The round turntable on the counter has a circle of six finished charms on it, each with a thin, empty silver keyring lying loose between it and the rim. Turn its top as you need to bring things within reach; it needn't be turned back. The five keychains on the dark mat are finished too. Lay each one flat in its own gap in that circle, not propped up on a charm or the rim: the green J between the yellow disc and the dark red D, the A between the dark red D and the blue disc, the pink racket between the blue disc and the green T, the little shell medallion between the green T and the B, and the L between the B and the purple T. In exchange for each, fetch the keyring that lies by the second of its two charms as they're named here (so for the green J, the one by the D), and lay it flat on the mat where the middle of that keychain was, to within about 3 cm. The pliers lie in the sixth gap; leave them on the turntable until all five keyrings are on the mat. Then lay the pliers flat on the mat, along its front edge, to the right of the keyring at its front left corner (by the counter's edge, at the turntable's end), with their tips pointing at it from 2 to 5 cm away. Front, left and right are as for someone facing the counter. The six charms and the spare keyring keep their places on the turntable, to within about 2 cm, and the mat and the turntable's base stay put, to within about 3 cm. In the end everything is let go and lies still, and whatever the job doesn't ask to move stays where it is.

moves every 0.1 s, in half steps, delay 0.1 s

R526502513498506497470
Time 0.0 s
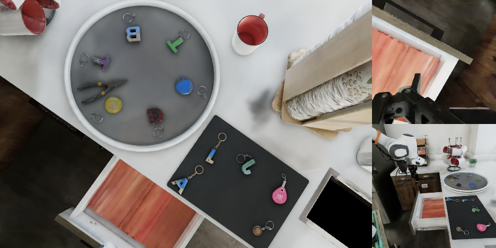C583 R450709191478598502403478512088e471597081

R555504525497512492470
R564504531496514491474
R581504541495518489484
R587504546495520489495
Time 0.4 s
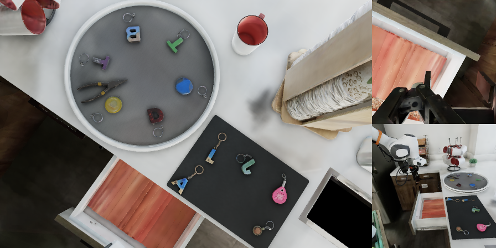C583 R455710193481598502403480517060e471597083

R595506550493522487500
R573504541495518489500
R573504541495518489500
R576504541493518487500
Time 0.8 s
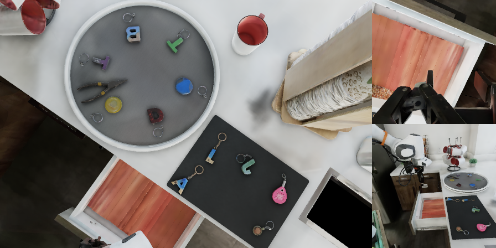C583 R467711199485599503405485526058e471597088

R589502545492520486500
R573502537495516489500
R576502537495518489500
R579502539493520487500
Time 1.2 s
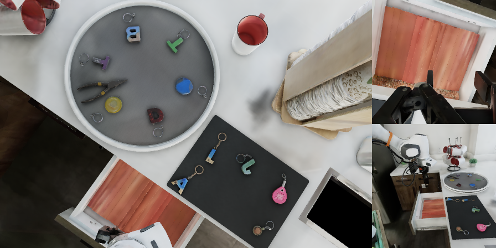C583 R477712204491600503407490534058e472598094

R590502544493522487500
R573500537493516490500
R577502536494518492500
R581504538494520492500
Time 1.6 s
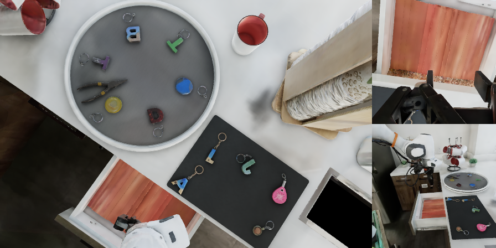C583 R486713208495600503409494542058e473599099

R591502541493522490500
R573502534494516492500
R577502536494516495500
R578502537493518497500
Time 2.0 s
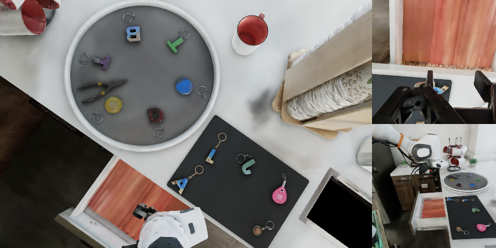C583 R498714214498600503414497551058e475601105

R591502541493522497500
R573502534494518499500
R574502535494518499500
R575504540496520501500
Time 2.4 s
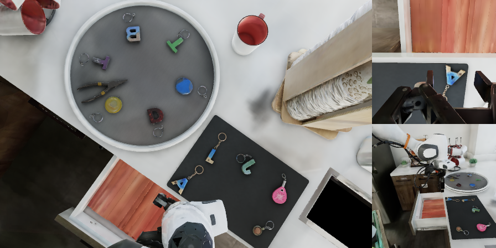C583 R510715218500600502419499558058e478604111

R581502545496522501500
R566502537497518502500
R568504540497518502500
R569504542496520505500
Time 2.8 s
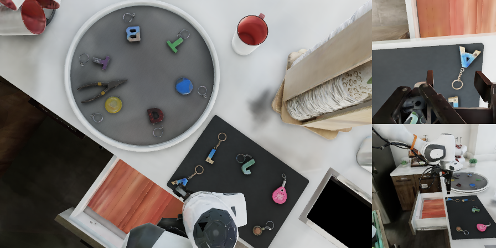C583 R520716223502600502424500565058e480607118

R580502546496524505500
R564502538496520505500
R569504542498520504500
R570506543498520504500
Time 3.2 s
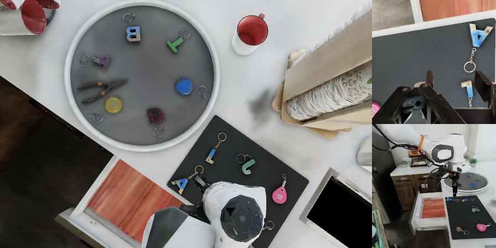C583 R531716228501600501430500572058e483611124

R579504549498522504500
R563504541497518502500
R567510543497518502500
R566514544498520504500
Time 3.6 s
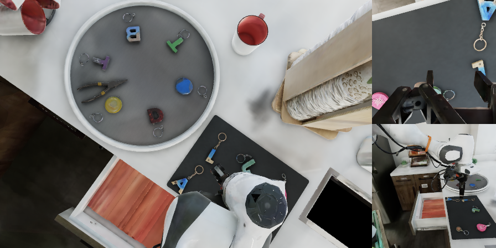C583 R541717232502600501437500578058e487617130

R567516543498520504500
R565516540498518504500
R554520535498516504500
R541520530498514504500
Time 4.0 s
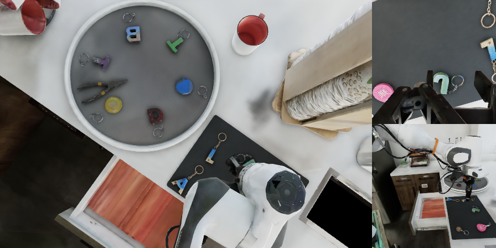C583 R549720236502600501443500582058e491622135

R530520525498510504500
R522516521498508504500
R520512518498508504500
R518510514498508504500
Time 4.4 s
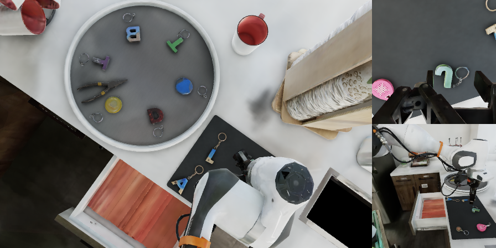C583 R555724240502600501447500585058e494628140

R517508513498508504500
R517508513498508504500
R515508511498506504500
R511504509500506503500
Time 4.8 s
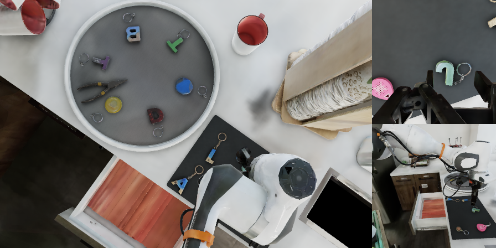C583 R557726241502600500449500586058e495631141

R507500507
R503496505
R501494504
R502496503
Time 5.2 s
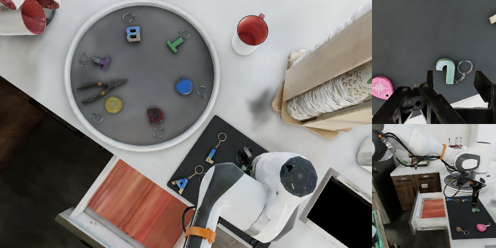C583 R558726242502600500450501587058e496633142

R502496503
hold
hold
hold
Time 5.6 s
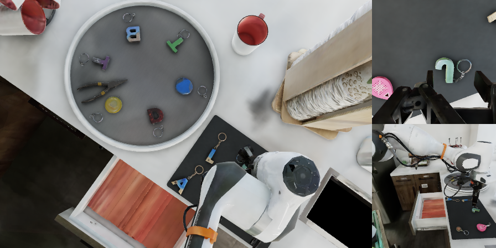C583 R558726242501600500451500587058e496633142

hold
hold
hold
hold
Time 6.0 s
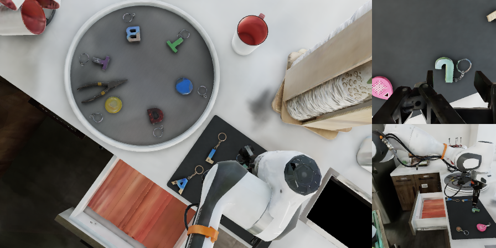C583 R559726242500600500451500587058e497634143

hold
R504520495
R509538491
R511552492500502500500
R511544495
R509540499
R508534504
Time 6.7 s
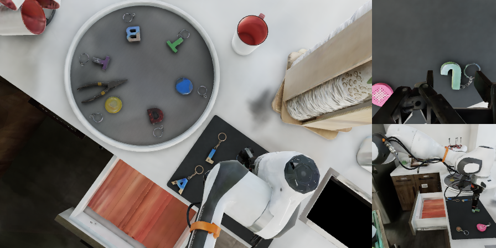C583 R560732240499600498453501588058e498636144

R506530505
R505528507506498498500
R503526505506498498500
R505526504506498498500
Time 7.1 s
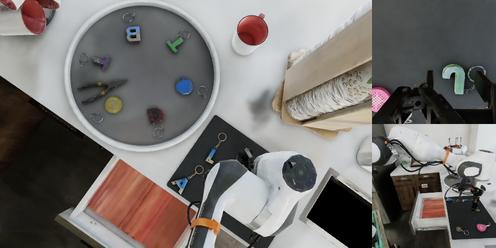C583 R560736240499600498453502588058e498638145

R505524504506498498500
R502524503506498498500
R502518503506498498500
R501512504506498498500
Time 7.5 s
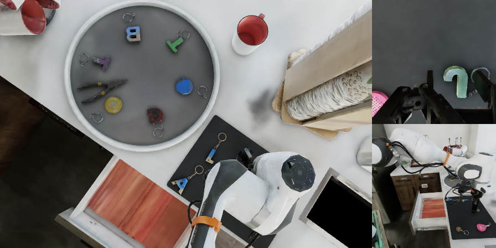C583 R561739240499600498454501589058e499639145

R501508504506498498500
R501506504506496498500
R501504504505496497500
R501504504505496497500
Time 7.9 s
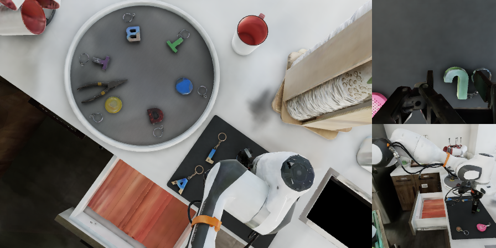C583 R561739240499600498454501589058e499639146

R498504501
R496504498
R495500496
R497494495
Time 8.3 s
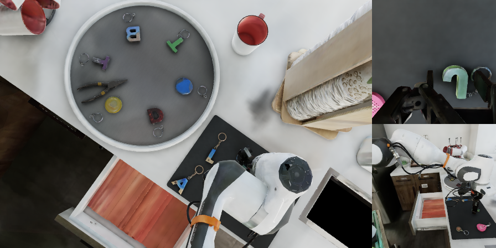C583 R561741241500600500453500588058e499639146

R497492495
R498490497
R499494496
R500498497
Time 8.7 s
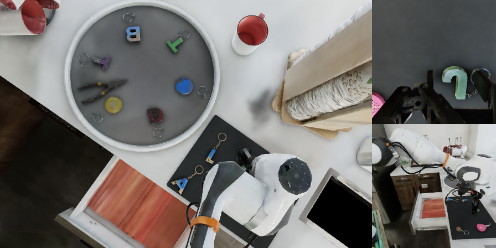C583 R561740241500600501452500588058e498638145

hold
hold
hold
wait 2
R503500500500500500460
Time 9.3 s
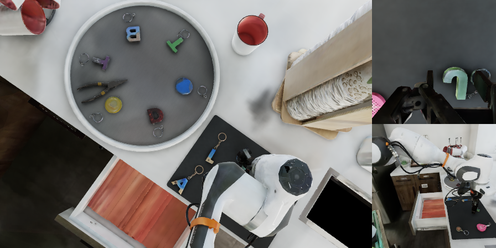C583 R561740241500600500452500588058e498638145

R501500502500500500460
R501500502500500500460
R501500502500500500460
R501500502500500500466
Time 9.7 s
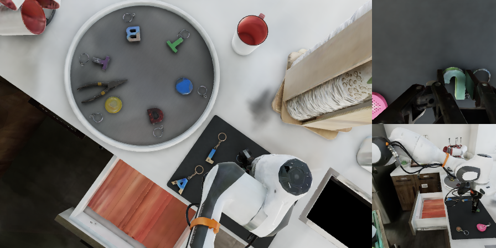C583 R561740241500600500452500588033e498638145

R501500502500500500469
R501500502500500500469
R501500502500500500469
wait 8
R501464502
R500428500500496500490
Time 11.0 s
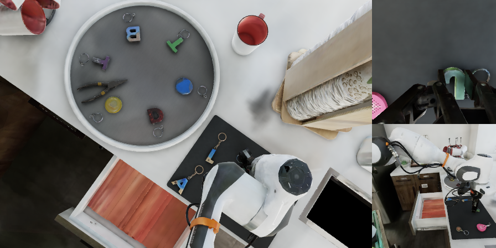C583 R561740241500600500452500588031e498638145

R480394510498490501490
R459370515497484502490
R435392526497482502490
R418426536497480502490
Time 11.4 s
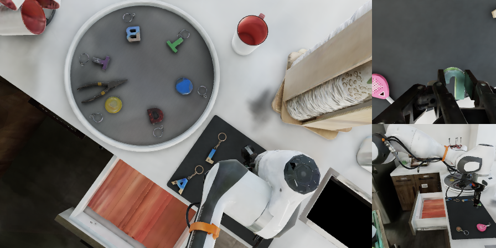C583 R560729243501600501449499586031e498636144

R411462541497482502490
R434488528496486501490
R438500527496488501490
R439502531496488501490
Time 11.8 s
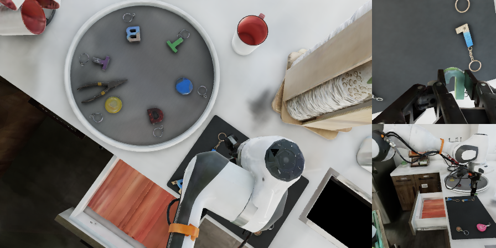C583 R547719251500600502441499580031e493634144

R430504540496486501490
R443504533496488501490
R441504537496488501490
R437504540496488501490
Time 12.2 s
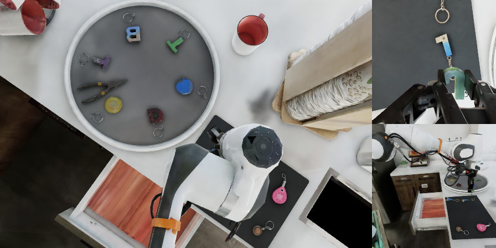C583 R538718255500600502436499577031e491635146

R428504547497486500490
R443504538497490500490
R440506540499490498490
R437506543500490497490
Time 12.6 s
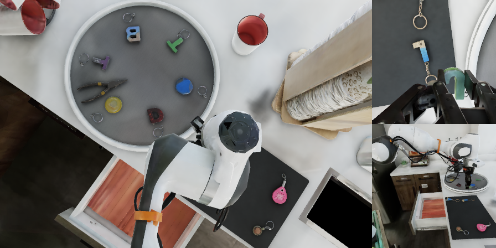C583 R528718262500600502431498572031e488639149

R429504548503488498490
R442504539500490497490
R439504541503490498490
R437504545508490497490
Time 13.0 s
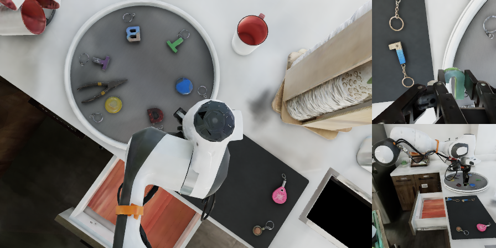C583 R518718269500600504426497567031e485641151

R427504549509488496490
R444504542509490496490
R440506547511490495490
R437506553514488495490
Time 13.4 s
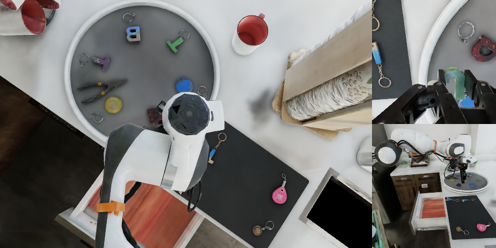C583 R508718274501600507422496563031e482643153

R430508560517488496490
R443508548512490496490
R440508550515488497490
R438508554517488496490
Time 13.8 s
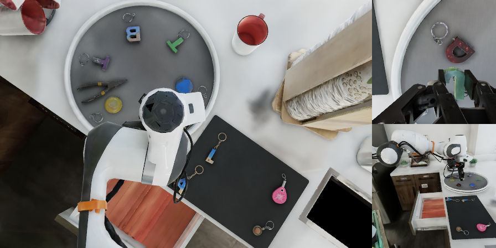C583 R498718280501599514419493558031e478644154

R429506558519486496490
R442508546515488497490
R439524539510488497490
R439540531508488497490
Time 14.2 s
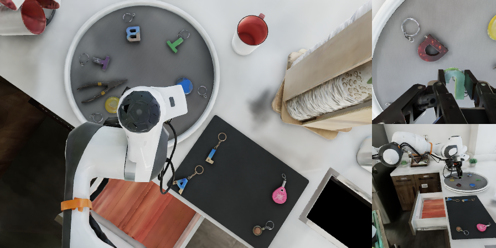C583 R489719286501598520416490553031e475645154

R445544527506488498490
R457546494493492497490
R470544468484494499490
R480536451477496499490
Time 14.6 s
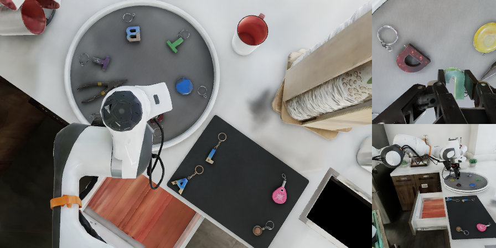C583 R481725288500598521413490548031e472648156

R487526450477498499490
R490524451478500501490
R490522458483500500490
R489522464483500500490
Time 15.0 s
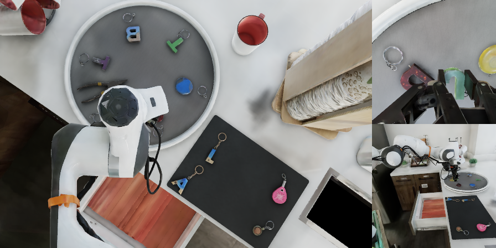C583 R479728283500599513413494548031e472648156

R490522468486500500490
R489522471487500499490
R490520475490500500490
R490518475490500500490
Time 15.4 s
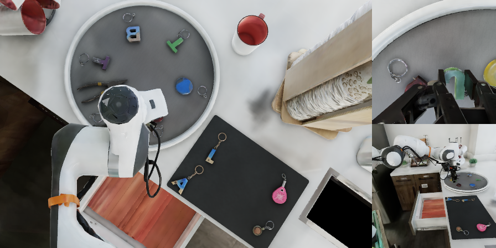C583 R478731279500600507412496548031e471649156

R489518474490500500490
R490516475490500500490
R492512479490500500490
R493510483492500499490
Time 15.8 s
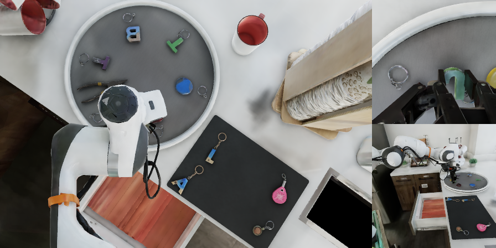C583 R478733277499600504412498548031e471649156

R493508487494500499490
R493506490
R493506490
R494504492
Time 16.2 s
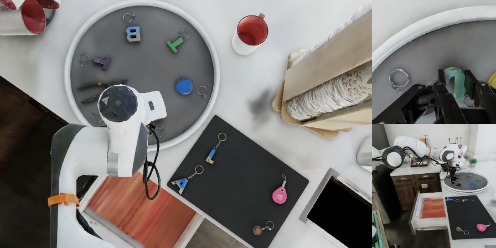C583 R477733276499600502412499548031e471649156

R498502494
R500502497
hold
hold
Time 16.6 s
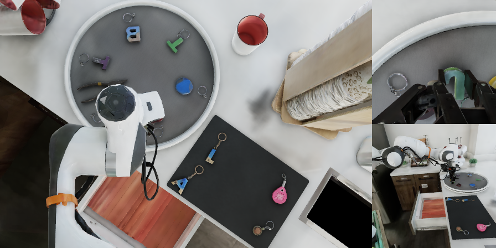C583 R477734275499600501412499547031e471649156

hold
hold
hold
hold
hold
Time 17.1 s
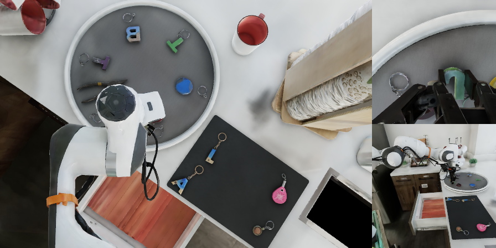C583 R477734275500600501412500548031e471649156

R500500500500502500525
R500500500500500500525
R500500500500500500525
R500500500500500500517
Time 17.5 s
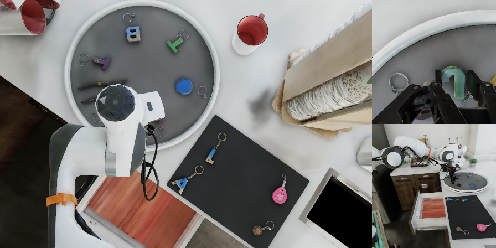C583 R477734275500600501412500548044e471649156

R500500500500500500507
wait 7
R502476499500492500500
R502454499501484502500
R513442493501468502500
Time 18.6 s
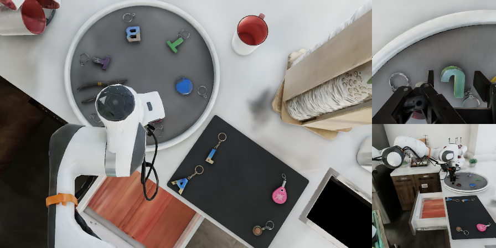C583 R477733275500600501412500548056e471649156

R522438489498454501500
R538448480498446501500
R545462477497442502500
R550478474498442504500
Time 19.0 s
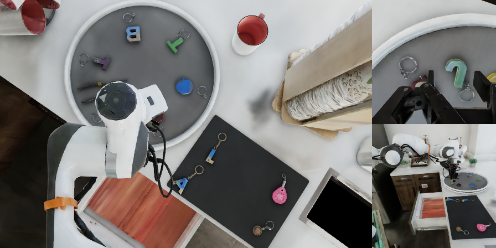C583 R480726274501600501404501530056e472647155

R549490472498440504500
R545496470499442506500
R538498470499448506500
R529496475501454504500
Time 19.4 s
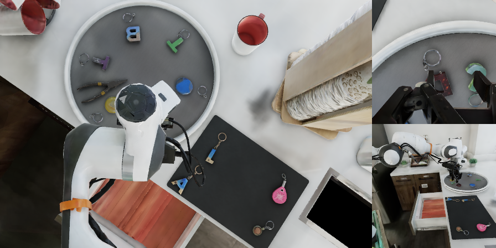C583 R489725272501600499400501503056e475645154

R519496479502464503500
R513496483503470505500
R511498487505474504500
R510498490505478504500
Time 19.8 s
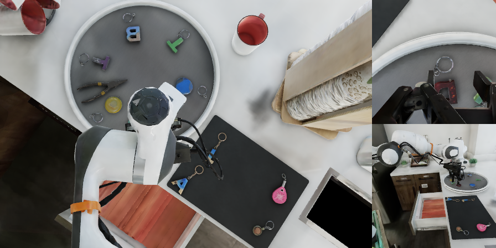C583 R493726269500600497401500488056e478643153

R513500491505478504500
R513498491505480504500
R508496494505484504500
R503494498507488503500
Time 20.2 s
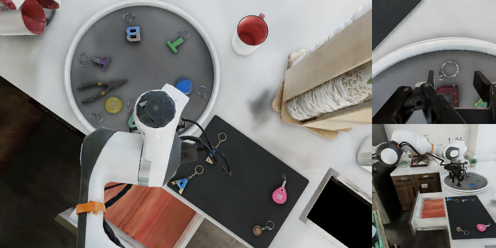C583 R496727268500600497402499480056e479642153

R497494500507490503500
R496492501507492503500
R496492501507492503500
R496492501507494503500
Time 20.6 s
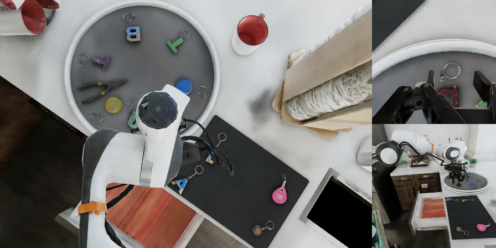C583 R496727268500600497403499478056e479642152

R498494497504496502500
R500498493
R500504493
R499506496
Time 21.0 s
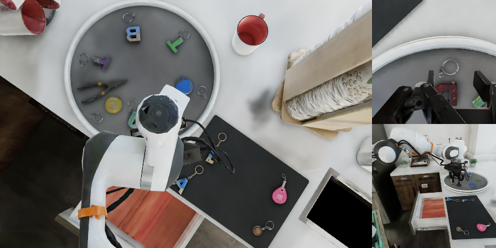C583 R496725268499600500403499476056e480640151

R499506498
R500504503
hold
R501500504
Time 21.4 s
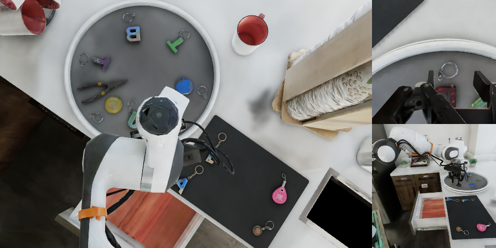C583 R496726267498600499403498475056e480639151

R501500504
R501500504
R501500504
R501500504
R501500504
R501500504
R501500504
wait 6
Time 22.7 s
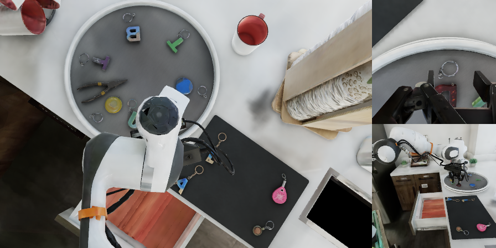C583 R496726268499600500403499475056e480639151

hold
hold
R501510502500516500500
R502520503500532500500
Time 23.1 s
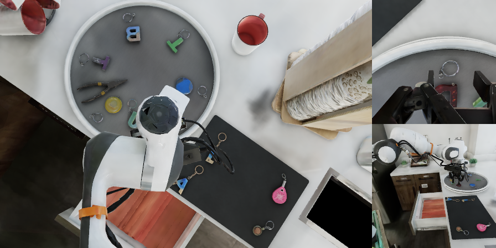C583 R496726268499600500403499476056e480640151

R501530504500544500500
R499536508500550500500
R497538512501540502500
R495534513504528502500
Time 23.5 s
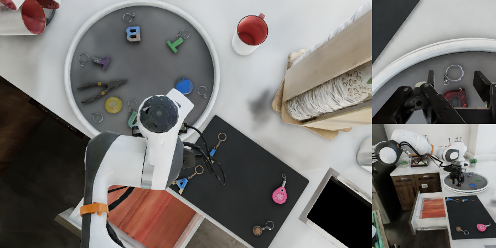C583 R497729267500600498400500493056e480641152

R494528512505518504500
R495524511505514504500
R494520509503512505500
R493520507503510505500
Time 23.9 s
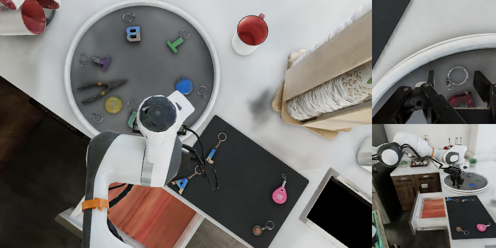C583 R497735268501600498400501505056e479644153

R493520507503510505500
R493514507503506505500
R493508507505504504500
R493508507505504504500
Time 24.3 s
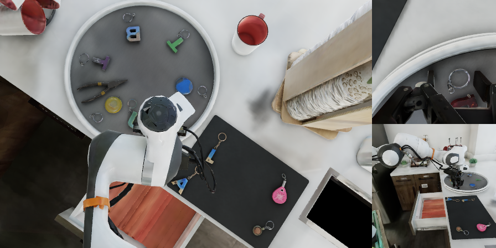C583 R497736268500600498400500508056e479645154

R493508507505504504500
R493508507505504504500
R493508507505504504500
R493508507505504504500
R493508507505504504500
R493506507503504505460
R493502507503504505460
R495504506503504505460
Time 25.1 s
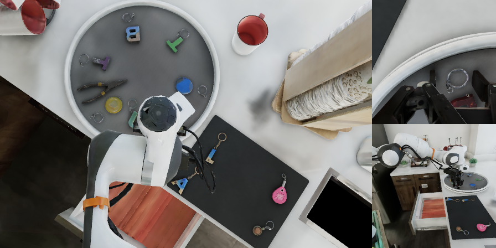C583 R497736269500600499400500509047e479645154

R495506503502502503460
R482510496500510503468
R467514489495518503473
R450514484494528502473
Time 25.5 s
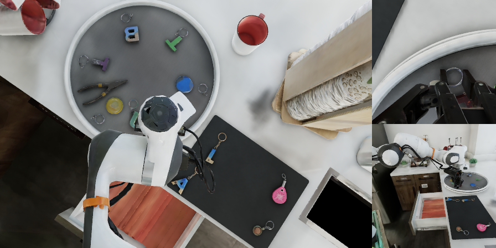C583 R497736269500600499401500510026e479645154

R437514481492534503473
R426514479490538503490
R420514478490540503490
R418514482492542503490
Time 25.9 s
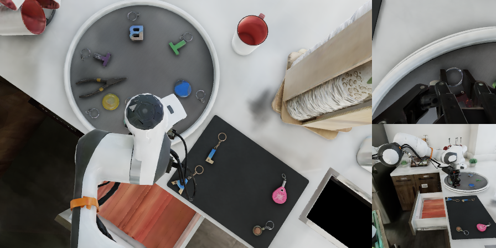C583 R489736268500600497404501528026e475644154

R421514485494544502490
R421514490497546502490
R424514493498548501490
R426514499501548502490
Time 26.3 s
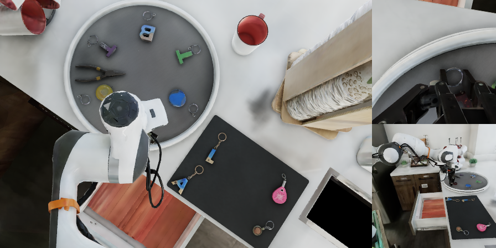C583 R478735269501600496412502548026e470644154

R427514505504548502490
R431514510507546503490
R438514513507542503490
R456514507505532504490
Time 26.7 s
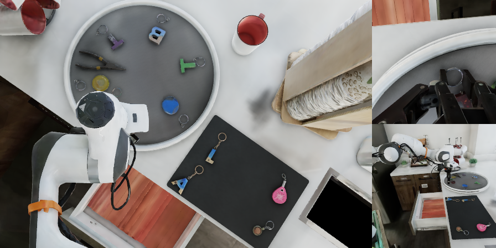C583 R468736271501600499424501565026e466645154

R463514507505528504490
R467514506506524505490
R470514506505524507490
R473514504503518505490
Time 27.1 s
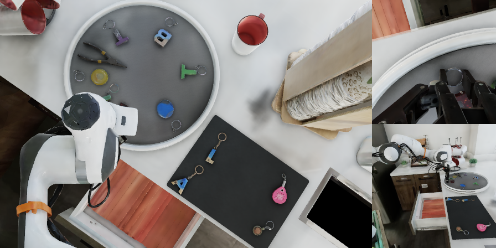C583 R462736274501600504436498577026e463645154

R480514502503516505490
R480514502503516505490
R480514502503516505490
R481516504503514505490
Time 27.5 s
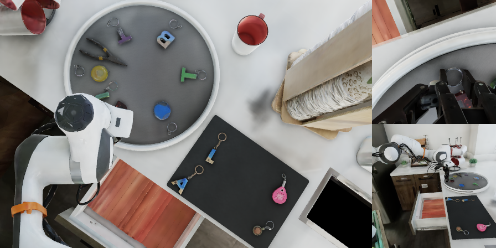C583 R459735276501600506443496582026e461645154

R482516503503512505490
R486516500502510506490
R490516497501506504490
R494516495
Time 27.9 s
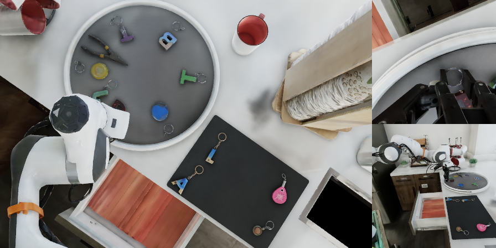C583 R457735277501600508447494584026e460646154

R495516493
R495516493
R495516493
R497516492
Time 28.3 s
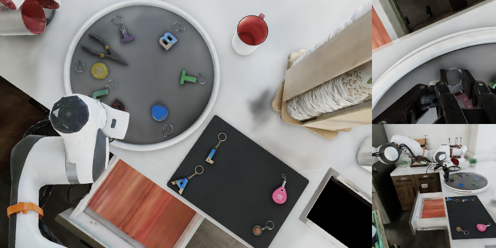C583 R457735277501600509448493585026e460646154

R499516491
R505480489
R509444489
R537434479494496502490
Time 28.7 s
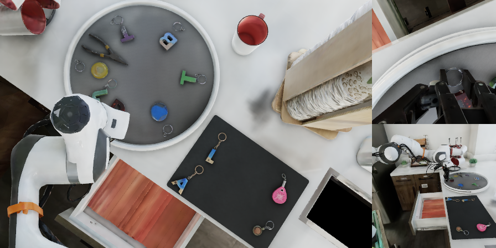C583 R457735278500600509448492585026e460645154

R561428469491492501490
R581430459486490500490
R568446461487490502490
R573462461490488503490
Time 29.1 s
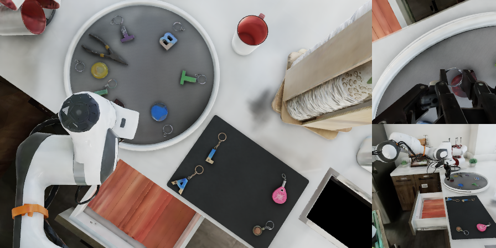C583 R464729276501600507447494585026e463643153

R574474459491488501490
R581482452490486503490
R568484451490488503490
R572482449491488504490
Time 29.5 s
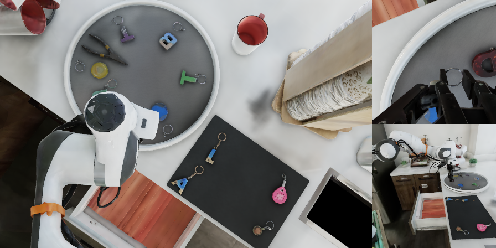C583 R476728274501600505445497583026e467641152

R575480447492488503490
R583480444492486503490
R567478450492488503490
R568478451493488505490
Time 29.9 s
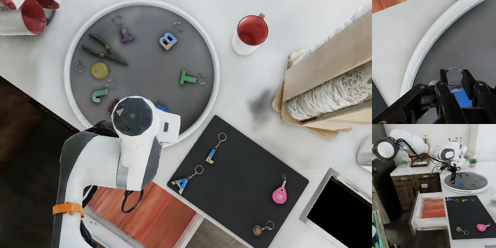C583 R488728270502600503442499581026e471639152

R570480450495486503490
R578482447495486503490
R565482454495488503490
R568482454498488504490
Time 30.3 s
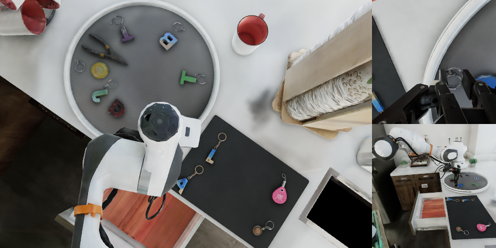C583 R500729266502600501439500579026e475637150

R569482456498486504490
R578482454498486504490
R564482462501488504490
R568482461501488504490
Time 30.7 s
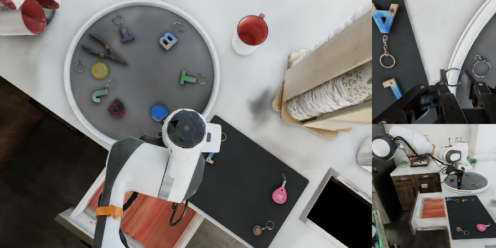C583 R511729262502600500436501577026e479636149

R568482461501488504490
R577484460502486503490
R562482466502488503490
R565484464502488503490
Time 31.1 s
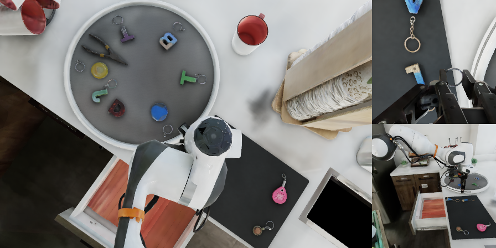C583 R523729258502600499434502575026e483636148

R568484464501488504490
R577484463501486504490
R563484467501488504490
R566484468501488504490
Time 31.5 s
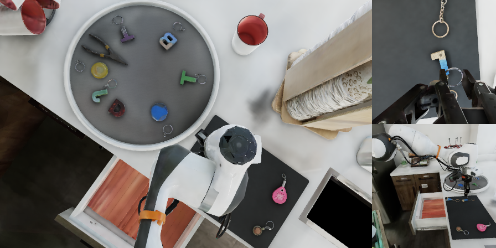C583 R534730254502600499431502572026e487636147

R568486468502486503490
R577488467502486503490
R565488474502488503490
R569496476502488503490
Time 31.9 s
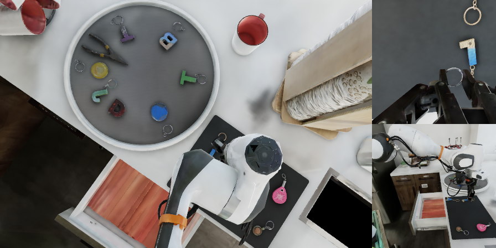C583 R545730249501600499428502570026e492636146

R568504478502488503490
R569510480502486503490
R566510485502488503490
R550518494502490503490
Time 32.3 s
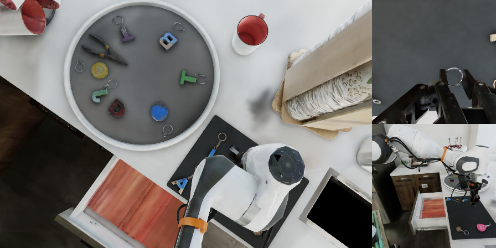C583 R555732244501600499426501568026e496637145

R531522502504490502490
R516522508503492500490
R508520511503492500490
R507514510504492502490
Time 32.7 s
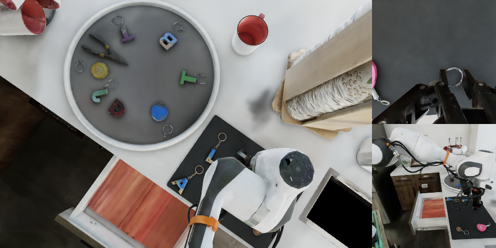C583 R560736243500600499425501566026e498639146

R507508510504492502490
R509506509504492502490
R509506509504494502490
R510506507504494502490
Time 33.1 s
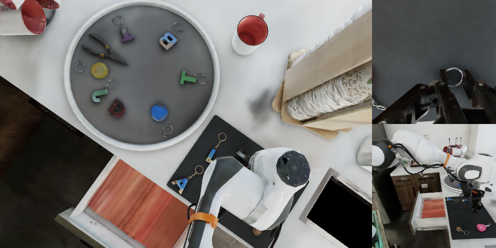C583 R561740243501600498425502566026e499641146

R509500509504494502490
R507498507504494502490
R507498507504494502490
R507498507504494502490
R507498507504494502490
R507498507504494502490
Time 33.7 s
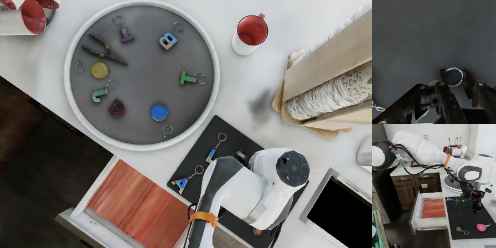C583 R561741243501600499424502565026e499641147

R507496507
R505496507
R501496504
R498496504
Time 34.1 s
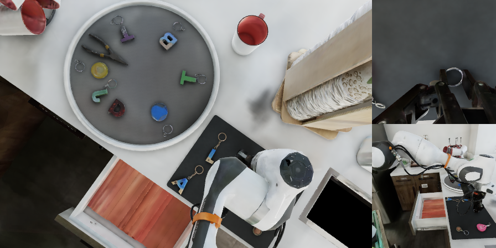C583 R562741243500600500423500564026e500642146

R497496502
R496496501
R496496498
R498498497
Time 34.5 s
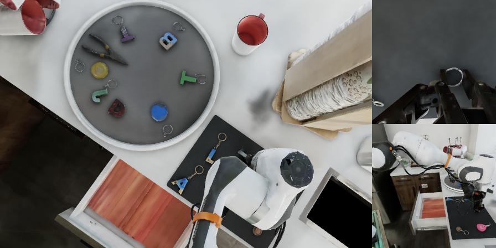C583 R562741244500600501423500563026e500642146

R498498497
R498498497
R498498497
R498498497
R498498497
R498498497
R498498497
R498498497
R498498497
R498498497
R498498497
R499498496498500501539
R499498496498502501539
R499498496498502501539
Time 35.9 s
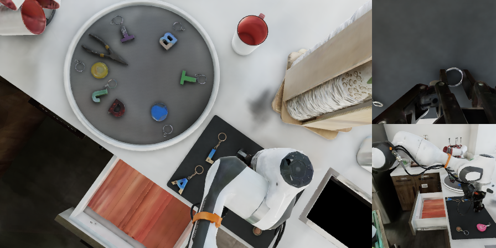C583 R562741244500600501422500563031e500642147

R500498497500502500530
R502496499500502500520
R502498499500502500511
hold
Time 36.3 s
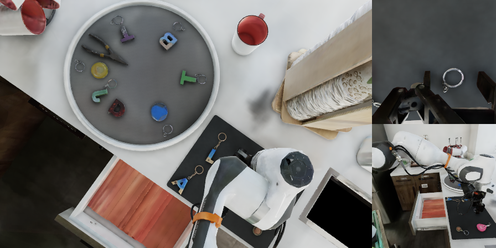C583 R562741244500600500423500563065e500642146

hold
hold
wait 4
R497464500500498500500
R494428499500496500500
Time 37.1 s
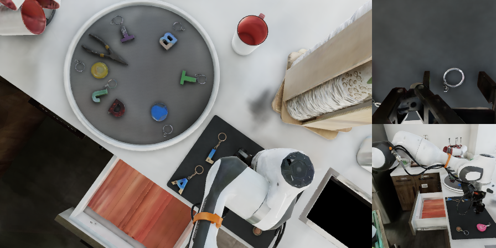C583 R562740244500600500423500564066e500642146

R459406490500492500500
R422400480499488498500
R399430469499486498500
R391464457498486497500
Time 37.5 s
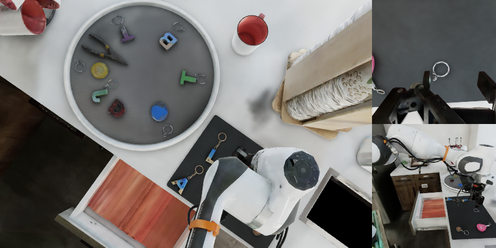C583 R556728245498600501422498562066e497636144

R395490450497488495500
R429504455498492494500
R435508458500492493500
R435508460503492493500
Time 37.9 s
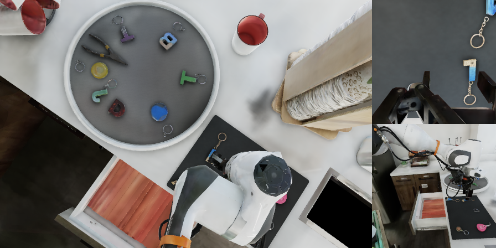C583 R542724241497600499419498558066e490626139

R423506461503490493500
R436504469504492492500
R432504470504490492500
R430506471504490492500
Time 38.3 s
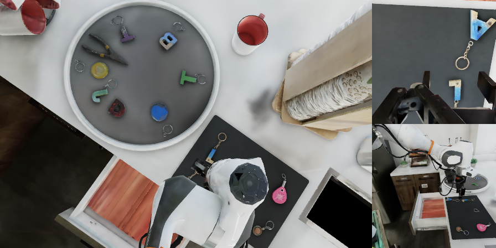C583 R530725237496600498417498556066e485620135

R429508472504490492500
R435508475504492492500
R445512478504492492500
R457514481504494492500
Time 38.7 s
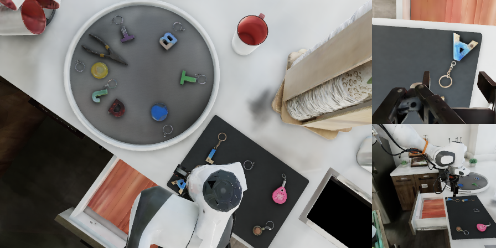C583 R519726233497600498415498553066e481616131

R470514485505494494500
R477514489507494493500
R483512493507494493500
R484510494507494493500
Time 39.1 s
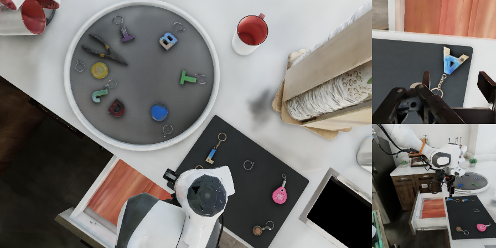C583 R513728231496600498414498552066e480614129

R485508496504494492500
R485508496504496492500
R486508498504496492500
R490506500505496494500
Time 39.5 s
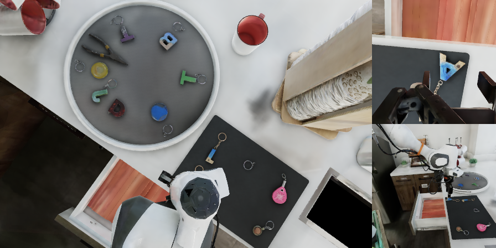C583 R511729230497600498414498551066e479614129

R496504501507496493500
R501502502507496493500
R502500503507496493500
R502500503505496494500
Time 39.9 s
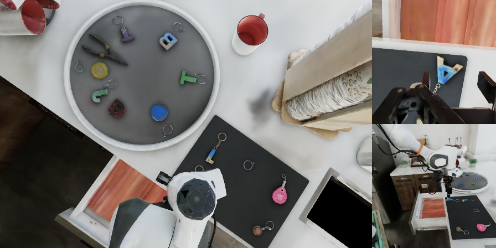C583 R509730230497600498414498551066e478613128

R502500503505496494500
R501500502504496495500
hold
hold
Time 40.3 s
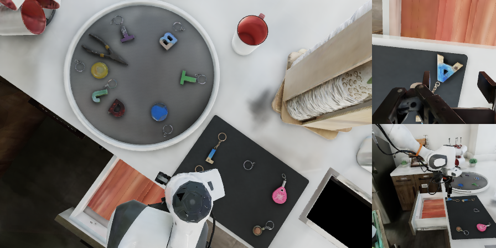C583 R509730230499600500413499550066e478613128

hold
R504500499
hold
hold
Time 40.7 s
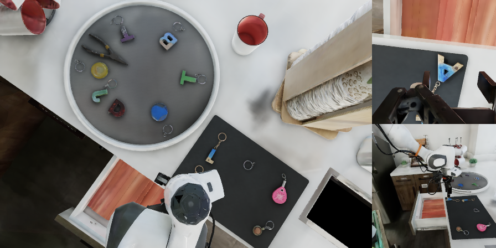C583 R510730230500600500413500549066e478613127

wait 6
R500518503
R500534503
R500544503
R501540504
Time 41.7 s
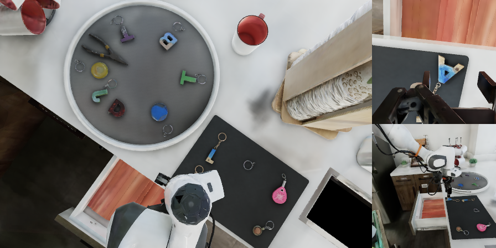C583 R510731230500600500413500549066e478613127

R502540506
R500534507
R500530507
R500530507
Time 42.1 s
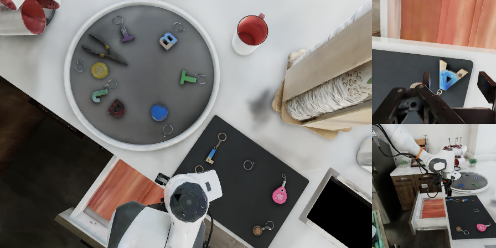C583 R510736229500600499413500549066e479614129

R500528507
R500528507
R500528507
R499522506
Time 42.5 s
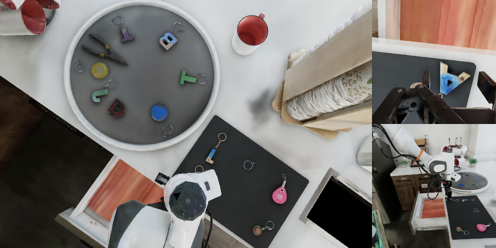C583 R510739229500600499413501549066e479615131

R499516506
R499512506
R497510507
R497508507
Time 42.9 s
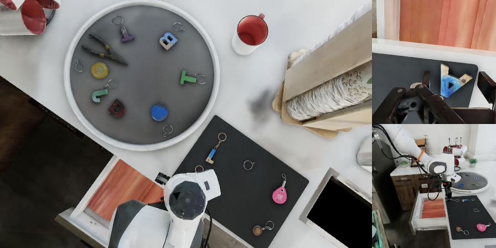C583 R510740229501600499413501549066e479616131

R497508507
R499506506
R499504506
R501500504
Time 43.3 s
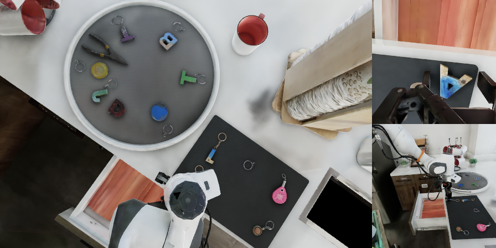C583 R510741230500600500413500550066e479616132

R501498504
R501498504
R501498504
hold
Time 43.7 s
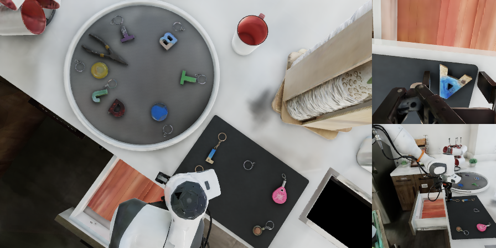C583 R510741230499600500413499549066e479616132

hold
hold
hold
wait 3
R499498498500498500460
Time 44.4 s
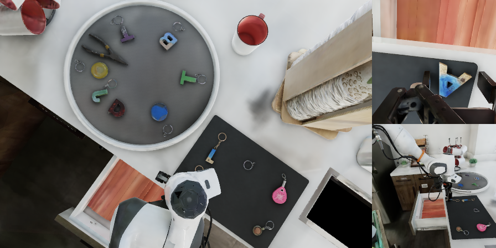C583 R510741231500600500413499549066e479617132

R499498498500498500460
R500498497500500500460
R499498498500500500460
R498500497500500500460
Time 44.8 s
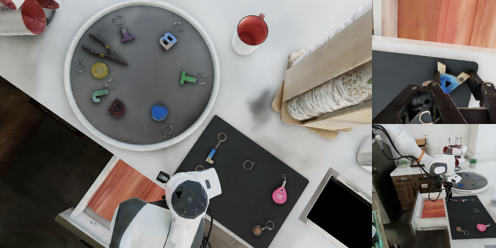C583 R510741231500600501413499549041e479617132

R495502496500500500460
R497502495500500500460
R499500496
R499500496
R499500496
R499500496
R499500496
R499500496
R499500496
R499500496
R498464497499494498490
R496428498499490498490
R480400524499474498490
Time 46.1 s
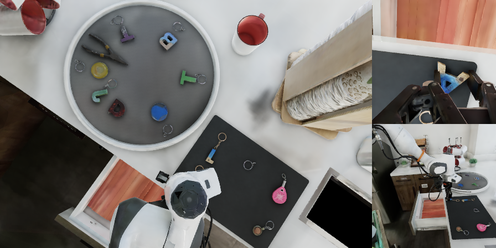C583 R510740231499600501412499548041e479616132

R465382547497460500490
R456404569498454497490
R452436581498454497490
R454468584497458495490
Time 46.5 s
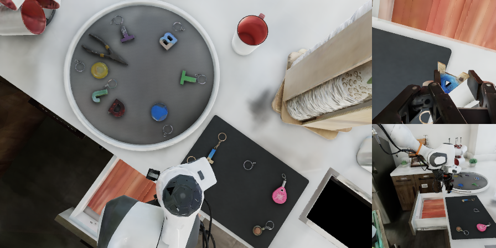C583 R503726237498600502405497532041e477614129

R460490588495460493490
R464502594495460493490
R465504599495460493490
R464502602495460493490
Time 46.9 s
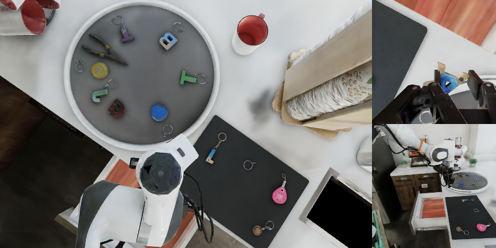C583 R494723247497600502401497513041e476618134

R464500602495460493490
R464498602495462493490
R464508602497462492490
R466518598497462492490
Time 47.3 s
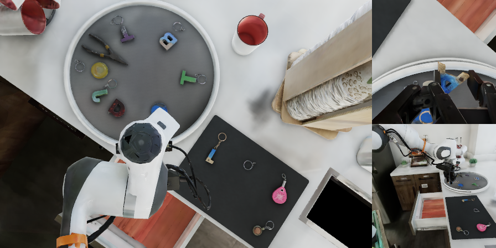C583 R485724259496600501400497493041e475627143

R473524590497466492490
R483524576497472492490
R497528558498482494490
R507530541500488493490
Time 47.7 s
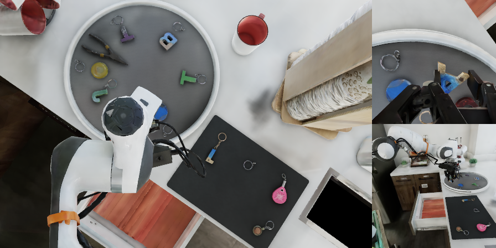C583 R479726268497600500402497478041e474637150

R513530528500492493490
R514526520498494494490
R513520518500494493490
R511518519500496493490
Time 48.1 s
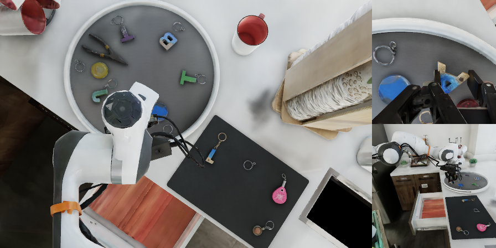C583 R478731271497600500404497474041e473643153

R511516519500496493490
R511516519501496494490
R511516519501496494490
R513510518501496494490
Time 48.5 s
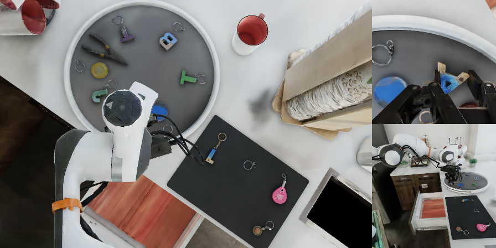C583 R478735272497600499404497472041e473645154

R513506518503498493490
R514502517503498493490
R514500517503498493490
R514500517503498493490
R514500517503498493490
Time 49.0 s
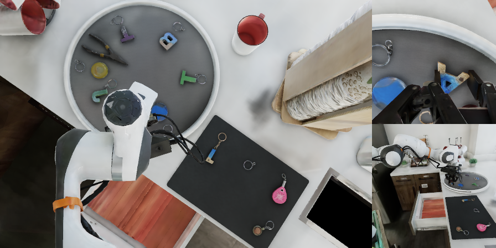C583 R478736272497600499404497471041e473646155

R510500515
R507500510
R503500505
hold
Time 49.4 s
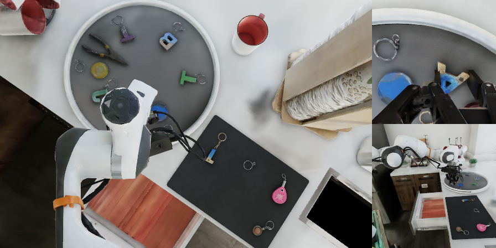C583 R479736274500600500405500470041e473648156

hold
hold
R499498496
R499498496
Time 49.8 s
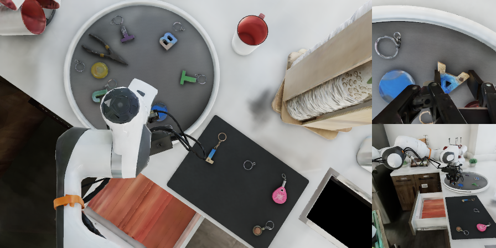C583 R479736274500600501405500470041e473649156

R499498496
R499498496
R499498496
R499498496
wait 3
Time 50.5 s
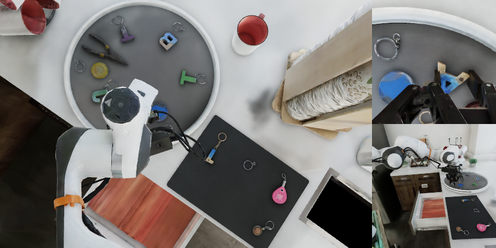C583 R479736274500600500404500471041e474649156

R499498498500500500515
R499498498500500500515
R499498498500500500515
R499498498500500500508
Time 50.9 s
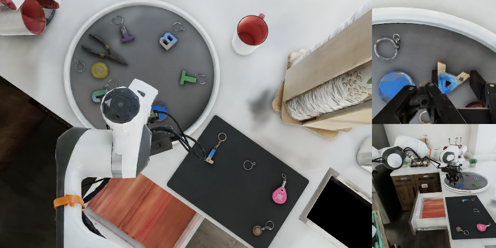C583 R479736274500600500404500471051e474649156

R500498500
R502498499
R502500499
R500500497
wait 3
R502474499
R503448498498498501500
R533430494498494501500
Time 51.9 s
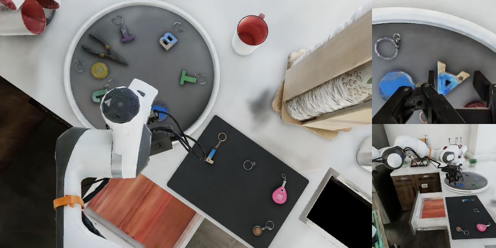C583 R479735274500600500404500471055e474648156

R563424495500488500500
R583448495501484502500
R586476493500484503500
R574500494500486503500
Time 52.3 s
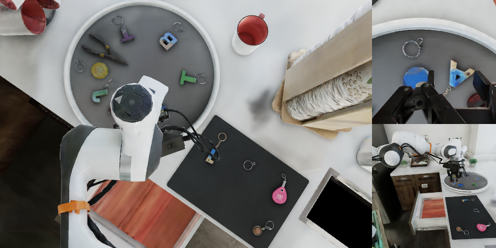C583 R488724272500600500405500468055e476645154

R555510498500488503500
R536514502500488503500
R525516504500488503500
R519518506501490502500
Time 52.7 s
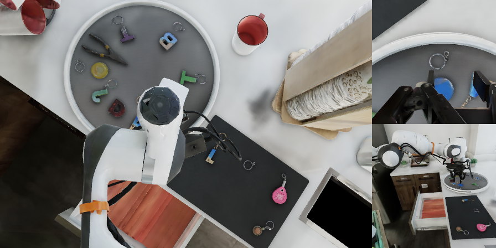C583 R498724271500600499406499465055e480644153

R516518508501492502500
R517518510502492503500
R517518510502492503500
R518516512502492503500
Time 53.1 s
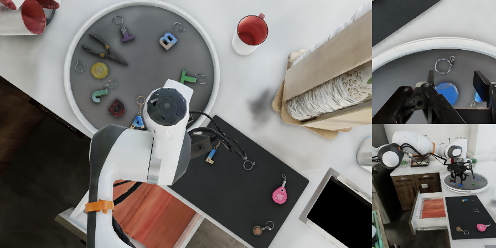C583 R501724270500600498407499463055e482645153

R515516511502492503500
R509514513504494502500
R503514515504494502500
R499512516504494502500
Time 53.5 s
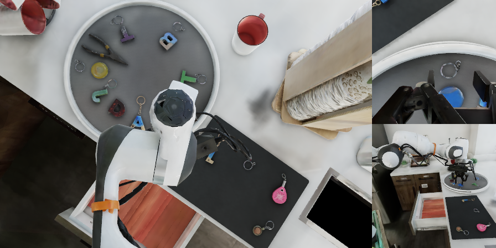C583 R503725269500600498407499463055e483645153

R497512517504494502500
R499512516504494502500
R499512516504494502500
R499512516504496502500
R499508516
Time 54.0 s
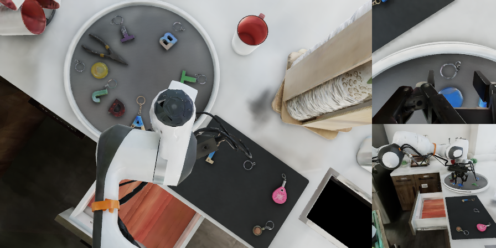C583 R503726269499600498408499461055e483645153

R500504514
R500500510
R497498507
R497498502
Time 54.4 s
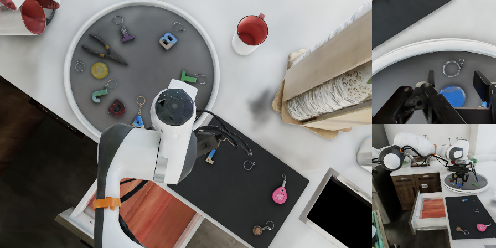C583 R503727271499600499408499460055e483647154

hold
hold
hold
hold
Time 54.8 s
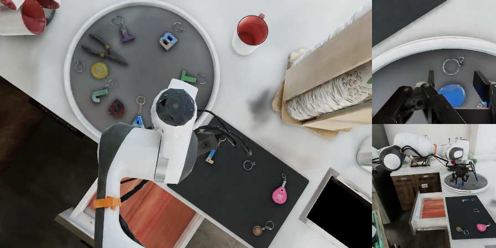C583 R503727271499600500408499460055e483647154

hold
R499512498499512498500
R497522500499524498500
R496532501499536498500
R497538502499544498500
R499528498499534498500
R500524497498524497500
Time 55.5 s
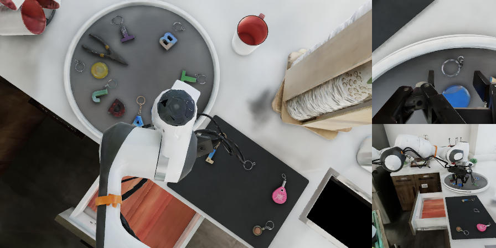C583 R502730272497600500404497472055e483649155

R500520497499516496500
R500520497499512496500
R499520496499512496500
R500522493498510497500
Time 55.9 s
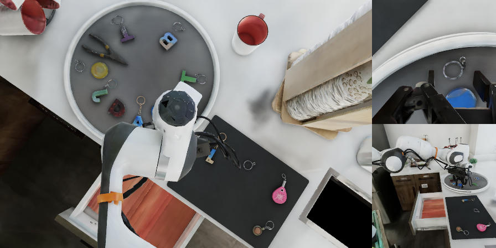C583 R502734273497600500402497480055e483650155

R500522493498510497500
R500518493498510497500
R501512494499508496500
R501508494498506494500
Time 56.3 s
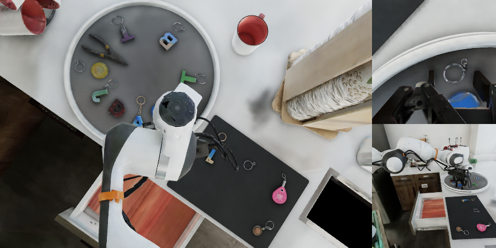C583 R502736273496600500402497482055e483651156

R500506493498506494500
R500506493498506494500
R500506493498506497500
R501506492498504497500
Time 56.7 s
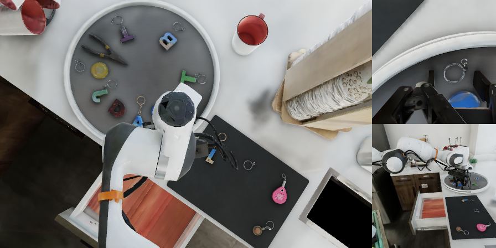C583 R502736273497600501401497483055e483651156

R500506490
R500506490
R500506490
R500506490
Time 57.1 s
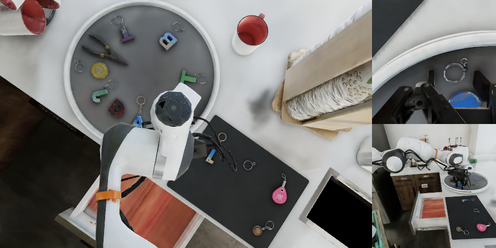C583 R502736273499600501401499484055e482651156

R500504490497502500460
R500502490497502500460
R497504490498500501460
R491506491497498502460
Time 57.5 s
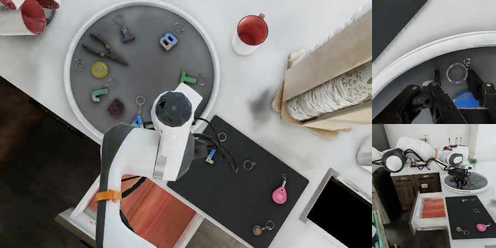C583 R503736273499600501401500485041e482651156

R477512485494508502469
R465514478490516503473
R449514473487526502473
R437512466484532502473
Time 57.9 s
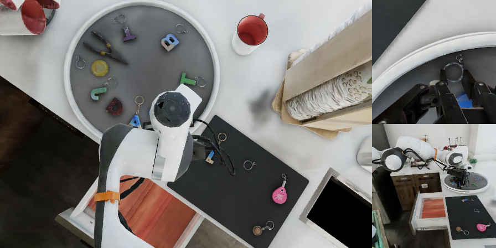C583 R502736272500600500400500491026e481650155

R427514466484536502490
R422514467484540502490
R419514472486542500490
R419514476487544499490
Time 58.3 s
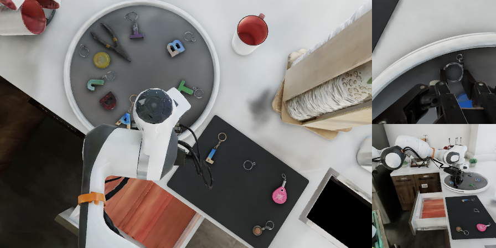C583 R492736269499600495400500510026e477648155

R420514481489546498490
R422514484490546497490
R424514490492548496490
R427514493494548495490
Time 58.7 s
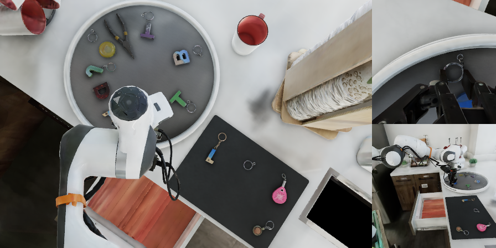C583 R480735268499600493406501533026e472648156

R428514500498548494490
R429514507501546494490
R430514513503544498490
R434514515504542499490
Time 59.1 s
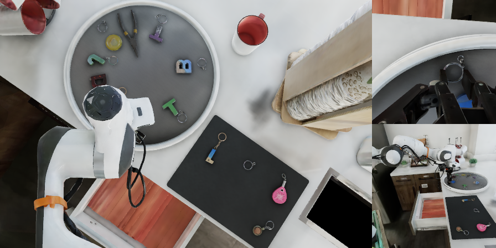C583 R470735270500600495417503555026e467648156

R453514509503530500490
R460514509503526500490
R465514510503522500490
R465514510504522502490
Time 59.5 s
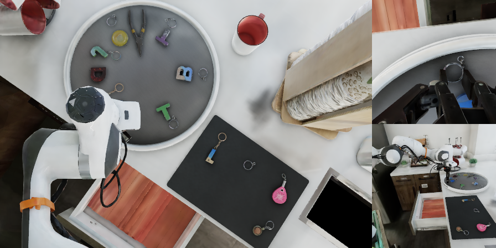C583 R463736273501600498427501568026e464648156

R470514509503516500490
R473514510501514502490
R477512509501512502490
R475514510502512503490
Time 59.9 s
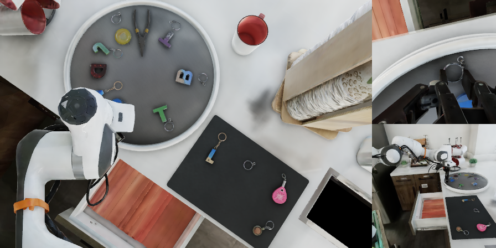C583 R460736274501600501434500575026e462648155

R474514511504512502490
R474514511504512502490
R479514508501508502490
R486514505
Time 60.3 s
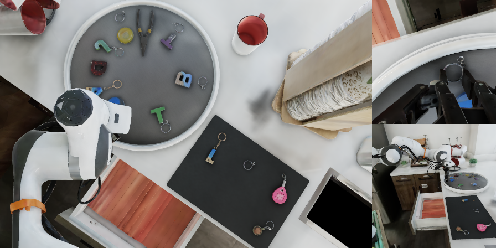C583 R458736276500600503438497579026e461648155

R490514503
R491514501
R491514501
R491514501
R491514501
R491514501
R494478499
R499442496498498501490
R522434479496494501490
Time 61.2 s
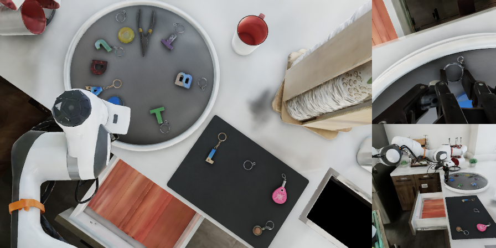C583 R457735276500600504440497580026e461648155

R545426460493492500490
R565432444490488500490
R555448446490488503490
R559464438491488501490
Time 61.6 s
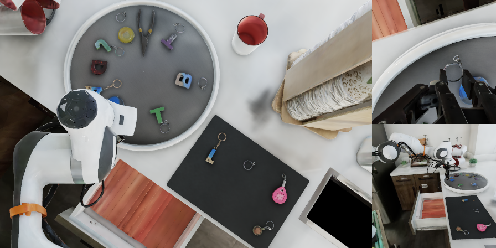C583 R463729274501600504439497579026e462643153

R560478433492486503490
R568484427494484502490
R555484443497486502490
R558484444498486501490
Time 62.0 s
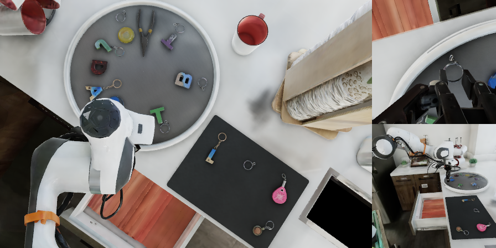C583 R473728266500600500437500577026e465636149

R561482444501486502490
R567484440501484502490
R556482451501486502490
R559482448501484502490
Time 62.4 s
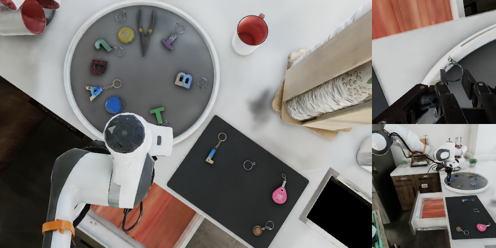C583 R483729259500600499434500575026e468630145

R560482447503484500490
R568484444503484500490
R553482454502486499490
R558480454502484499490
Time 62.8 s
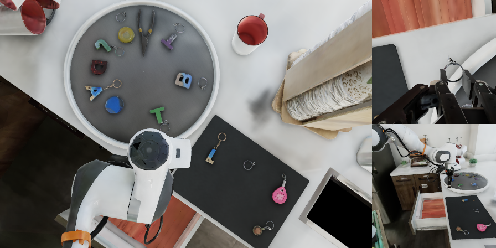C583 R493730251500600499432500573026e471625141

R560480453502484499490
R569482448502482499490
R557482459502484499490
R560490460502484499490
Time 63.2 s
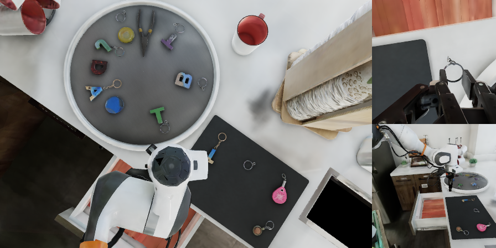C583 R502730244499600499429500570026e474621137

R558496461503484498490
R558502461503484498490
R553500464503484498490
R538506478502486499490
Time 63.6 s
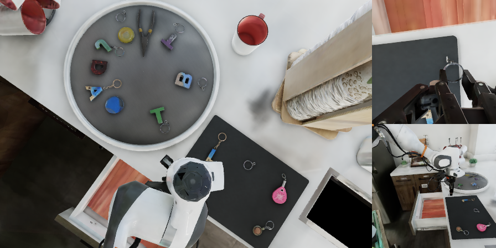C583 R512733237500600499427500568026e477619135

R522508489503486500490
R510510500503488500490
R505510507504488499490
R501508512504490499490
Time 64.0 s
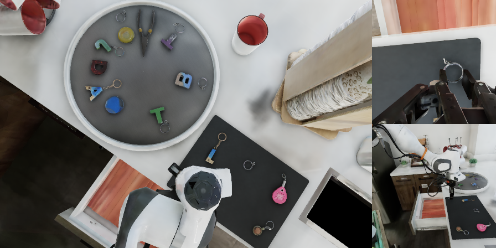C583 R516737233500600499425501566026e478618134

R502506513503490500490
R502506516503490500490
R504508519503490500490
R504508519503492500490
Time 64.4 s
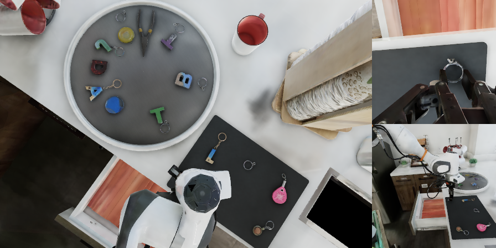C583 R516739232500600499425501566026e478618134

R502504520503492500490
R502498520504492502490
R502496523504492502490
R502496523504492502490
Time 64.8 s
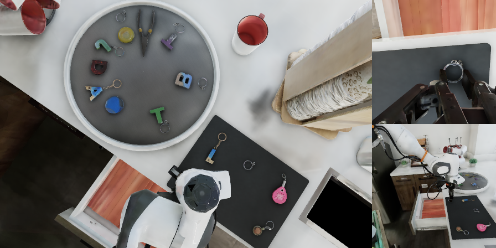C583 R516741232500600498424501565026e478619135

R502494523504492502490
R502496523504492502490
R501494522503494500490
R501494522503494500490
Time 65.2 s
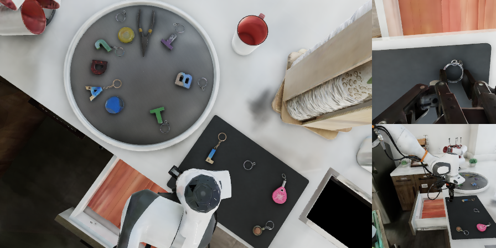C583 R516741232500600499424501564026e479619135

R501494522503494500490
R501496519
R503496515
R503498508
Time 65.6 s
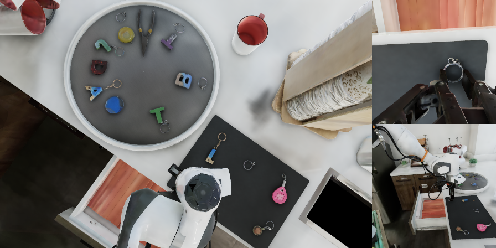C583 R516740234500600500422500563026e479619135

R501498502500500500539
R499498498500500500539
R498498497498500501539
R498498497498500501530
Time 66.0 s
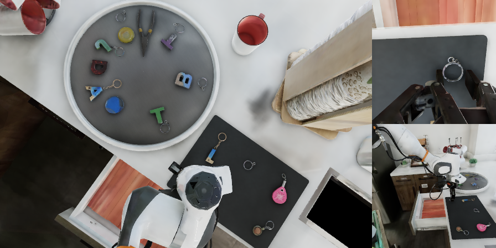C583 R517740235500600501422500562035e480620136

R499498496498500501520
R499498496498500501511
R499498496
R498498497
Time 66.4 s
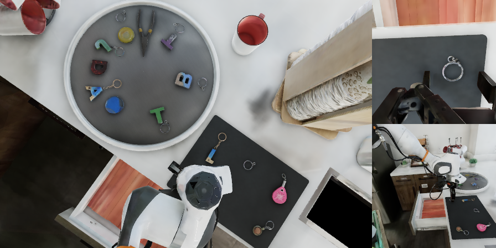C583 R517740235500600501422500562065e480620136

R497498495
R498498497
hold
hold
hold
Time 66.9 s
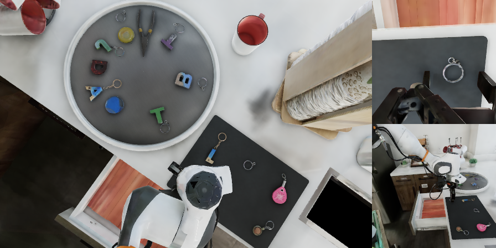C583 R517740235500600500422500562066e480620136

R502466499
R502434499500498500500
R533410491500494500500
R566398482502492499500
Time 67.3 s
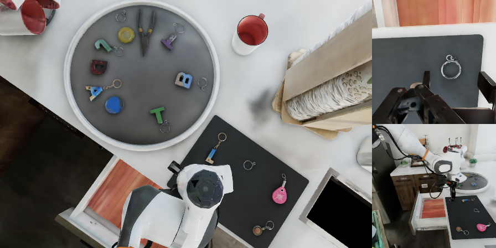C583 R517737235499600500421499562066e480619135

R593422473500490497500
R607454468499490496500
R603480468498490497500
R598498472498490497500
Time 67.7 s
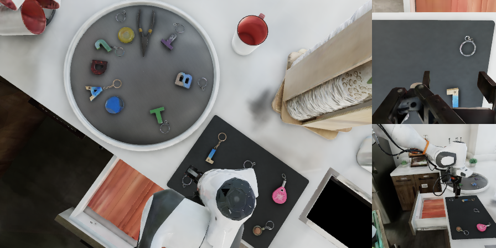C583 R529725233498600501419498558066e483616131

R596504476498492497500
R595506481499492496500
R597508485498492497500
R598508486498492497500
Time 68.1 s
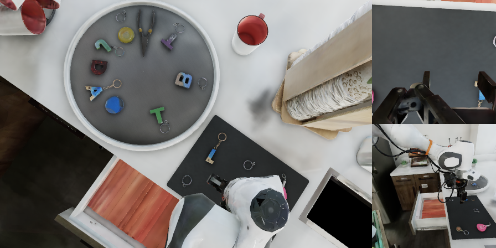C583 R543724228498600501416498555066e488617130

R598508489498492497500
R599508491499492498500
R599508491499492498500
R599508491499492498500
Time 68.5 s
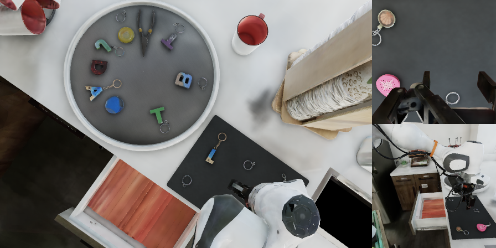C583 R555724225499600500414499552066e492619131

R601510490500492497500
R596514493500492497500
R587516494499492498500
R572516498499494498500
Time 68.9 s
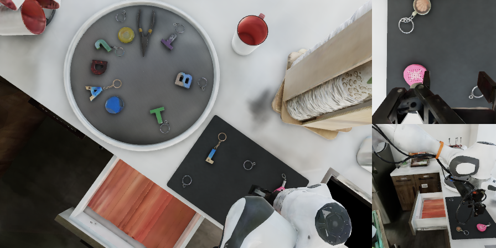C583 R571725221499600501412499548066e498623133

R558518503
R547520504
R538520505499496498500
R532518504
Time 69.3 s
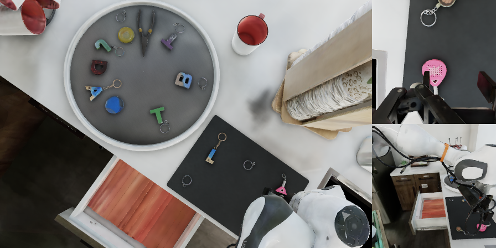C583 R579726220498600500411498546066e503627134

R530516503
R528514505
R525514504
R525514504
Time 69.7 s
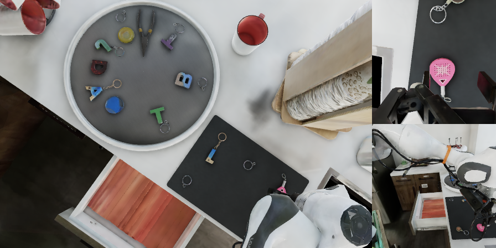C583 R582728220498600500410498544066e504629135

R522512504
R518510504
R512508503
R509506506
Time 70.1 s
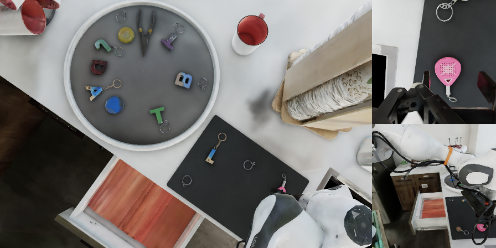C583 R584729219498600500410498544066e506631136

R506506505
R506504505
R506506505
R505504504
R504504502
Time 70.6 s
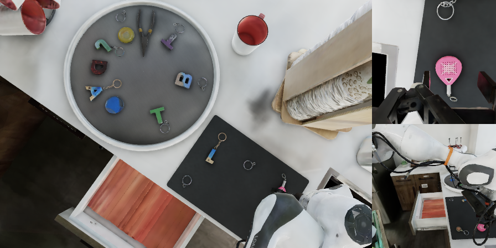C583 R585729220498600500410499544066e506631136

R504502502
hold
hold
hold
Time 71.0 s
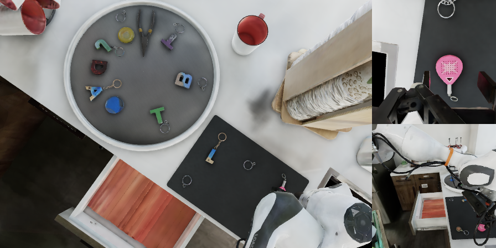C583 R585730220499600500410499544066e506632136

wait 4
R500518500
R500532500
R501542502
R504536502
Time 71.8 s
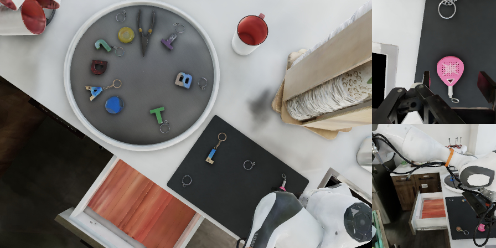C583 R585732220498600499410499544066e506633137

R506532505
R507526507
R507524507504500495500
R506524508504500495500
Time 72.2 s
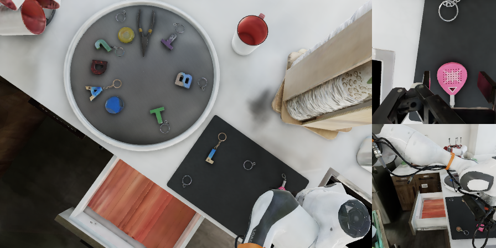C583 R585736219498600498411499545066e507635138

R505524507504500495500
R505524507
R503522505
R503516505
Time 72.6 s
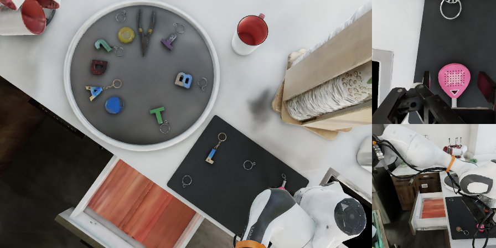C583 R585739220498600498410499545066e507636139

R502510503
R502506503
R501504504
R501504504
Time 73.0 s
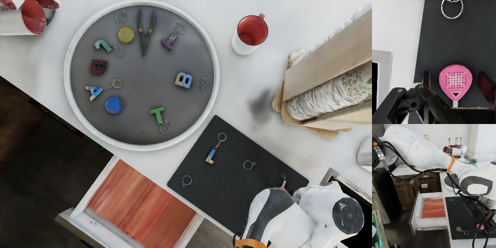C583 R585741220499600498410500545066e508637139

R501504504
R500504503
R497504500
R496502498
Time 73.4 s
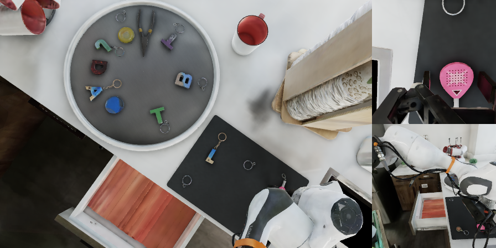C583 R586741221500600499410500545066e507637139

R496498498
R496496498
R496494498
R496494498
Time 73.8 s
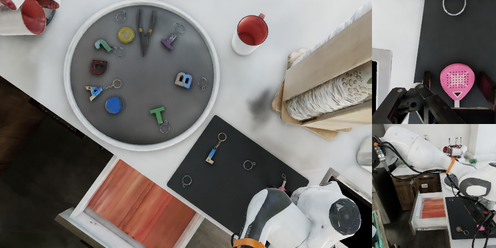C583 R586742220500600500411500545066e507637139

R496494498
R497496500
hold
hold
hold
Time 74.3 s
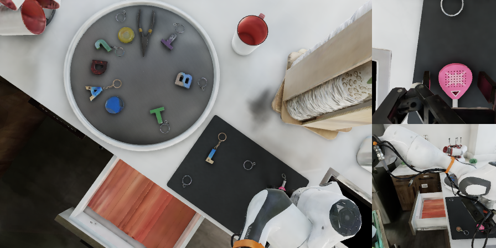C583 R585741220500600500410500545066e507636139

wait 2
R502500499500502500460
R502500499500502500460
R502500499500502500460
R502500499500500500460
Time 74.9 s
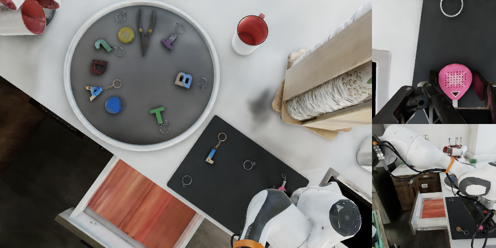C583 R585741220500600500411500545047e507636139

R502500499500500500460
R502502499500500500460
R502500499500500500460
hold
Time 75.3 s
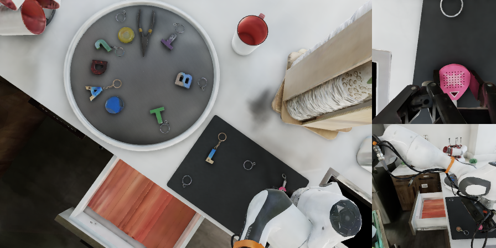C583 R586741220500600500411500545043e507636139

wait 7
R498466501
R497432502
R470404516500496500490
R440388526498492501490
R417414535496490501490
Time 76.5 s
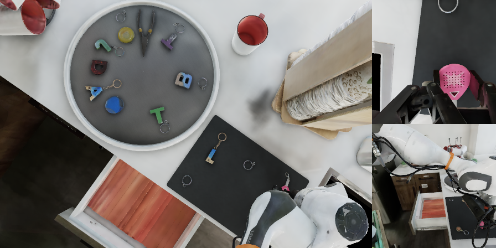C583 R585733222500600503410499545043e506633137

R405446536493492500490
R404476531490494500490
R435498512490496500490
R440502509490496500490
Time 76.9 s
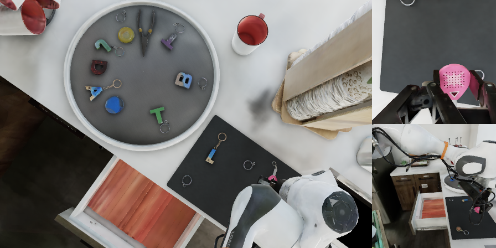C583 R571724231499600504409498540043e500628136

R439502511492496499490
R428496520492496499490
R442494512493496497490
R437494515493496497490
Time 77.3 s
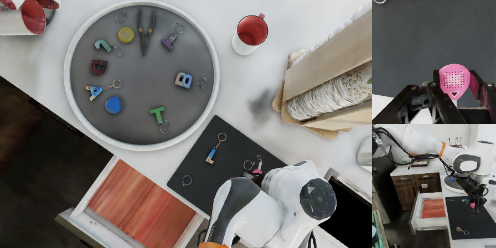C583 R563725234498600503408497539043e497628138

R436494516492496496490
R427494522492496496490
R446496514494496495490
R443496516495496496490
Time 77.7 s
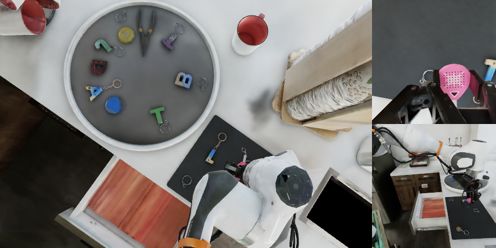C583 R551724240498600503407497536043e493627139

R440496519495496496490
R433496526495496496490
R448496517494496495490
R445496522494496495490
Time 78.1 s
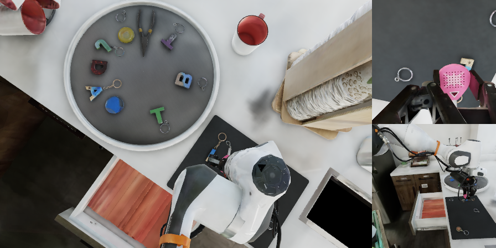C583 R540724245497600502406497533043e490627140

R443496526494496495490
R434494532495496496490
R453494524494496495490
R451496528494496495490
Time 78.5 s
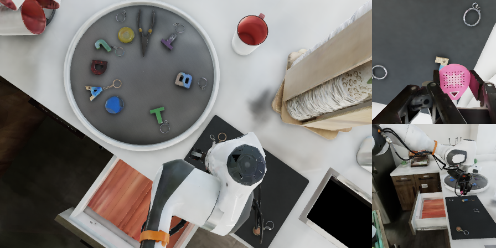C583 R530724249497600502405497531043e487627141

R447498533494496495490
R437498540494496495490
R455500530494498495490
R453504534493496493490
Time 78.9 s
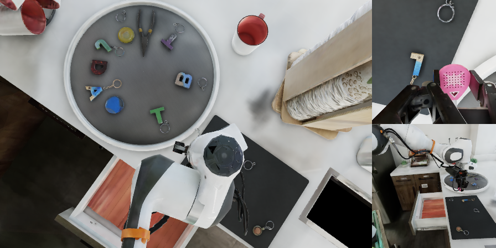C583 R519723254497600503404496529043e484627142

R450506536493496493490
R440506543493496493490
R456506534493496493490
R451506538493496493490
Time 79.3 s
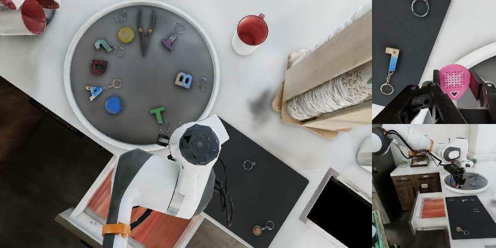C583 R509723259497600503404496526043e481629144

R447506540494496495490
R439506546494496495490
R457506536493496493490
R452508539493496493490
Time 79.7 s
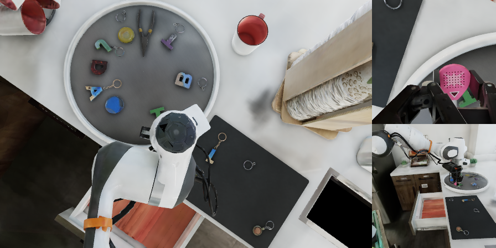C583 R499722264497600503403496524043e478632147

R449508542493496493490
R438508547493496493490
R453508538494496492490
R452518539497496492490
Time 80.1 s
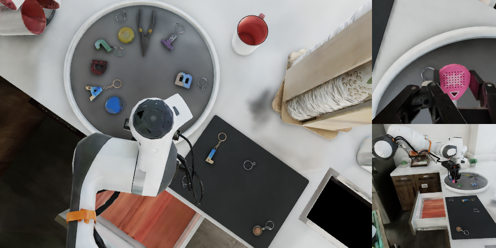C583 R490722269496600502402496521043e475637150

R452526539500496493490
R452530539500496493490
R457530536501498492490
R474536529499498491490
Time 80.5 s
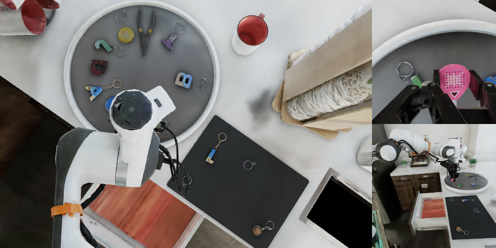C583 R482724273496600503402496519043e473641152

R489540523499500491490
R501542519500500493490
R506540515500500493490
R506534515500500493490
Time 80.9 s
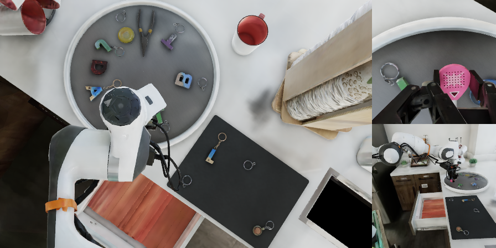C583 R477729275497600503402496518043e471645154

R506530515500500493490
R504528517500500493490
R503528518501500492490
R503528518501500492490
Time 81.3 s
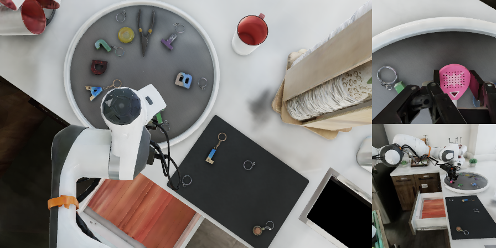C583 R477732275497600503402496518043e471647155

R503522515501500492490
R505516514500500493490
R505512514500500493490
R505510514500500493490
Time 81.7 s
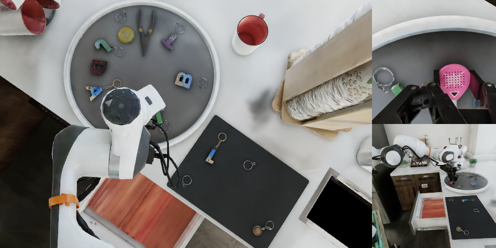C583 R477734275497600503402496518043e471648156

R505510511500500493490
R507510510500500493490
R503510508501500494490
R502506506
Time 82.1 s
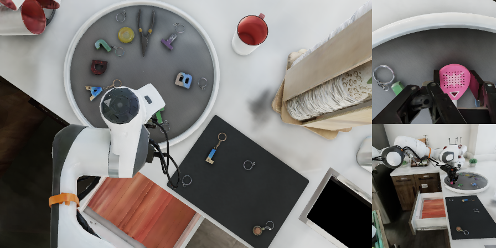C583 R477735276498600503402498518043e471649156

R502502503
R504498502
R506496501
R504496499
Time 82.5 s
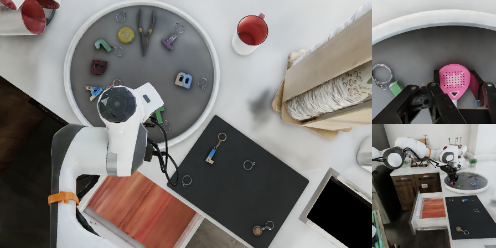C583 R477736277499600503402499518043e471650157

hold
hold
hold
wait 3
R499500498498500501514
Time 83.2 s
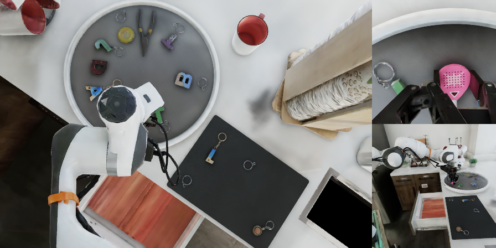C583 R478735277500600504402499518043e471650157

R499500498498500501513
R498500497498500501513
R498500497498500501507
hold
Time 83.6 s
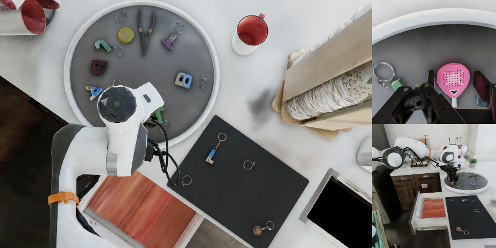C583 R478735277500600504402499518056e471650157

hold
hold
hold
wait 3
R500472500500492500500
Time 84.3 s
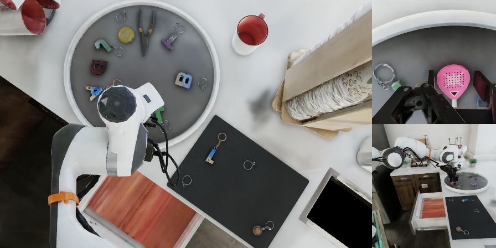C583 R478735277500600503402499518056e471650157

R503446500503486500500
R520432498502472499500
R537428490500460500500
R562446483497452500500
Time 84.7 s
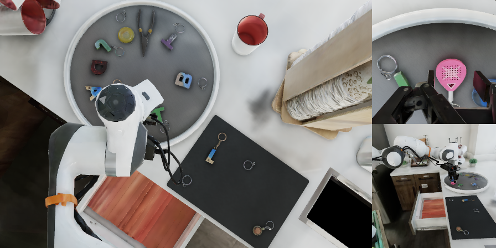C583 R478730277500600504401499511056e471649156

R578466479497448500500
R562484483497462500500
R557496484497464500500
R548502485496464498500
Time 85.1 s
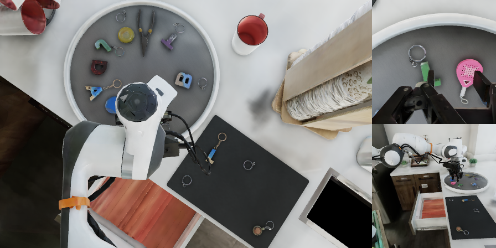C583 R487725275499600503400499493056e475647155

R546502485496464498500
R535500490499474498500
R531502492499478498500
R530502494499480498500
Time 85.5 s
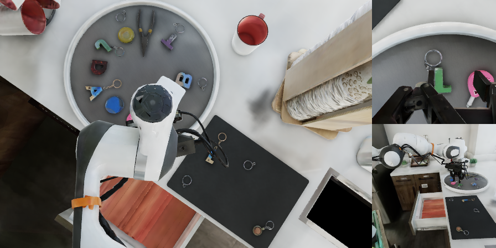C583 R493725273499600501403499478056e478647155

R527504493499482498500
R525504494500484500500
R527506496500484500500
R525508494500484500500
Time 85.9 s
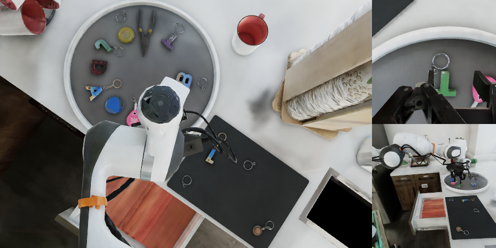C583 R497725273498600500404498471056e479647155

R525508494499484498500
R521508495499488498500
R515508497499490498500
R510506500499492498500
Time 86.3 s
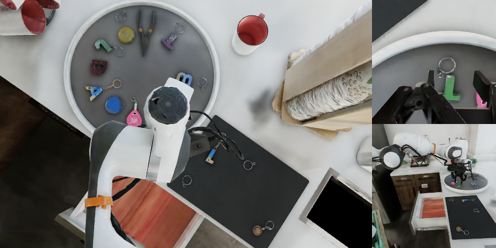C583 R499726272498600499406498467056e480647155

R508504501500494497500
R507502503
R508502504
R508502504
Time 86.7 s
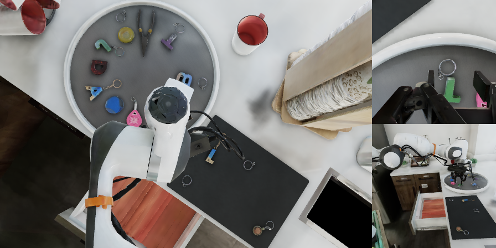C583 R500726271499600499406498466056e480647155

R505502504
R503502505
R502502506
R499502506
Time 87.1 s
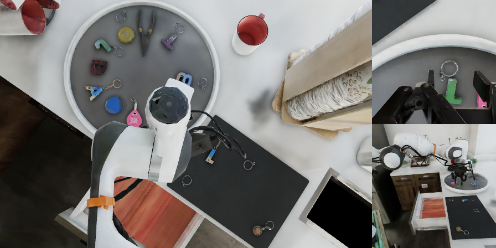C583 R500726271499600498407498464056e481647155

R499502506
R499500506
R501500504
hold
hold
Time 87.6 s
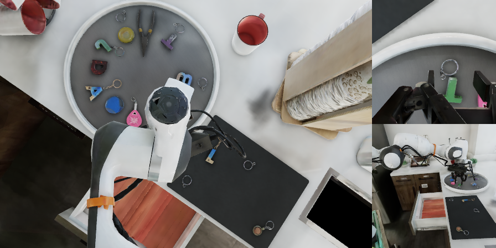C583 R500726272499600499407499464056e481647155

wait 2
R501518502
R500530503
R500540503
R500532503
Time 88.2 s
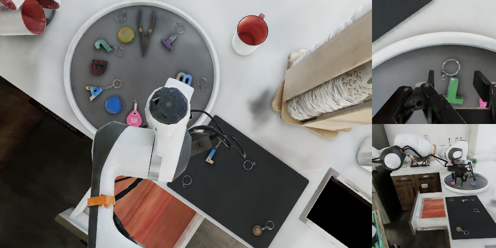C583 R500728272499600500407499464056e481648155

R500528500
R500522500
R500518500
R499518498
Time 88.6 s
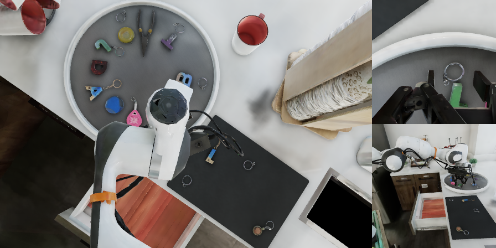C583 R501733273499600499407499464056e481650156

R499518498
R499520498
R498518497
R498512497
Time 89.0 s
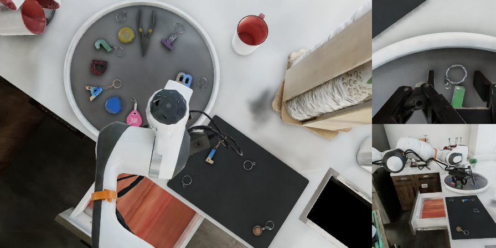C583 R501736273499600500407499464056e481651156

R499506496
R498504494
R497504495
R497504495
R497504495
R498504494
R498504494
R498504494498500501460
R498502494498500501460
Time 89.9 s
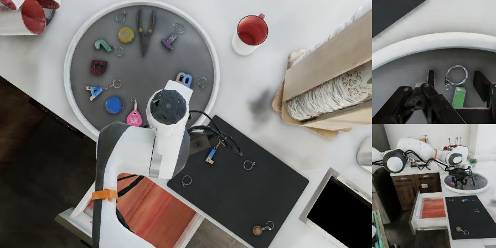C583 R501736273500600500407499464054e481652156

R497504495500500503460
R494506495500500503460
R481510487494510502468
R468508476490520503473
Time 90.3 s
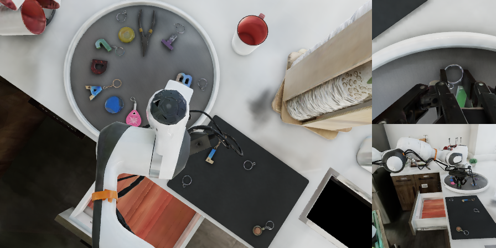C583 R501736273500600500407500464027e481651156

R449508470487532502473
R433508464484538502473
R421508465484544502490
R417508466483548500490
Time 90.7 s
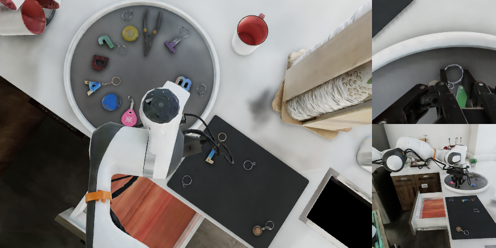C583 R496736272500600497403499477027e479651156

R411508472486552500490
R410508478487554499490
R411508485492554499490
R413508491494556499490
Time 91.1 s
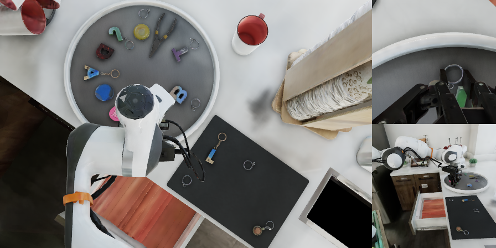C583 R484735270500600493400500501027e474650156

R417508498498556497490
R421508503500556497490
R424508507503554498490
R431508510504552499490
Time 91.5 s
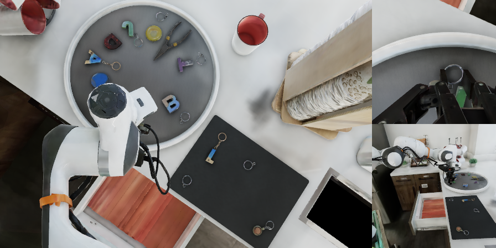C583 R472735271501600495404502526027e469650156

R449508507503540500490
R457508506502534503490
R463508507502530503490
R464508508502528503490
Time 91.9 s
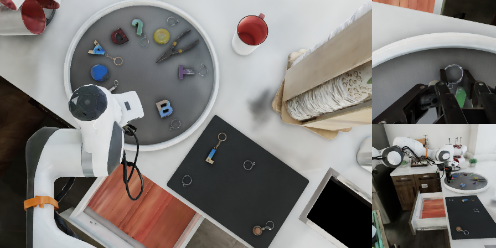C583 R465736274501600499410501544027e465650156

R469508508502524503490
R471508508502520503490
R473508507502520503490
R474508509502520503490
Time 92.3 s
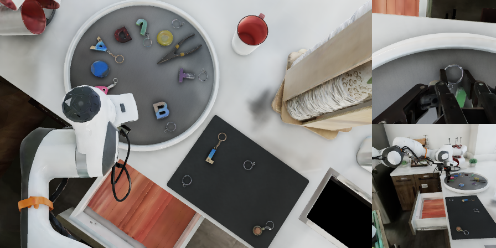C583 R462736275501600501415500552027e464650156

R474508509502518503490
R474508509504518502490
R480508507501514502490
R485508503501510502490
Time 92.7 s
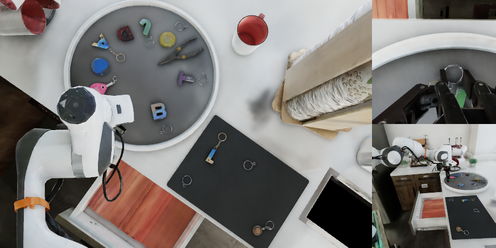C583 R459736277500600504419498558027e463650156

R488508501500508503490
R490508500498506504490
R492508499497506502490
R492508499497506502490
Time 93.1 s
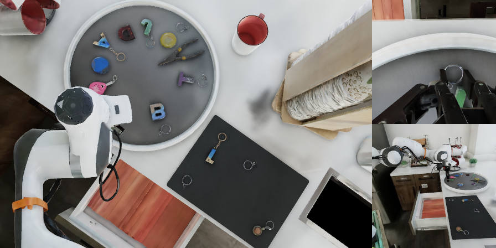C583 R458736277500600505420497560027e462650156

R492508499
R492508499
R492508499
R497474495
R501438494498504501490
R526428484496508501490
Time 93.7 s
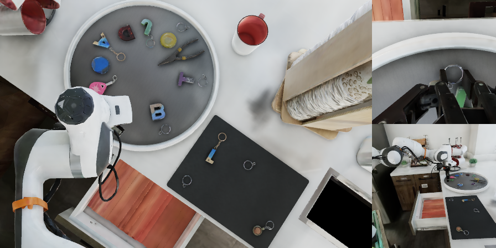C583 R458735278500600505421497561027e462650156

R551420471491510501490
R571422459487512502490
R583440451488512504490
R588460447491512504490
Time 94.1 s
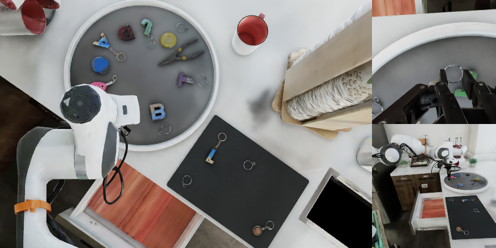C583 R466728276502600503423499564027e464647155

R587474443493510505490
R560478450493506505490
R558478454498504504490
R559478455501504504490
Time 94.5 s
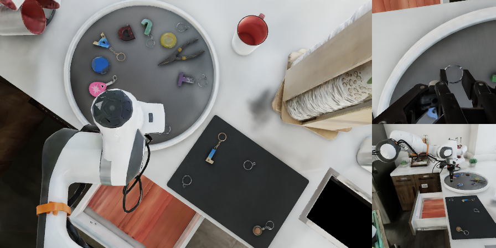C583 R478727271502600500427501568027e468642153

R572480453501506504490
R557480459501504504490
R561478459501504504490
R564478459501504504490
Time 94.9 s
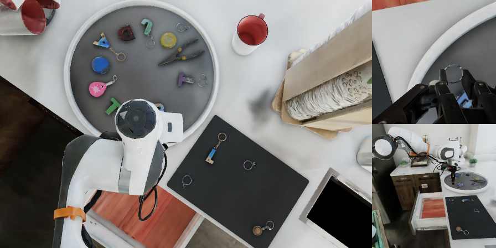C583 R488727266502600500430502571027e471637150

R572478456502506506490
R554478466502504506490
R559478465502504506490
R562478463501504504490
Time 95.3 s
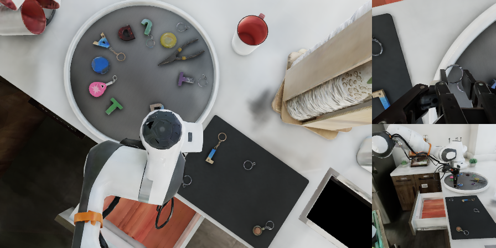C583 R500728261502600499433502574027e474633148

R573480461502504503490
R554480469503504505490
R558480468503504505490
R562478466503504505490
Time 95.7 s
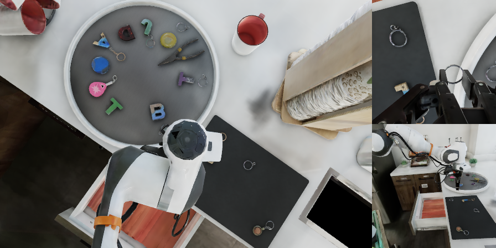C583 R511728256502600499436502577027e477631146

R572478463503504505490
R555478470503504505490
R558478471503504505490
R562480470502504503490
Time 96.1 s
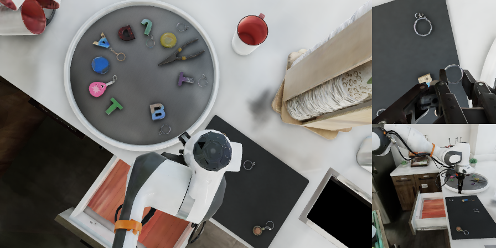C583 R521728252502600499438502579027e480629144

R572480466502504503490
R556480475
R557480474503504505490
R562480473503504505490
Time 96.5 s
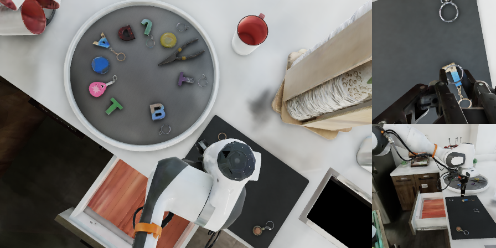C583 R533729246502600498441502581027e484629143

R571480469503506505490
R557478477505504504490
R561480476505504504490
R563480475504504502490
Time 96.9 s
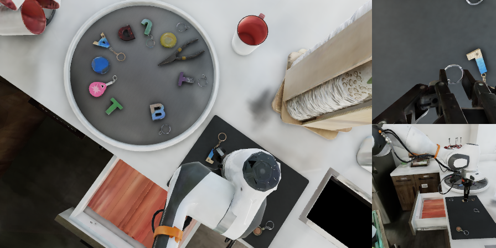C583 R542729242501600499444502583026e487629142

R572482471502504503490
R557482479
R561484479502504503490
R565484478502504503490
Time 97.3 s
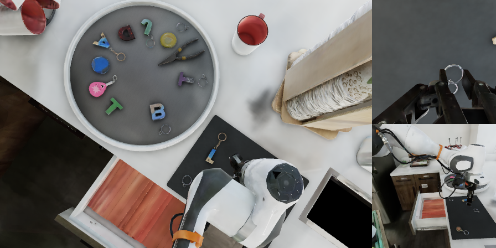C583 R554729237501600499448502585026e491629141

R576486475502504503490
R561486486
R567488487502504503490
R572488488
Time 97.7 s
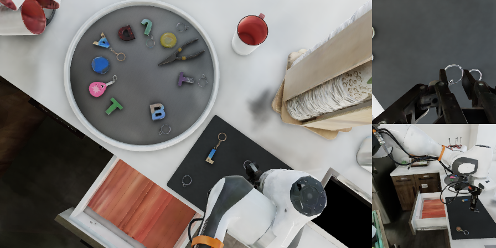C583 R564729231501600499451501587026e495629140

R583490485502504503490
R565488491
R568496488501504504490
R565502491500504503490
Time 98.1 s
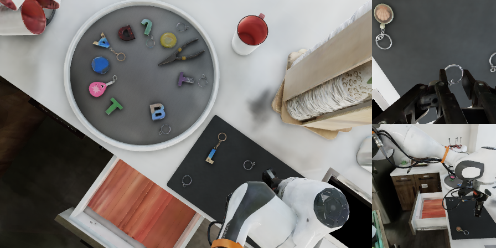C583 R574729227501600500455500589026e499631139

R566506490
R560506491500502503490
R543512499
R526516506
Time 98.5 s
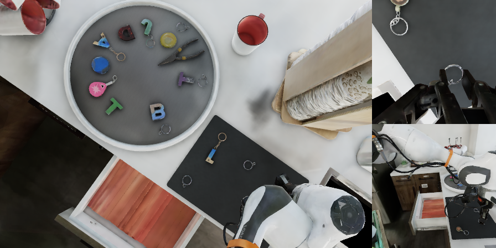C583 R584733223502600500458501591026e503634140

R514516512
R509514516
R509510516502498503490
R512506516
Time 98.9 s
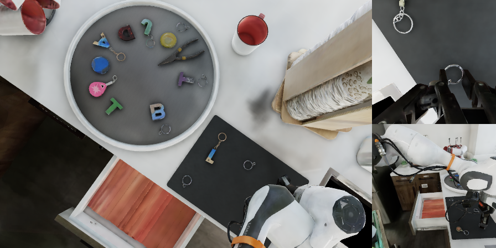C583 R585737222501600499458502591026e505636141

R513504518
R516504518
R514504520
R511498519
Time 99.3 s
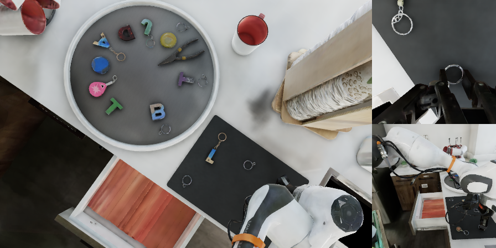C583 R586740221500600498459502591026e505638141

R511492519
R510490520
R510490520
R510490520
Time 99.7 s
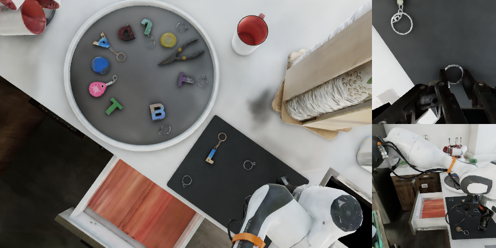C583 R586741221500600498459502591026e505638141

R510490520
R509492516
R505494511
R501496504
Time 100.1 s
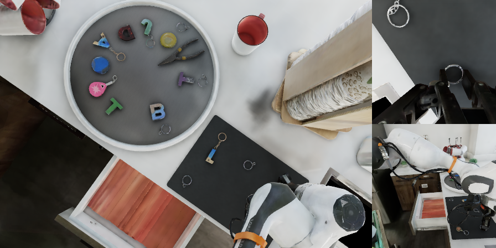C583 R587740223501600500458500591026e506639142

R496498501
R493498497
R492498496
R494498495
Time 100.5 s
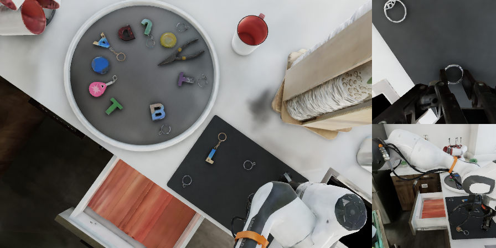C583 R588740224501600501457499590026e507640142

R497498495
R498498497
hold
hold
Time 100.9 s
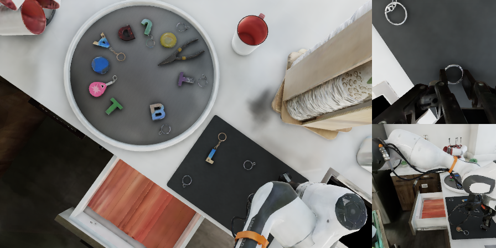C583 R587740224500600500457500590026e507640142

hold
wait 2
R499498498500502500525
R499498498500502500525
R499498498500502500525
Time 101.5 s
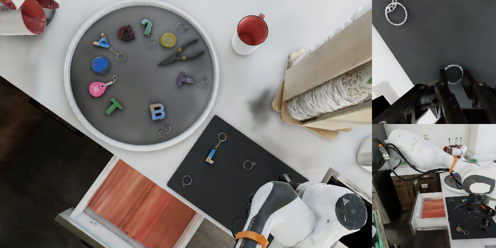C583 R587740224500600500457500590031e507640142

R499498498500502500517
R499498498500502500507
hold
hold
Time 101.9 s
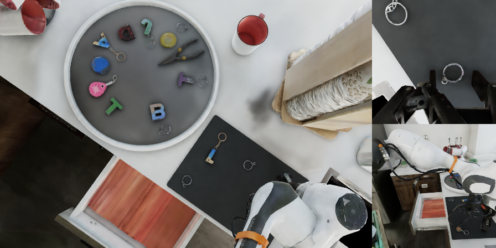C583 R587740224500600500457500590052e507640142

hold
hold
hold
hold
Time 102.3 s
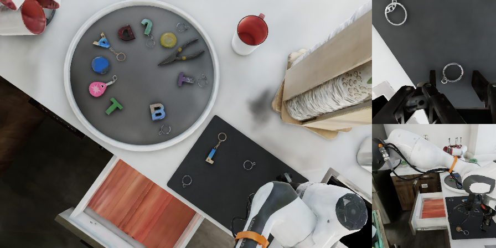C583 R587739224500600500458500591052e507640142

hold
R498472497
R498444497
R481422474500506500500
R467412450499510498500
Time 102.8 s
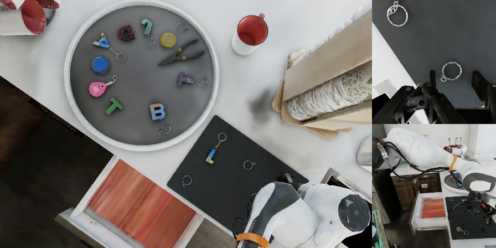C583 R587736224499600501459499591052e506638141

R451434427499510498500
R435462409496510498500
R436486410496508498500
R439502411497508495500
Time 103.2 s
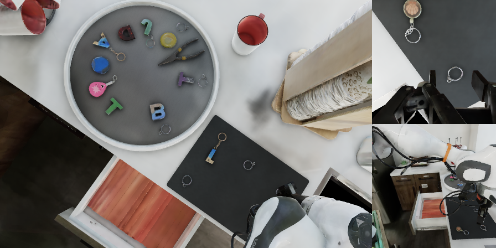C583 R583726218498600501463498593052e502628136

R446510418500506493500
R455512427500504493500
R463508438501504492500
R473508448500502490500
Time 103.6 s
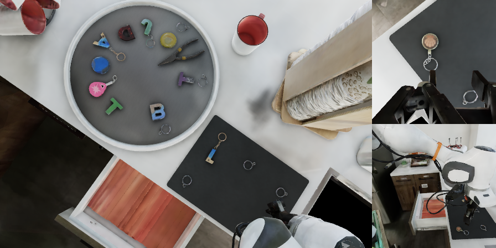C583 R573726206496600500468499595052e496618128

R480508458500502490500
R486508466500500490500
R491508474500500490500
R495506479500500490500
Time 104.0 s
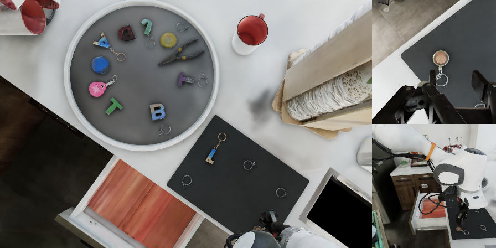C583 R569728200496600500470499595052e493614124

R499506481500500490500
R500506483500500490500
R501504484502498489500
R505502489502498489500
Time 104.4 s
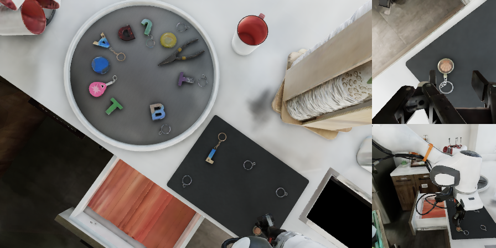C583 R567729197495600500471499596052e492613122

R507500493500498490500
R509498496500498490500
R512498499500498490500
R513498501500498490500
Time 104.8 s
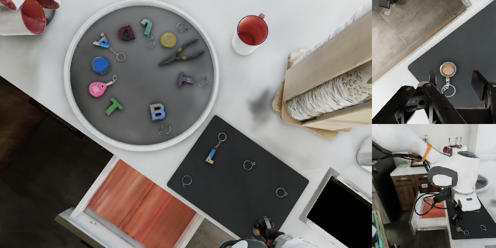C583 R566729196495600500472499596052e492612121

R513498501500496490500
R510498500501498492500
R504500499501498494500
hold
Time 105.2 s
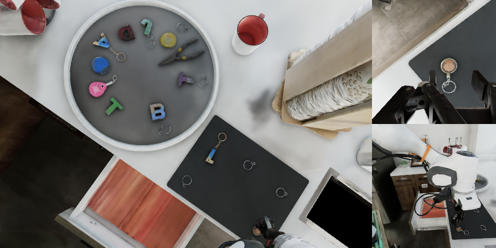C583 R567729196499600500471500596052e491611121

hold
hold
hold
hold
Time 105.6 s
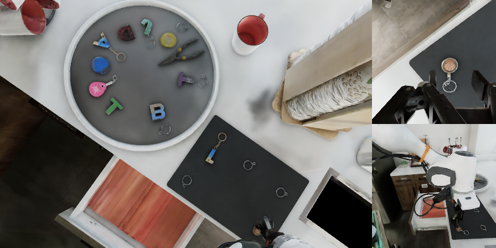C583 R567729196500600500470500595052e491611121

R503518500
R502534499
R502544499500502500500
R503540500
R502540506
R503536510
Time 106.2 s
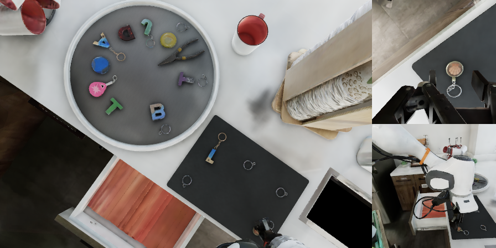C583 R567733194501600500471500596052e491612121

R502534513
R500534514
R500534514
R500534514
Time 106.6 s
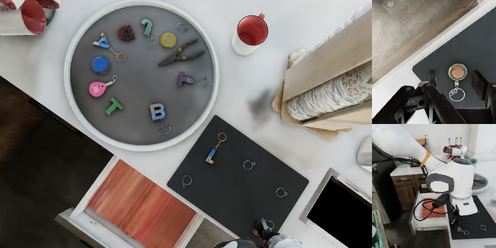C583 R568736194502600499471501596052e491613123

R500534514
R500528514
R501522512
R501518512
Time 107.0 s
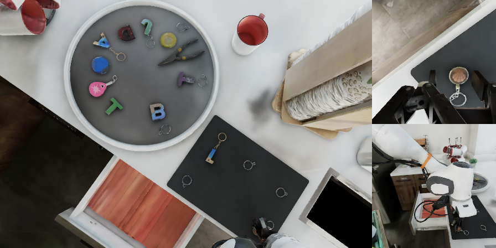C583 R568738194502600499471502596052e492614124

R501514512
R502514513
R502514513
R503512510
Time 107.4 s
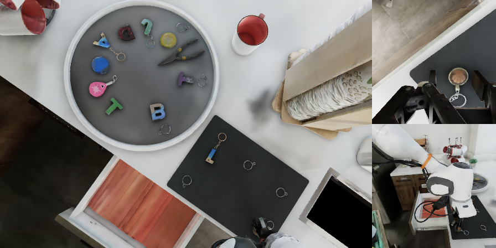C583 R567739194502600499472501596052e492614124

R504510509
R506504508
R506500508
R503498505
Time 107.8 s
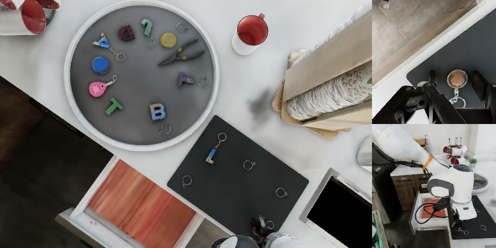C583 R567741195500600500471500596052e493615125

hold
hold
hold
hold
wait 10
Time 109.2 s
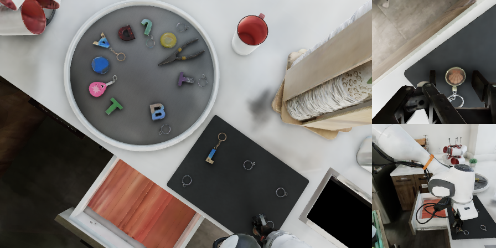C583 R568741196500600501471499596052e493615126

hold
hold
R500498500500500500460
R500498500500500500460
R500498500500500500460
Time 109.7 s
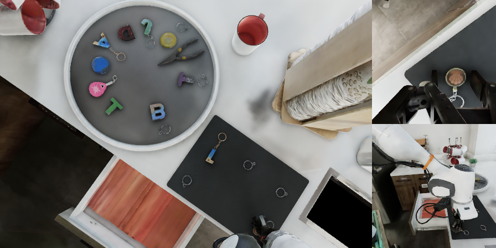C583 R568741196500600500471500596043e493615126

R500498500500500500462
R500498500500500500472
R498498501500500500474
R498498501500500500474
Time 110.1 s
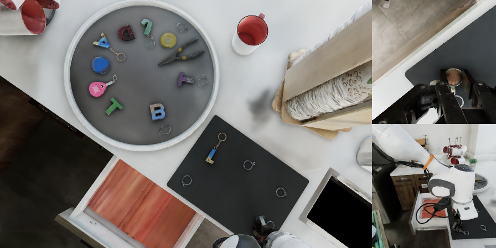C583 R568741196500600500471500596026e493615126

R498498501500500500474
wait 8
R500462500500498500490
R500426500500494500490
R482392520499484498490
R466374534499472498490
R450404550499470498490
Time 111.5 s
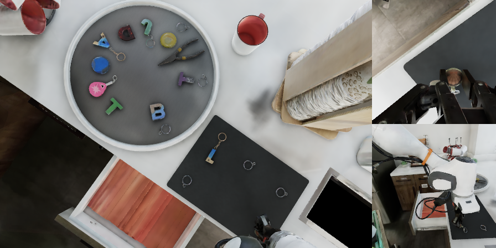C583 R567734197499600501469499595026e492613123

R441442559498470497490
R441478562498472497490
R459500546495480496490
R462508547495480496490
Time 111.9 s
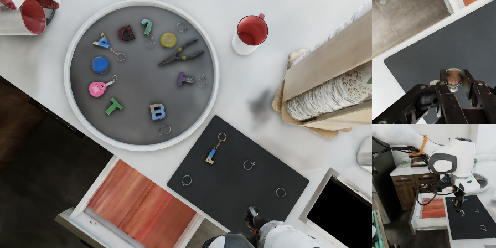C583 R557720206498600502456497590026e488609119

R464510553497478495490
R459512563497476495490
R470514554497480495490
R467516558495480493490
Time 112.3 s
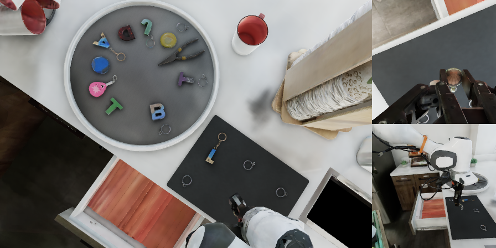C583 R547719215498600502446497584026e486610121

R467516560495478493490
R461514570497476495490
R470514558497480495490
R470514561497480495490
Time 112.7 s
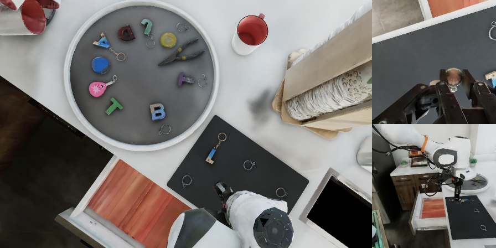C583 R539719223498600502438497579026e484612125

R466514563497480495490
R460514571497476495490
R470514561497480495490
R466516563497480495490
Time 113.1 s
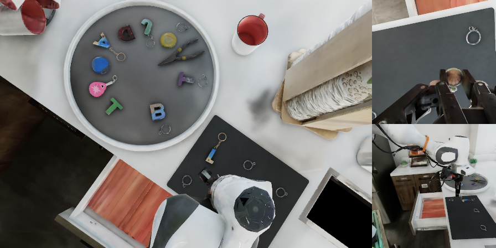C583 R531719232497600502431497573026e483615129

R466516566495478493490
R459516573495476493490
R469516564497480495490
R467518568498480494490
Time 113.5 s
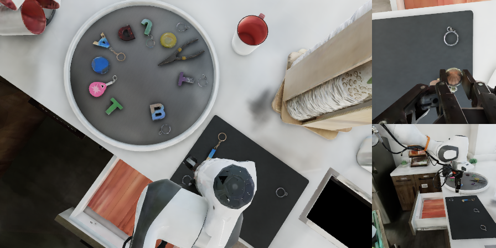C583 R523719240497600501425497566026e481618133

R467518570498480494490
R460518575498476494490
R469518564498480494490
R467518568498480494490
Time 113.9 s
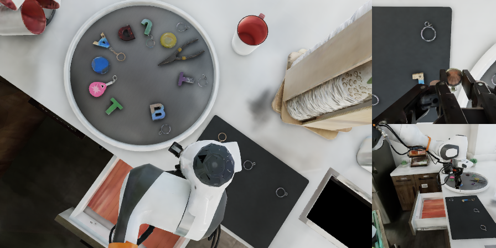C583 R515719249497600501419497558026e480622138

R465520572498478494490
R458518579498476494490
R470520568498480494490
R467520570498480494490
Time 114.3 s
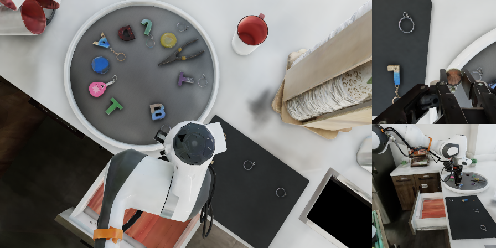C583 R507718257497600501413497550026e479628143

R465522574498480494490
R459520583500478493490
R468520572501482494490
R466522576509480491490
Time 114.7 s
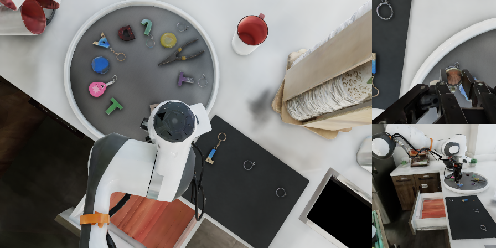C583 R499718266497600500409497542026e478635149

R464522580516478491490
R456520586520476490490
R466520573520482490490
R464524577523482491490
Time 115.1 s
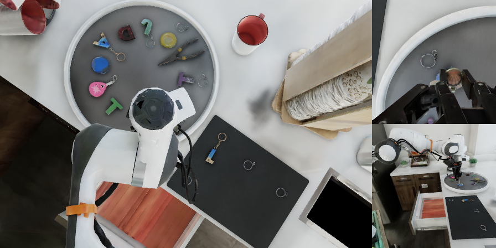C583 R491718274498600505405496532026e476642153

R462526581527480490490
R455528589530476491490
R467526570523482491490
R473548539510486493490
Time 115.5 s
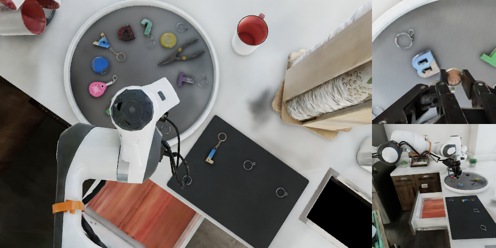C583 R485719282499599515403495524026e473644154

R483562514501490494490
R488572504497490495490
R495562506498492494490
R499554498495494493490
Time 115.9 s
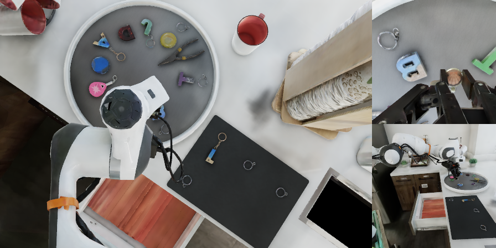C583 R479725284498599515402495519026e472646155

R500544493494496495490
R502538489492496496490
R504536485492498496490
R505536487492498496490
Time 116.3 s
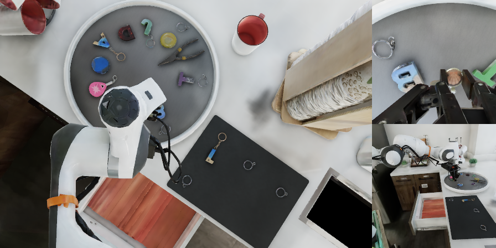C583 R478729282498599512402496517026e471648156

R506538488492498496490
R505536487492498496490
R506534488492498496490
R506532491494498495490
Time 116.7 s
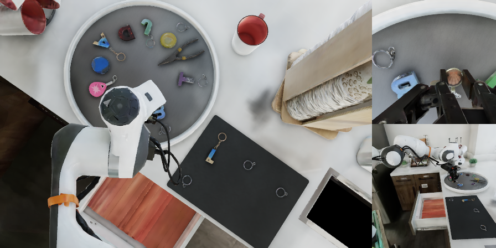C583 R478731279498600508402497517026e471648156

R507526495497498495490
R506524501
R507520503
R507520503
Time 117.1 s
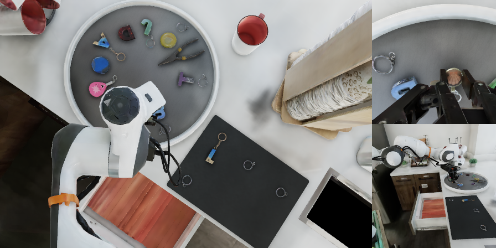C583 R478732278498600506402497517026e471649156

R507520503
R507520503
R504518502
R502512506
R500506507
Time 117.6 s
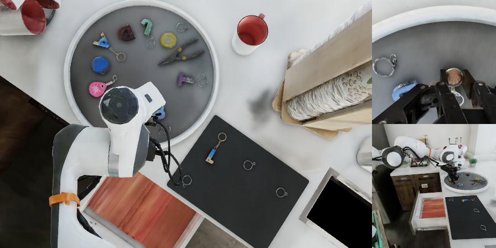C583 R478734278500600505401499517026e471650156

R500500507
R500498507
R500498507
R501498504
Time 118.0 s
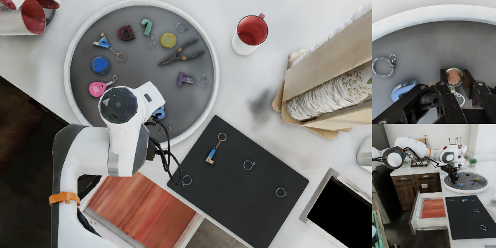C583 R478735278500600505401499516026e471650157

hold
hold
hold
hold
hold
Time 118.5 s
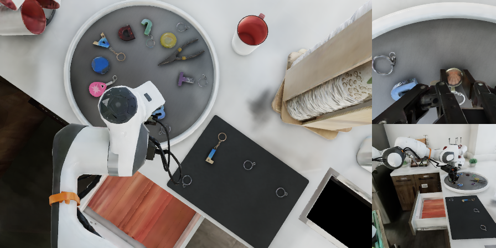C583 R478735279500600506401499516026e471650157

hold
hold
hold
R500500497500500500530
R500500497500500500530
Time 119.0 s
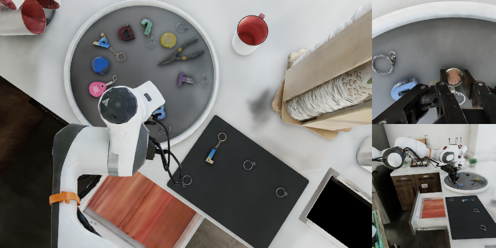C583 R478735279500600506401499516026e471650157

R500500497500500500530
R500502497500500500521
R500502497498500501511
hold
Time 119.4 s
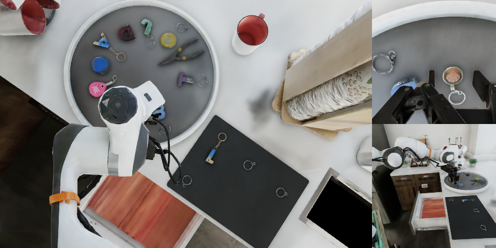C583 R478735279500600506401499516055e471650157

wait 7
R500472497500494500500
R500446497500488500500
R519430492499472498500
R537422483498460497500
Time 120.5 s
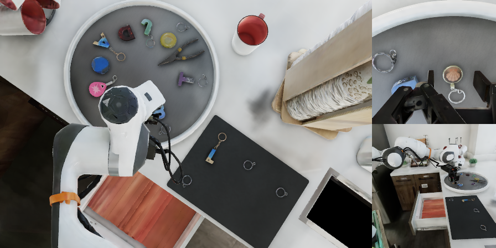C583 R479733279500600506401499514056e472650156

R561440476496452498500
R574460469493450497500
R556480475494462499500
R550492474493464500500
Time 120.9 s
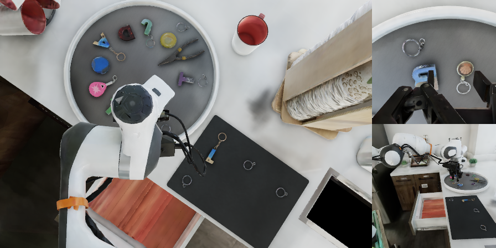C583 R487725277499600505400500494056e475647155

R541498475493466500500
R540498477493466497500
R530494484496474498500
R525496487496478498500
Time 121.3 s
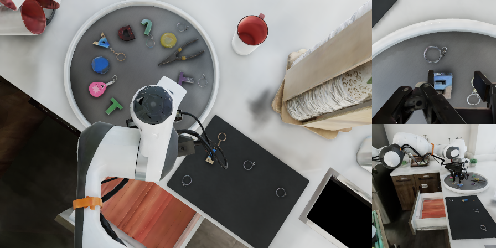C583 R494726274499600502402499479056e478647155

R521498488497480500500
R521498488497482500500
R521500488497484500500
R521500488497484500500
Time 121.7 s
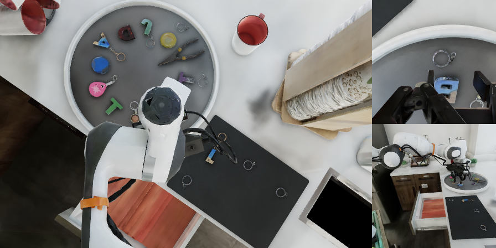C583 R497726273498600501404499472056e480647154

R521502488497486500500
R519502489497486500500
R515502490497488500500
R509502491497490500500
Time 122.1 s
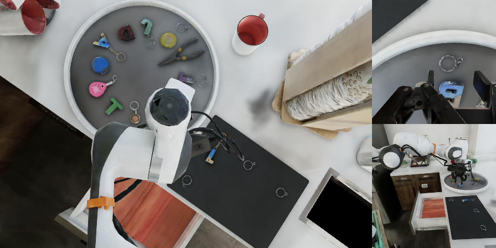C583 R500726272498600501405498468056e481647154

R505502494499492498500
R502500496499494498500
R502500496499494498500
R502500496499494498500
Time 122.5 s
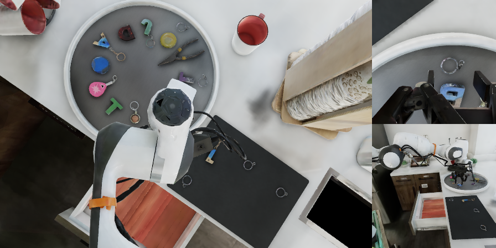C583 R501726272498600500406498466056e481647154

R502500496
hold
hold
hold
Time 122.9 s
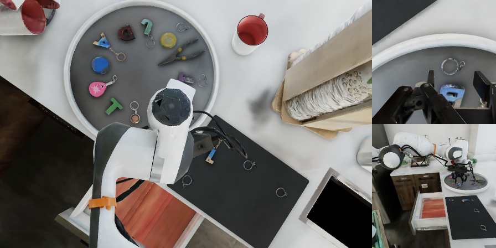C583 R501727271498600500407498464056e481647154

hold
hold
R499506498500486500500
R499512498500470500500
R500518500500460500500
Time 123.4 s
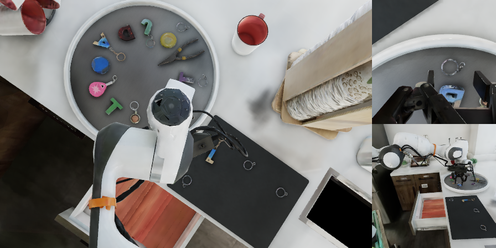C583 R501727271499600499408498460056e481647154

R501522502500454500500
R501526504503452500500
R500528507503450500500
R503530510503462500500
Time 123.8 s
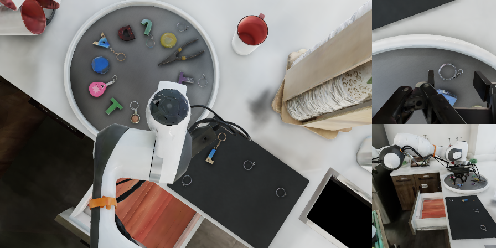C583 R501729270499600497420497440056e482647154

R503530515506476501500
R504530517506486501500
R504528519507490500500
R504528519507492500500
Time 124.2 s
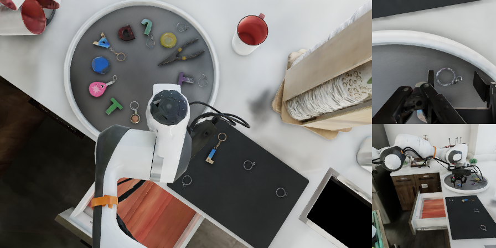C583 R500732269499600496429496430056e482648154

R504528519507492500500
R503522518507494500500
R504516519507496500500
R504512519507500500500
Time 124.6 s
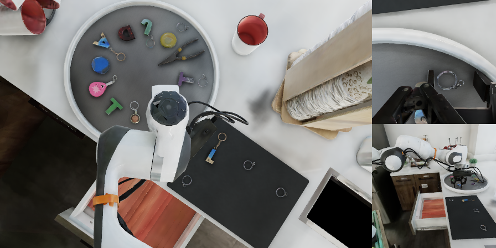C583 R500736269499600496432496427056e483649155

R504508519507500500500
R504508519507500500500
R504508519507500500500
R503506515
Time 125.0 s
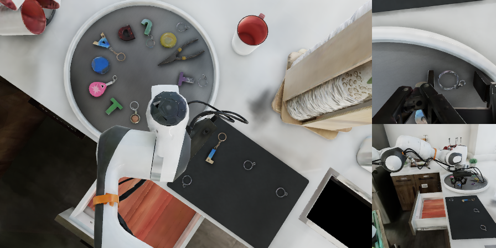C583 R500736269499600496432496426056e483649155

R503506510
R500504507
R498504504
R498504504
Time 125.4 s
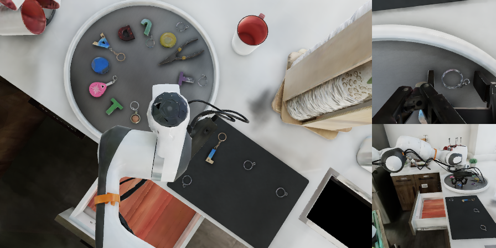C583 R501736271499600498432498426056e483649155

R498504504
R498504504
R498504504
R498504504
R498502504
R498502504500500500460
R498500504500500500460
R496502501500500500460
R496504498498500501460
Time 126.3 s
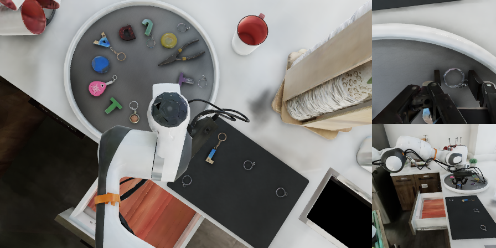C583 R501736272499600499432499426041e483649155

R485508486494510502468
R472512478490518503473
R455512471486530500473
R440512464483536500473
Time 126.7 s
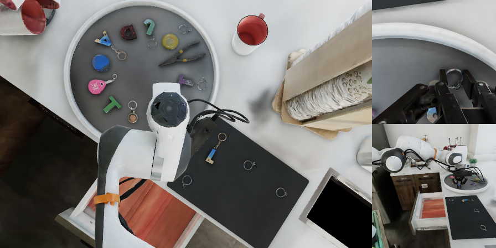C583 R501736272499600500430499429027e482649155

R429512462481540501490
R422512463483544500490
R418512468484546499490
R415512470486548498490
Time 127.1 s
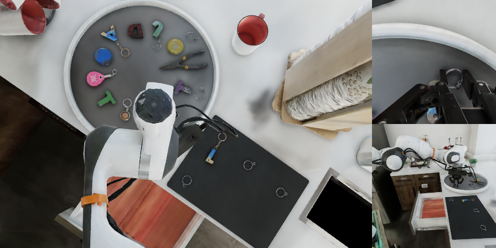C583 R493735270499600495418497443027e479649155

R412512477489550498490
R413512481492552499490
R415512487494552499490
R418512492496552498490
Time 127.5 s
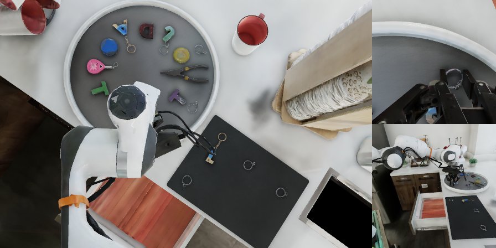C583 R481735269500600493407497463027e474649156

R424512497499552498490
R430512501500554497490
R436512506503552498490
R441512507504550499490
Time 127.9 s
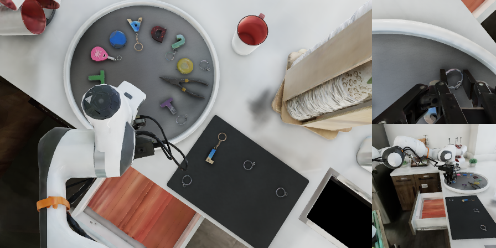C583 R470736271500600495401499485027e469649156

R458512503502538499490
R467512502501534502490
R473512500501530502490
R473512500501528502490
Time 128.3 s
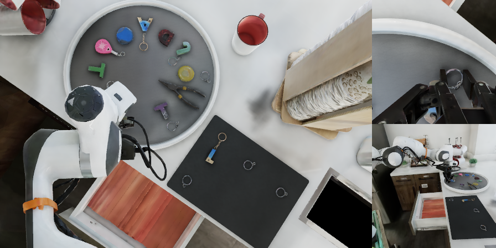C583 R463736274500600500400500502027e466649156

R479510498500524500490
R480510497500522500490
R482512498500522500490
R482512498501522502490
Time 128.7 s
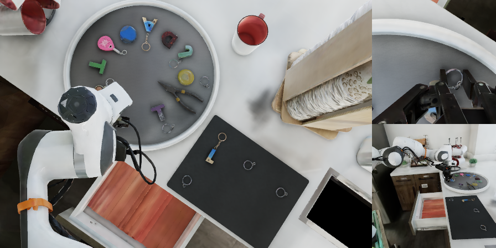C583 R460736276500600502401500510027e464650156

R482512498501520502490
R485512496500518503490
R491512494498514501490
R496512491497512502490
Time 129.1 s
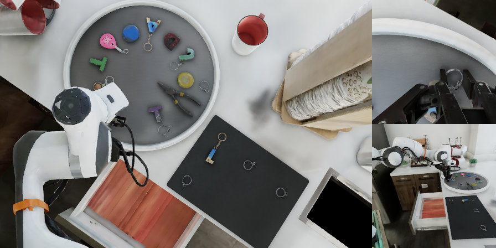C583 R457736277500600505401499516027e463650156

R497512490496510501490
R498512487496510501490
R498512487496508501490
R498512487496508501490
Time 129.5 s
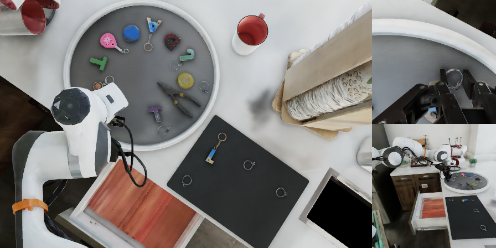C583 R457736278500600505402499518027e463650156

R498512487496508501490
R498512487496508501490
R501478484496508501490
R504442482496508501490
R527432466494510502490
R550422450491512501490
R568424430487512502490
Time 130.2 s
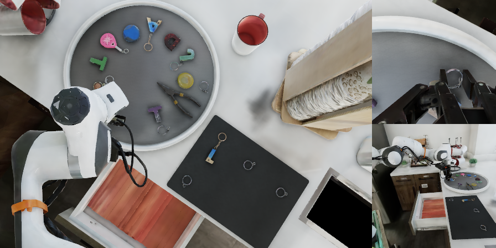C583 R458734278500600506402499518027e463649156

R578442413485512503490
R582460402486510505490
R582472398488508504490
R558478412491506504490
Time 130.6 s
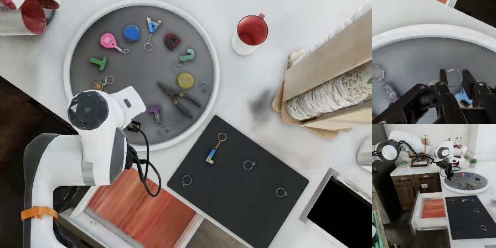C583 R468727274502600504403501522027e466642153

R556480416493506505490
R557482415495508506490
R569482411496508505490
R554480424497506507490
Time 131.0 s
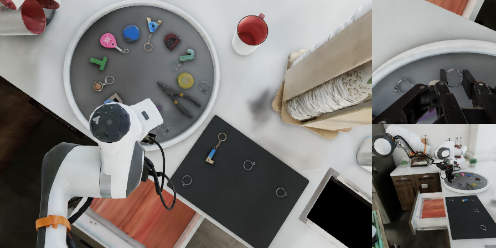C583 R479727265502600501403502525027e469633148

R557480422497506507490
R559478421497508507490
R569480414499508506490
R553480426499506506490
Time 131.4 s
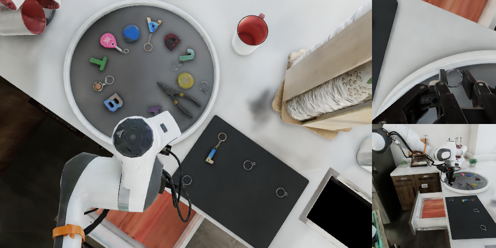C583 R489728258502600501404502526027e472628144

R556480423499506506490
R557480422499508506490
R566482416499508506490
R550482430499508506490
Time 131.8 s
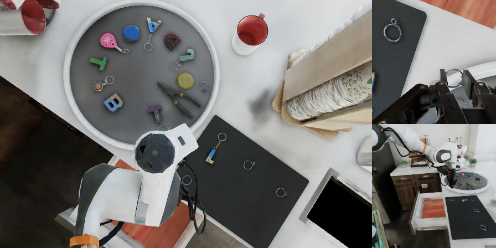C583 R499728251503600500404503528027e475623140

R553482426500508507490
R555480426500508507490
R565482419500508507490
R550480430500506507490
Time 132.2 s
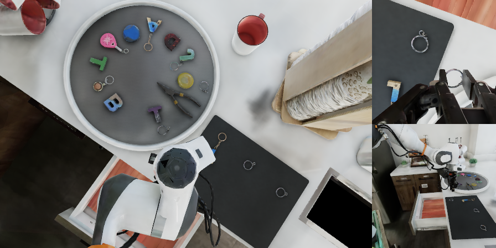C583 R507728245503600500405503530027e477620137

R552480428500506507490
R554482427500508507490
R562482421500508507490
R547482435500508507490
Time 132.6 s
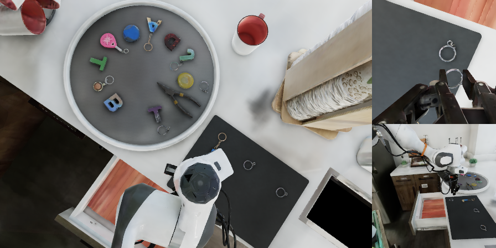C583 R518728237503600499405503531027e480618133

R550482432502508506490
R552482431502508506490
R560484423502508506490
R546484433502508506490
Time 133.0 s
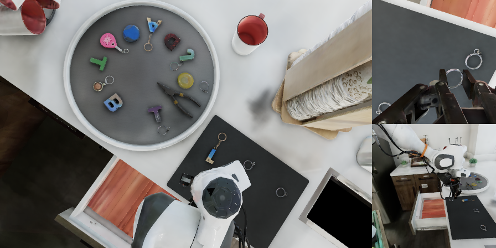C583 R526729232503600499406503533027e482616131

R548484434503508508490
R550484432503508508490
R560484425503508508490
R545482436502508506490
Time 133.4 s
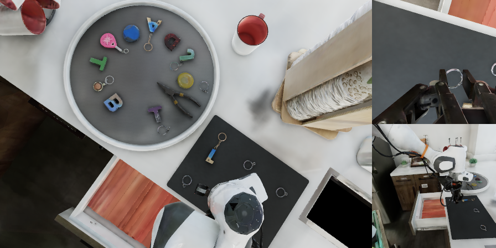C583 R537729224503600499406503535027e485614128

R547482435503508508490
R548482434503508508490
R558484429503508508490
R543484440502508506490
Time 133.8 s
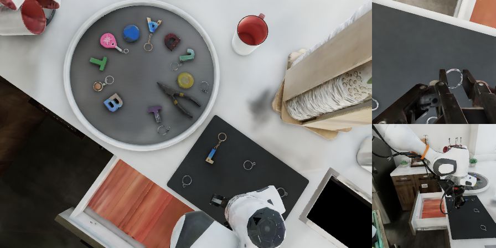C583 R546729217503600499407503537027e487614126

R546484437502508506490
R548484436505508507490
R557486432505508507490
R543484443505506507490
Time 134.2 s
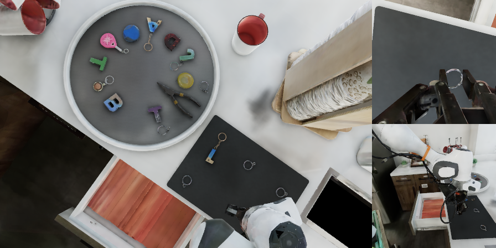C583 R556730210503600498408503539027e490613125

R543494440505508507490
R541500444505508507490
R543506443505508507490
R540508447503508505490
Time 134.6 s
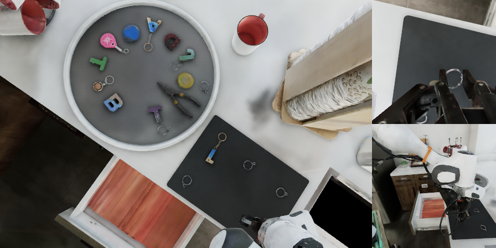C583 R565731203502600499408503540027e492613123

R528516460503506505490
R513522474502506506490
R503526483502506506490
R498524487503506505490
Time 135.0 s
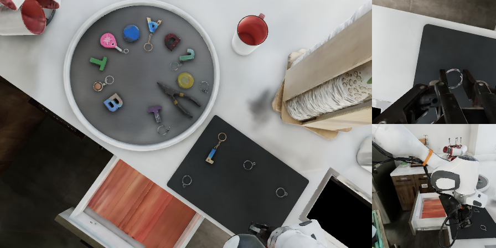C583 R570734198502600499409502541027e494614123

R499520488503504505490
R499514488503504505490
R500510486503506505490
R500510486503506505490
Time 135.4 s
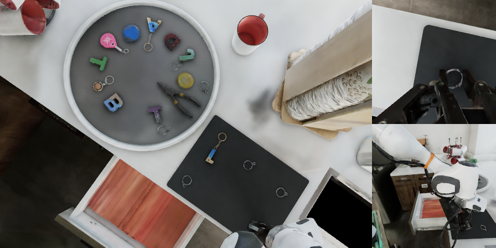C583 R570738198502600499409502541027e495616125

R500508486503506505490
R498502487503506505490
R496498488503504505490
R495494489503504505490
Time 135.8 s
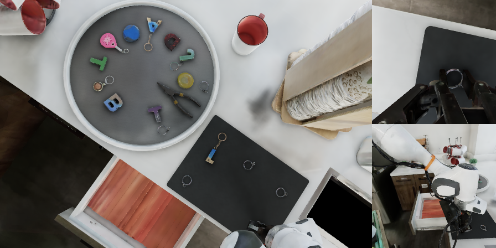C583 R571741198502600498409503542027e496617126

R495494489503504505490
R495494489503506505490
R495494489503506505490
R495494489503504505490
R495492489
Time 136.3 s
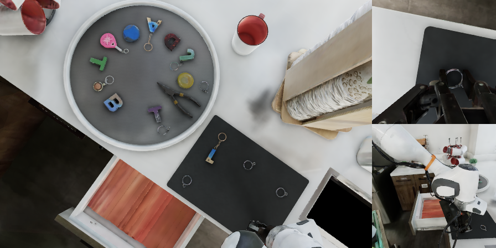C583 R571741198501600499410501543027e496617126

R495492489
R496492491
R497492495
R497494500
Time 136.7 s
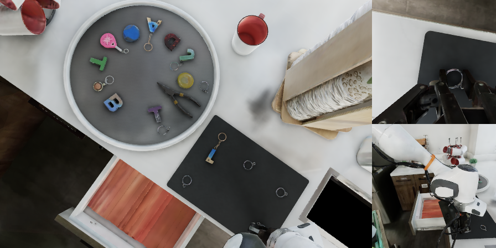C583 R570741196500600500410500544027e496616125

R498496501
hold
hold
hold
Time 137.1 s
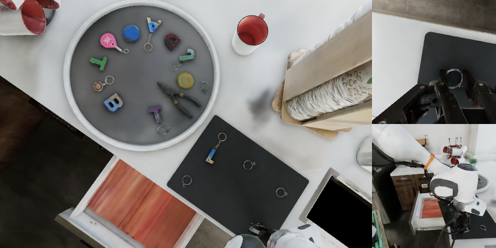C583 R570740196500600501410500544027e496615125

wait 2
R498500501500500500519
R500500503500500500519
R500500503500500500519
R500500500500500500511
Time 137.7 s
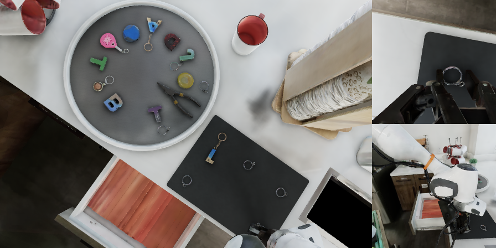C583 R570740196500600501410500543039e496615125

hold
hold
hold
hold
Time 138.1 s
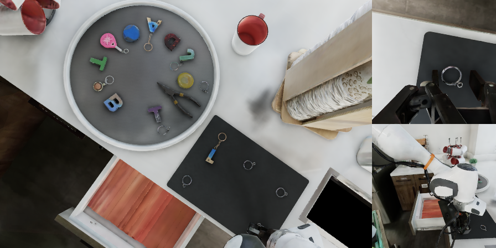C583 R570740196500600501410499543046e496615125

hold
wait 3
R498464504
R497428507500502500500
R476406539498504501500
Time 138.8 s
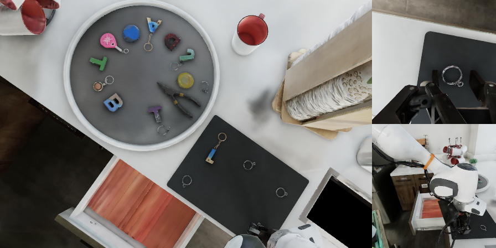C583 R570739196500600501410500544046e496615125

R457396567497506500500
R446424586496508498500
R445458588493508497500
R452486584492508499500
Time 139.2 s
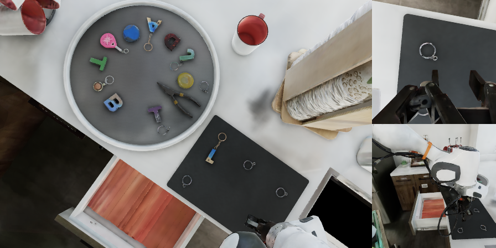C583 R563725206499600504410497544046e492612122

R473502559490508497500
R481510560492508496500
R480510566492508496500
R473508579492508496500
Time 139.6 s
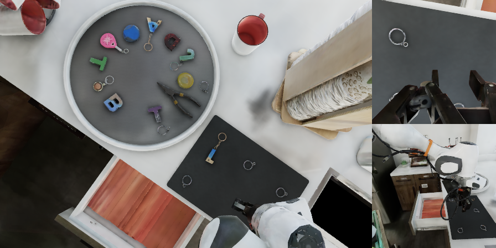C583 R556723215498600504411497546046e490614125

R477506568492508496500
R475508572492508496500
R475508575493508497500
R470508583493510497500
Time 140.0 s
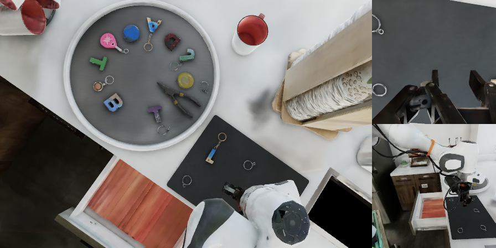C583 R550724225499600503412497547046e489617130

R477508568493508497500
R475512572493508497500
R473516573493510497500
R473516576493510497500
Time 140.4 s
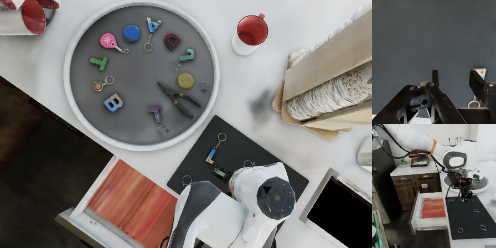C583 R544724236499600503413498549046e488621135

R475518572493508497500
R479522564494508499500
R487524554496508498500
R491524543496508498500
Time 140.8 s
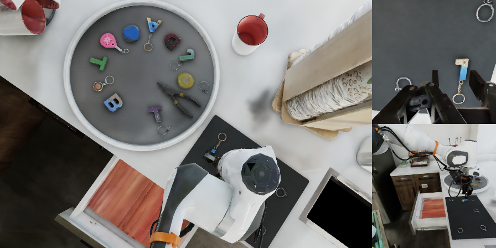C583 R538725245499600502414498550046e487627141

R496522535496508498500
R495520528496508501500
R496518525496508501500
R496516525496506501500
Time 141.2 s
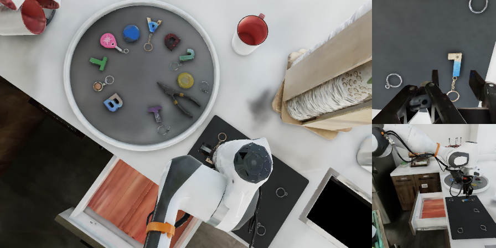C583 R537727249500600502414499551046e487630144

R493516525496506501500
R493518525496506501500
R497516520497508500500
R499514516497508500500
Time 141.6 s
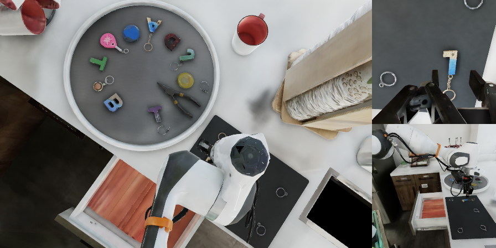C583 R536728252500600501414499551046e487632145

R501510509497506500500
R503508508497506500500
R503508508497506500500
R503508508497506500500
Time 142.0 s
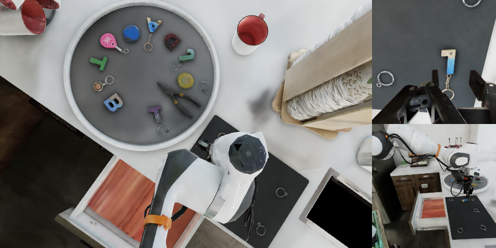C583 R535729252500600501414499552046e487633146

R502508506497506500500
R502506503
R504504502
R504500499
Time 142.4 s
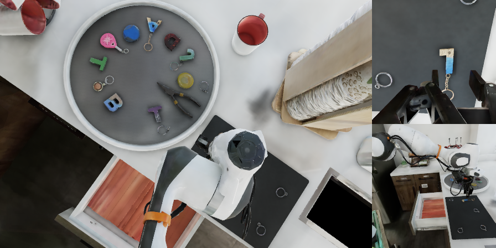C583 R535730253500600501416500554046e487635147

R506498498
R505498497
R502498496
hold
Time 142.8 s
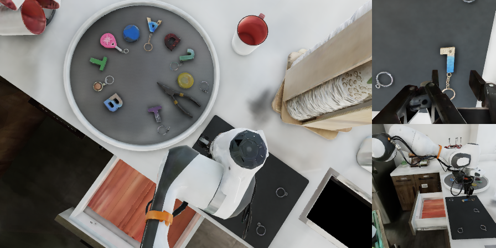C583 R536730253500600500416500554046e488636147

hold
hold
hold
hold
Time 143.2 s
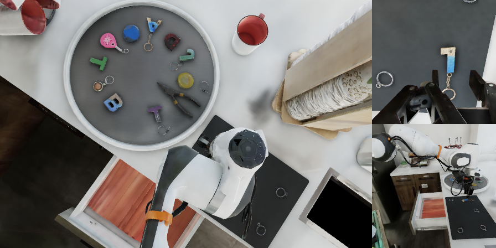C583 R536730253500600500416500554046e488636147

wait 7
R498516497
R498530497
R498540497
R498536501
R501536509
R504534512
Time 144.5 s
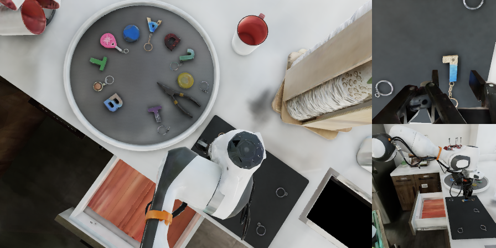C583 R535733251499600498416501554046e488636147

R505534514
R506532515
R504532517
R504532517
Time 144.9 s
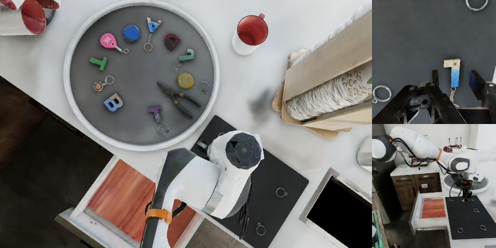C583 R535737251499600498416501554046e488636148

R504530517
R504526517
R504520517
R504514517
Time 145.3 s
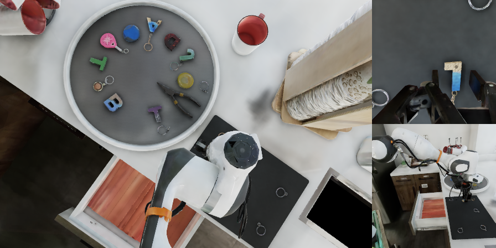C583 R535739251500600498416501554046e488637148

R504512517
R504512517
R505512514
R501510509
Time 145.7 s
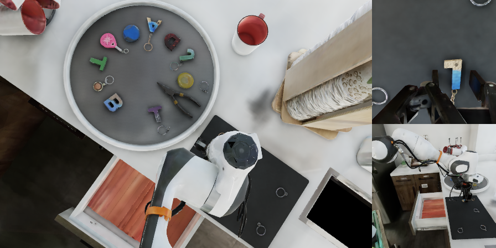C583 R535740252501600499416501554046e488638148

R500504507
R498500504
R498496504
R498496504
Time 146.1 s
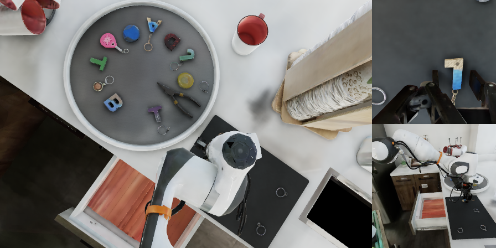C583 R536741252501600500416501554046e488638149

R500496503
hold
hold
hold
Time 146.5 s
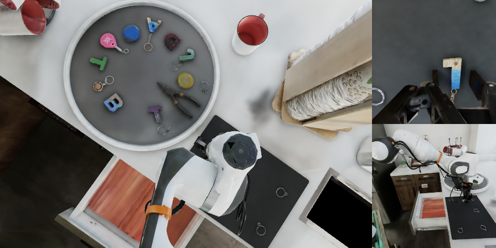C583 R535741253500600500416500555046e488638149

hold
hold
hold
R500500497498500501460
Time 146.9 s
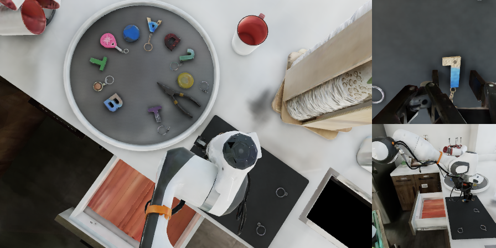C583 R535741253500600501416500554046e488638149

R500500497498502501460
R500500497498502501460
R500502497498502501468
R500502497498500501479
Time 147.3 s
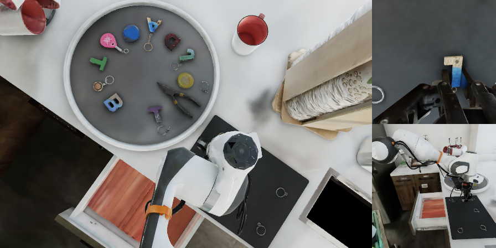C583 R535741253500600501416500554019e488638149

R500502497498500501482
R498502497498500501482
R499502498498500501482
hold
hold
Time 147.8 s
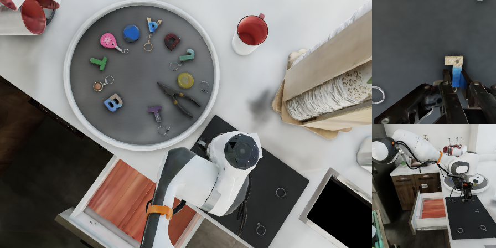C583 R535741253500600501416500554018e488638149

hold
hold
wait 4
R499468498
R497432500500498500490
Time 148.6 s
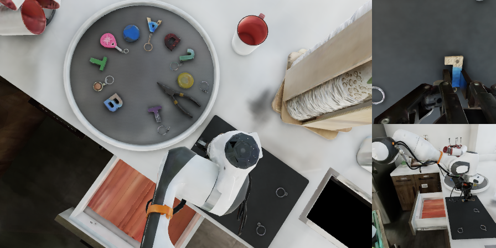C583 R535741253500600500416500554018e488639149

R469404512500492500490
R442384522502488499490
R418404529500486497490
R404434531500486497490
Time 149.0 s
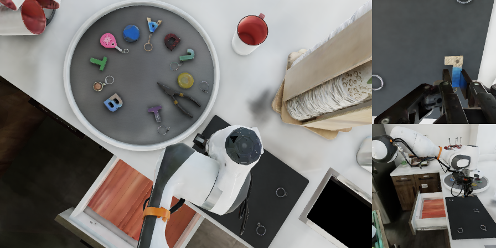C583 R531731255498600500414498552018e487637148

R403462530499486496490
R437482518498492494490
R444488518498494494490
R443488521498494494490
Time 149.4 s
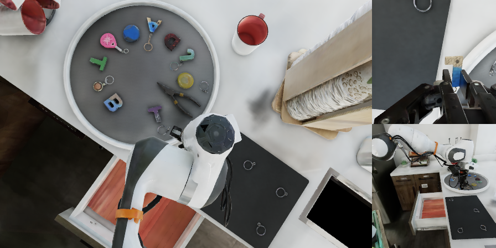C583 R517725260497600501411497545018e482636148

R432488529500494493490
R449490524499496491490
R442492529499496491490
R439492531499496491490
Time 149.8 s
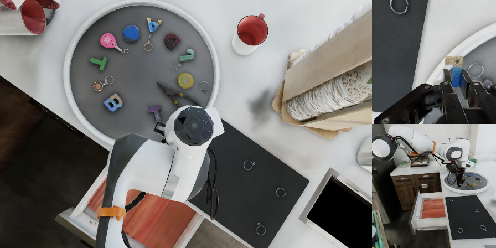C583 R508725263496600500409496541018e480637149

R428490537500494493490
R448492530501496492490
R444492532501496492490
R443492533501496492490
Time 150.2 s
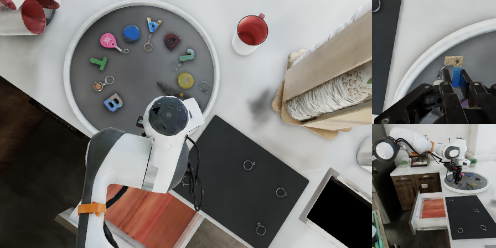C583 R496724268496600500407496536018e476640152

R431490537501494492490
R449490532501496492490
R446500534505496489490
R447510536507496490490
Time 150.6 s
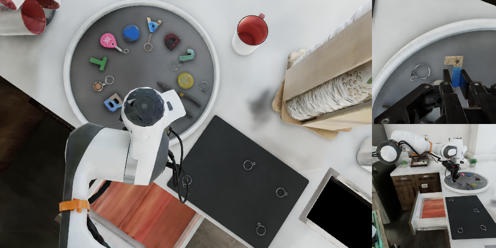C583 R487724271496600500405496532018e474643153

R446514534509496491490
R451512535511498492490
R469518532510500490490
R487522526509502491490
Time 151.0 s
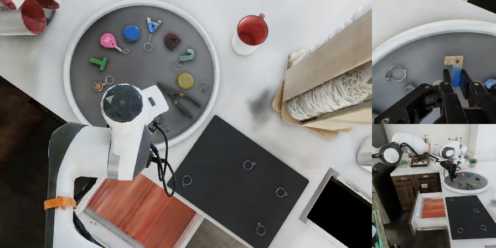C583 R477727274496600501404496528018e470646155

R497524524507502493490
R503522522507502493490
R503518522507502493490
R501514522507502493490
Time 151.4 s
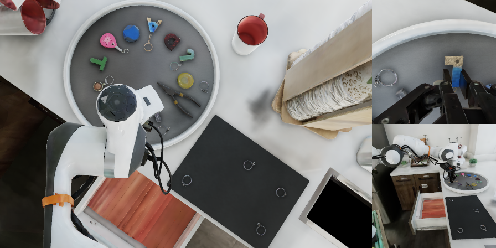C583 R475732275497600501404497528018e469649156

R501510522508502494490
R501510522510502493490
R501508522510502493490
R501504519507502493490
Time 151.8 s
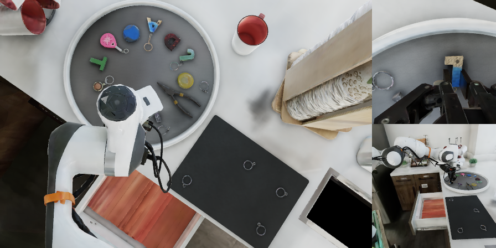C583 R475735275497600501404497527018e469650157

R502498516507502493490
R502496516507502493490
R502496516507502493490
R502496516507502493490
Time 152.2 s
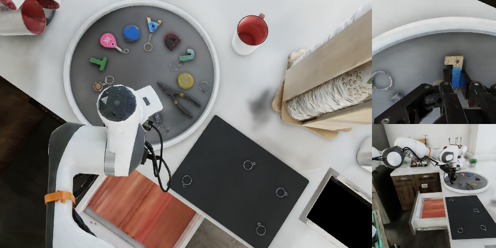C583 R475735276497600501404497527018e469651157

R502496513507504495490
R500496507505504497490
hold
hold
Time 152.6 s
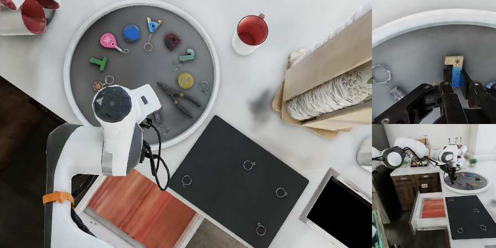C583 R475735278499600504404498528018e469651157

R501500494
R500500493
R501500494
R501498494
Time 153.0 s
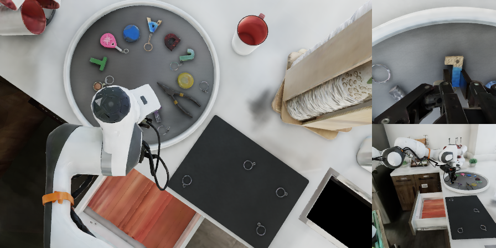C583 R475735278500600505404499529018e469651157

R501498494
R501498494
R501498494
R499498496
hold
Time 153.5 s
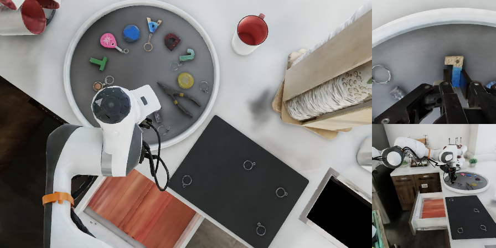C583 R475735278500600505404499529018e469650156

hold
hold
hold
hold
R500498500500498500538
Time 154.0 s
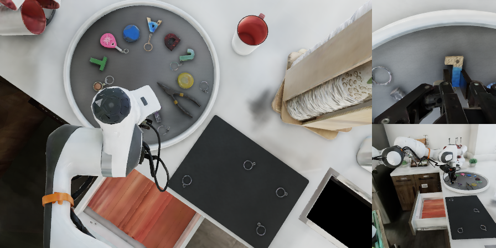C583 R475735277500600504404499529018e469650156

R500498500500498500538
R500500500500498500537
R500500500498498501528
R502500499498500501518
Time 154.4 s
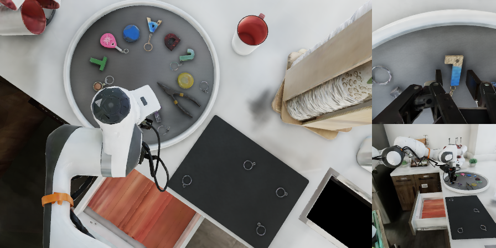C583 R475735277500600505404499529042e469650156

R502500499498500501508
hold
hold
hold
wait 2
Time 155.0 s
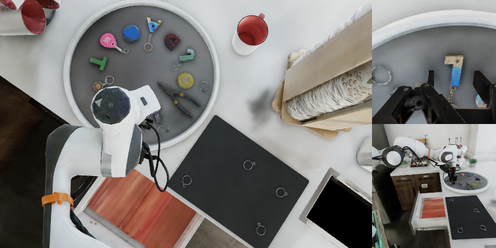C583 R475735277500600504404499529056e469650156

hold
hold
R501472504502490499500
R501448504503484500500
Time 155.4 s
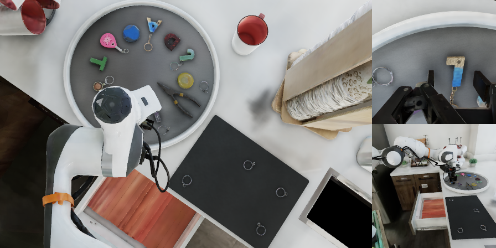C583 R475735277500600504404499529056e469650156

R519436496502470499500
R538432488499460498500
R558452478496452498500
R572472473494448499500
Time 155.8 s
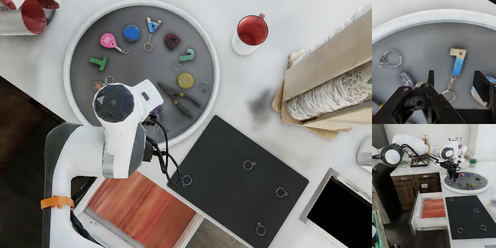C583 R478726277499600504401499514056e470647155

R572492473493450500500
R564504476494454499500
R550508481494462499500
R529506489496474498500
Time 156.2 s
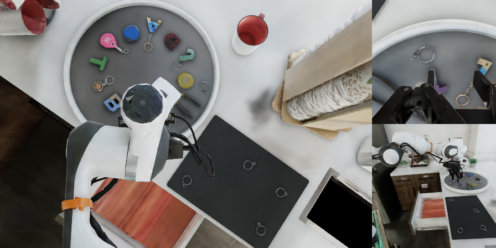C583 R490724273498600501401498490056e475646154

R520506490499480498500
R518506494500482497500
R518508494500484497500
R520510493500486497500
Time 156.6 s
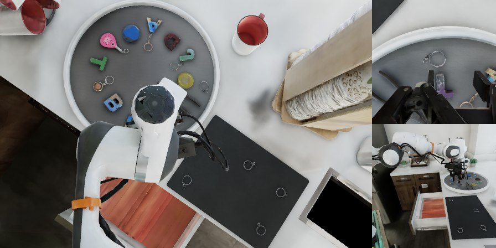C583 R493724272498600500402498479056e477646154

R519510492500488497500
R519512492500488497500
R519512492500488497500
R514510492502490499500
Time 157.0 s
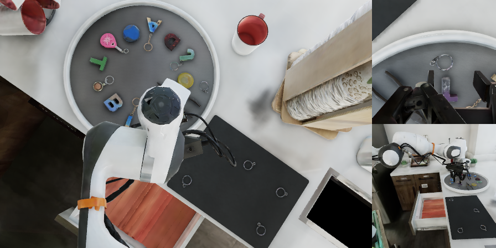C583 R496725271498600499404498474056e479646154

R509508496502494499500
R503506498
R500504500
R499504498
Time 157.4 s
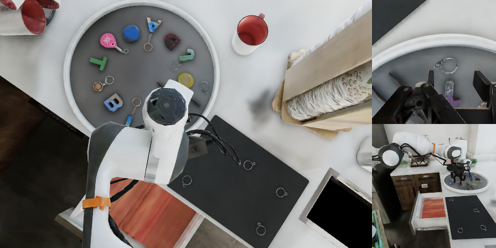C583 R498726271498600499404497471056e479646154

R499504498
hold
hold
hold
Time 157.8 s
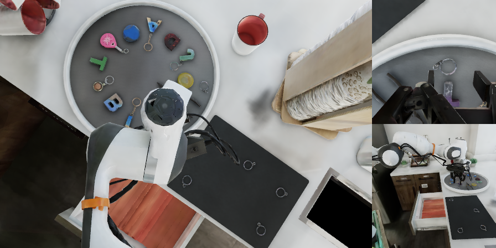C583 R498726270498600499405498470056e479645154

hold
hold
hold
hold
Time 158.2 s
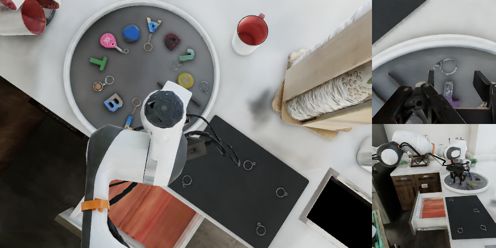C583 R498726270499600499405498470056e479644153

R502508503500488500500
R503516505500474500500
R505522507500464500500
R506528508500460500500
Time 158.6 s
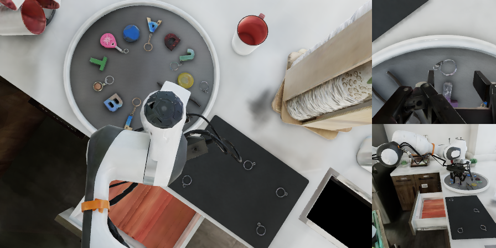C583 R498727270499600499407498464056e480644153

R507532510500458500500
R505536511500458500500
R505538511502468499500
R504536512503478500500
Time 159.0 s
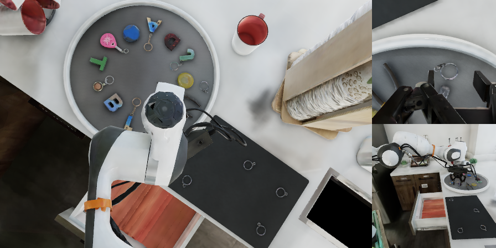C583 R498729270499600498415498447056e480644153

R504534512501486502500
R504530509500492500500
R505528511500494500500
R505530514502494499500
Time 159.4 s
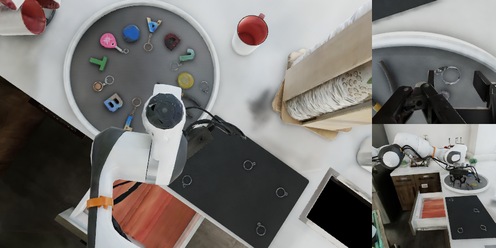C583 R498733270499600498420498440056e481646154

R504526512
R504520512
R504514509
R504510509
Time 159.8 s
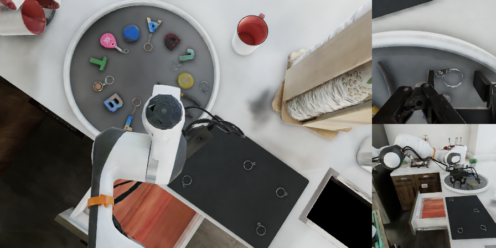C583 R499735270499600499421498438056e481646154

R504510509
R504510509
R504510509
R504508509
R504504509
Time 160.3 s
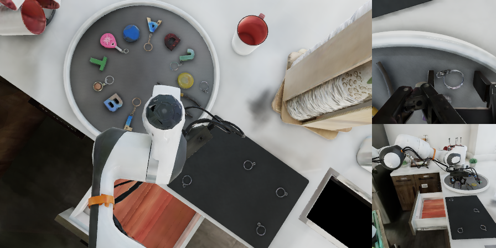C583 R499736270499600499422499438056e481647154

R501502509
R500502507
R498502504
hold
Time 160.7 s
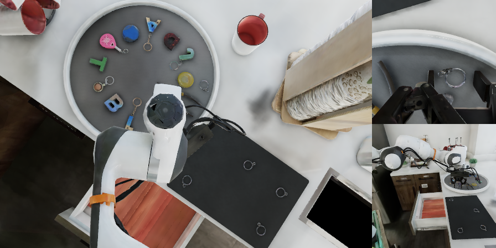C583 R499736271499600500422499438056e481648155

R496502498
R497502495
R497502495
R497500495498500501460
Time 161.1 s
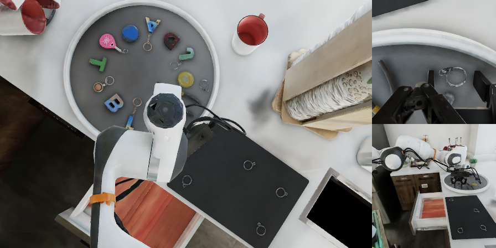C583 R500737272500600500422500438056e481648155

R497500495498500501460
R497502495497500502460
R495506493497500502460
R482508486494510502468
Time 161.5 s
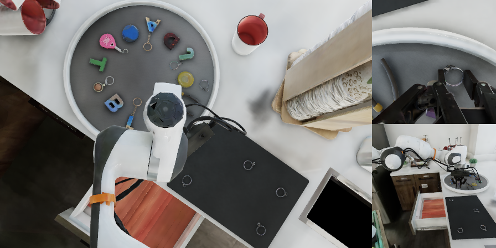C583 R500736272500600500422500438029e481648155

R469512478490520503474
R451512473487532502474
R438512468486540500474
R429512470486544500490
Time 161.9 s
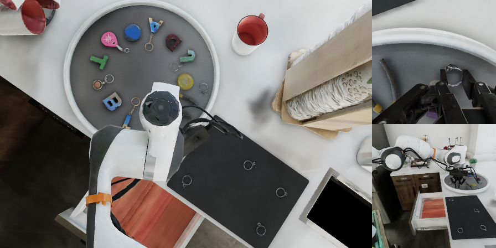C583 R497736271499600498418498442026e480649155

R423512471487548499490
R419512476489550498490
R417512480492554499490
R417512488495554496490
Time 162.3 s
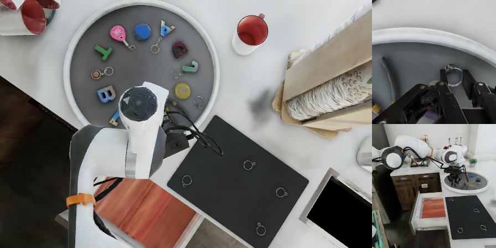C583 R486735269500600494407497463026e475648156

R418512492498556497490
R421512500500556497490
R426512506503556498490
R432512512506556498490
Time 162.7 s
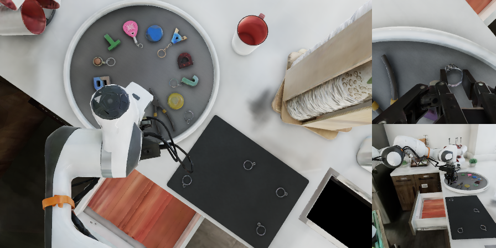C583 R473736270500600494401499487026e470649156

R439512514507552500490
R455512510506540501490
R461512511506536501490
R468512510506532501490
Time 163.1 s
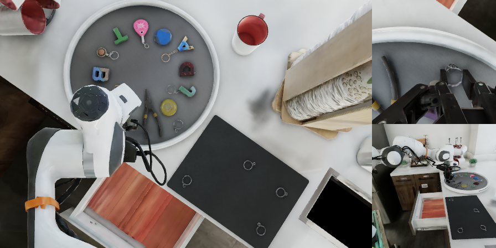C583 R465736273500600498400500508026e466649156

R469512512506530501490
R473512510506526501490
R477510509506522501490
R480510510506520501490
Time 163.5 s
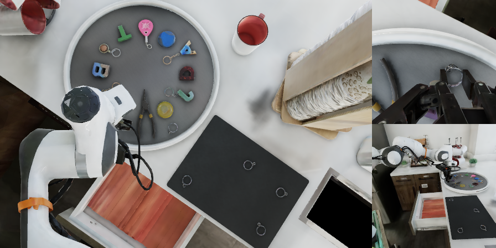C583 R461736275500600501402500520026e464649156

R480512510506520501490
R480512510507520503490
R481512511507520503490
R486512508504518502490
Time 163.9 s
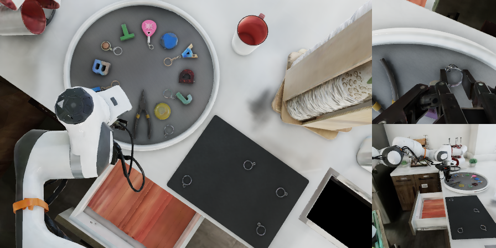C583 R458736276500600503403499526026e463650156

R492512503504514502490
R496512501501510502490
R497512500501508502490
R499512498501508502490
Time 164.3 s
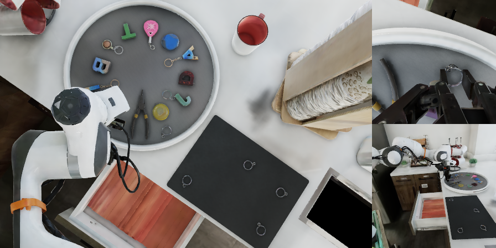C583 R457736277500600505404499529026e462650156

R499512498501508502490
R499512498501508502490
R499512498501508502490
R503476498501508502490
R508440497501508502490
R535432490498508501490
R561426479496508501490
R583428468491506501490
R568444471492504503490
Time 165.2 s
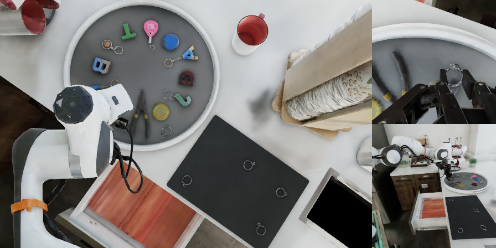C583 R461731277501600505405500531026e463649156

R573460468493504505490
R574472467495502503490
R583480461495502503490
R568480461495502503490
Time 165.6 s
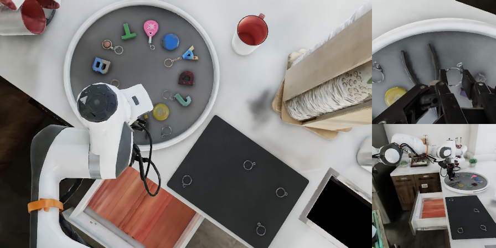C583 R473728275502600502405501532026e467646155

R571480459496502505490
R575478457
R583480455
R568478461
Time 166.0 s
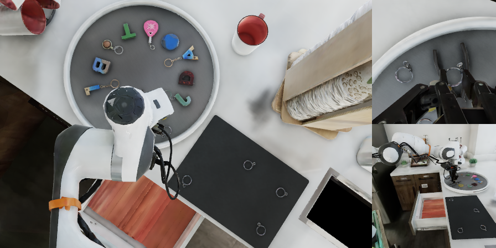C583 R485728272501600500405501532026e471645154

R571480462
R573482465
R582482464
R566482468
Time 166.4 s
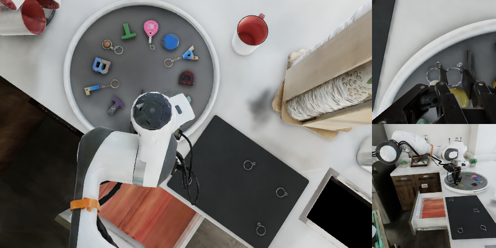C583 R496729269501600499405501532026e476642153

R570482467
R573482465
R582482464
R566482468
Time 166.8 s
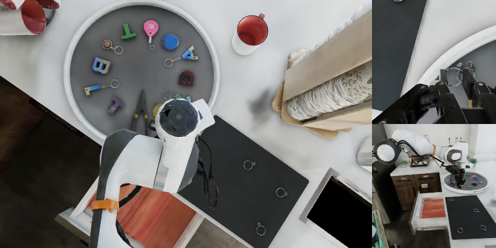C583 R508729265501600499405501532026e480641152

R568482468
R573482468
R582482466
R566482472
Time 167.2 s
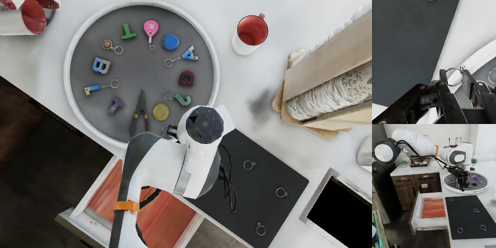C583 R519730262501600498405501532026e484641151

R568490471
R567498474
R567504474
R563506477
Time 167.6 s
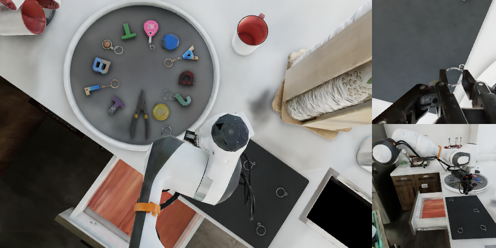C583 R530731259500600498405501532026e488641150

R546516485
R529522492
R515524497
R509520499
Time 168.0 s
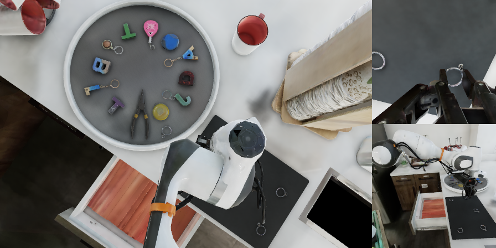C583 R537734256500600498405500532026e491642150

R507514500
R509508499
R509506499
R510504497
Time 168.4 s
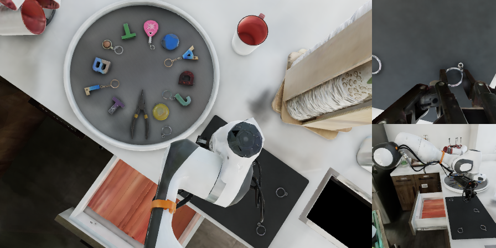C583 R537739256500600498405501532026e491644151

R509504496
R508500497
R508494497
R508494497
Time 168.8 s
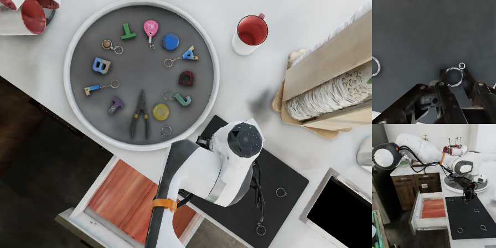C583 R537741256500600498405500531026e491644151

R508494497
R508494497
R507494495
R505494494
R503494493
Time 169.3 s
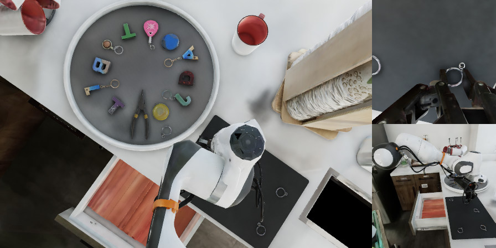C583 R538741257499600500405499532026e491644151

R501494492
R500494493
R500494493
R498494497
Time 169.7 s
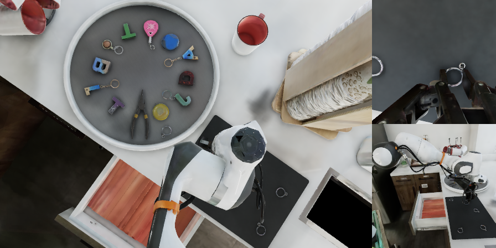C583 R539741256499600501405499533026e491643150

R497494500
R494494502
R494496502
R494498502
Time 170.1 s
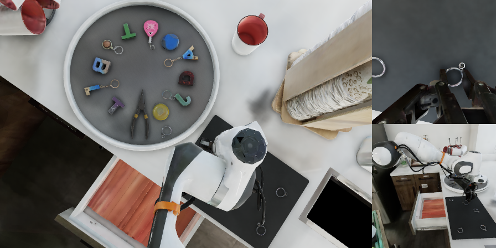C583 R539740256499600501405499533026e491643150

R496500501
hold
hold
hold
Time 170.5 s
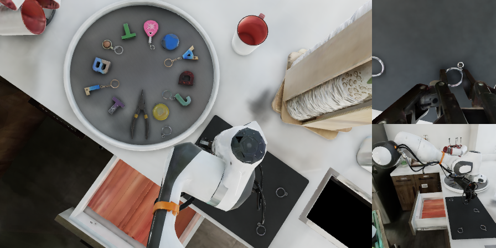C583 R538740256499600501405499532026e491642150

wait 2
R500500500497500500540
R500500500497500500540
R500500500497500500540
R500500500497500500533
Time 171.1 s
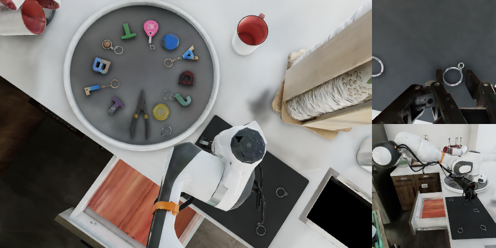C583 R538740256499600501405499532040e491642150

R501500502499500498524
R501498502499500498514
R504498502
R504498502
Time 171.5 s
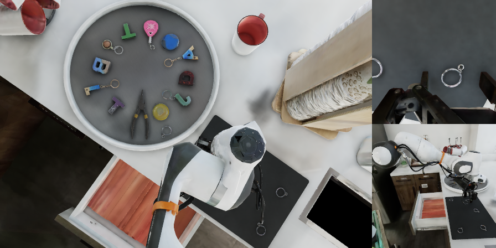C583 R538740256499600500405499532070e491642150

R504500502
R506502501
R506502501
R506504501
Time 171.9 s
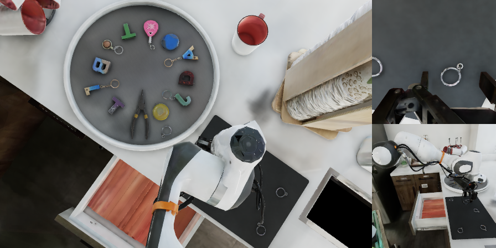C583 R538740256499600500405499532070e491642150

R506504501
R503504500
R501468502
R501432502500496500500
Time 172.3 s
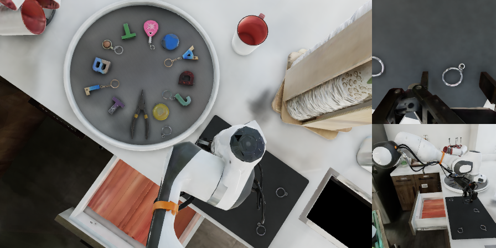C583 R538740256500600500405500532070e491642150

R482394506500492500500
R461368508501486502500
R434388510501484502500
R413420513501484502500
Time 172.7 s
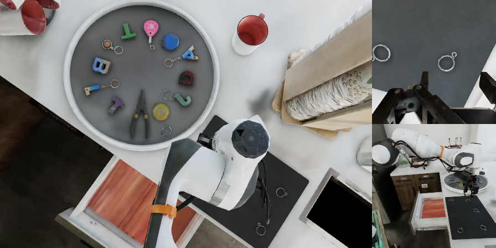C583 R537727258501600500404501530070e490640149

R402454514500484503500
R426480506500488503500
R426494506500488503500
R424496507500490503500
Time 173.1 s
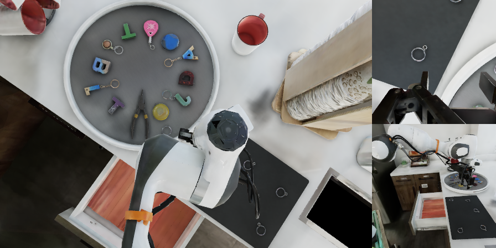C583 R525719261501600500403500523070e486637148

R413496508500488503500
R429496504500492503500
R423494506500492500500
R419494506501490502500
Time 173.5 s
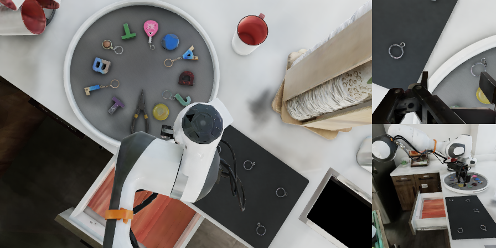C583 R514719264500600500402500518070e482637149

R408494509500490503500
R427494505500492503500
R426498506501492502500
R427500508501492502500
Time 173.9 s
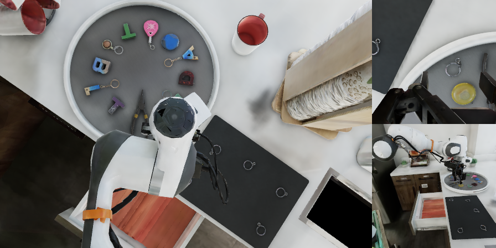C583 R503720266500600500401500514070e478637150

R425502512501490502500
R429502511501492502500
R439508511501492502500
R452512512
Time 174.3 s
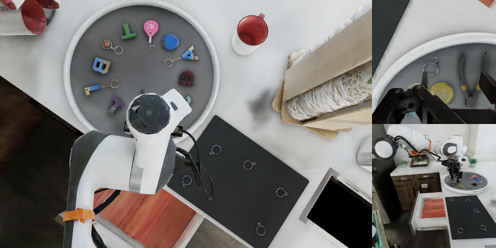C583 R492720267500600499400500509070e475637150

R464514511
R471514511
R474512511501496502500
R477510512
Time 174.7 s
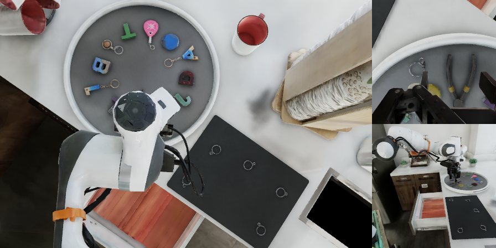C583 R487722268500600499400500507070e473638151

R477510512
R475510510
R477508509
R481504508
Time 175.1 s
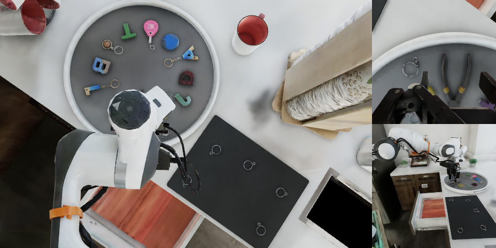C583 R484723269500600499400500506070e472640152

R486502508
R490500507
R492500506
R492500506
R492500506
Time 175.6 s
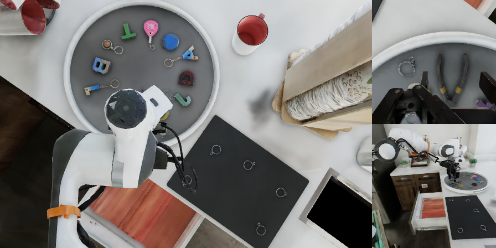C583 R483724269500600499400500506070e472640152

R496500505
R499500506
R502502503
R503502505
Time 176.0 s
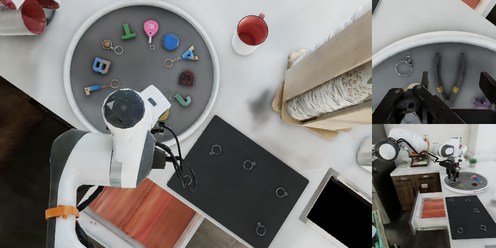C583 R482724269500600499400500506070e472640152

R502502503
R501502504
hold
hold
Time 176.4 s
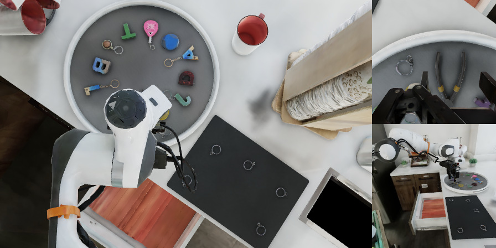C583 R482724270499600499400500506070e472640152

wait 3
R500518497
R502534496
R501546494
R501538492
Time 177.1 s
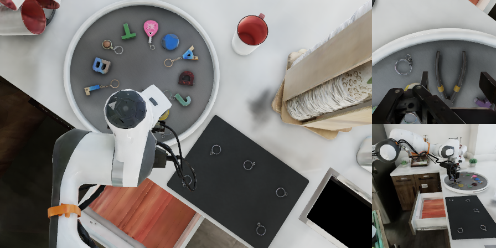C583 R482726270500600500400500506070e472641152

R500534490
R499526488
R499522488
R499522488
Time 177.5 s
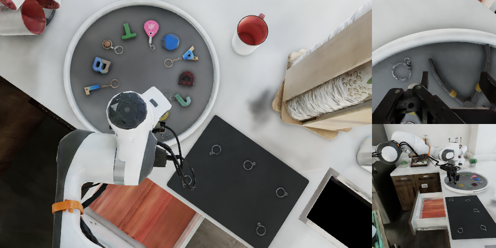C583 R483731271500600500400500506070e472643153

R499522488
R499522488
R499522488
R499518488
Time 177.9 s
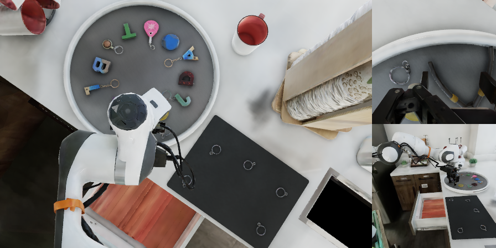C583 R483734270500600500400500506070e472643154

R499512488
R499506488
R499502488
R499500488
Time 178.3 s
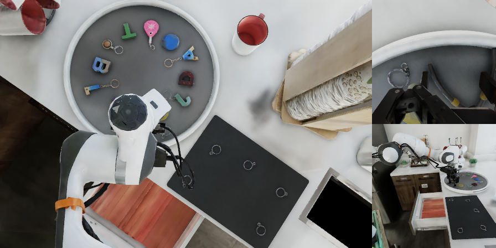C583 R483736270500600500400500506070e472644154

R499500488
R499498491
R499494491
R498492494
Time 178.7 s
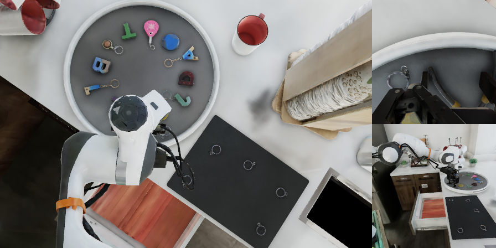C583 R483737270500600500400500506070e472644154

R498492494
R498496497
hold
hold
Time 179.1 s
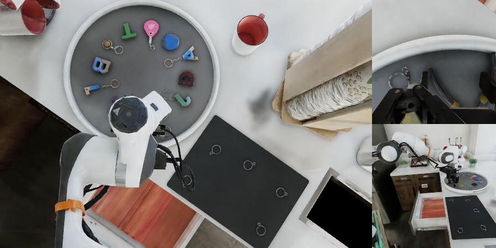C583 R483736269500600500400500506070e472642153

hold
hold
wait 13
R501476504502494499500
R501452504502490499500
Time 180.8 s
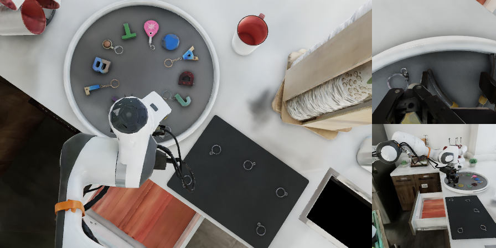C583 R482736269499600500400499505070e472642153

R494440512500478500500
R489436513499468498500
R486448508497468500500
R487466507496474498500
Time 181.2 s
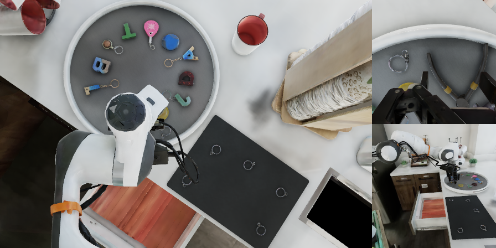C583 R481729272499600503400499495070e472642153

R492480503495480496500
R496490505495482496500
R499494506495484496500
R502496506497486495500
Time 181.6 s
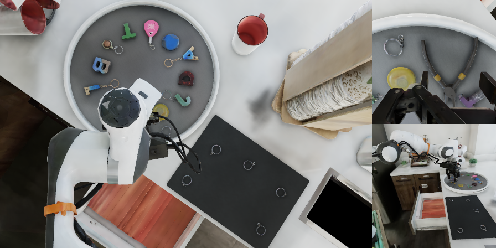C583 R478726274498600503401498484070e471643153

R507496503497490495500
R509496499494494495500
R511496495494498495500
R513496493494498495500
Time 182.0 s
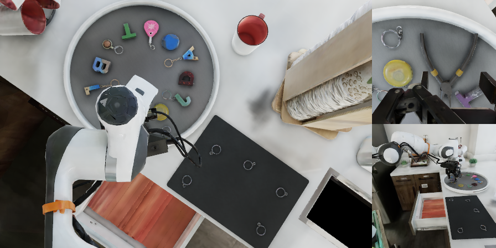C583 R477725276497600504402498479070e471644154

R511498492494500495500
R513498491494500495500
R510498493
R508498497
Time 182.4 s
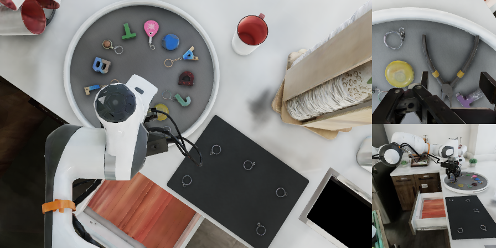C583 R478725275499600502402500478070e471646155

R503498498
hold
hold
hold
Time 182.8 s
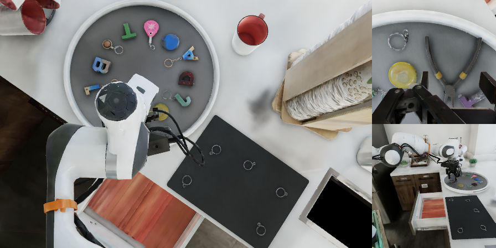C583 R479725275500600501402500478070e472646155

hold
hold
hold
hold
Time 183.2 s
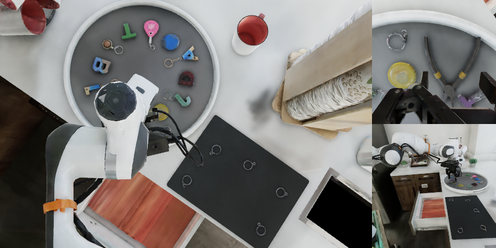C583 R479725275500600501402500479070e472646155

R500520500500500500518
R500534500500500500518
R500544500500500500515
R500538503500500500505
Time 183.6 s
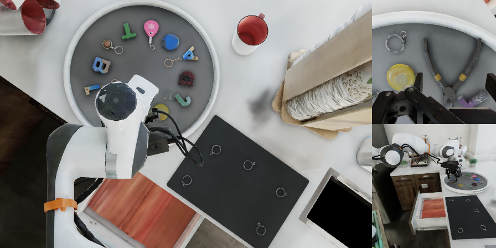C583 R479727274500600500402500479085e472647155

R499534506
R500528510
R501524512
R499522513
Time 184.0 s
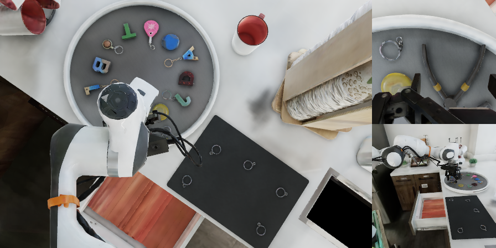C583 R479732273500600498402499479088e472649156

R499522513
R500524510
R500524510
R500518510
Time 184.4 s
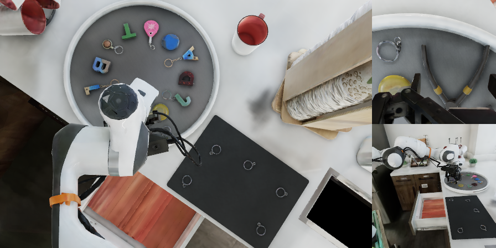C583 R479735274500600498402499479088e472650156

R499514508
R499508508
R499504508
R500504507
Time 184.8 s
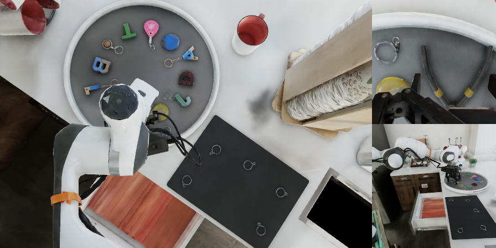C583 R479736274500600498402499479088e472651157

R500504507
R499504506
hold
hold
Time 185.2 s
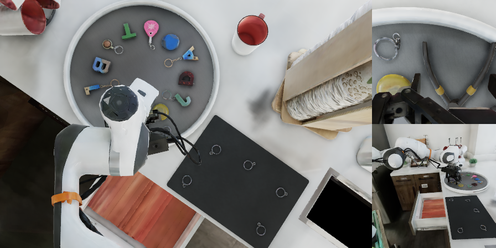C583 R479737275500600500402500479088e472651157

R498496497
R499496496
R499494496
R499494496
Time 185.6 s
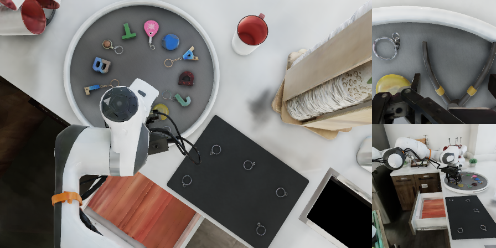C583 R479737275500600501402500479088e472651157

R498496497
hold
hold
hold
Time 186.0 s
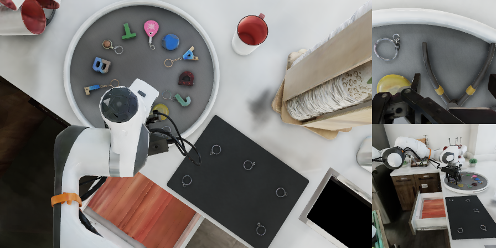C583 R479737275500600501402500479088e472650156

hold
hold
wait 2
R501500502498500501460
R501500502498500501460
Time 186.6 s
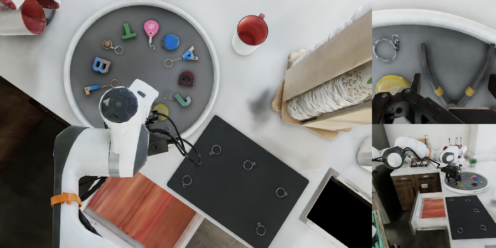C583 R478737275500600500402500479088e472650156

R501500502498500501460
R501500502498500501460
R501500502498500501460
R502504499497500500460
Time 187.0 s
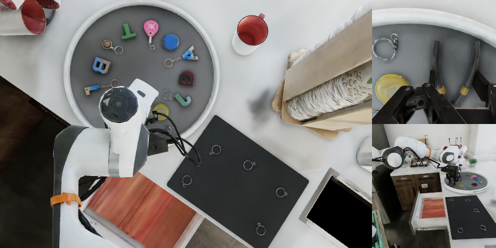C583 R478736275500600501402500479051e472650156

R502504499497498500460
R502504499497500500460
R502504499497500500460
R502504499
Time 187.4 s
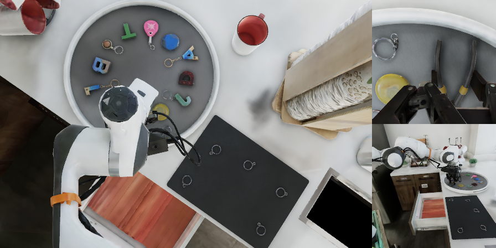C583 R478736275500600500402500479048e472650156

R502504499
R502504499
R502504499
R502504499
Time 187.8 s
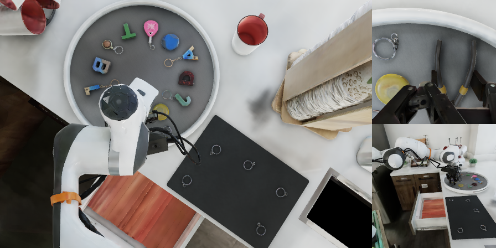C583 R478736275500600500402500479048e472651157

R502504499
R502504499
R502504499
R505470497500498500490
R508436494
R527424476502490499490
R544416461503482500490
R557418442503478500490
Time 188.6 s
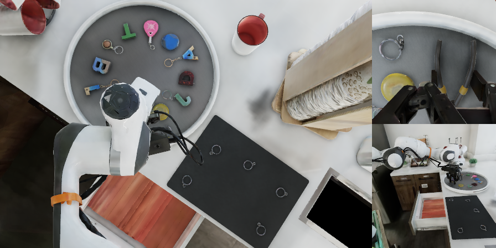C583 R480733274500600499403500478048e473649156

R565436426501476502490
R568454417503476500490
R564468415504474499490
R541476434504480499490
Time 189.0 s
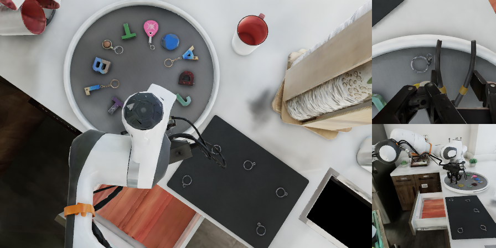C583 R491727267499600497405498468048e476640151

R540478432506478498490
R542478431506476498490
R553478426509474499490
R542476438508480497490
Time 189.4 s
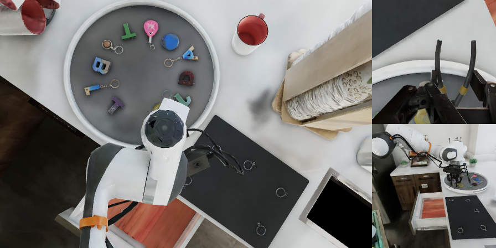C583 R499727258498600496408497460048e479632146

R545474436508478497490
R547474435508476497490
R555476429508474497490
R543476443509478496490
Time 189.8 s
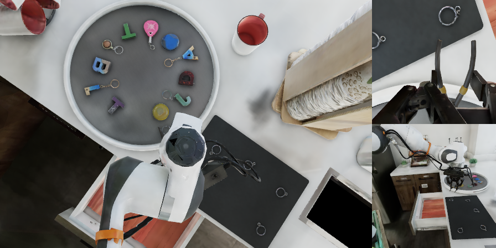C583 R508728250498600496412496452048e481626141

R546476440509478496490
R546476437509476496490
R553476430509474496490
R541476444508478494490
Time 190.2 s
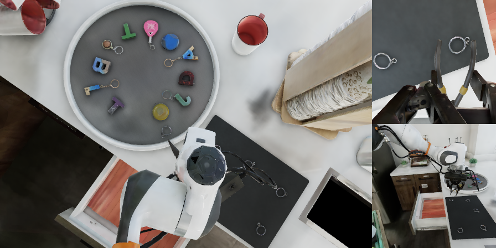C583 R516728242497600496417495445048e484622137

R544476441508478494490
R547476439508476494490
R556478433508472494490
R542476445508478494490
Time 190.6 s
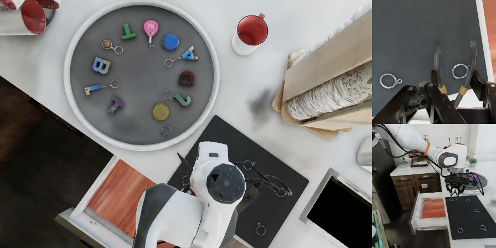C583 R524728234497600496422495438048e486618132

R545478443510478493490
R547478442510476493490
R554480434510472493490
R543478447508478494490
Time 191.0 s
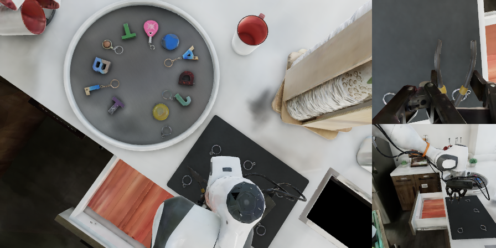C583 R533729226497600496428495431048e488616128

R543494447508476494490
R538506450508476494490
R536514454510474493490
R531512461508478494490
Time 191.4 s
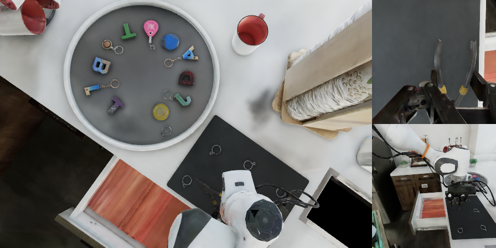C583 R541731218497600496434495425048e490614125

R517514473508484494490
R505512487508488494490
R498514497510490493490
R495512503510490493490
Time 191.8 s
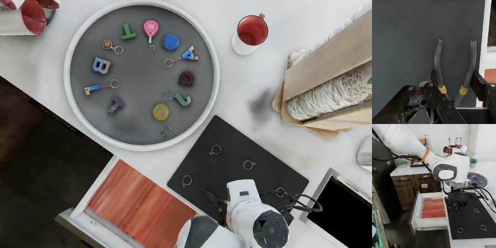C583 R545736213497600496438495422048e492614125

R496510505508492494490
R497508507508492494490
R499506508508492494490
R499506508508492494490
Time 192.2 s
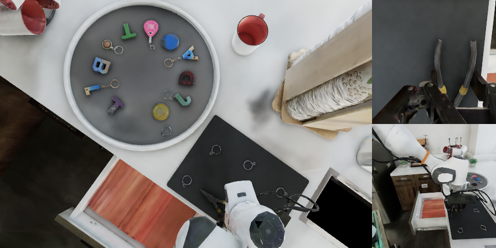C583 R544739212497600496439495421048e492615126

R499506508508494494490
R499500508508494494490
R497494510508494494490
R497494510508494494490
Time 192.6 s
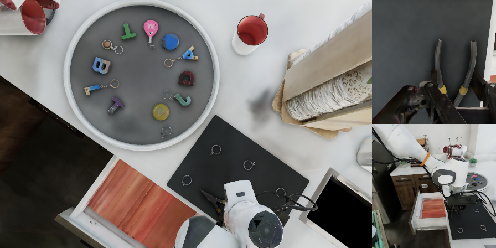C583 R545741212497600496439495421048e493615126

R497494510508494494490
R497494510508494494490
R497494510508494494490
R497494510508494494490
R497494510508494494490
R497494510508494494527
R497494510508494494527
R497494510508494494527
R496494508508494494519
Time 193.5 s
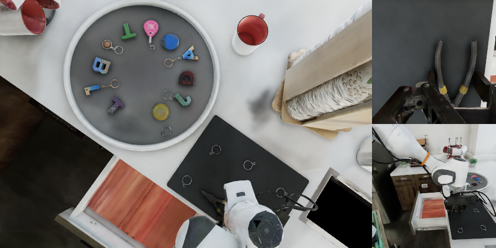C583 R545741213498600497439496421060e493615126

R496494505507494495510
R496492501503496498500
R498488497
R499488496
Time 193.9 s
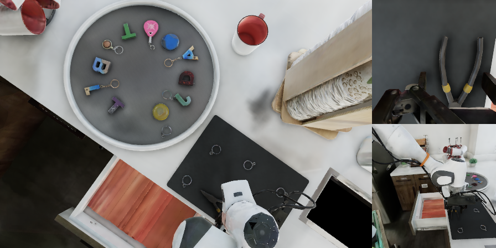C583 R544742214499600499441499420075e493615126

R501490494
R499494496
hold
hold
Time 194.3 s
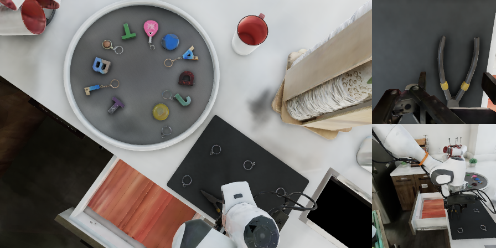C583 R544740213500600500441500419075e492614125

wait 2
R501470502
R501436502
R501394502
R499362498
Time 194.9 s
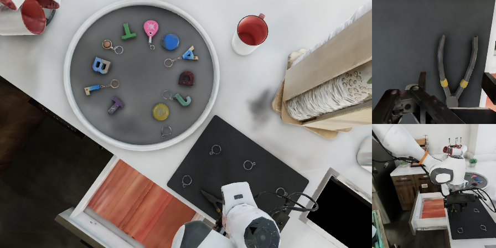C583 R544737214500600500441500419075e491613123

R500354497
R499362496
R499408496
R499452496
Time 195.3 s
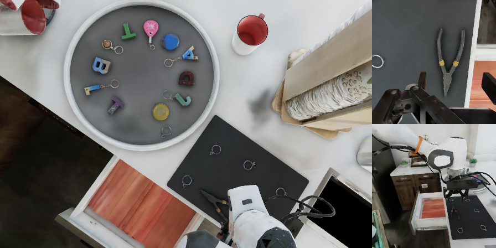C583 R544717214500600502442501419075e488608116

R500486497
R502504499494502502500
R503506500494502502500
R503504500
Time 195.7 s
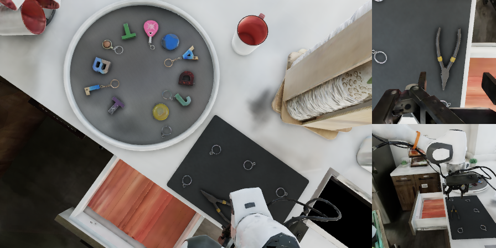C583 R544712213500600502442501418075e487606114

R504504502
R505500507
R505500507
R502498506
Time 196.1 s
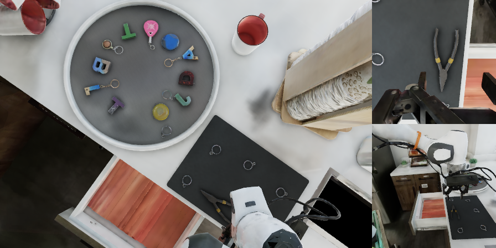C583 R544713213499600500442499419075e488607115

hold
hold
hold
hold
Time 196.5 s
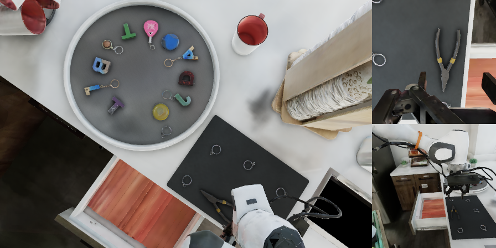C583 R545713214499600499441499419075e488607116

hold
hold
hold
hold
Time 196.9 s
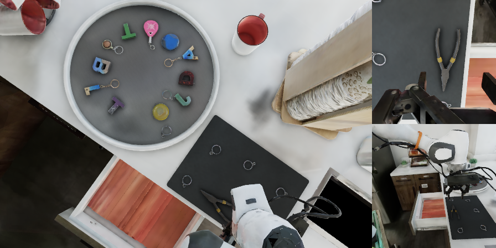C583 R544713214499600499441499419075e488607116

hold
hold
hold
hold
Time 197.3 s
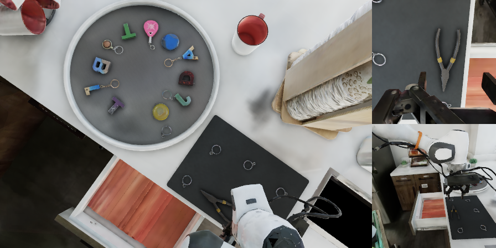C583 R544713214499600499441499419075e488607116

hold
hold
hold
hold
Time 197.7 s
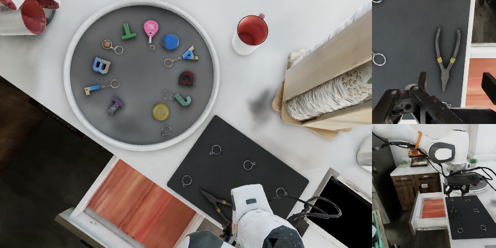C583 R544713214499600499441499419075e488607116

hold
hold
hold
hold
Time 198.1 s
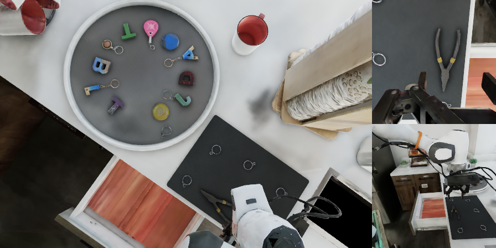C583 R544713214499600499441499419075e488607116

done
